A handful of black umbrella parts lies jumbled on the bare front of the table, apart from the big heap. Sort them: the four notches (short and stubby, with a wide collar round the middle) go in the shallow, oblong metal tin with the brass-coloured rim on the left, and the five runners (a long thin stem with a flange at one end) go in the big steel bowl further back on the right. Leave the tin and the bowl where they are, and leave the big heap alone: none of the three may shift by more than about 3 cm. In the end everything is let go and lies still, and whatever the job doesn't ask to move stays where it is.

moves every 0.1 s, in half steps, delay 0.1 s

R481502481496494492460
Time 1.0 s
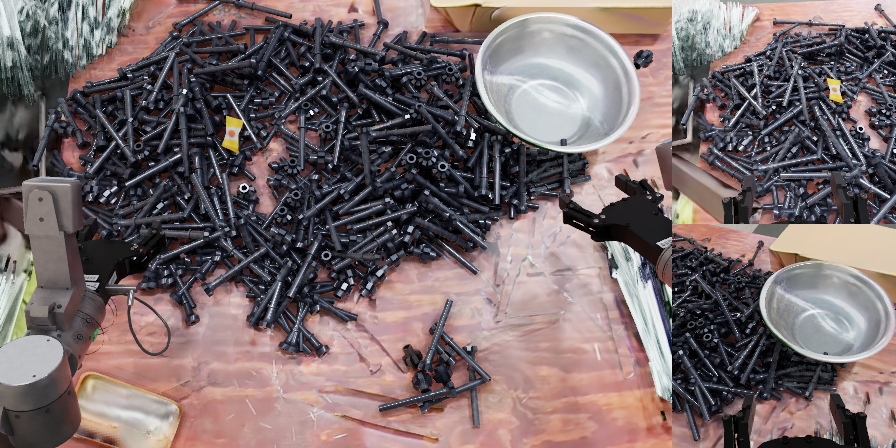C568 R579681336471557577593499536070e592671211 L438682326506557582600498494071e418671198

R464502462493488484460
R439508437486474469462
R426512420478464457482
R422514418474454453492
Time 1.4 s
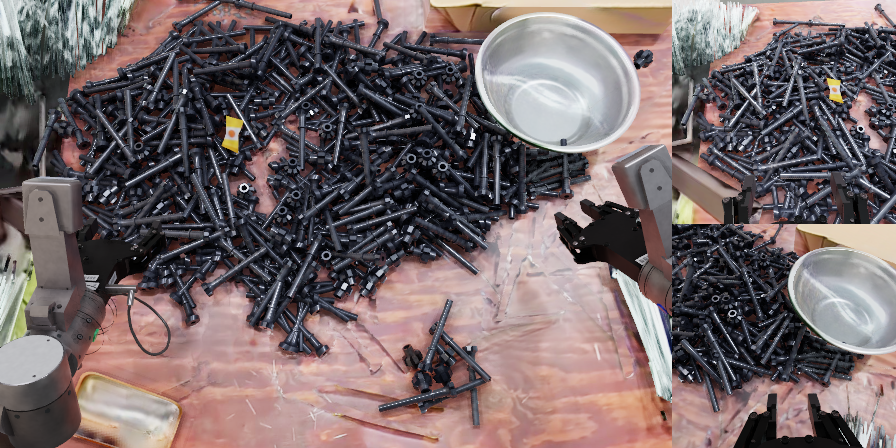C568 R568682325472570566585487550022e600666212 L438682326506557582600498494071e418671198

R426514424474450453500
R436512431476446455500
R437510435474442459500
R437510437472440464500
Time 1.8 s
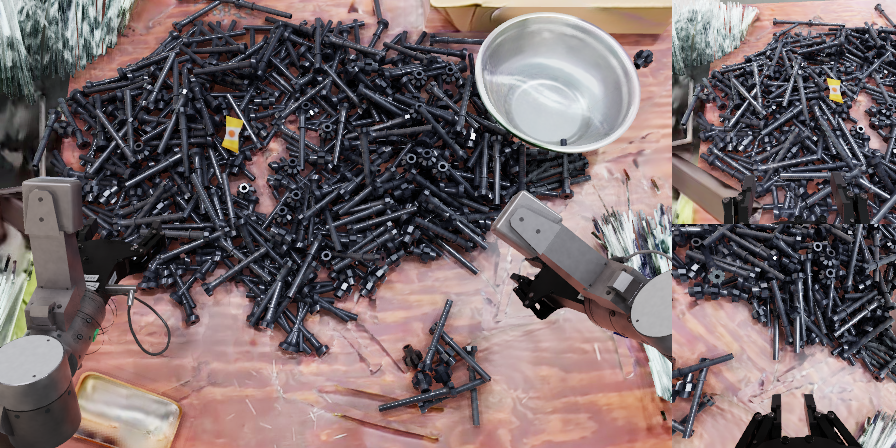C568 R555686309476589540554478581021e616652225 L438682326506557582600498494071e418671198

R433510436472438468500
R445510439474438471500
R445510441473440475500
R435512437473438481500e473404627
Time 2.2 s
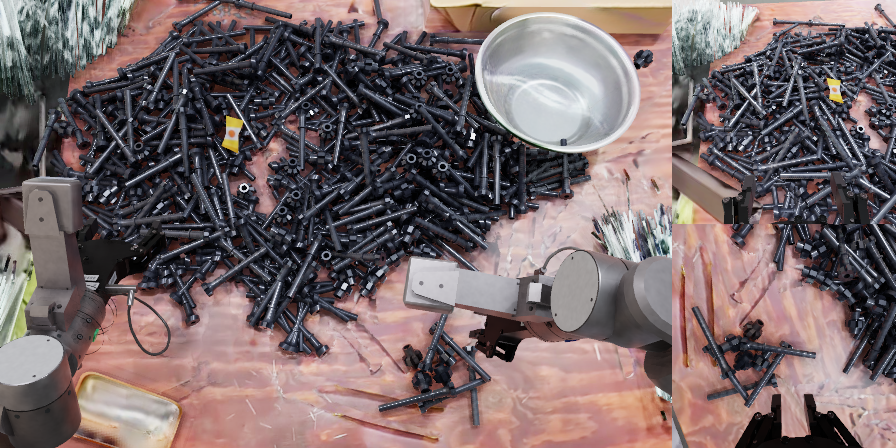C568 R541690293481598509511493599021e619637247 L438682326506557582600498494071e418671198

R428514430471438484500e450422620
R441512447480454491500
R454510462488470495500
R475506477494486498500
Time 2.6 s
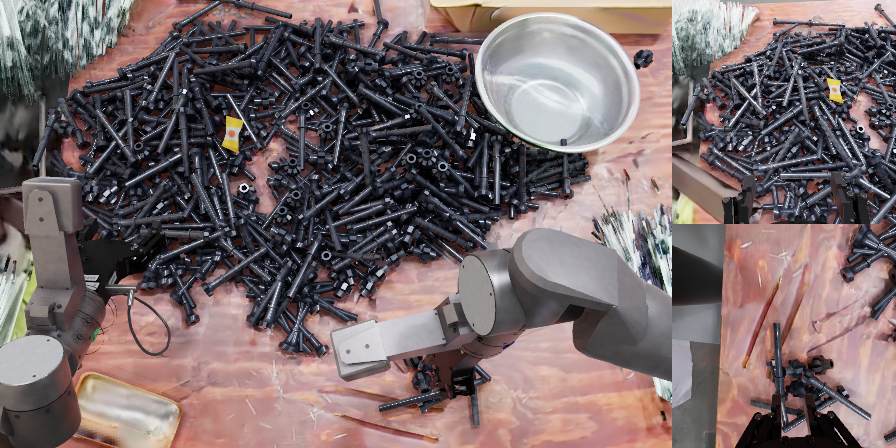C568 R528693281488599488478510597021e613627264 L438682326506557582600498494071e418671198

R490502493
hold
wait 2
R488524495
R479548489
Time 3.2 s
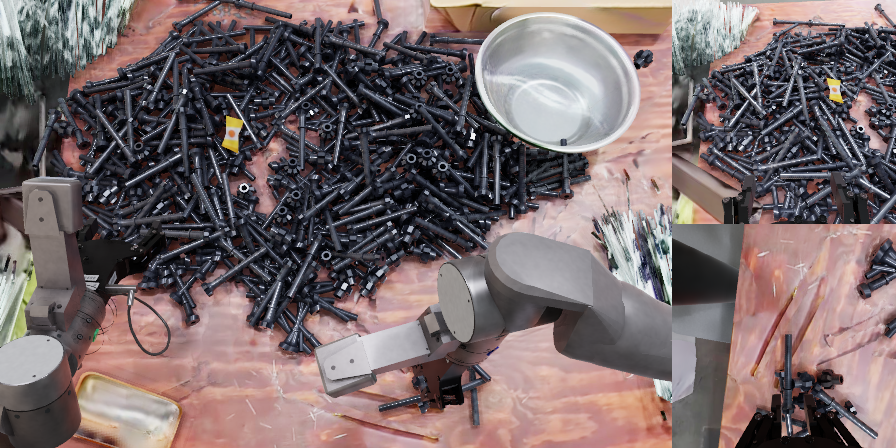C568 R526695281489599488477509597021e610629266 L438682326506557582600498494071e418671198

R479570477
R485578479496502500500
R491562481e492510502
R497542486e496496506
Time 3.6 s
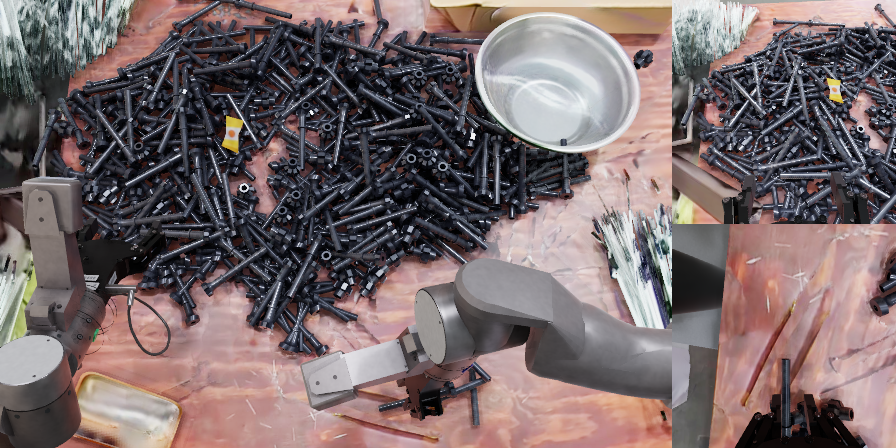C568 R523708277488598487478511597021e607634266 L438682326506557582600498494071e418671198

R502516498500498500479
R500506500500500500479
R500502498500500500489
R500502496500500500492e500486508
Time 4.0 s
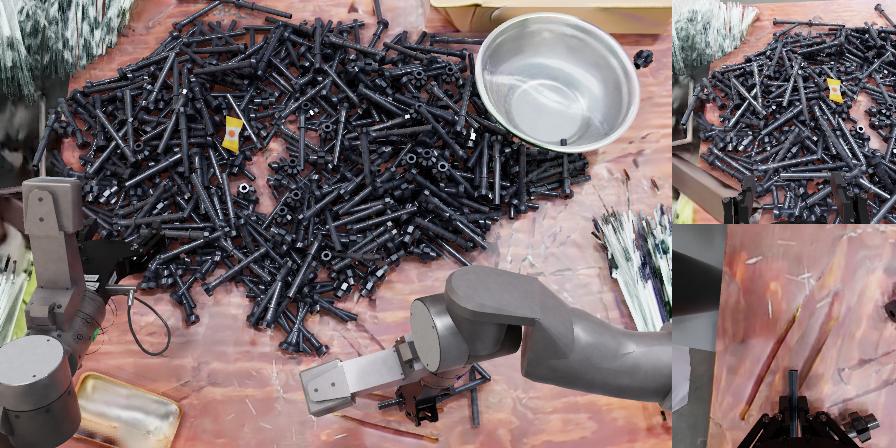C568 R523710277489599487477510597008e607633267 L438682326506557582600498494071e418671198

R500492498500500500492e501478510
R504480502500500500492
R504462504
R504450504
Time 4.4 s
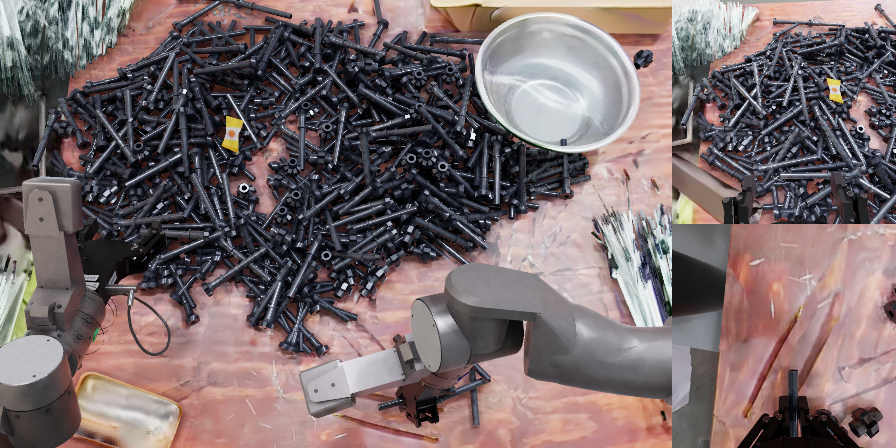C568 R523707277489598486477511597008e607629268 L438682326506557582600498494071e418671198

R502450508
R502458506e503460512
R502476504e501468510
R504492506
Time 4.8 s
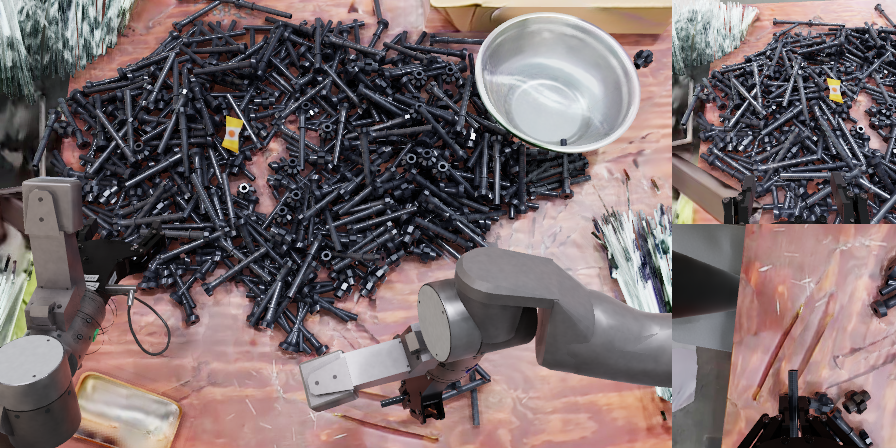C568 R523699278488598487477510597008e608625270 L438682326506557582600498494071e418671198

hold
hold
hold
R513488523502502498492 L518500493498506508467
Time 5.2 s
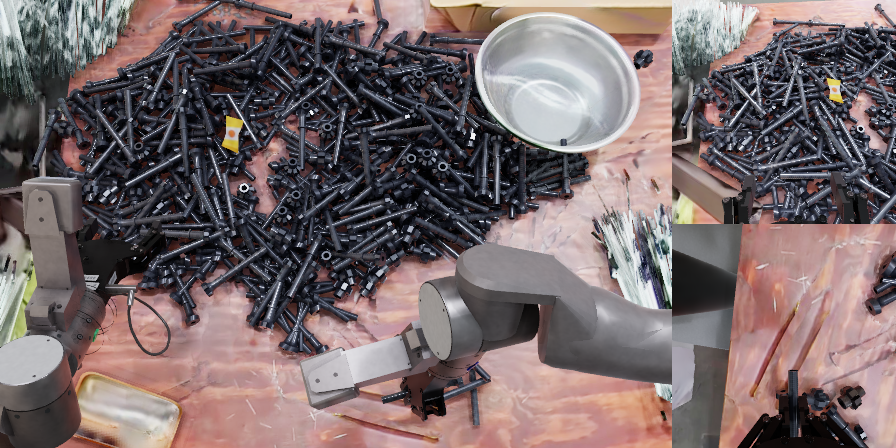C568 R523699278488598487477510597008e608622270 L438682326506557582600498494071e418671199

R526476547504506498492 L539502488493512514467
R541454588510514497492 L569500480487524527477
R552438611512520495492e518432499 L583500474484534537494
R555426625516526495492e516426499 L589498475484544541500e380422608
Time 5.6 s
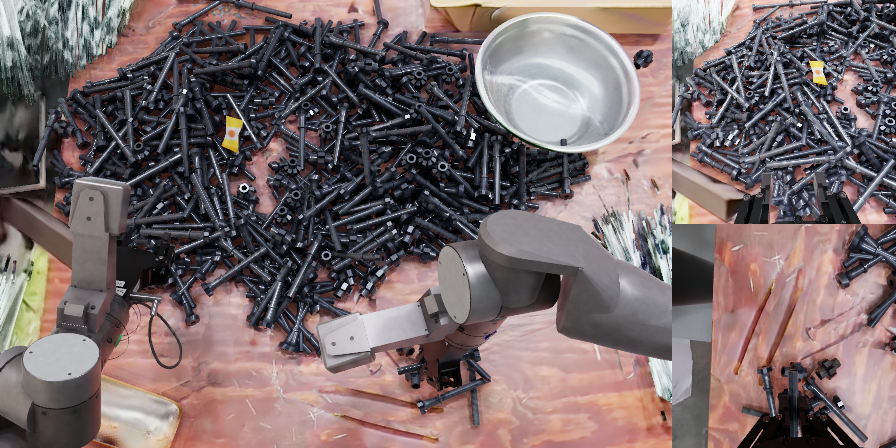C568 R530692291490599491485507599008e611616269 L450684322507566575597513479039e412666208

R559424625520528493492 L577500478482548545500e366382641
R560428621520530495492 L565502479481552549500e394358659
R560432621520530497492 L559502483481554549500e433346661
R564438624522534497492 L555500487484554545500
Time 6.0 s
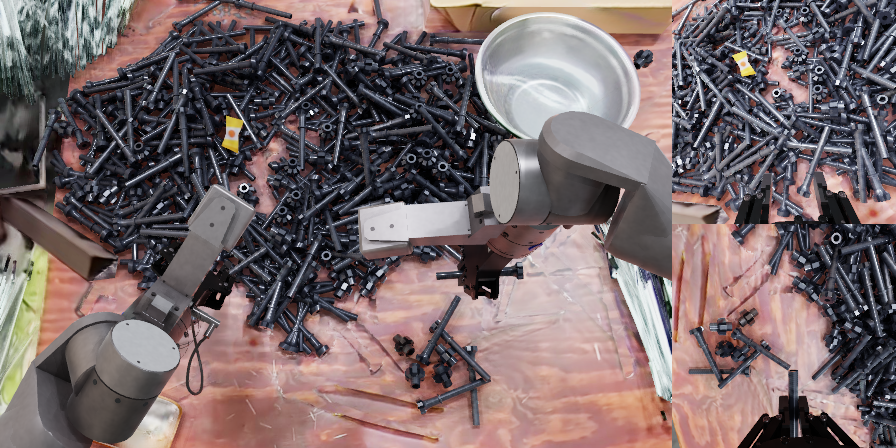C568 R542679315493600506505495600008e613605269 L466686316512579561577531445039e396646232

R563444626524534497492e500462498 L555498489484558543500
R565458626524534499492e498472502 L555500489484560539500e519328625
R567464628522534501492 L555500489484562537500e542336608
R565486626522534503492 L553500491486564533500
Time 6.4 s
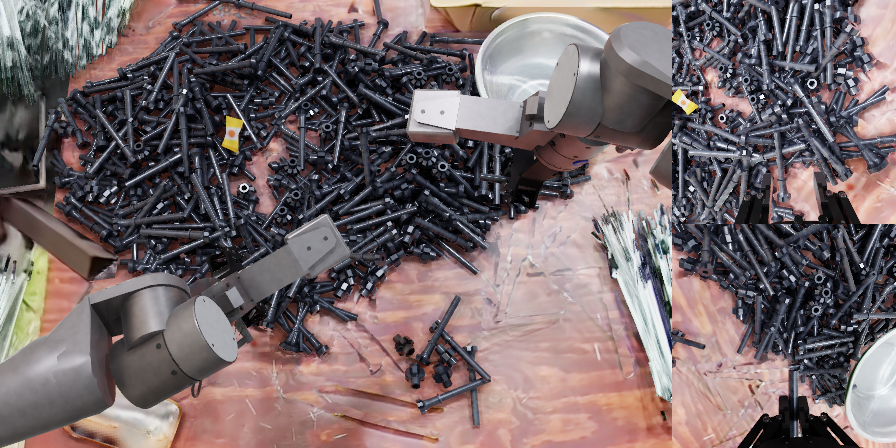C568 R555670340498597523529478593008e613602269 L480688311514589544539536415039e398618255

R563502626522532503492 L553500491486562529500
R560534615520530505492 L555504487485562525500e583366554
R556550615520530507492 L557504487485562521500e594374545
R549582601516528509492 L553504491487562519500
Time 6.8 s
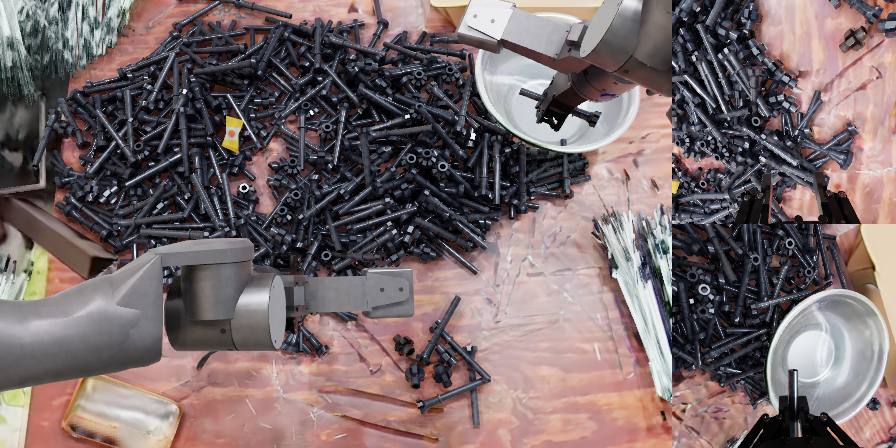C568 R568672366502592540549464579008e609608272 L493689306515595525491527404039e412594268

R541600592516524509492 L557506489487562515500
R530622572512522507492 L563510485487562511500
R523632561512520507492 L569512484488562507500
R510618541506512506492 L575514480488560503500
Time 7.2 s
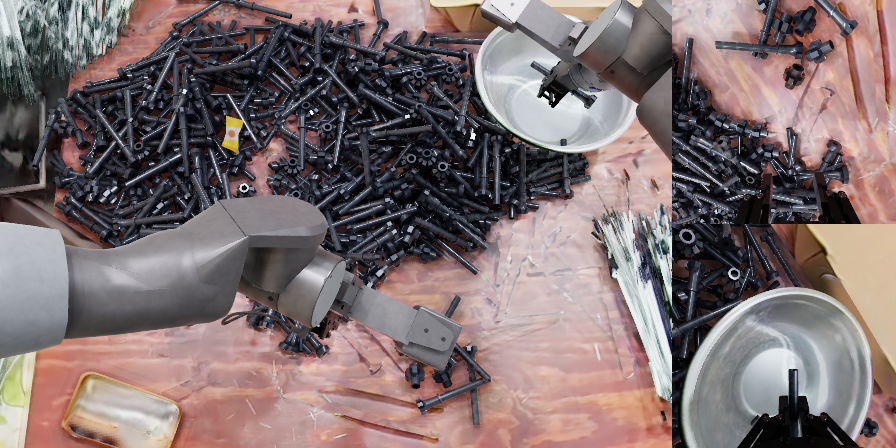C568 R576692384505586551562457566008e600621276 L506691301516598508447515416039e429584273

R505598522502508504492 L581516480488556501500
R501560514500504502514 L567516482490540499500e553538521
R498542506498502502513 L555514485492528500500e533542516
R498520502500500500510 L533508490494512498500
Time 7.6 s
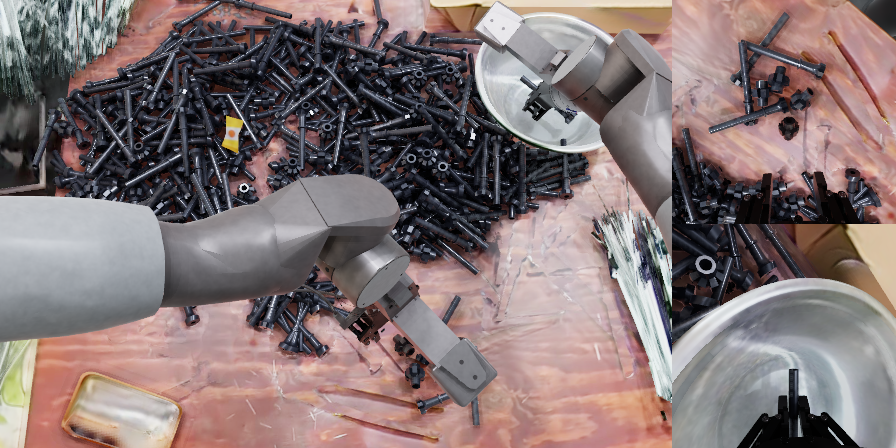C568 R577706388505585552566458563018e592628278 L519694298516599496424510436039e440586276

R498510498 L514502497
R498504498
hold
hold
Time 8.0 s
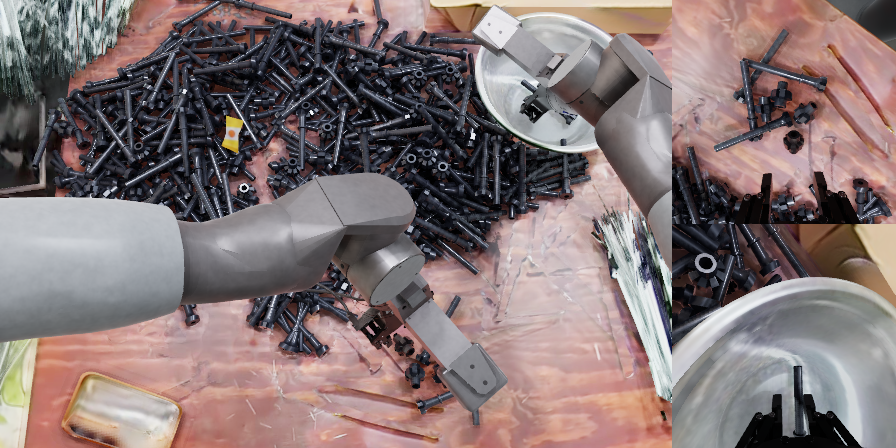C568 R576707388505585552565458563020e592628278 L521694297517598495423510437039e442590277

R500480492 L504524494
R499458486 L509550486
R497430482 L509572482
R493414478 L511578487e511570511
R491410472 L508562492e504566508
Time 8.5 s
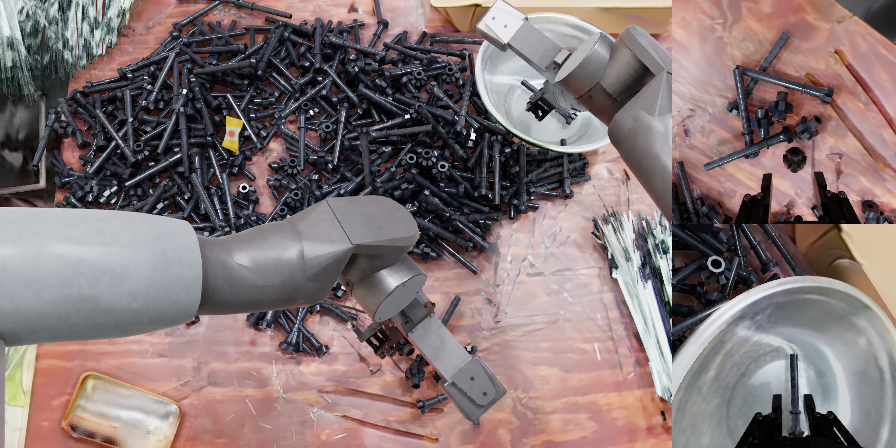C568 R576697383506586551565458563020e599625276 L523706296516599496423510437039e444596278

R488412467 L509542488
R488428467 L506518496500498500474
R487442471 L502506496500500500474
R493468484 L500502496500502500483e490518499
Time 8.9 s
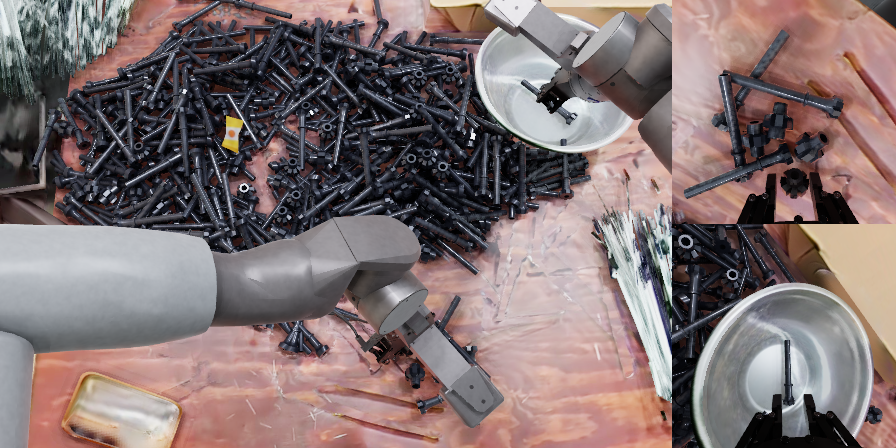C568 R574683376505586551565458563020e606621272 L524711295517598495424510436025e444603279

R496486496 L500502496500502500489e488522499
L502492494498498500489
L500482494498500500489
L498460498
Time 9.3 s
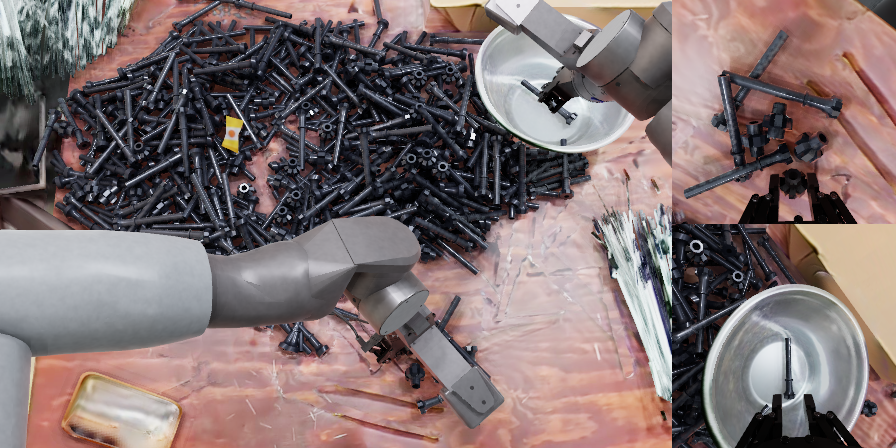C568 R574681376505585552565458563020e608620271 L524710294516599495423510436025e442604279

L496444502
L498446504e476486497
L496454502e476494497
L500476496
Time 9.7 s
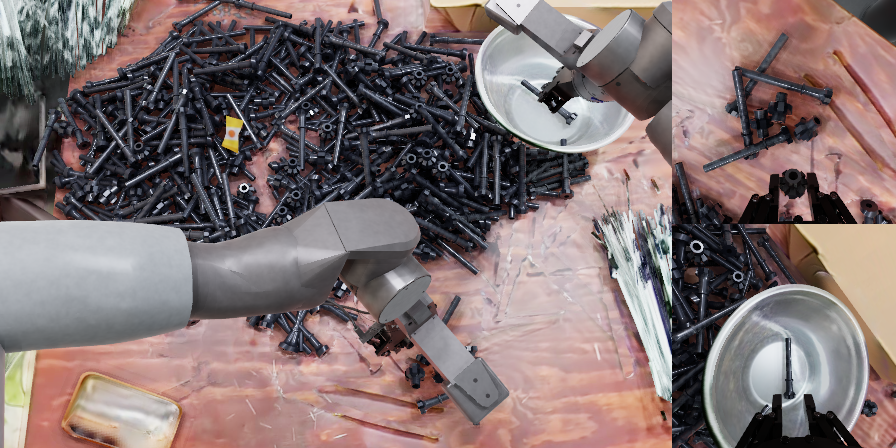C568 R574681376505586552565458563020e608620271 L523700295516599495423509437025e439601278

L502492498
L500498498
hold
R491500480496492496500 L474492493502502500490
R480500459492484494500 L451486487504504502490
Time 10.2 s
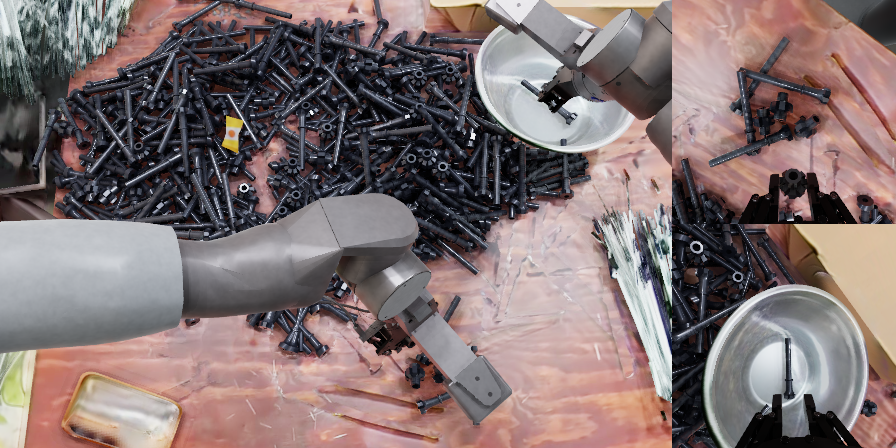C568 R573681374504586551564458565020e609618271 L522698294517598495423510437025e435599277

R467504434487466485500 L409482479506506504490
R460506418481452481500 L383478472506510504490
R458506414479442479500 L366482467508514506490
R464504420481440481500 L366484465510516509490
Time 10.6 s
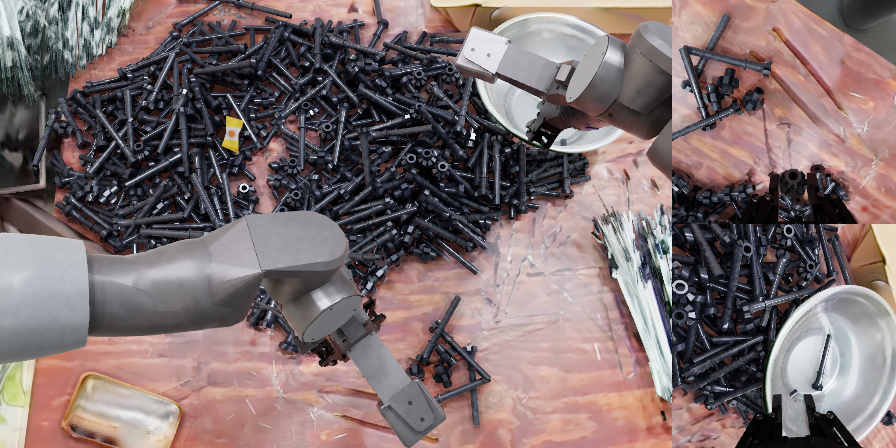C568 R565683359500592540535463586020e612612269 L500695290514599499419511443025e419594271

R468506424481438483500 L366490459510516509490e395478432
R468506426481436485500 L366494461510516509490e396486422
R468508428483434487500 L366502457507516510490
R470508430483434489500 L366506459507516510490
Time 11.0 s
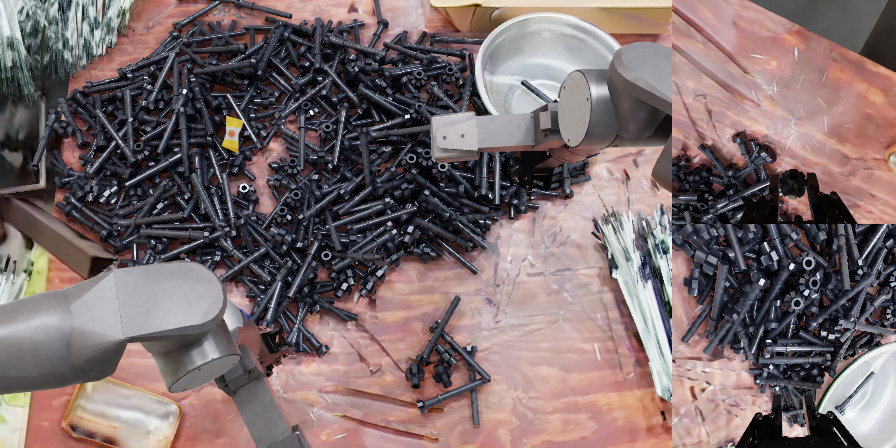C568 R557684343494597525488474596020e614605268 L473694284507600506411509455025e399590256

R470512428482434493500 L366512459505516510490
R468512428484434495500 L366516459506514508490e405544367
R466514422484434497500 L372530459506510508490e413570355
R464516420486434501500 L380544458502508504490
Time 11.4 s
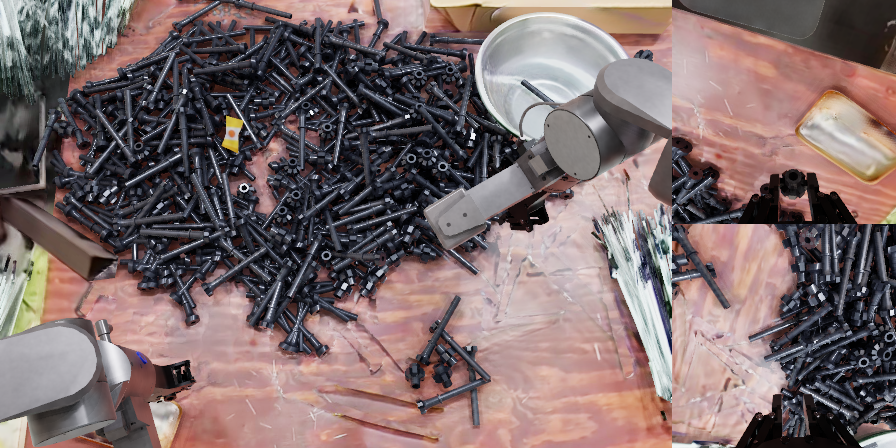C568 R550687328488599509444486581020e614603268 L446697278501599512406505466025e383593235

R460518416488436503500 L410556463500506502490
R461522412488440505500 L435562477
R466522424490456503500 L467552484498500502514e493532476
R475520441494472502500e494488506 L485542489498500502510e498528496
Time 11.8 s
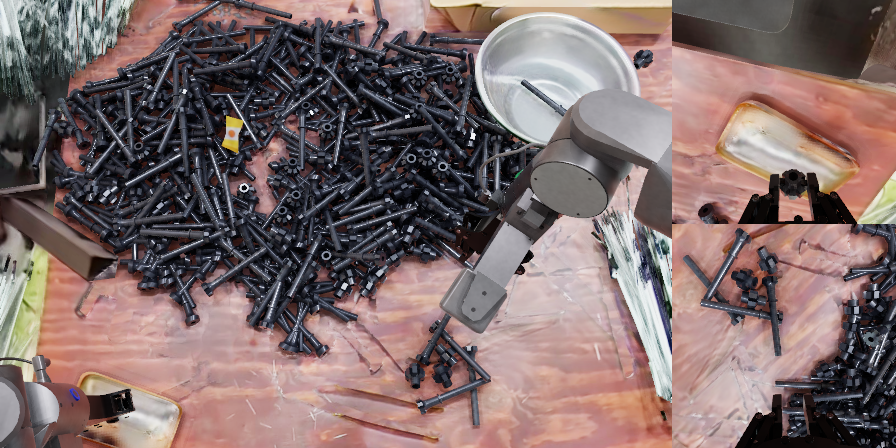C568 R542690312484599496416489554020e614603268 L432707273499599513405503469027e377602219

R486512467498486502500e496486504 L500522494498500500507
R499504490 L498508496
hold
hold
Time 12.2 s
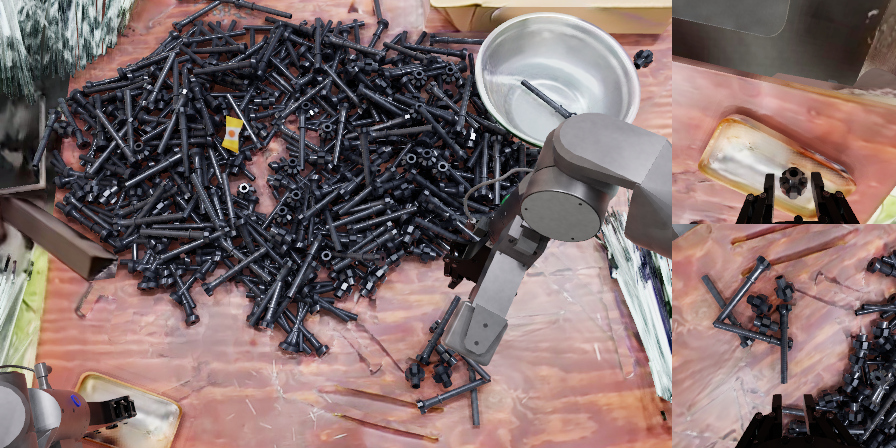C568 R540691308483598494413488549020e614602268 L432710273499599512405503469034e376604218

hold
R498526492 L500482500
R497550484 L500466500
R493572476 L499444512
R489576479 L497430522
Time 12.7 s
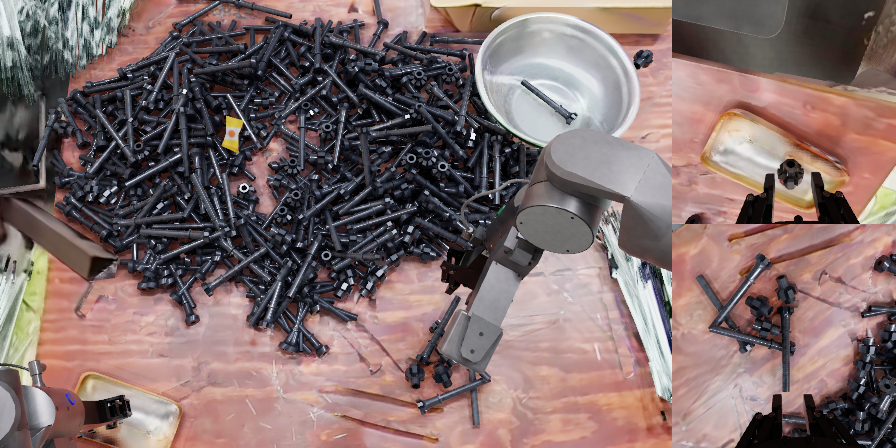C568 R539699307483598495414488549020e613604269 L431705272499599511405502469034e376604216

R493560488 L494440532
R497542490 L492456534e500502494
R498522496498500498480 L493478522
R498512496498500498480 L497494510
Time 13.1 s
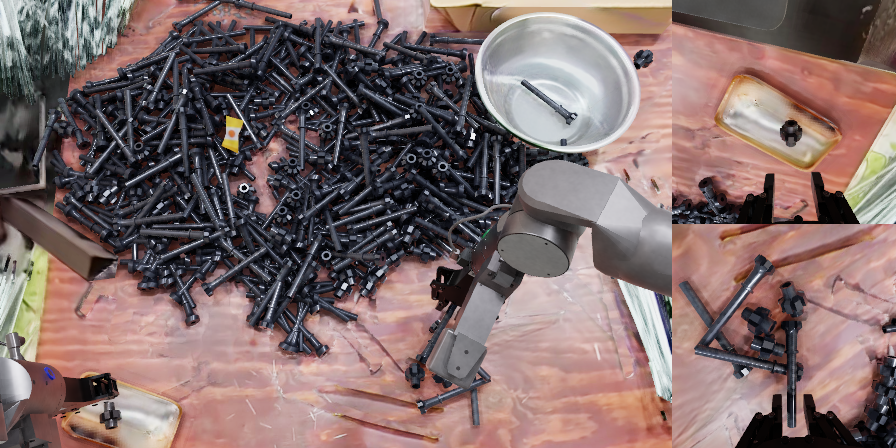C568 R538708305483598494413489549010e611608270 L430695278499599512405503469034e376603214

R498506498498500500490
R498506496498500500492
R500494496500500500492
R502484498500500500492
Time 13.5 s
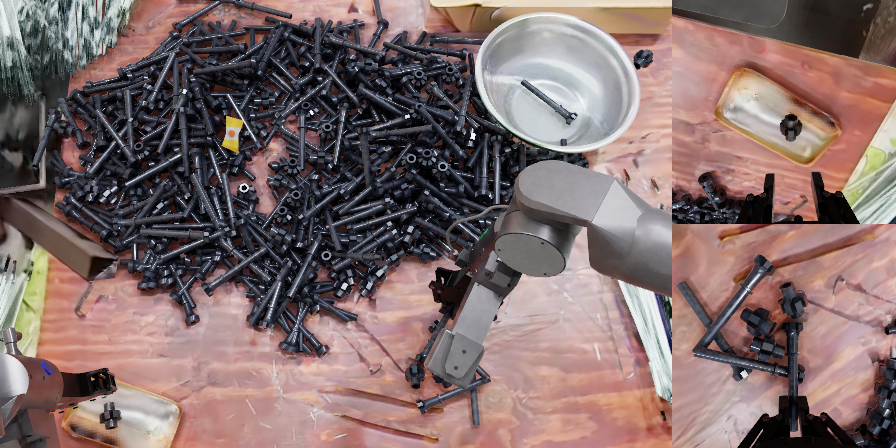C568 R538708305484598493413489549008e611608270 L430695278499599512405503469034e376604214

R504464500
R502450504
R500450504e506470494
R502458504e504470496
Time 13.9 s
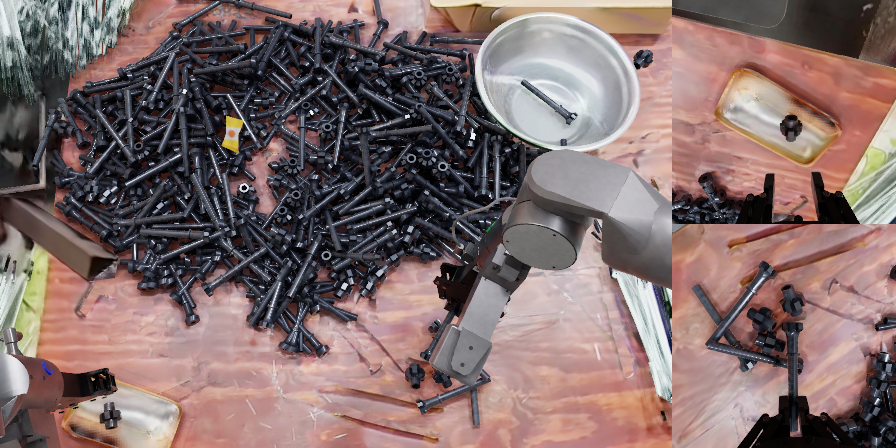C568 R539700305483598493414489549008e612605269 L430695278499599512405503469034e376604214

R504476502
R502492502
hold
hold
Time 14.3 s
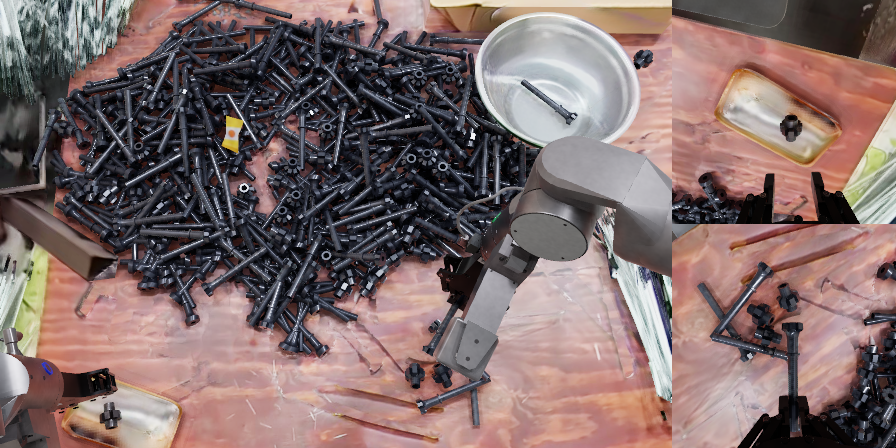C568 R539697306483598494414488549008e613602269 L430695278499599512405503469034e376604214

R513488519500508498492
R526476539500518496492
R542454574504536494492
R551438593506552494492
R555434601510562495492
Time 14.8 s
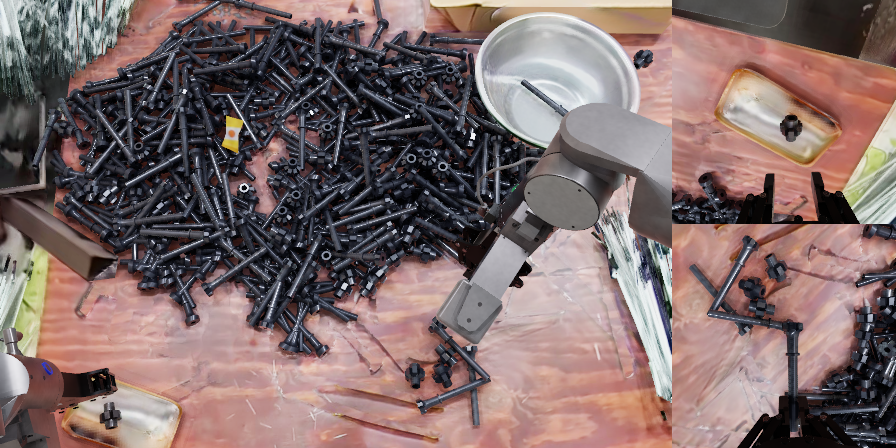C568 R547689317486599498427491568008e613600268 L430695278499599512405503469034e376604214

R555438597510566497492
R555446593510568499492
R555450593512568499492e494474502
R555460591514570501492e492480506
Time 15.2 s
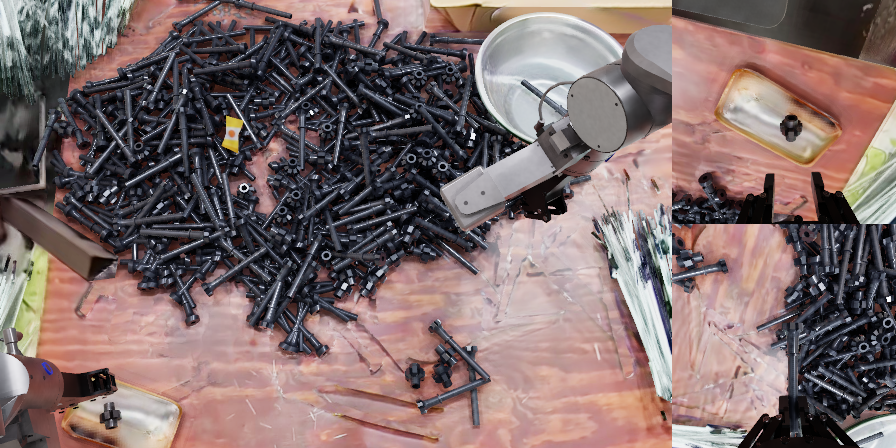C568 R558679336490599511468487594008e614597268 L430695278499599512405503469034e376604214

R555468591514570503492
R555484591514570507492
R555498591514570509492
R555522587513568511492
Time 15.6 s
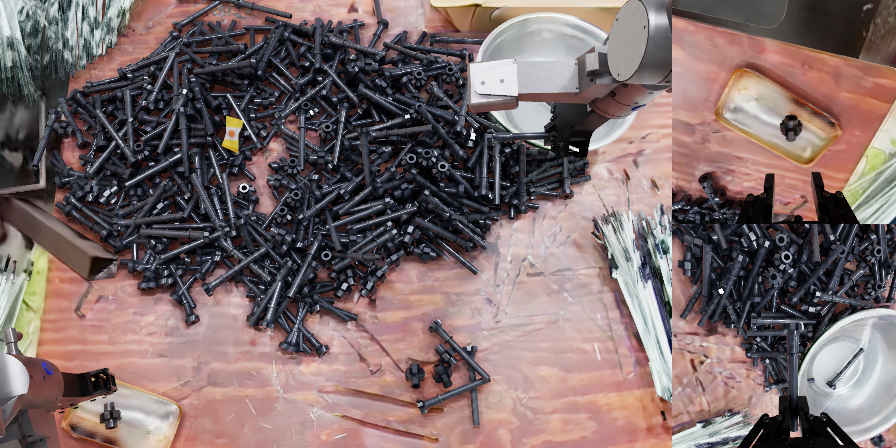C568 R570674355496597525519476595008e611597270 L430695278499599512405503469034e376604214

R552536587513566513492
R546564579513564515492
R540582574515564517492
R533610558511558517492
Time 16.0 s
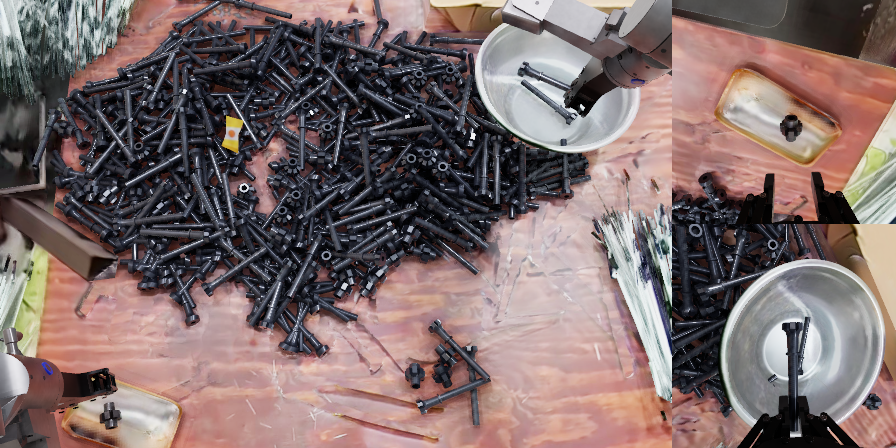C568 R580683374501592539562469572008e606608274 L430695278499599512405503469034e376604214

R523624549511552517492
R512616531505536514492
R503600516501522510492
R499564510502510504514e464544506
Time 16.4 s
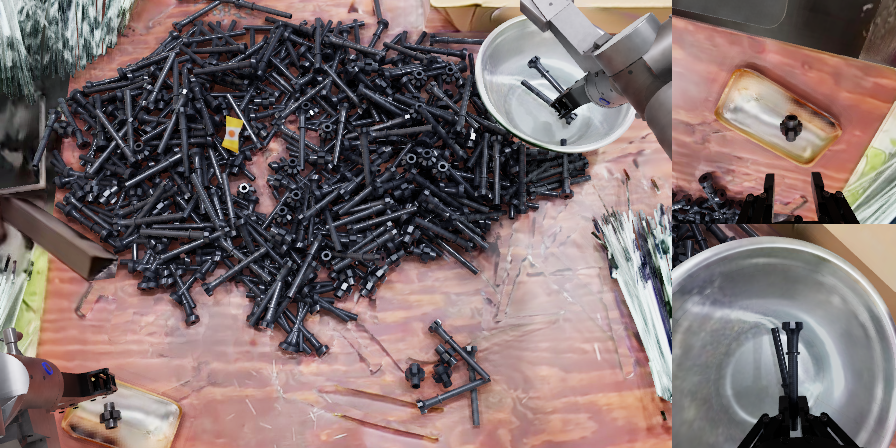C568 R584703382504590544582472550008e598622277 L430695278499599512405503469034e376604214

R496546504500504502513e472530505
R494524500498502502510
R496512498
R496504498
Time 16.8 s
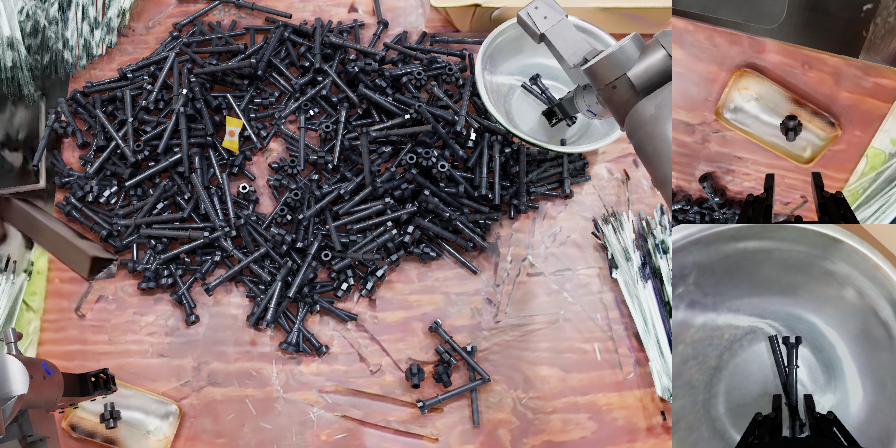C568 R584708383505590544583472548020e594626278 L430695278499599512405503469034e376604214

hold
hold
R496474492
R497446486
R491402476498498502500
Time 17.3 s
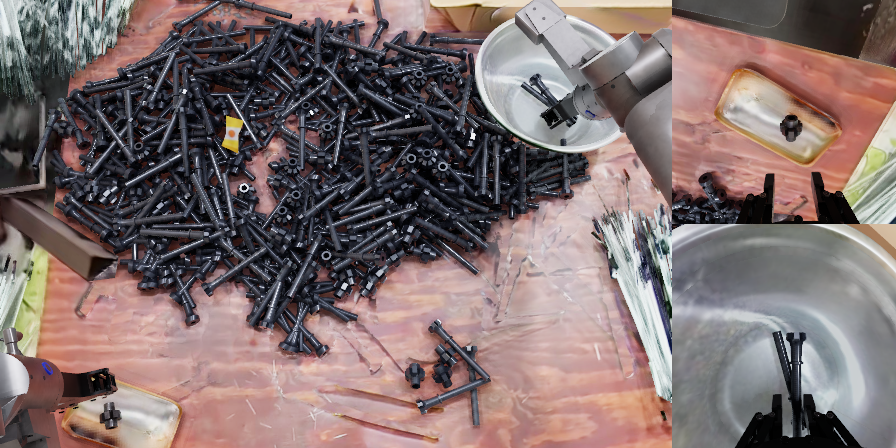C568 R584704381505590543583472549020e597623277 L430695278499599512405503469034e376604214

R486380463494496502500
R473370450492494502512
R467376440490496499512
R454396423488494499509
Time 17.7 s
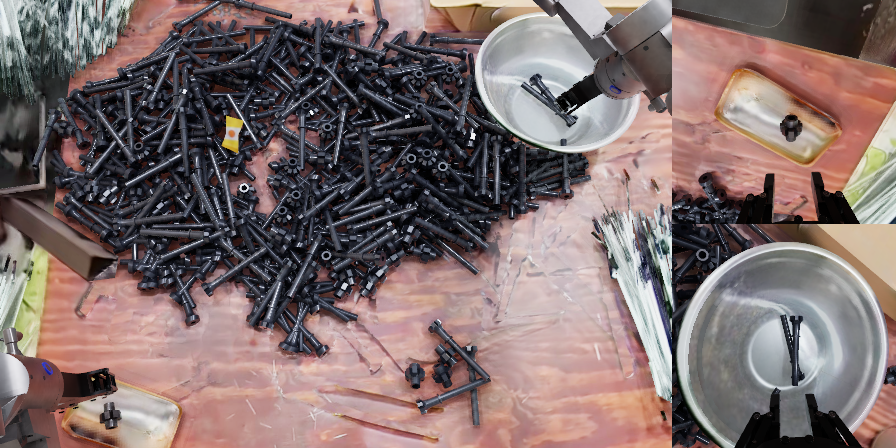C568 R579682370503594535582477552030e606611273 L430695278499599512405503469034e376604214

R448408413488494499500
R448436393484494495500e509354478
R442452383482494495500e499376476
R434486378482494495500e497420482
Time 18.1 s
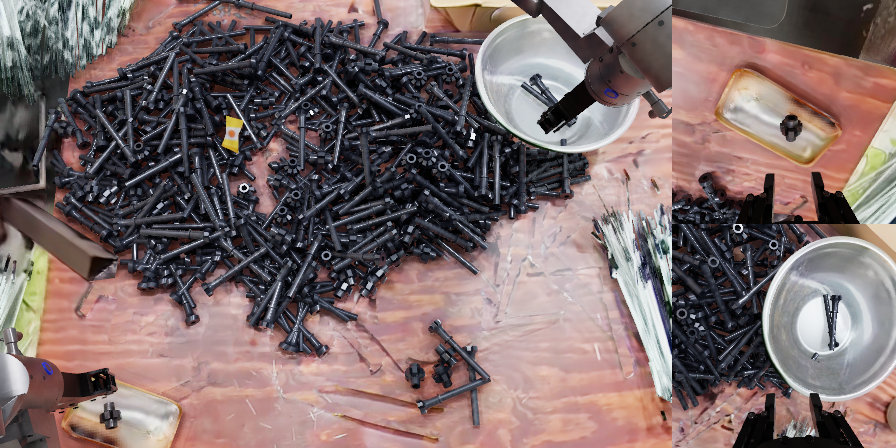C568 R566670350501597524581485557032e609593271 L430695278499599512405503469034e376604214

R434510386484492495500
R432538390484492499500
R432550392484492501500
R438562393482492499500e471478515
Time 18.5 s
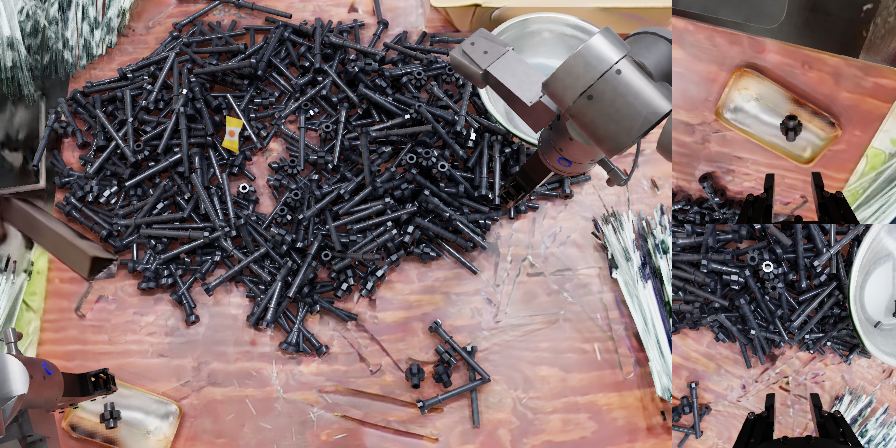C568 R553676327501599513579491561032e607584270 L430695278499599512405503469034e376604214

R439568395484492499500e465484522
R443568399486494497500
R441570397486494499500
R454556413490494499500
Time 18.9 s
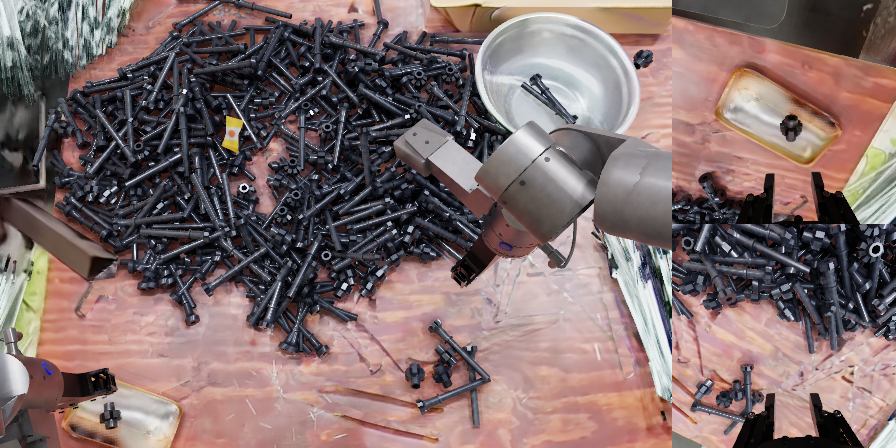C568 R540689308500600504577498564032e602583273 L430695278499599512405503469034e376604214

R468542430492496500500
R482520465e497522510
R493508484e504518504
R496502496
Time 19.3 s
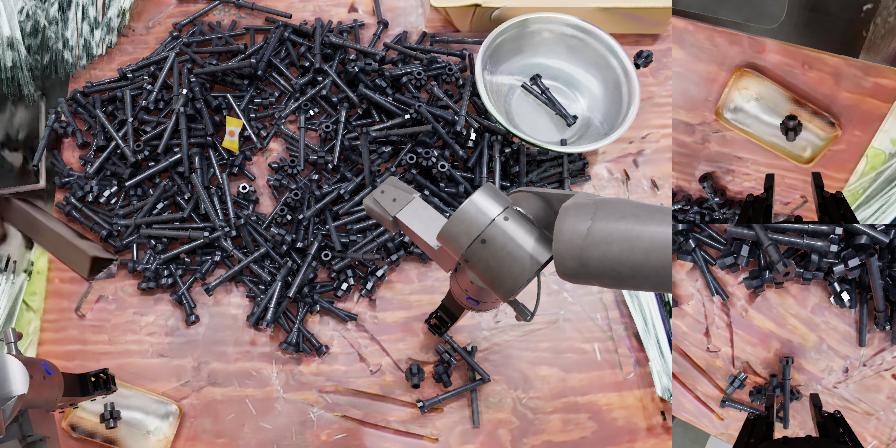C568 R536694299501600500575499566032e599586276 L430695278499599512405503469034e376604214

hold
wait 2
R496528504
R492556508
R494576504
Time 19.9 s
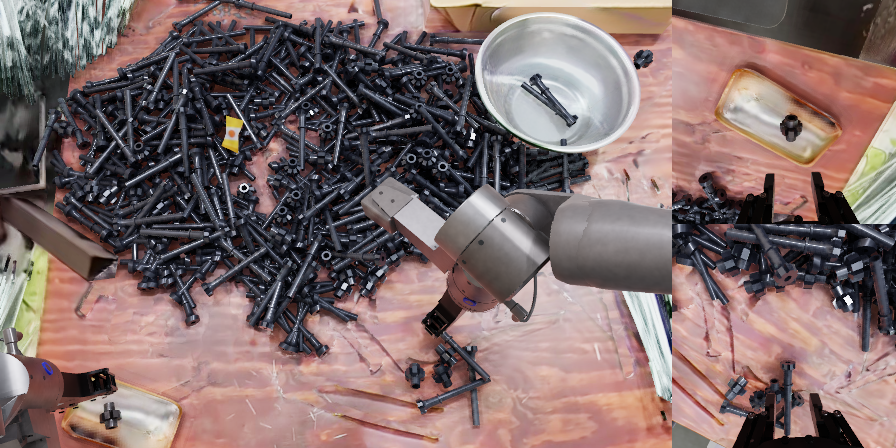C568 R535699301500600501575499566032e598590277 L430695278499599512405503469034e376604214

R496582498e493572516
R500564494e502566508
R499546490
R500522498500500500476
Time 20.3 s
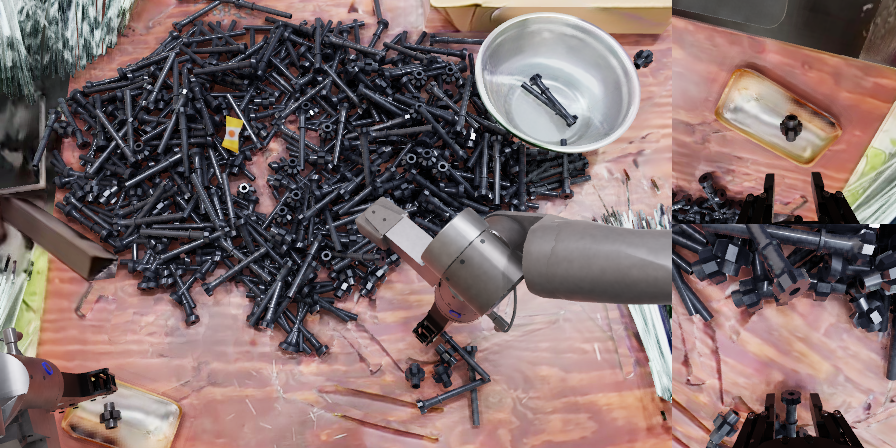C568 R535711300500600500575500566032e597599280 L430695278499599512405503469034e376604214

R498508500500500500476
R498502500500500500485
R498502500500500500490e506512498
R498492500500500500490e508508496
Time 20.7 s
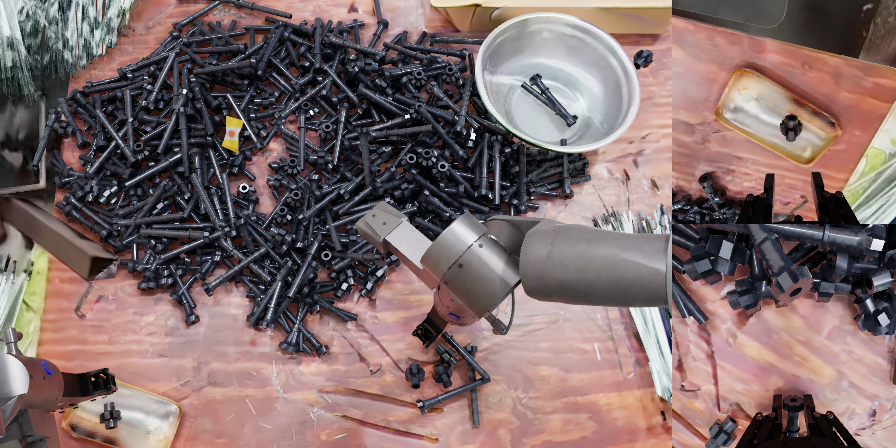C568 R535712300501600500575499566019e597601280 L430695278499599512405503469034e376604214

R500482500500500500490
R500464500
R500448502
R498450506
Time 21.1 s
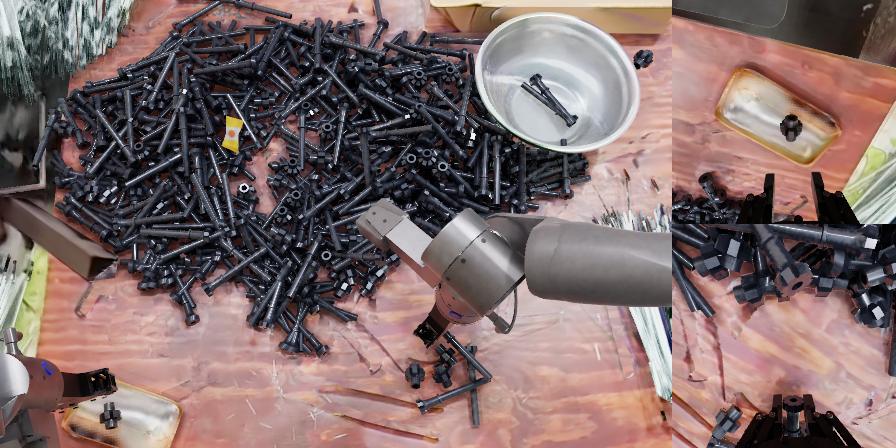C568 R535706300501600499576500566019e599599279 L430695278499599512405503469034e376604214

R498456506
R500476504
R500490504
hold
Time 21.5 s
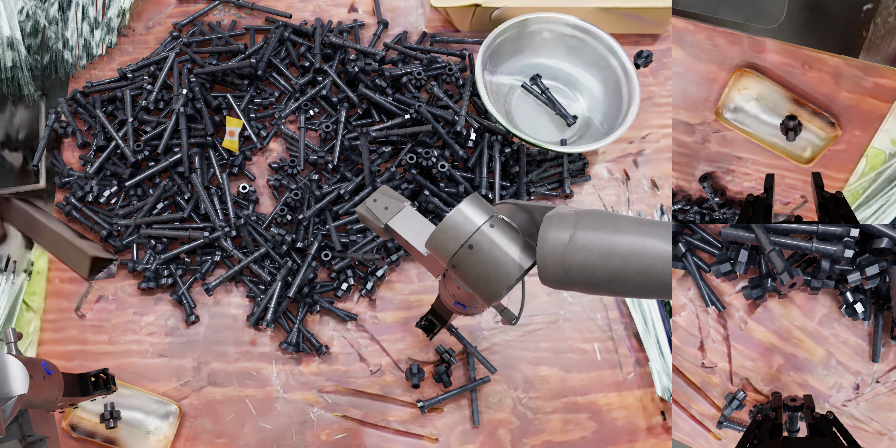C568 R535701300500600500575500566019e600596278 L430695278499599512405503469034e376603215

hold
R511484525502498500490 L526500501500492498509
R521470549506496500490 L550498505500484496509
R535444588514494499490 L588496507498470494507
R544428606518492499490 L614496512497456490500
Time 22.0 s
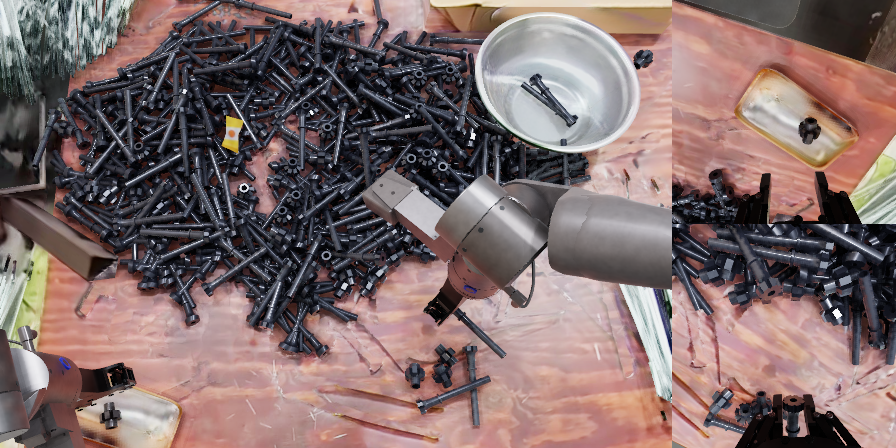C568 R539696308501600503573497569019e602594276 L439695279500599512411506455042e378602224

R550420623522490499490 L624494513495450490500
R552424621524490497490e515468483 L620494512495444490500
R554432621526488495490e507466486 L615494514495440488500
R559434625528486493490 L613494514495440488500
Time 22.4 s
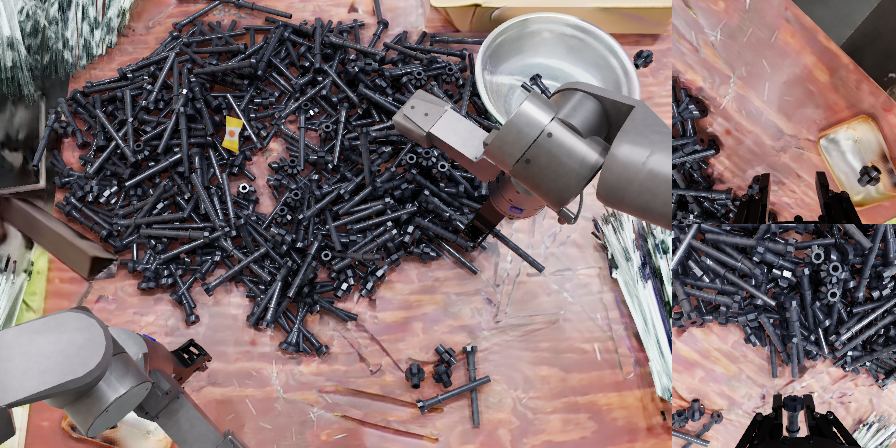C568 R549681333502598520565483574019e605590273 L463694282504600509439510422043e388603246

R561450627526488493490 L609494514495438488500
R563464630528488493490 L609494514493436488500
R563490630526486491490 L610496512491434487500e582530574
R563510628525486489490 L614496512491436487500e604448582
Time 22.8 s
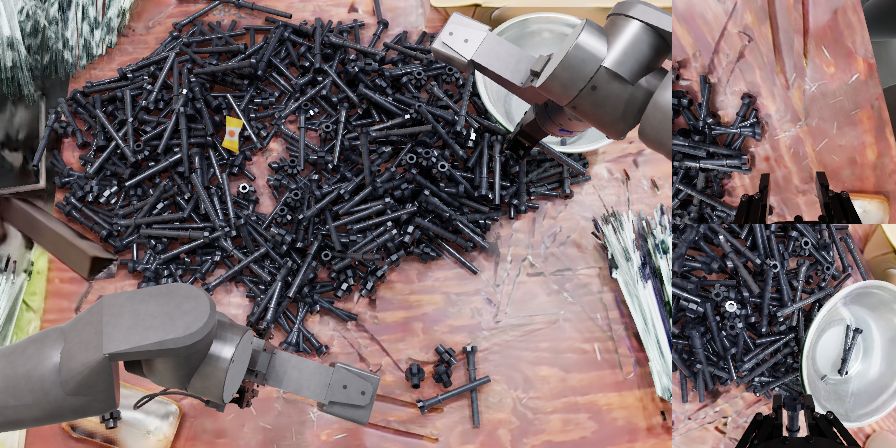C568 R561674359503592540556466575019e604588274 L484693284510599506481508402043e400608261

R560546619525488489490 L611494520490430493500e616432578
R554574611523490489490 L619494526488416495500e630448577
R543608590517490489490e464594536 L639496531484402497500e656446576
R534624578515492491490e456612534 L657498532480390499500e682440574
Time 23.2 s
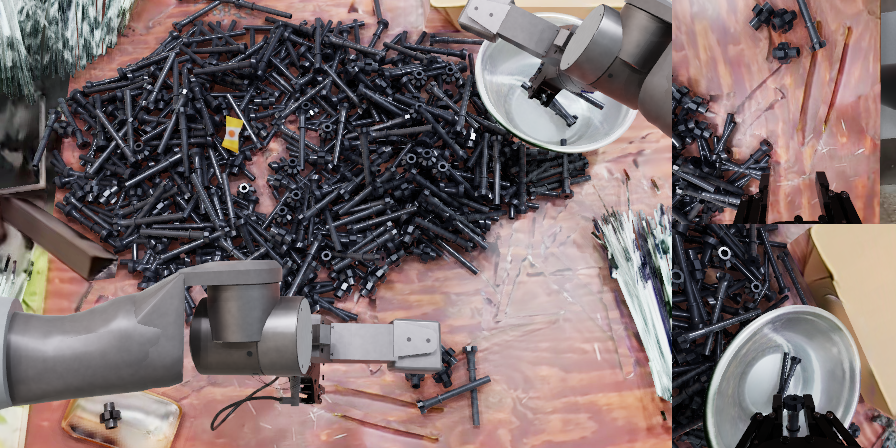C568 R572684384505582557546448572019e597596279 L500692285518598503505502400043e413605270

R517622549508496496490 L672502535478384501500e705446567
R510602531504498496490 L682506538478380505500e719466558
R501566518502498498514 L664512537479392511500e688540542
R499546510500498498513 L643516532481408513500e653630518
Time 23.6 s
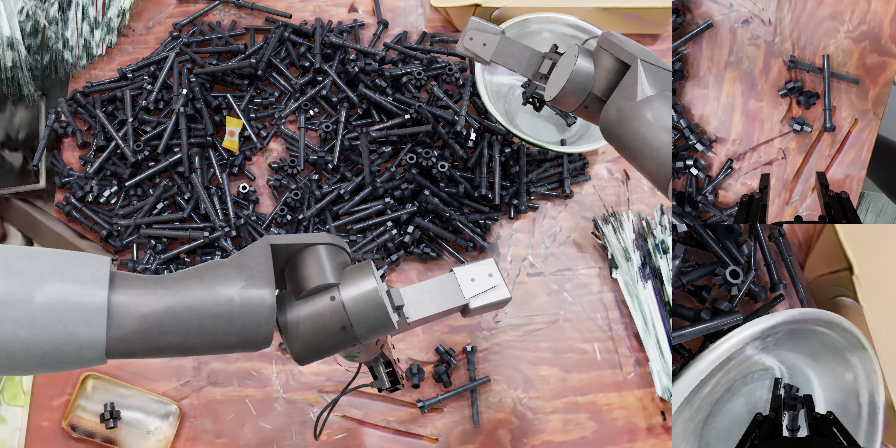C568 R574703392505580560543444570021e590611283 L522692290523597503542493410043e430606276

R498522506500500498510 L600514509483436511500e606622506
R498510500 L561512485484462507500e562586497
R498504500 L529506483488486501500
R498502500 L508500496496496500500e504496500
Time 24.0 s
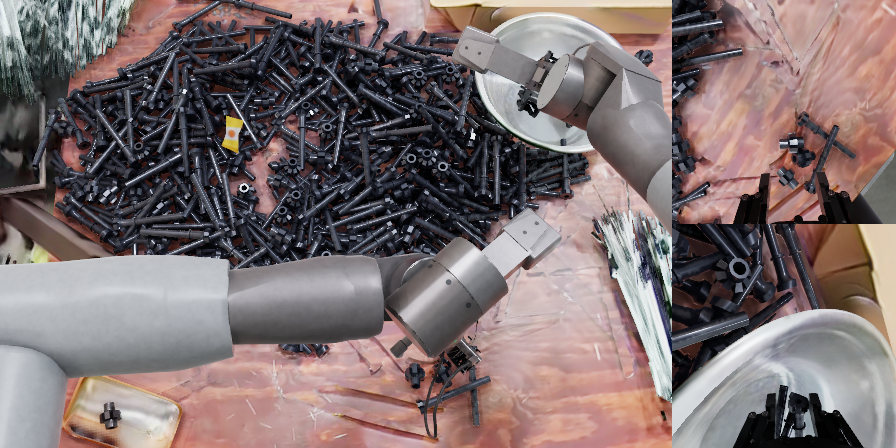C568 R575706393506579561543443570030e587615284 L534694291518598502565490425043e445619278

R498502498 Le500484504
R496502498 L498498502
R496502500
Le500486502
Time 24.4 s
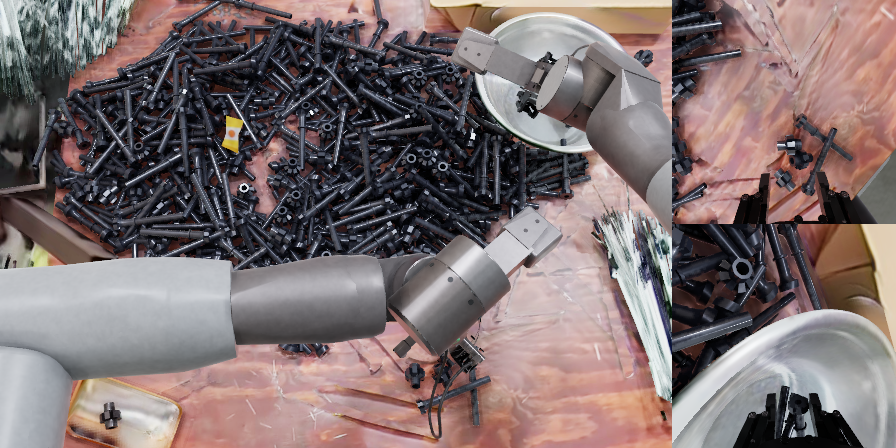C568 R574706392506579560543443570030e587615284 L534694291519598502566489425043e445620278

Le500480504
Le500480504
Le500480504
Le500480504
Le500480504
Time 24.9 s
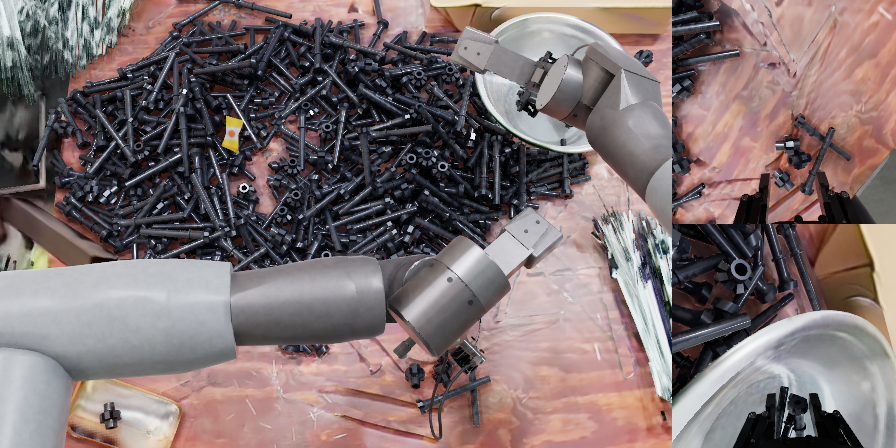C568 R574706392506579561543443570030e587614283 L534694291519598502566489425043e445621277

Le502480504
Le502480504
R500480492 L504518504
R499460486 L506538506
R499430480 L510552505
R497416474 L510558501e516514497
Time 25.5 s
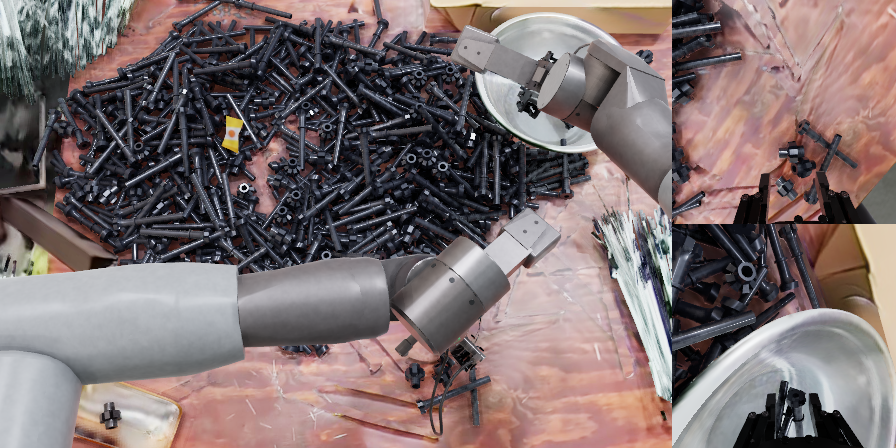C568 R574700389506580560543444571030e592609282 L535699292518598503566490425043e447624277

R496412468 L510554499e516512497
R494414464 L506548502
R492430464e550468471 L506536500
R492442470e542480472 L504526496
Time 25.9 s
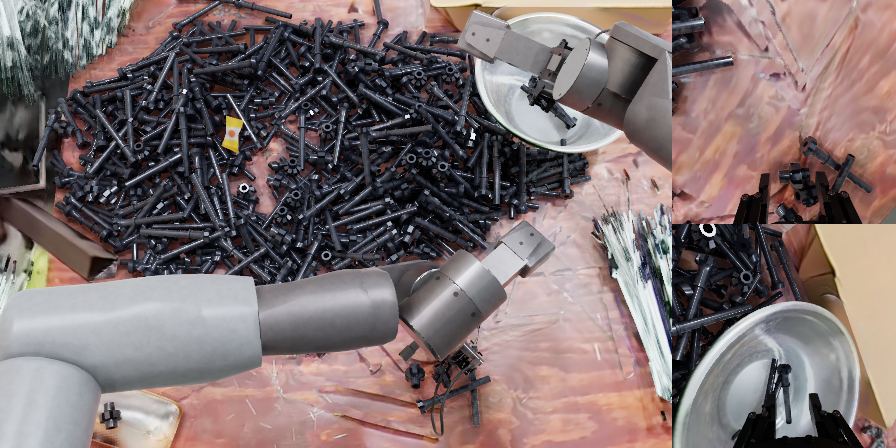C568 R572685382507580560543443570030e601600278 L537709293518598502566490425043e449627276

R495470482 L502512498500500500475
R498486496 L502506498500500500475
R502496500 L502502500500500500483
R502496502 L502502500500500500489
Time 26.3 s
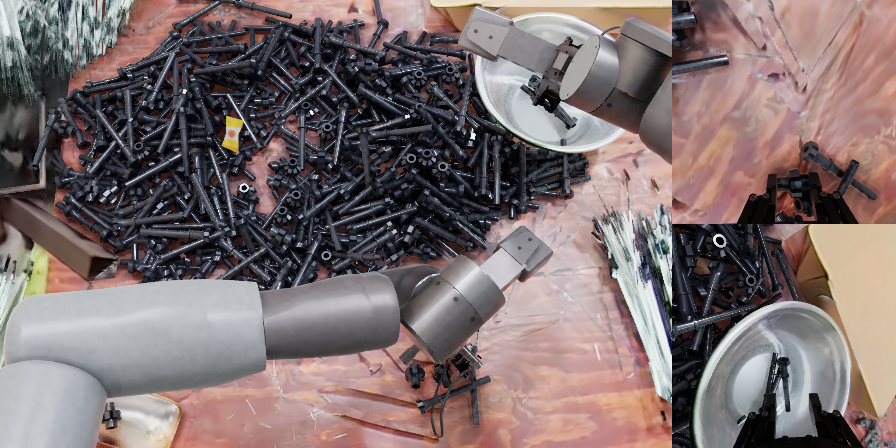C568 R571682379506580560543444571030e604598275 L537710292518598502566490425030e450628275

R502496502 L502494500500500500490
R504496502 L500484500500500500490
R504496502 L498464500
R504496502 L498448502
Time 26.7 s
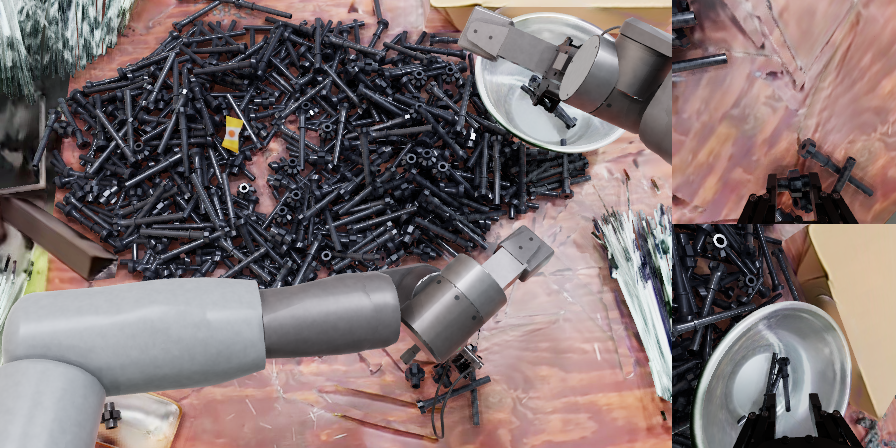C568 R571682379506580560543444571030e604598275 L537707291518598501566489425030e449626276

R504496502 L498450506
R502496502 L498458506
L498476504
L500490506
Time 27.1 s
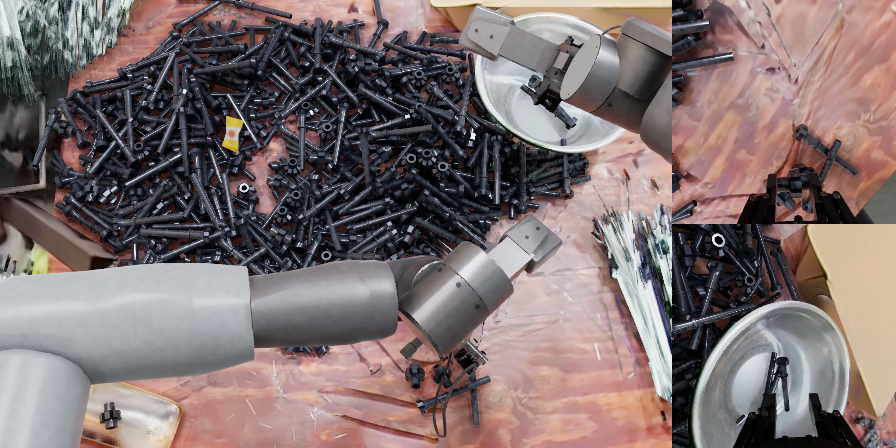C568 R572681379506580560543444570030e605598275 L536699292518598502566489425030e448622277

L500498504
hold
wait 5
R493500480496496500490 L474494497
R486500457494494498490 L446488493500504500490
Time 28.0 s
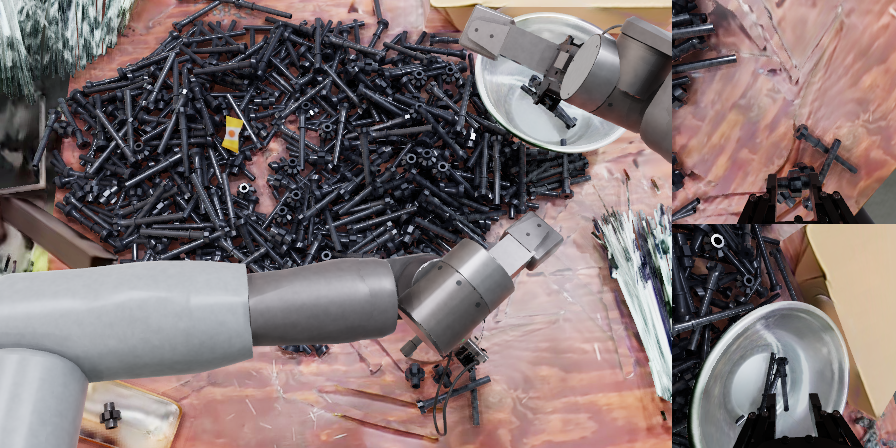C568 R571681378505580560542444571028e606597274 L535699292518598502566489425030e444620277

R474504425488490495493 L403480487502510504490
R465506400484484495500 L375476479502514504490e388444490
R458508388480478495500 L359480479504516506490e379438478
R460508386478476493500e527488473 L351484480503518510490
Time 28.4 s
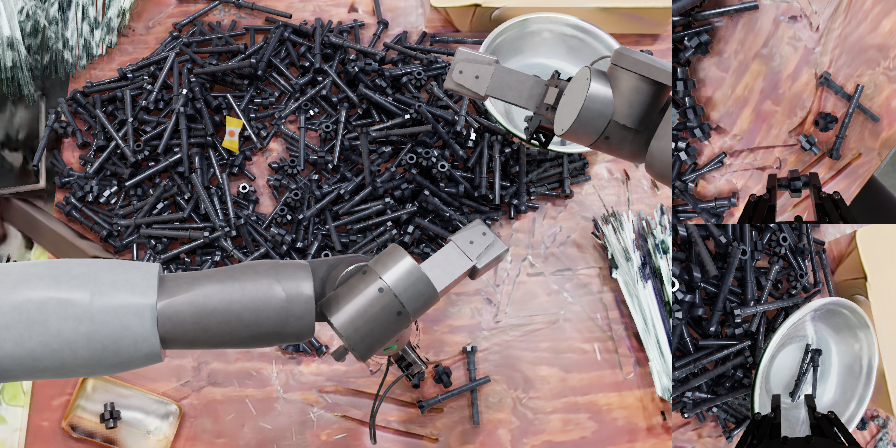C568 R565682360503586551532451581021e610594270 L512695289516599502560492420030e426615274

R460510388476474493500e523490477 L355490474502520508490
R458512388476472495500 L357492474502520508490
R460512388476468495500 L359496471500520508490e396444430
R462514388474468497500 L361498471500522506490e412404427
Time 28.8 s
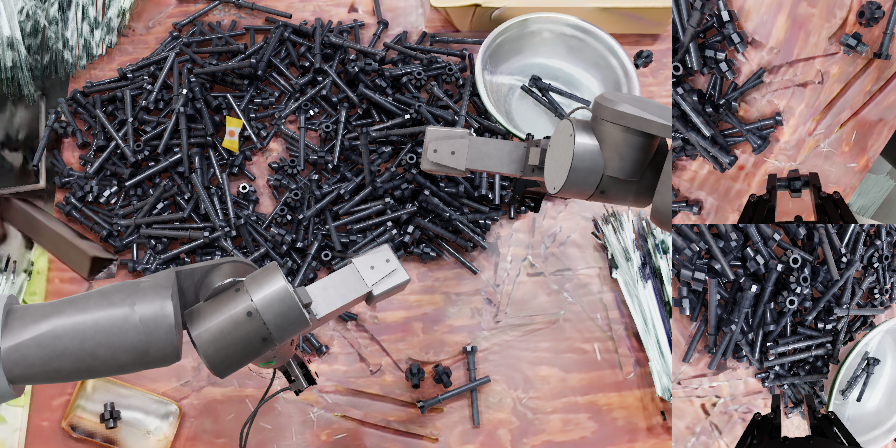C568 R556685337498593536512465593021e614591266 L485693285511599502548496412030e404608263

R462514390474468499500 L345502474501522510490e415408411
R462514390476468499500e511504491 L335504471499522512490e413434393
R462516388476468499500e515516491 L337512467497520510490e424446386
R458520384476468503500 L337518467497520510490e432456378
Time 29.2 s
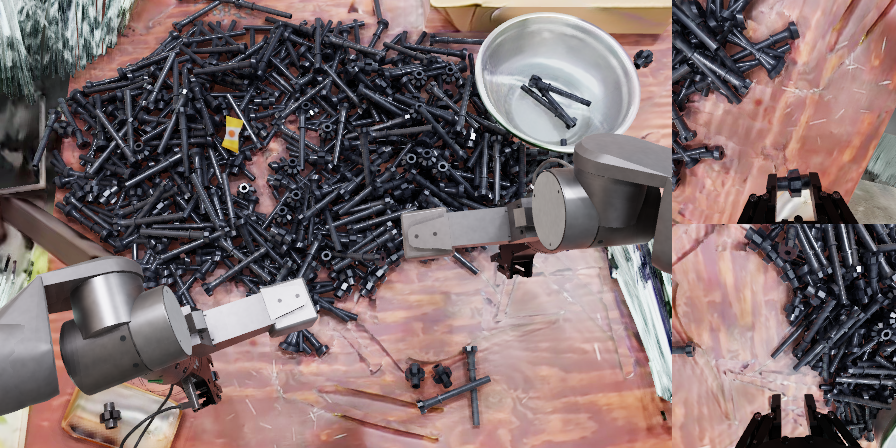C568 R549688315493598518490482598021e615589265 L458694282506600502533500406030e389596246

R458520382478468505500 L336530463498518508490e439480373
R460520384478470505500 L342540464496516508490e447506373
R462520386482474503500 L378554468496508506490
R462522388484478503500e502532506 L415562478498502502490
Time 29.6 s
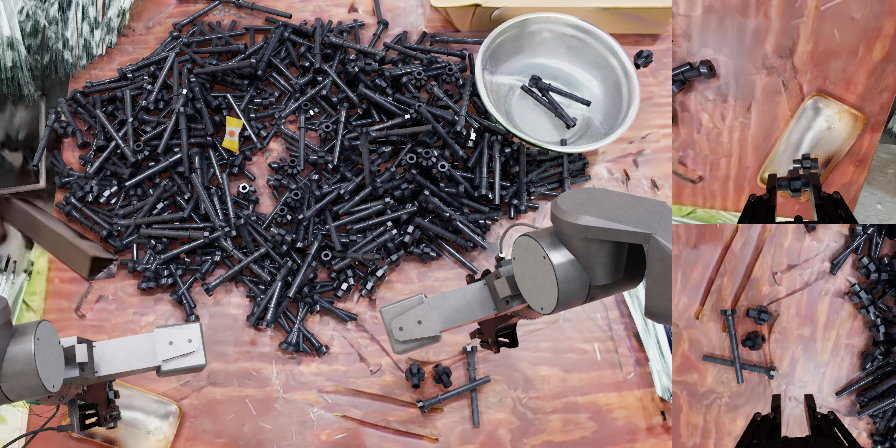C568 R540691292488599502470494595021e616592264 L429701277501600502522501402030e380594227

R469520406488484503500e504536504 L455552486498502500514
R476516431490490503500 L479542487496498500510
R488508463494496502500 L494522494498498500507e498520500
R497504486 L498510496e496518496
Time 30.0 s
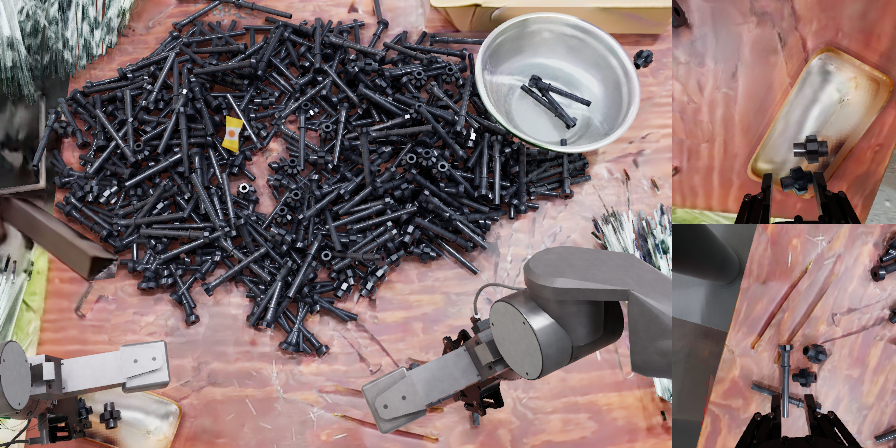C568 R536694279487599495462500593021e616595265 L423709275501600501521501402038e378598223

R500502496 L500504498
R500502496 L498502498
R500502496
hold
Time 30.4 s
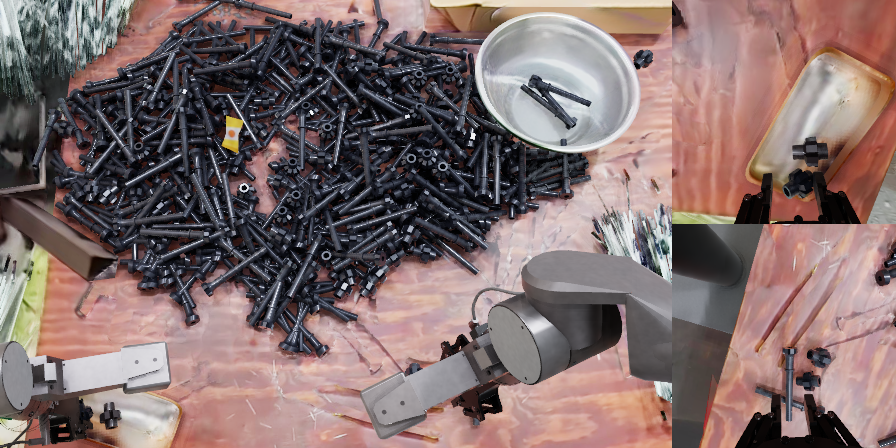C568 R536694278486599495462500593021e615596266 L423709275501600501521500402038e377599221

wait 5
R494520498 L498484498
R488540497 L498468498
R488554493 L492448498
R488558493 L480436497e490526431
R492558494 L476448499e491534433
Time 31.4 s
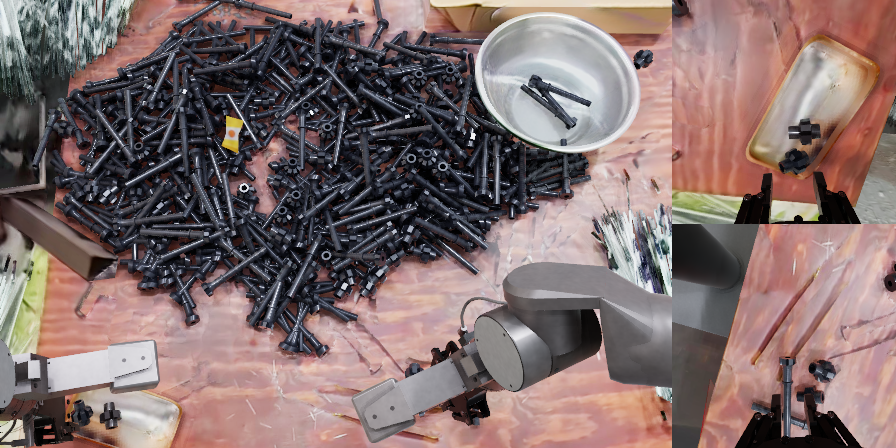C568 R533703278486599495463500593021e613600269 L420700274500600499521499402038e376600215

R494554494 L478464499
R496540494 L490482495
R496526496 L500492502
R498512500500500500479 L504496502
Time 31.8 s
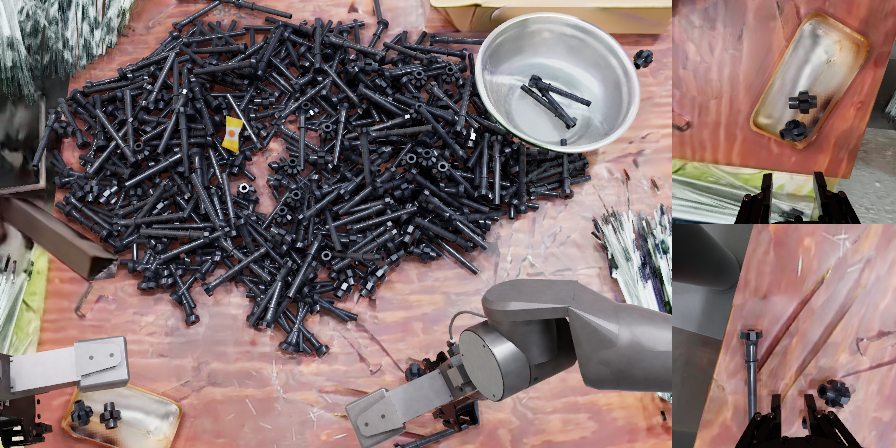C568 R532711277486599494463500593021e610605271 L416696274501600500522500402038e376604207

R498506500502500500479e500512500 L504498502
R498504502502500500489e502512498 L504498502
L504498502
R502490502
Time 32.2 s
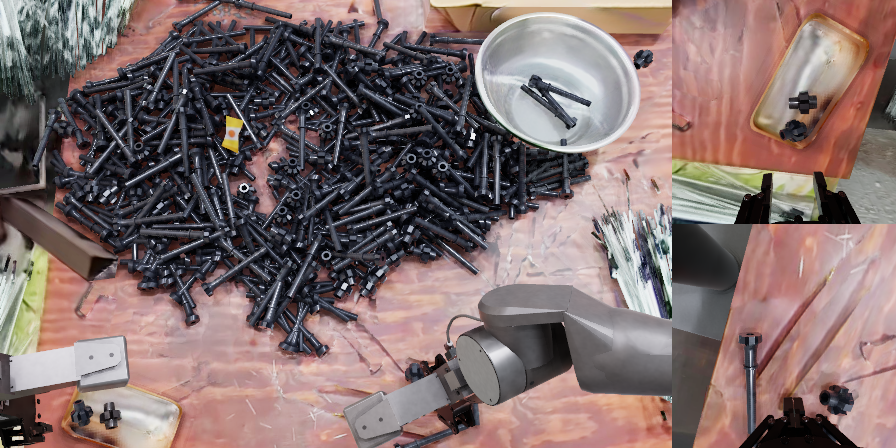C568 R532712277486599495463500593000e610606271 L416696273501600500522500402038e376604207

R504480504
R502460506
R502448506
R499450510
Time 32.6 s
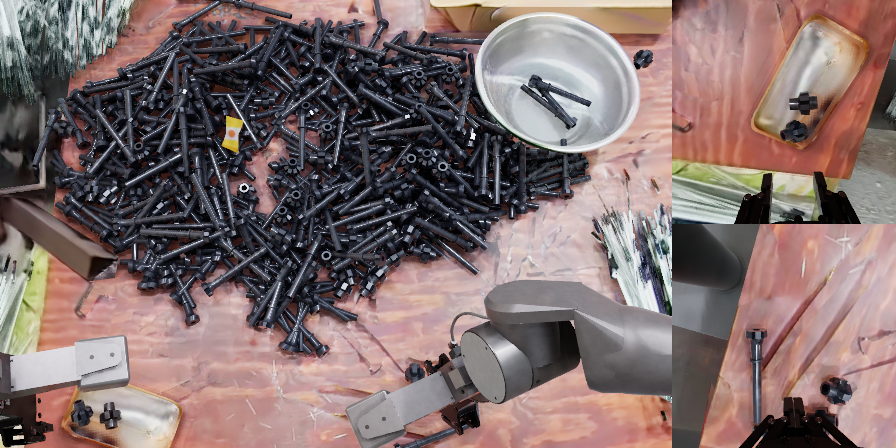C568 R533706276487599494463501593000e612604270 L417696274501600500522500402038e376604207

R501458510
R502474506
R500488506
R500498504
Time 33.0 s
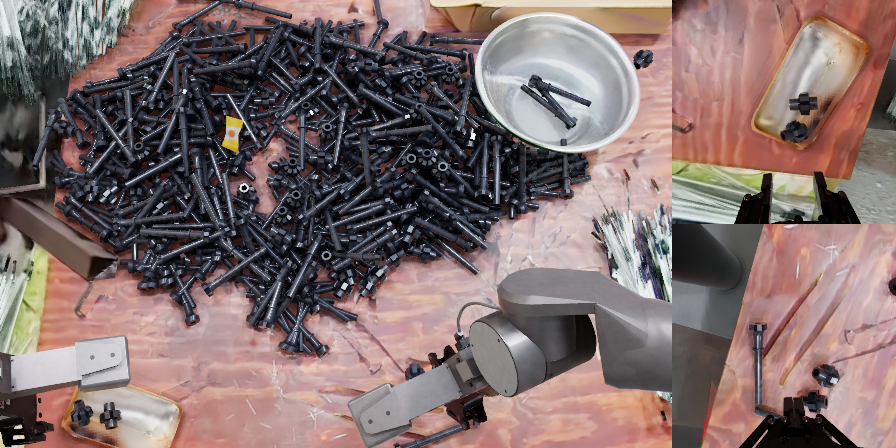C568 R533701277486599495463500593000e613601269 L417696274501600501522500402038e376604207

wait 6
R498500502500500500517
R498500500500500500517
R493510472500500500514
R489518443500502498500
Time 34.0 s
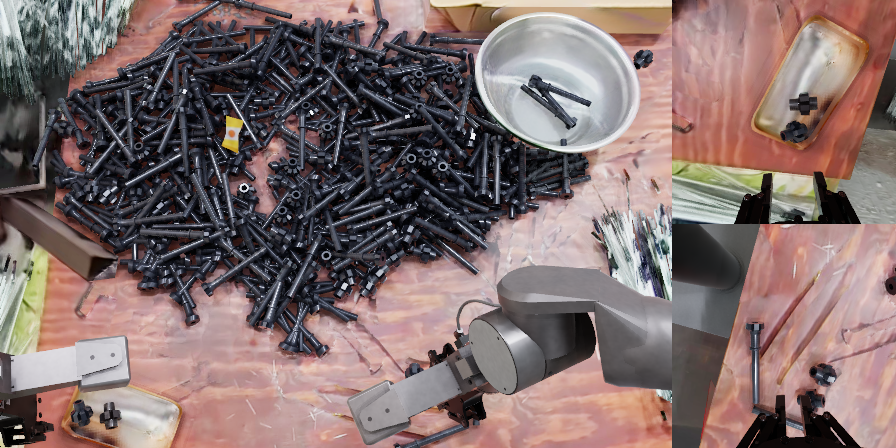C568 R532701277486599497464498593016e613602269 L417696274501600501522500402038e376604207

R484540431496502500500
R481558439
R490554459
R495542476
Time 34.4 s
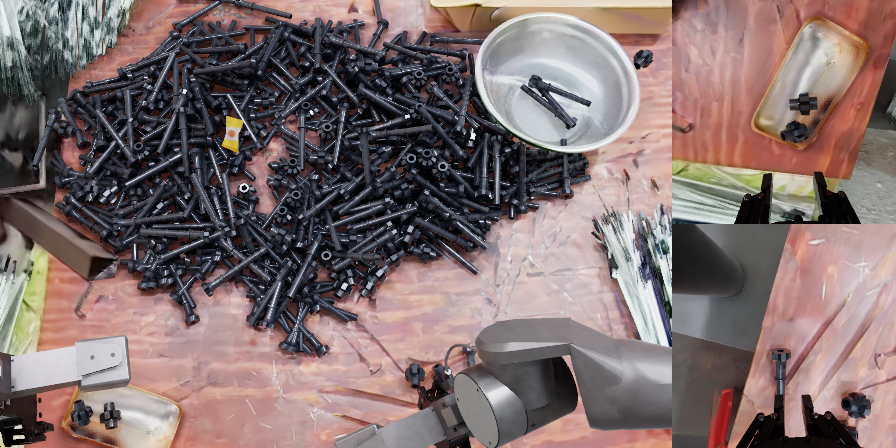C568 R529710267486599496465499594016e611608271 L417696274501600501522500402038e376604207

R498522494500502498483
R500510494500502498483
R498504494498500500492
R498504494498500500492
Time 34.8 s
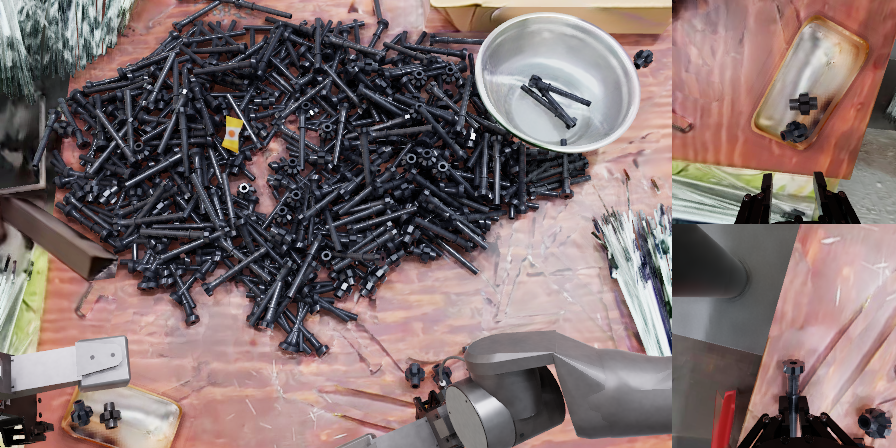C568 R529712266487599496465499594008e609611272 L417696274501600501522500402038e376604207

R500494496498500500492
R502482496e502478502
R504462498e506466498
R504450504
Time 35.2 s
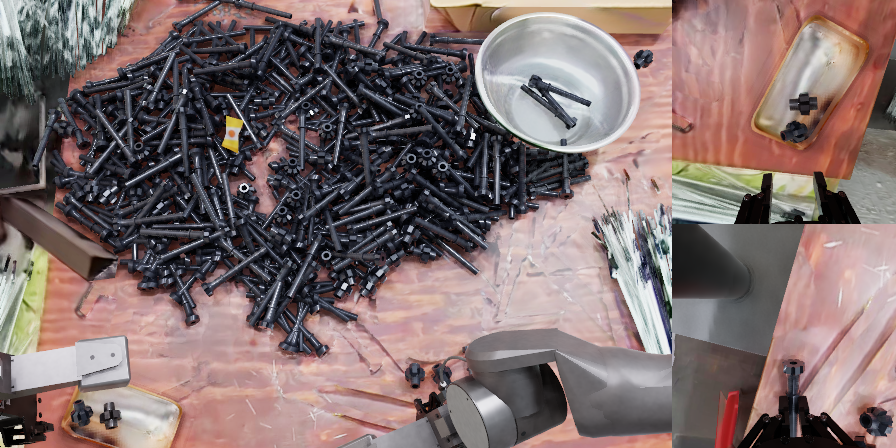C568 R529709266487599495465500594008e610609271 L417696274501600501522500402038e376604207

R504454504
R502460504
R502476502
R500490502
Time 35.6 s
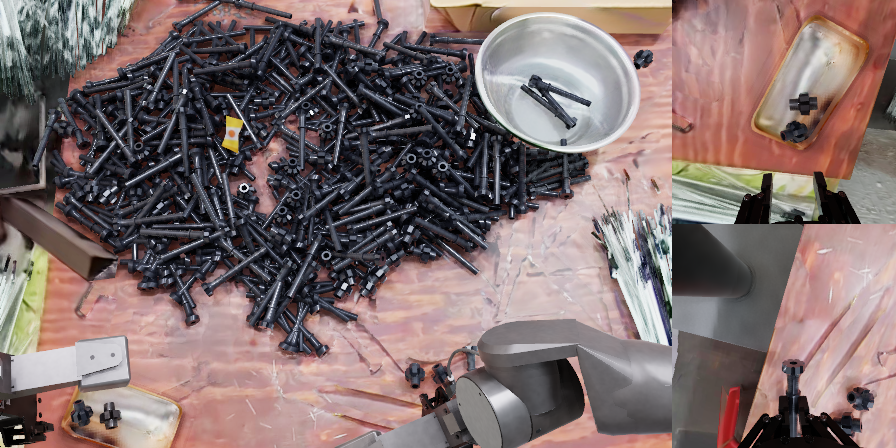C568 R530701266487599495465500594008e611604270 L417696274501600501522500402038e376604207

hold
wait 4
R509490522502500500492 L516500501500502500500
R518478547 L532500504500504500500
R531458588508504500492 L558500503498510500500
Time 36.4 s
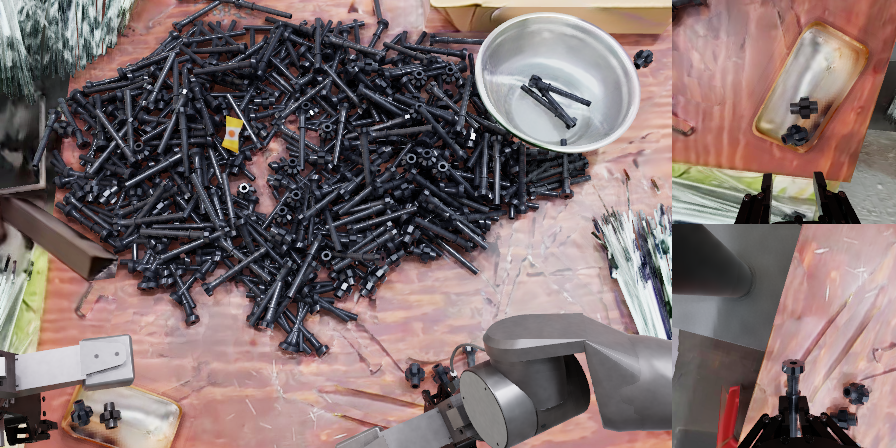C568 R531699269487599495465500594008e613601268 L420696274501600501521501402038e376603211

R540442610512508501492 L576498506498514498500
R544432622516510501492 L590498507500518498500e512492579
R546430623518510501492 L594498507500520498500e518500583
R546432623518510501492 L604498503498524496500
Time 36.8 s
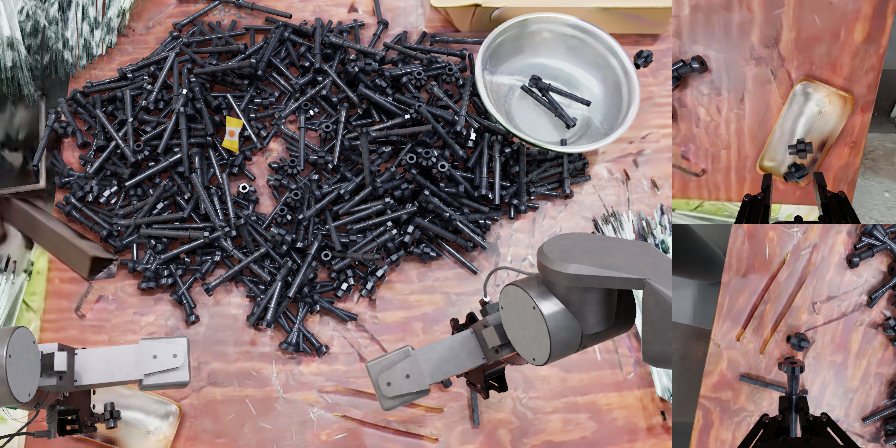C568 R539687291486599503469493595008e618593262 L437695276503600501510500400038e379599225

R548434623518512501492 L600498507500524496500
R550438625518512501492e513500483 L600496509500526496500
R550442625518512501492e509506488 L600496509500526496500
R550452623518512503492 L597496513502526496500
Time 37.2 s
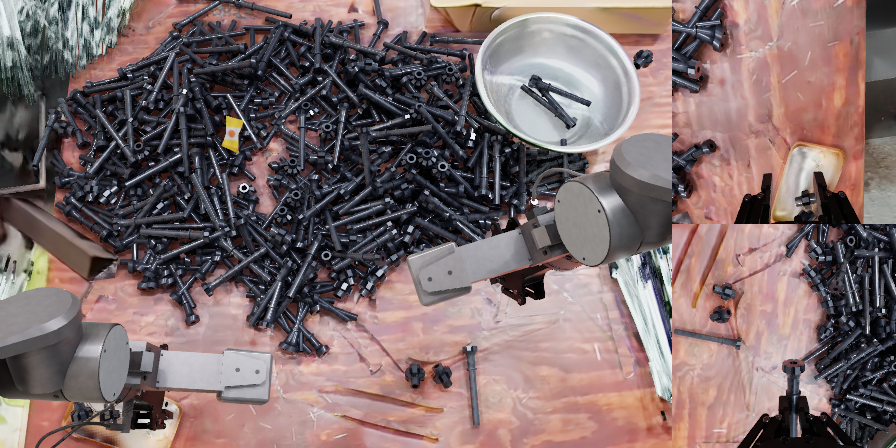C568 R549675315486598516477481595008e620590258 L458693278507600500492501400038e386599243

R552460623518512503492 L598498511502526496500
R555470627518512503492 L598498511500528496500
R555480631518510501492 L598498511500528496500
R555502629516510501492 L598498511502528496500
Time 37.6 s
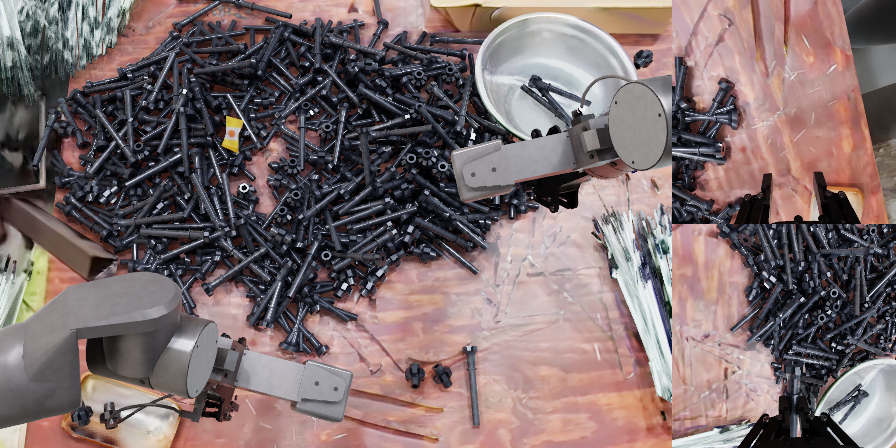C568 R559668340486594529484468594008e619591260 L478693280510600500473502404038e398599258

R553516627516512503492e476534537 L600498511502526494500
R550542619514510503492e472546541 L600498511502526494500
R544562614512510505492 L598500511502526496500
R537588602510508503492 L600500511502524496500
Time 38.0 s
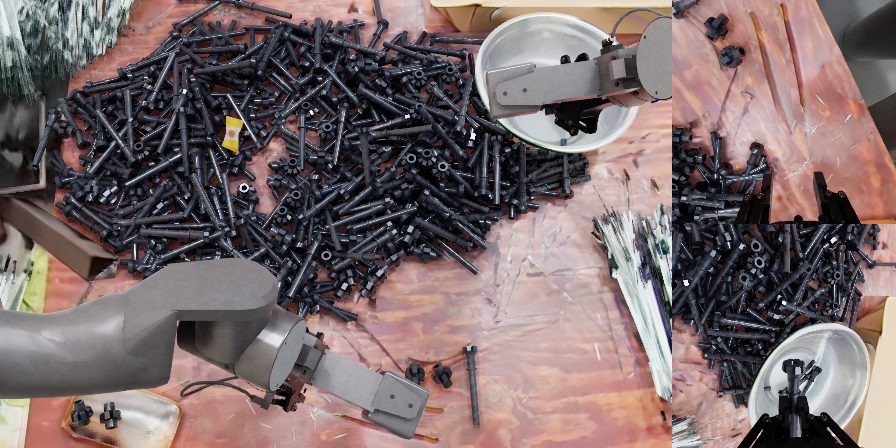C568 R569673366485590541491457590008e613597267 L498692282513599499455506411038e413600269

R529600592510508503492 L599502513502522496500
R518618571508508502492 L599504513502520496500
R511626561506506500492 L599506513502520496500
R502612538502504500492e442578529 L595508513502516496500
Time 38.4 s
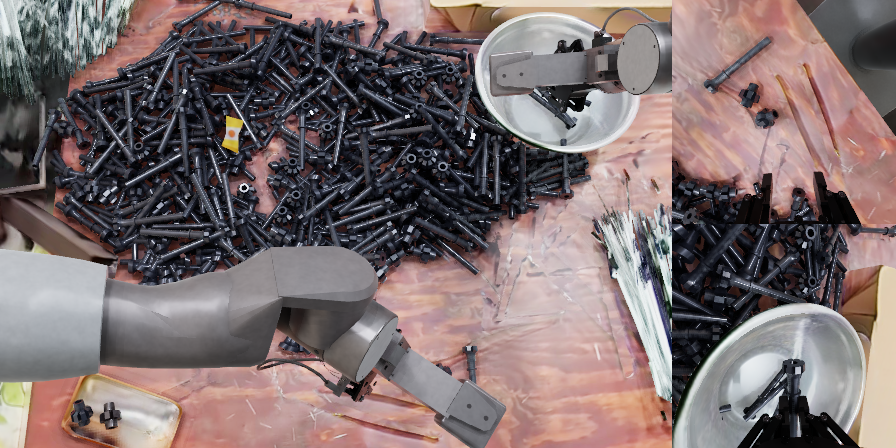C568 R574693383486586549497450586008e603608276 L518692284517599499441509419038e429601276

R497588522e453568518 L587508513502514498500
R495560512500500502514 L566508507502510500500
R496542506500500500513 L548508507
R500522502500500498511 L524506505
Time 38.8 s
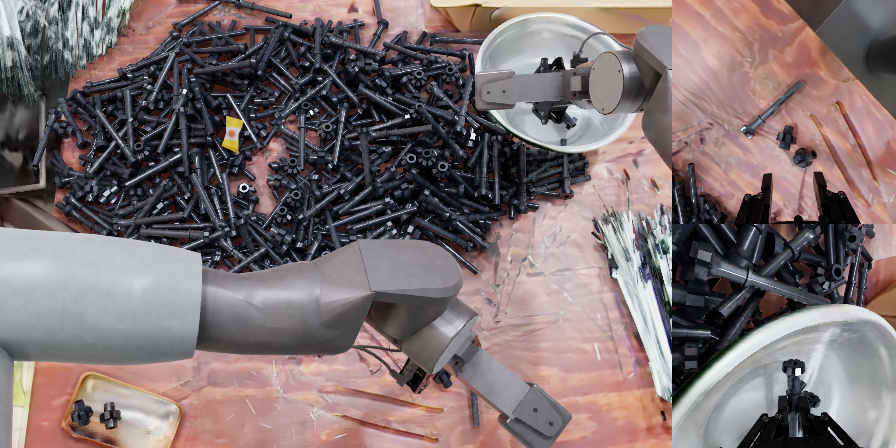C568 R573705386486586550498449586018e595618279 L532694286517598499436510424038e442603279

R496510500 L508502502e502514500
R498504500 Le494512500
R498504498
R498504498 L496502504
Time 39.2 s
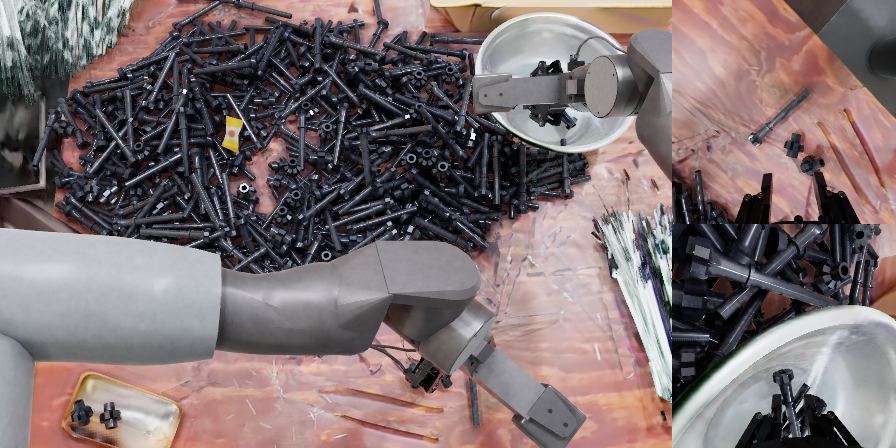C568 R573706387486586550498449586020e594619280 L534694286517598499435511425038e444604279

R500504498 L496502504
R502504498 L498502504
R502504498 L498502504
R502504498 L498502502
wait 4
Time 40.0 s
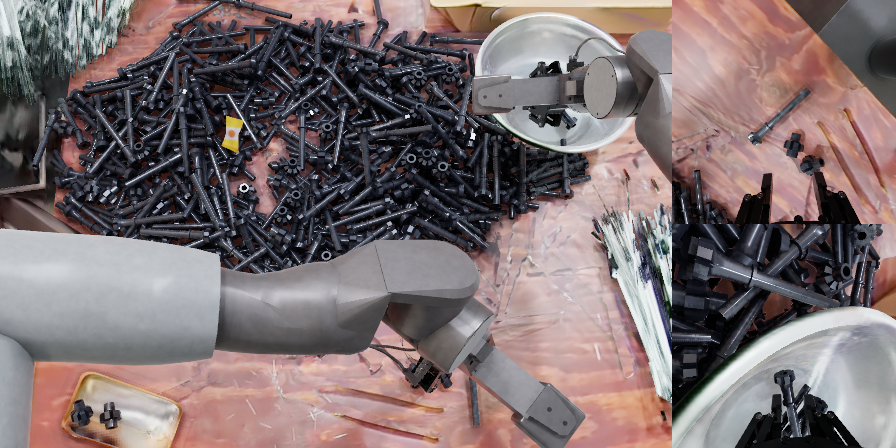C568 R573706386486586550498449586020e595619279 L533694286517598499436510424038e444605279

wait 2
R500480494 L500528498
R503458488 L504554494
R505430484 L509574490
R503416478 L513576491
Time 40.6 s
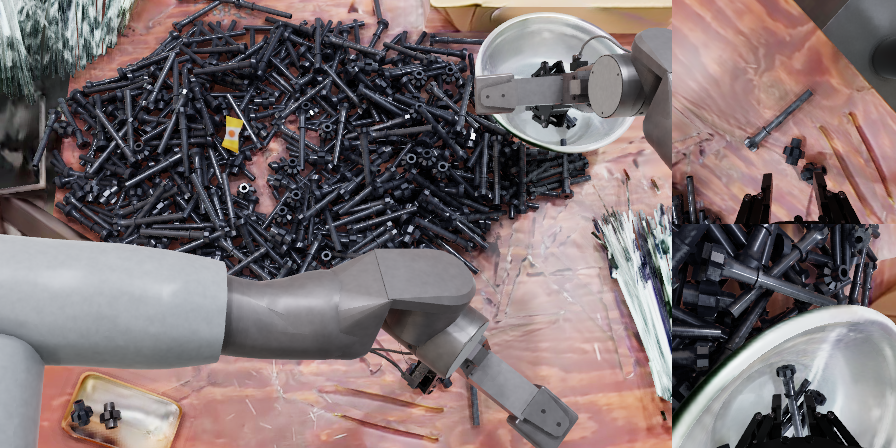C568 R574700384487586549497450587020e600615277 L534702286517598499436511424038e445610279

R499412472 L510560495e510552495
R498412468 L508542494e504544494
R498428470 L508518492498500498475
R497442474e536486472 L506506494498500498475
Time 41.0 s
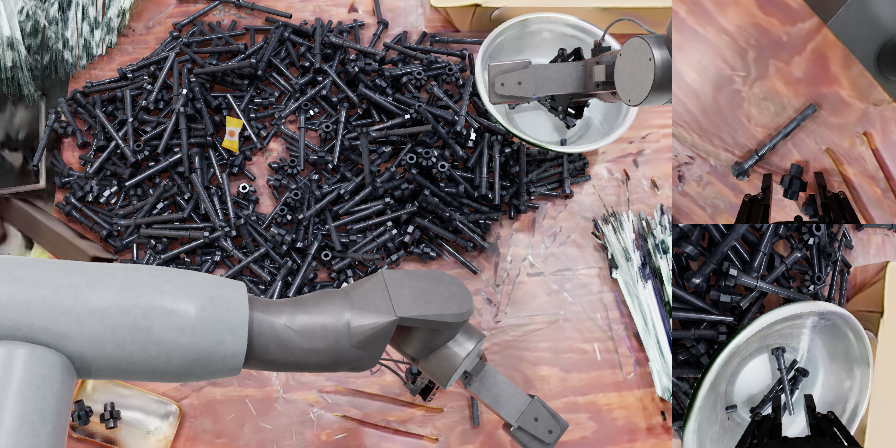C568 R573685377487586549497450586020e609608272 L535711285517599499436510424031e447617278

R497468484e521498483 L504500498500500498482
R496486496 L502500500500500498487
L500490500500500500487
L500480498500502500487
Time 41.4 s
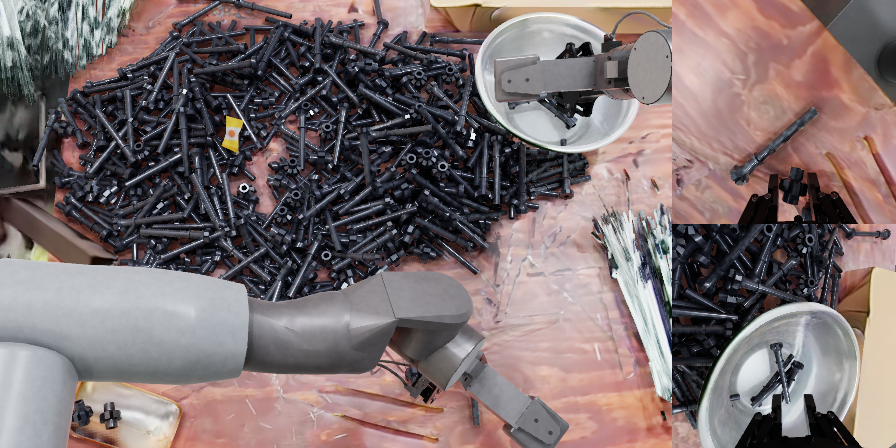C568 R573681375486586550497449586020e612606269 L535711285517598499436510424026e446618278

L500460500e488494501
L498448500e484490501
L500450500
L500458500
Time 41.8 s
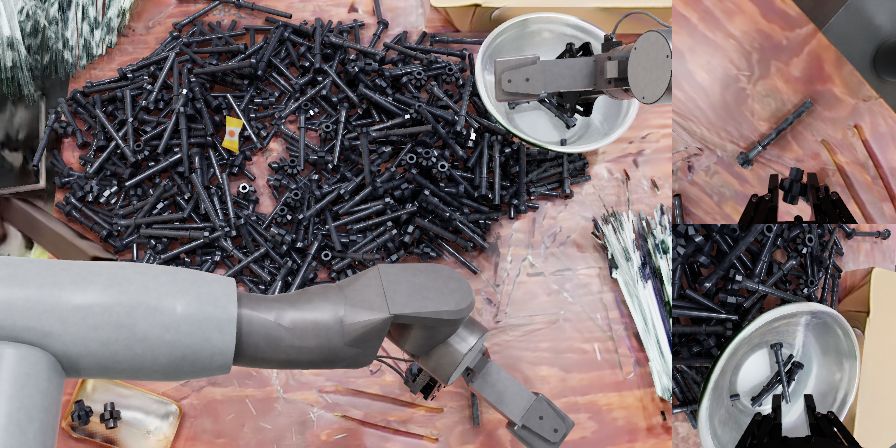C568 R573681375486586550497449586020e612606269 L535703285517598499436510424026e445616278

L500476500
L500490500
hold
hold
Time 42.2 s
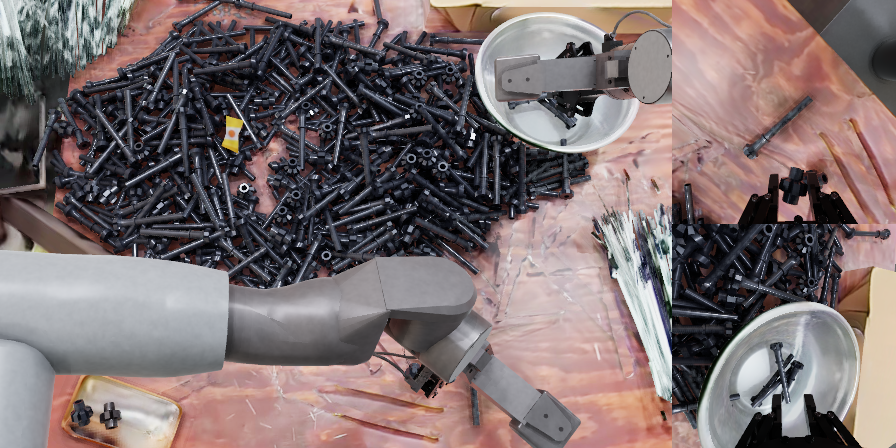C568 R573681375486586550497449586020e613606269 L535700285518598499436511424026e441613278

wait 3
R491500478498494498500 L476490495
R484502453496488494500 L450482491
R472504420495474484500 L408476489502502502490
R465504398493462478500 L381474484504504502490
R460506390489454473500 L365480481506504504490
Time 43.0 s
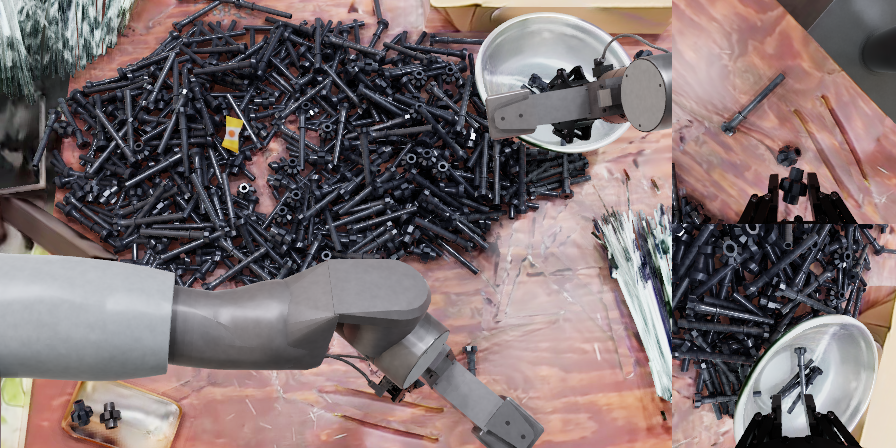C568 R569683360488589544478455586020e617604265 L519696283517599500434511425026e428609275

R462506392489448473500 L363486479504504504490
R460508394487444475500e515498481 L361492477504506504490
R463510396485444475500e511502487 L359494479506506504490
R461514400485442477500 L359500477504504504490
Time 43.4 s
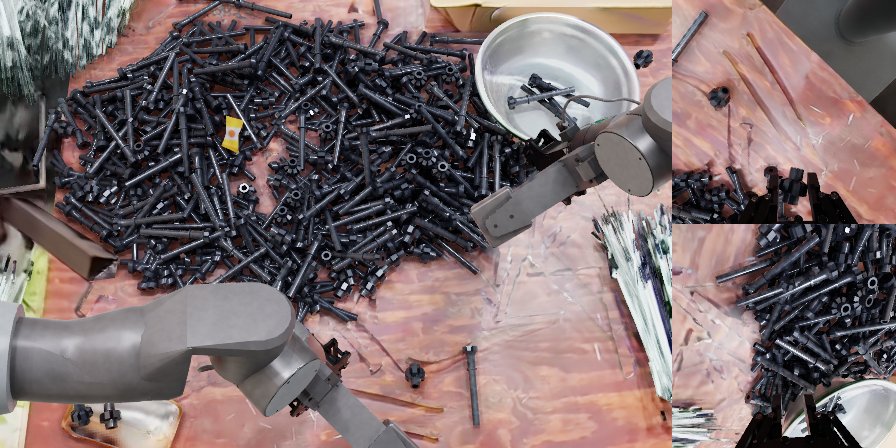C568 R562685339491595531439471574020e620602261 L491694279515599503431512429026e405603263

R463516398485440479500 L359506477504504504490
R465514400485440481500 L359514477504504504490
R465514400483440483500 L361518475502502504490
R463516396483440485500 L365532475502500504490
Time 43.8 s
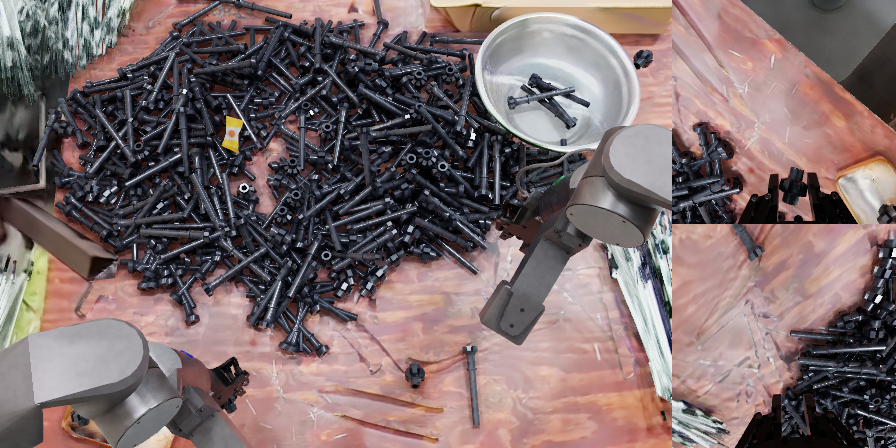C568 R555689318495599516411488544020e620601261 L463696275512599505427512433026e386600241

R462516394485440487500 L369542477502500502490
R462518390484446491500 L401554479
R462520390484450493500 L429562488500498500490
R469520410488464495500e483484519 L460554492500500502514e495524478
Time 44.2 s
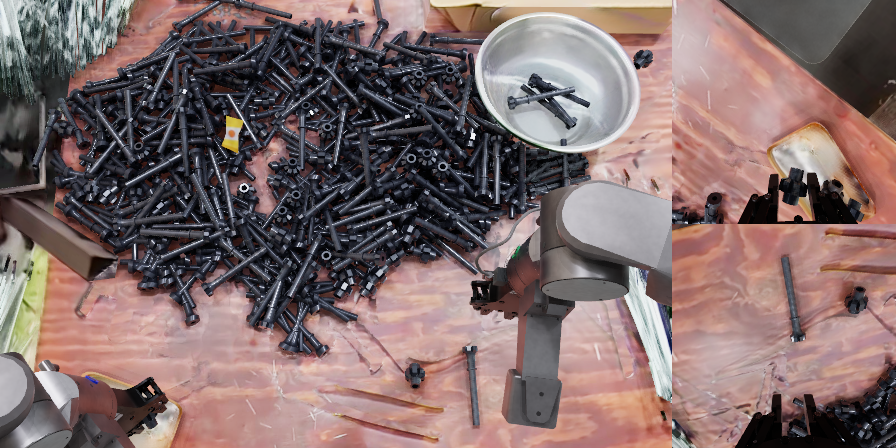C568 R548692296498600503400498508020e618600263 L443705272511599508426514434026e377603222

R476516429492476498500e483480517 L480544491498498502510e498522496
R490504467498488498500 L498522496498498500508
R497500490 L498510498
hold
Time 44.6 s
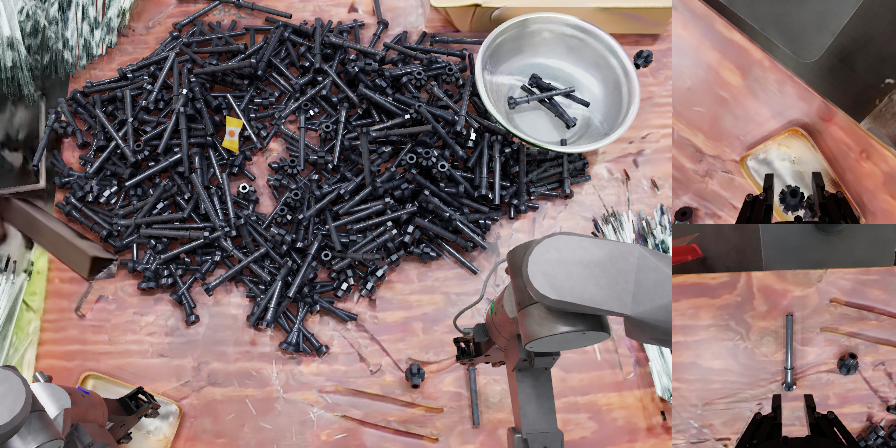C568 R545694288499600499400499498020e616598265 L441710271510599507426512433035e377606220

hold
hold
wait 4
R498528492 L498482502
R499556484 L496464502
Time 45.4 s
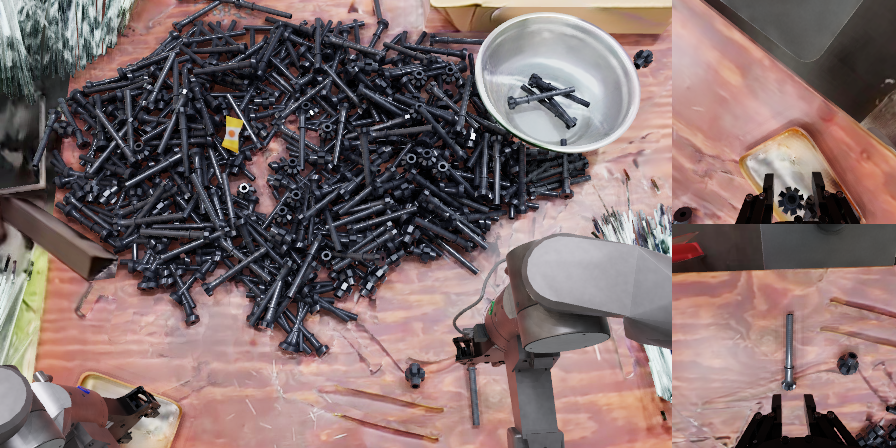C568 R544696288499600501400499497020e616599266 L440710271510599506427512433035e377606219

R501578478 L491442510
R503584484 L485430517
R503568490 L479440525
R502546492 L479456527
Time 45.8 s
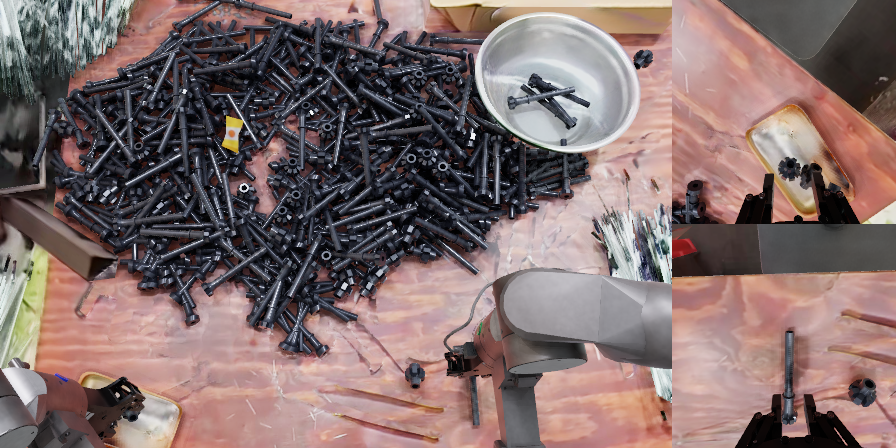C568 R544710286499600500400499497020e613604268 L438698273510599506426512433035e376605214

R502524496498500498479 L485478517
R502510496500500498479 L493492510
R502504498500500500489
R502506498500500500492
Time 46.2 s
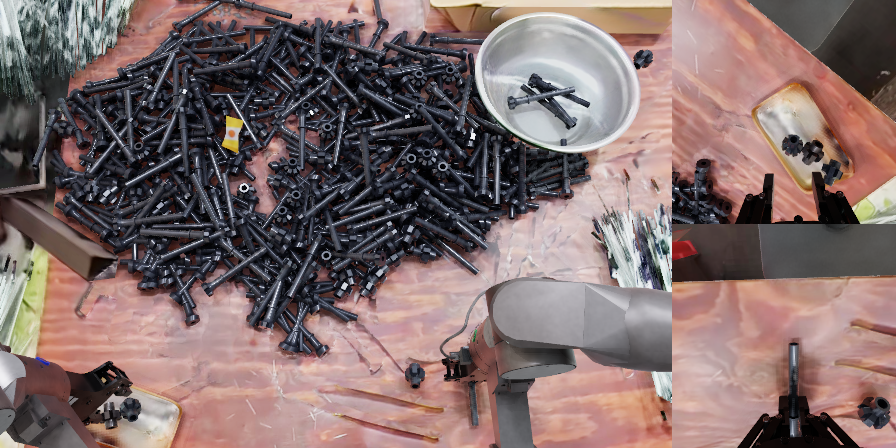C568 R544713286500600500400500497008e612606269 L436696275510599507426512433035e376604213

R502494498498502500492
R502482498498502500492
R502462500
R500450502
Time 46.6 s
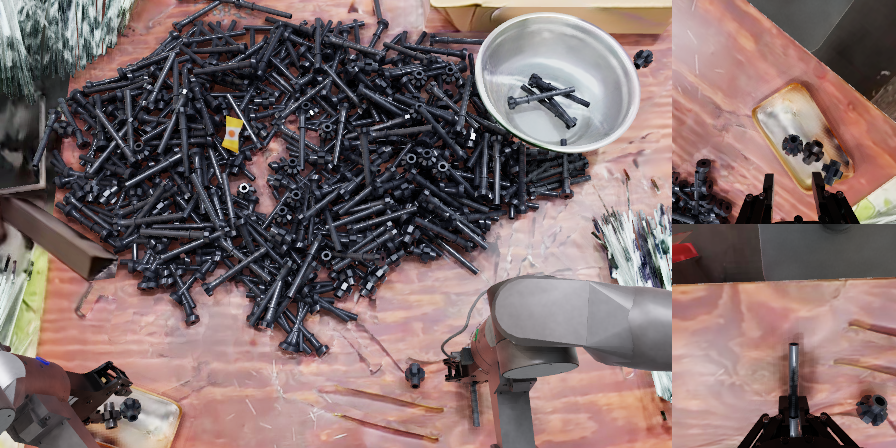C568 R545709285500600499400500497008e613604269 L436696275510599507426512433035e376604213

R500452504
R500458504
R500476502e500476498
R498492502e496482502
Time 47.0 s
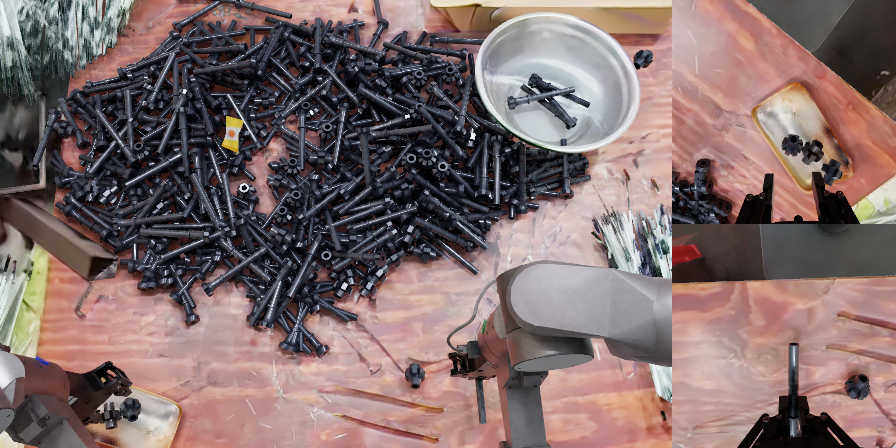C568 R544702285499600500400499497008e615601267 L436696275510599507426512433035e376604213

hold
hold
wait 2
R509486524502506500492 L514500501500502500505
R517474551506510500492 L528500501500504500505
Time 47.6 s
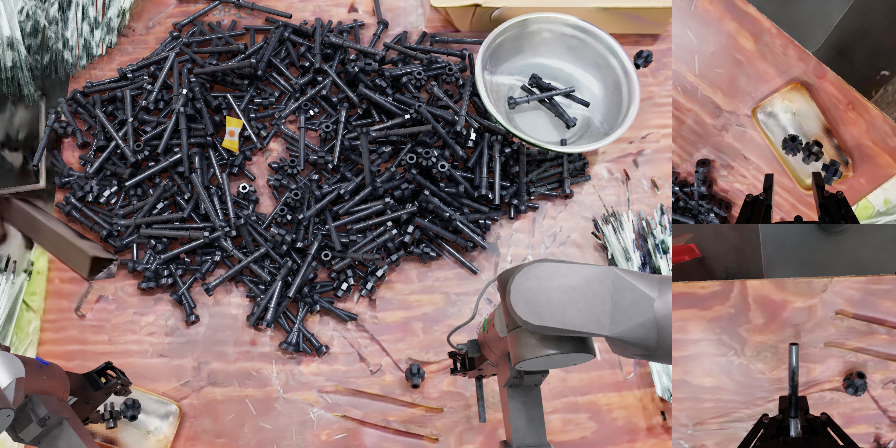C568 R545701286499600500400499498008e615599267 L436696276510599507427512433037e376604215

R531450592512522499492 L558498505502510500500
R538436612516530499492 L578496506502514500500
R541428628520538501492 L592494507504520500500
R543430626522542503492 L598494509504524500500
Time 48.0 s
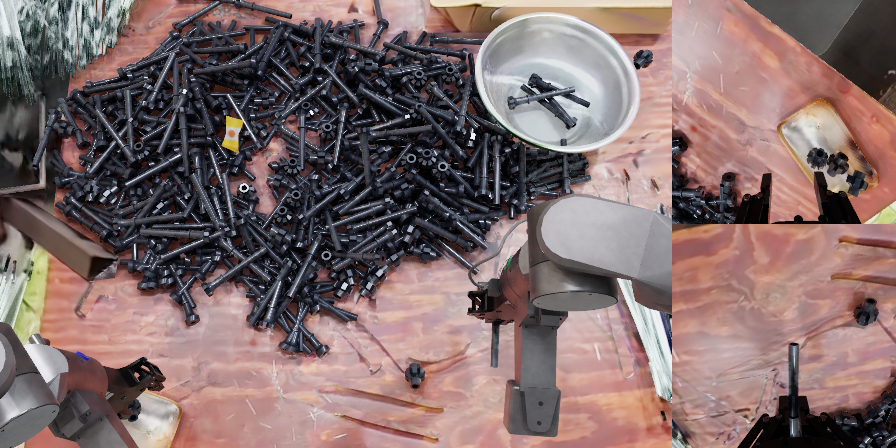C568 R552690306501600509402499518008e616595264 L449695277510599508422513439040e379602227

R543434626524544505492 L602494507504526500500
R544438624526546507492e500478494 L600494509504526502500
R547446627526548509492e496484500 L598494511506528502500
R549454629526548509492 L600494511506528502500
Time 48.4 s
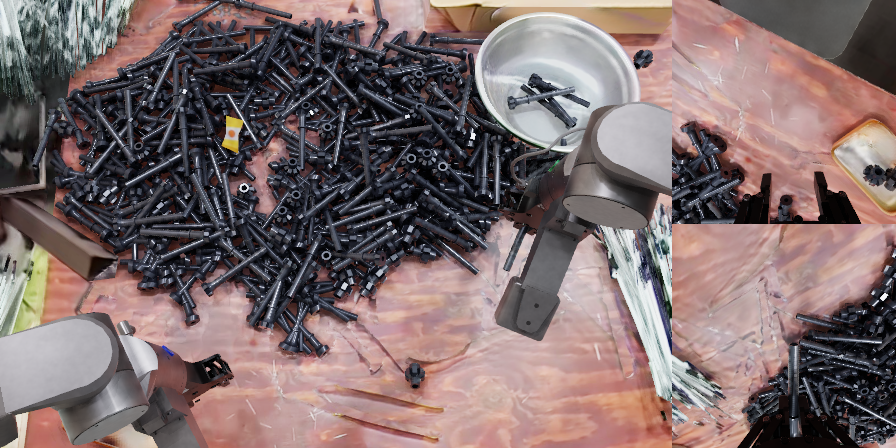C568 R560678332502597526413489547008e617592264 L468694279510599509412513454040e388600246

R547468629525548513492 L600494511506528500500
R545480629525546515492 L600494511506528502500
R547500627523544517492 L598496509506528502500
R547514627523544517492 L600496509506528502500e593482567
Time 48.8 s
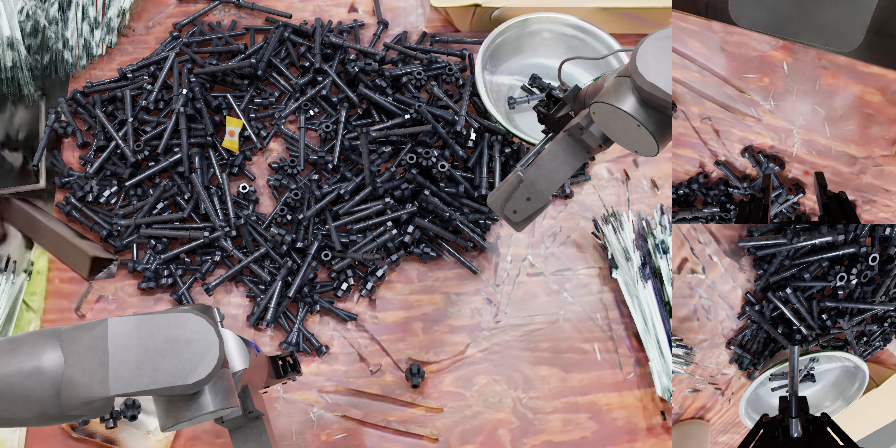C568 R569673359502590543435469569008e613594267 L487693282511599511405513472040e403599262

R548542623521542517492 L598498509504528502500e595480559
R542562618519538519492e458568542 L597498513506528502500
R537592602517532517492e450584541 L597500513506524502500
R531614590515528517492 L600502511506522502500
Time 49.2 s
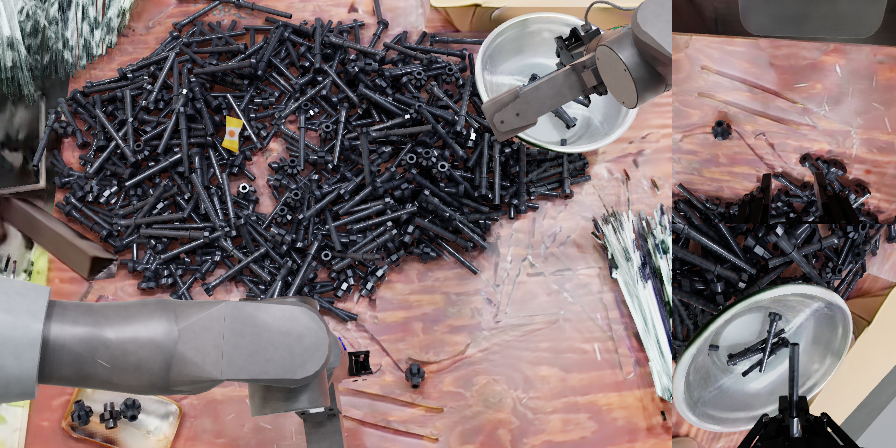C568 R578681384504582557460449576008e605604275 L506692284511599512401512491040e421597273

R521614559507520512492 L594506509504518500500
R514598537504514506492 L588508509502516500500e587498521
R505568520502506504514 L566508505502512500500e569494512
R502548508498502502513 L546508506502508502500
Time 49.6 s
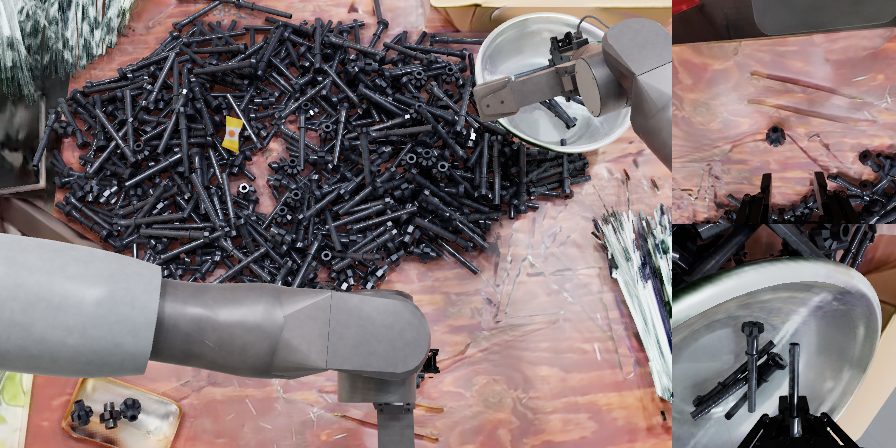C568 R581699394505579561471443577009e595616280 L523693286512598513401512502040e436597278

R502524502498502500511 L522506503
R498512500 L510504499
R498504500 L502502496
R500504498 L502502496
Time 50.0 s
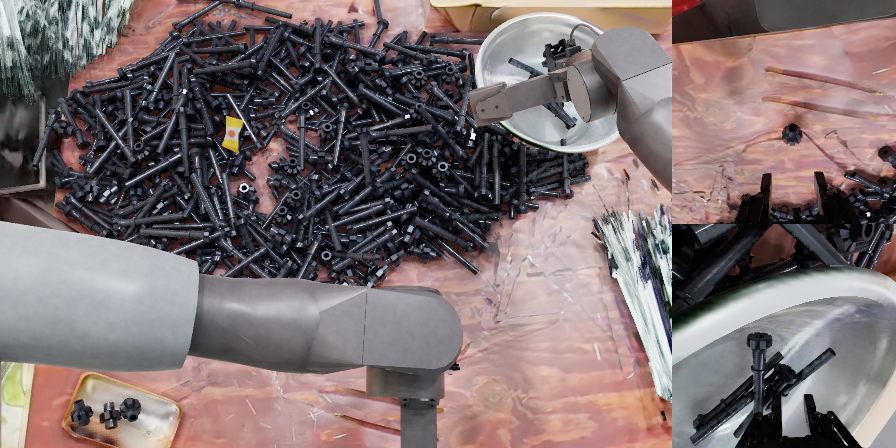C568 R581702395506579560472443577020e592619281 L525694287511599513401511503040e441597278

R500504498 L502502496
R500504498 L502502496
R502504498 L502502496
R500504498 L502500496
R500504498
R498504498
R498504496
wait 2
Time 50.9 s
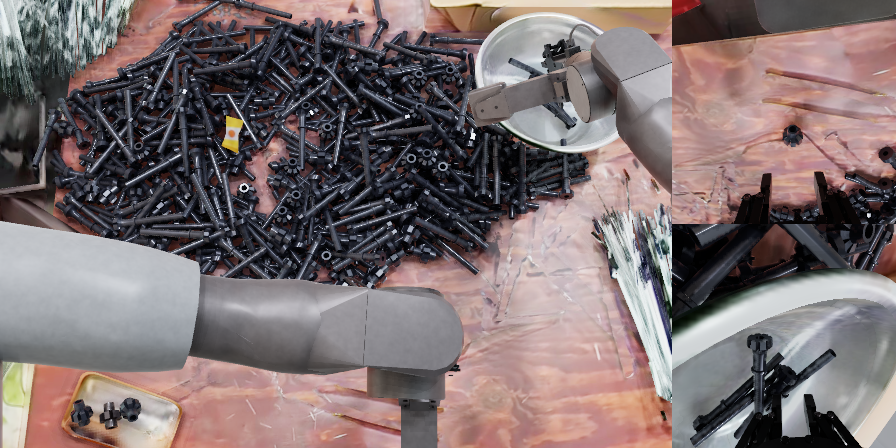C568 R580702394505580560472443577020e591619281 L525694286511599513401511503040e441597278

R504502500
R504502500
hold
hold
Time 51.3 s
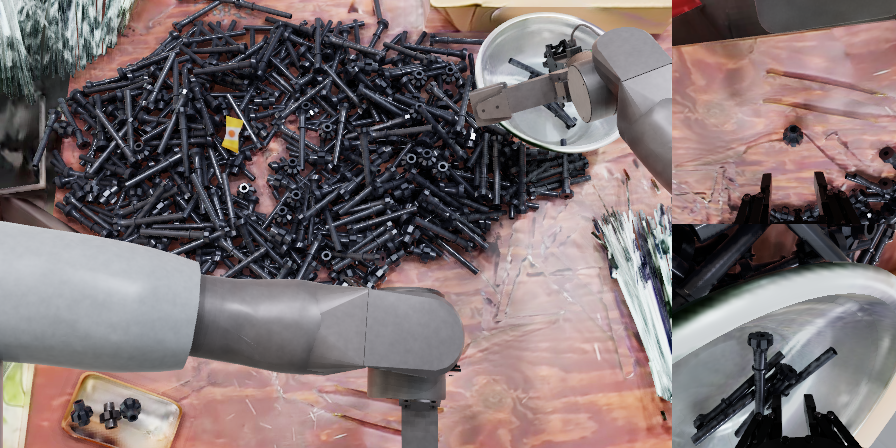C568 R581702394506580560472443578020e592619281 L526694286511599513401511503040e441598278

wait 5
R498482494 L500528492
R499466488 L499554486
R501440480 L499574488
R501428474 L502580498
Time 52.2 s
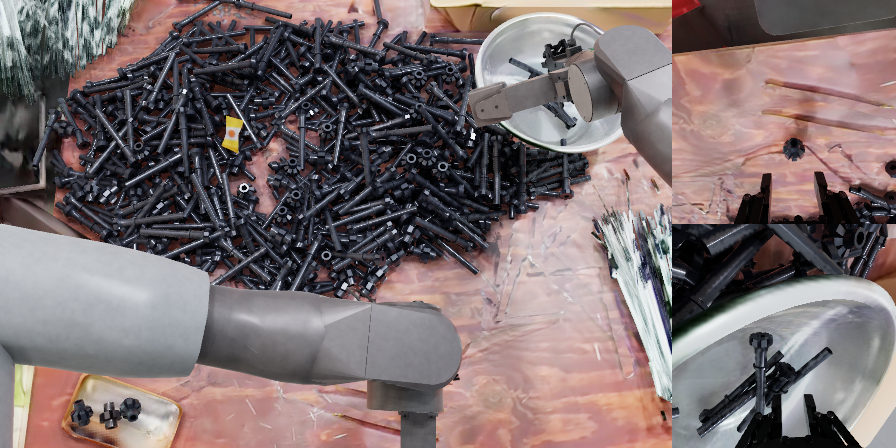C568 R580697391506580560472444578020e597615279 L526702284512598513401511504040e443602279

R498424468 L504562504e506554500
R496426466 L502544504e498548500
R496440468 L502522502498500498473
R495452472 L498508504500500498473
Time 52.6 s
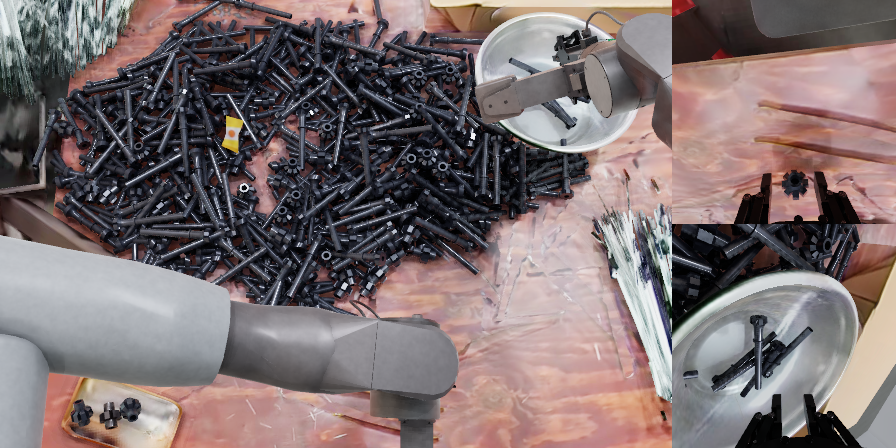C568 R579684385505580560472444578020e605608275 L527711285512599512401511504032e444609279

R499474484 L496502504502498500482
R502488496 L498502502500498500489
R504496500 L498494500500500500489e490512499
R506498500 L496484500500500500489e486508499
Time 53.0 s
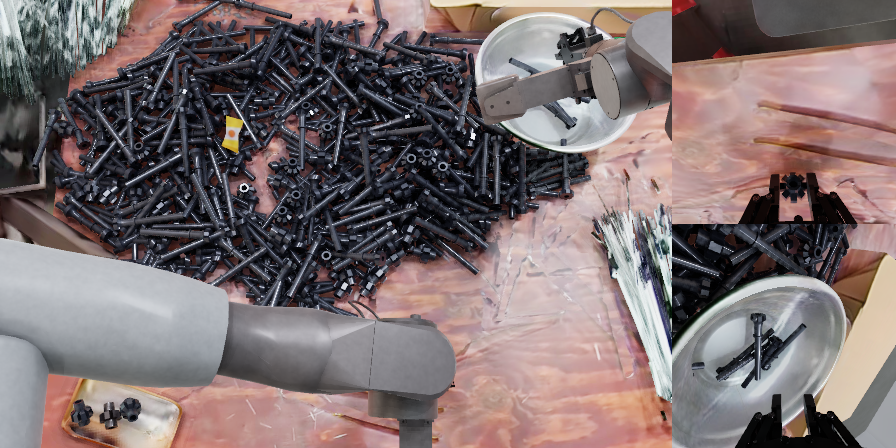C568 R578681383505580560472443578020e608606273 L527711285511598513401511504025e443610279

R506498500e504508496 L496466498
R504498500 L496452498
L498452502
L498458504
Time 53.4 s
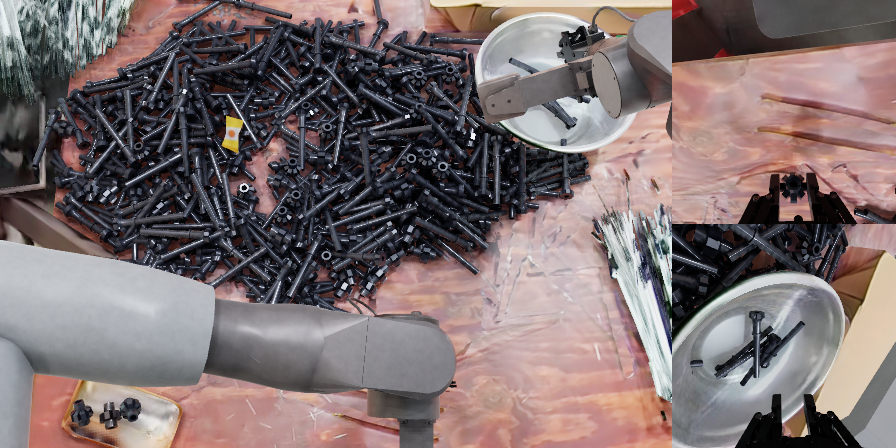C568 R578681383505580560472443577020e608607273 L526703284512598513401511504025e441608279

L498476504
L498490504
L498500502
L498500504
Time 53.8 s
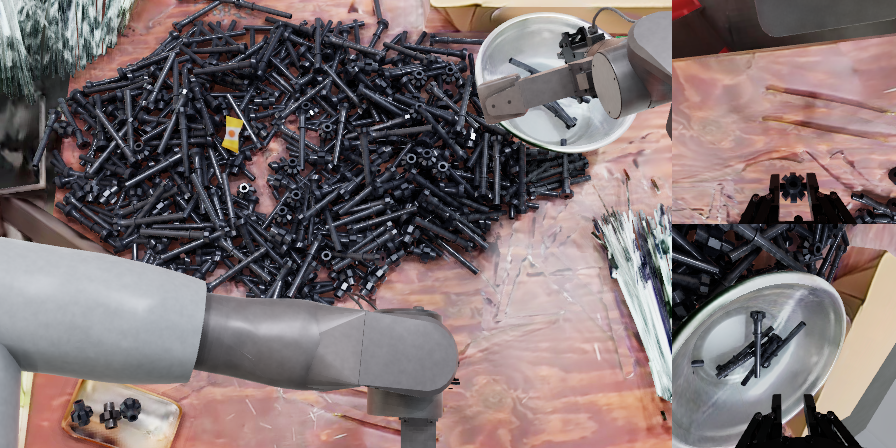C568 R578681383506580560472443578020e608607273 L526700284512598513401512504025e440606279

L498500504
L498500504
L498500504
L498500504
L498500504
L498500504
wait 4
L472492495498498500490
L444482489498496502490
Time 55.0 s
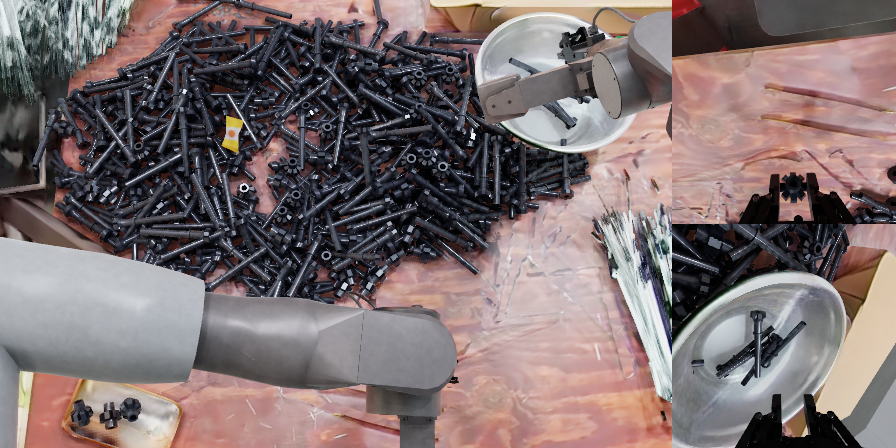C568 R578681383506580560472443578020e609607273 L524700284512598513401512503025e436605278

L403474481496492502490
L375472473494488504490
L355480472492484504490e382446452
L357484472492484504490e385446438
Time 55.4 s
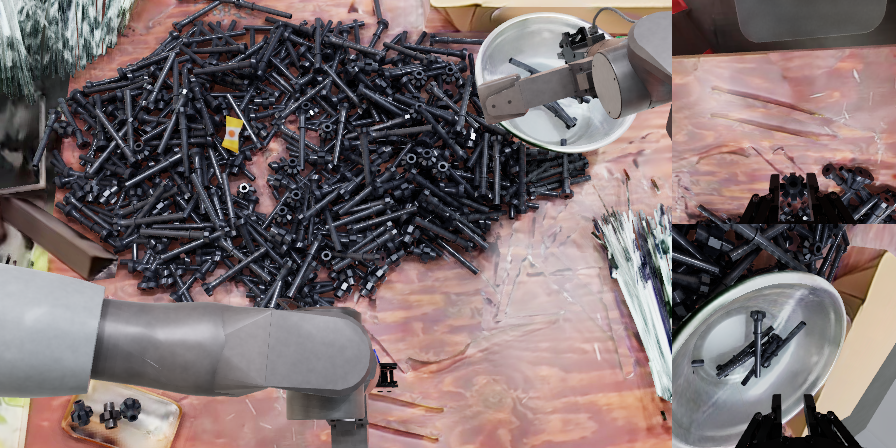C568 R578681383506580560472443578020e609607273 L502695280510599509401510494025e418600271

L351492476494482506490
L355498472492480506490
L355508468490480505490
L355514470492480506490
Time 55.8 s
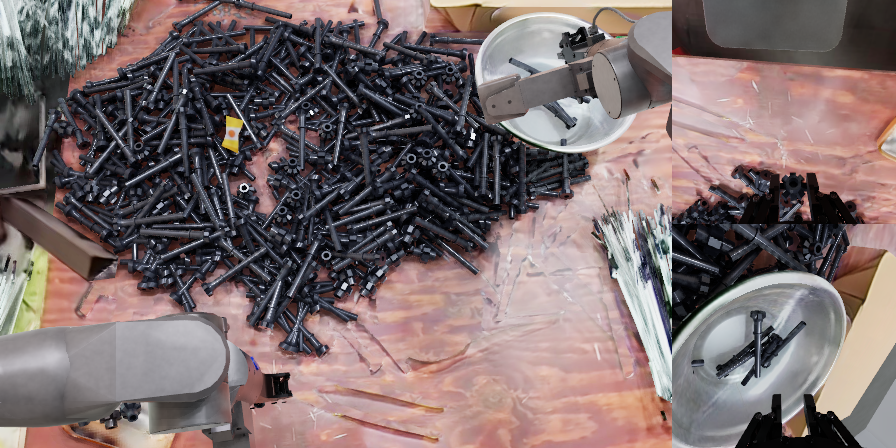C568 R578681383506580560472443578020e609607273 L472695276505600505402505481025e396595255

L359528471492482506490
L363540471492482506490
L393556474494486504490
L421566482496490502490
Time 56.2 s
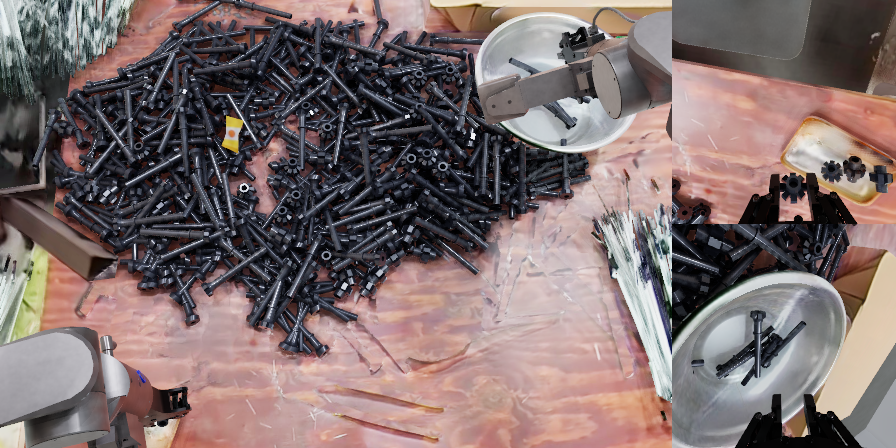C568 R578681383506580560472443578020e609607273 L446702272500600502404501471025e383598236

L459558486496496500514e486538469
L481544489498496500510e493536488
L498522494498498500507
L502508496
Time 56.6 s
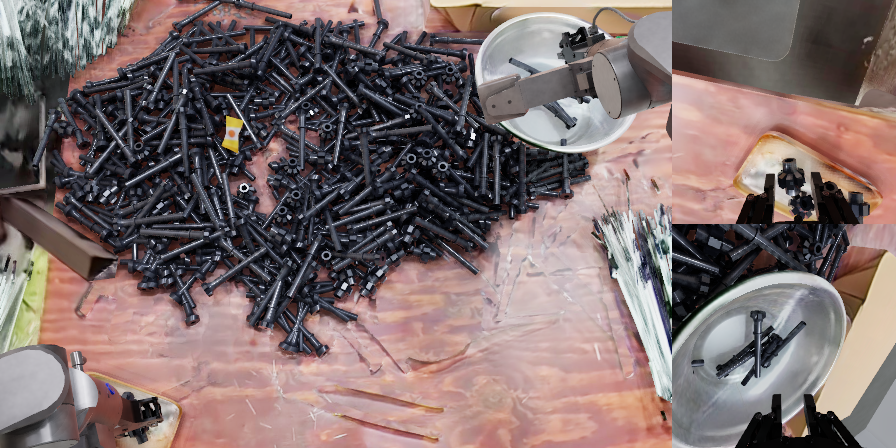C568 R578681383506580560472443578020e609607273 L440711270500600500405500469034e380603231

hold
hold
hold
L500482500
L500464502
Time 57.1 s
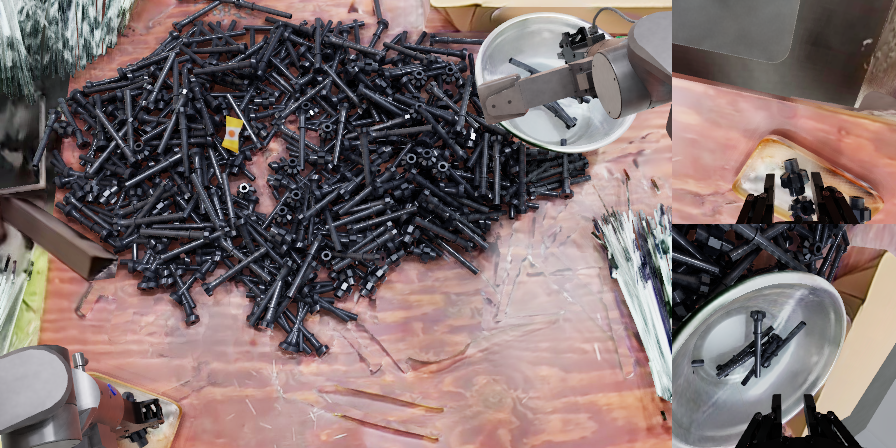C568 R578681383506580560472443578020e609607273 L440710269499600499405499469034e380602231

L499442514
L497430526
L492440536
L492456536
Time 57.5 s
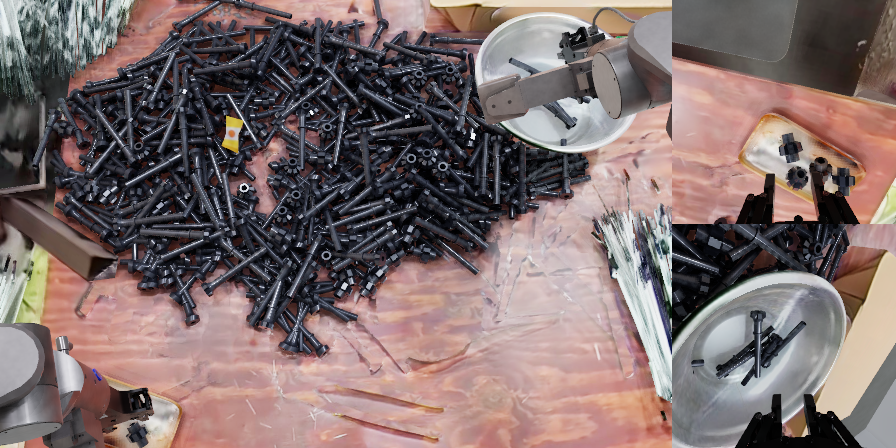C568 R578681383506580560472443578020e609607273 L439699273500600499405500469034e379600228

L493478524
L497492510
hold
hold
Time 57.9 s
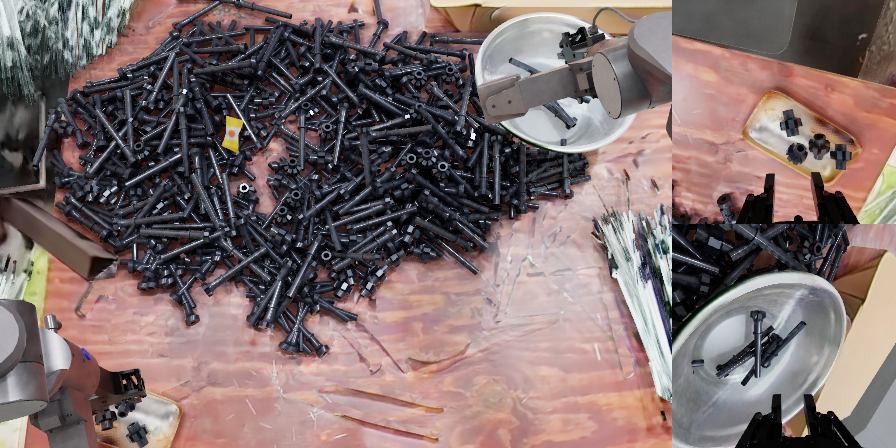C568 R578681383506580560472443578020e609607273 L438696275500600500405500469034e379599228

hold
hold
hold
hold
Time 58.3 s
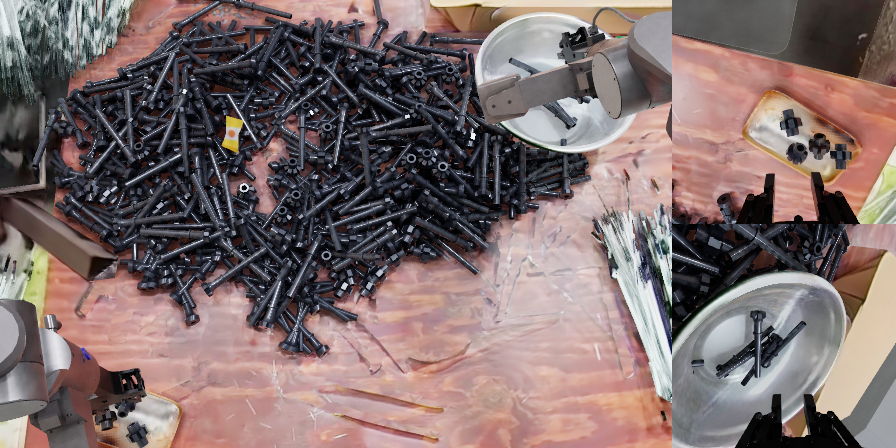C568 R578681383506580560472443578020e609607273 L438696276500600500405500469034e379599228

hold
hold
hold
hold
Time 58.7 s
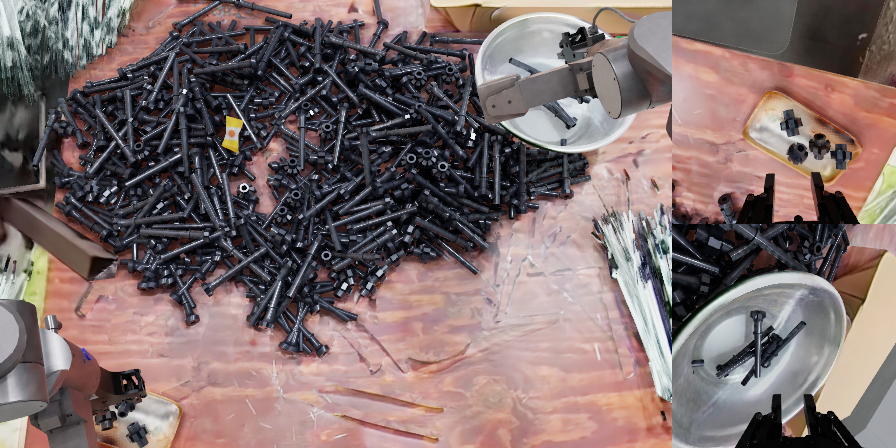C568 R578681383506580560472443578020e609607273 L438696275500600500405500469034e379599228

hold
hold
hold
hold
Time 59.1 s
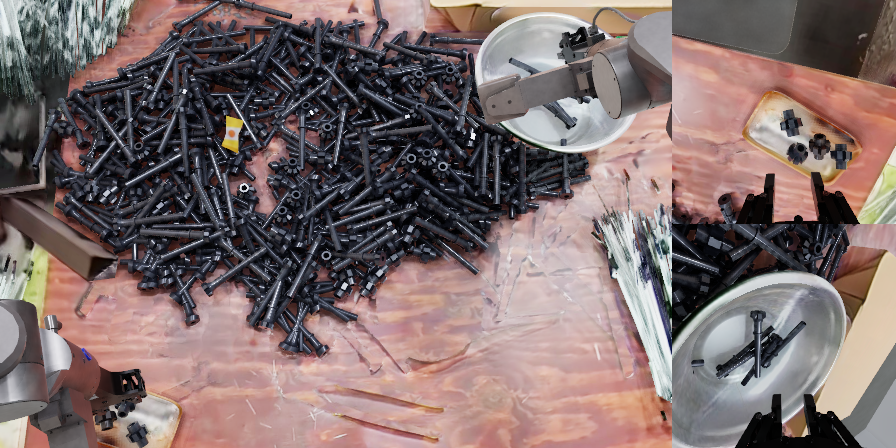C568 R578681383506580560472443578020e609607273 L438696275500600500405500469034e379599228

done
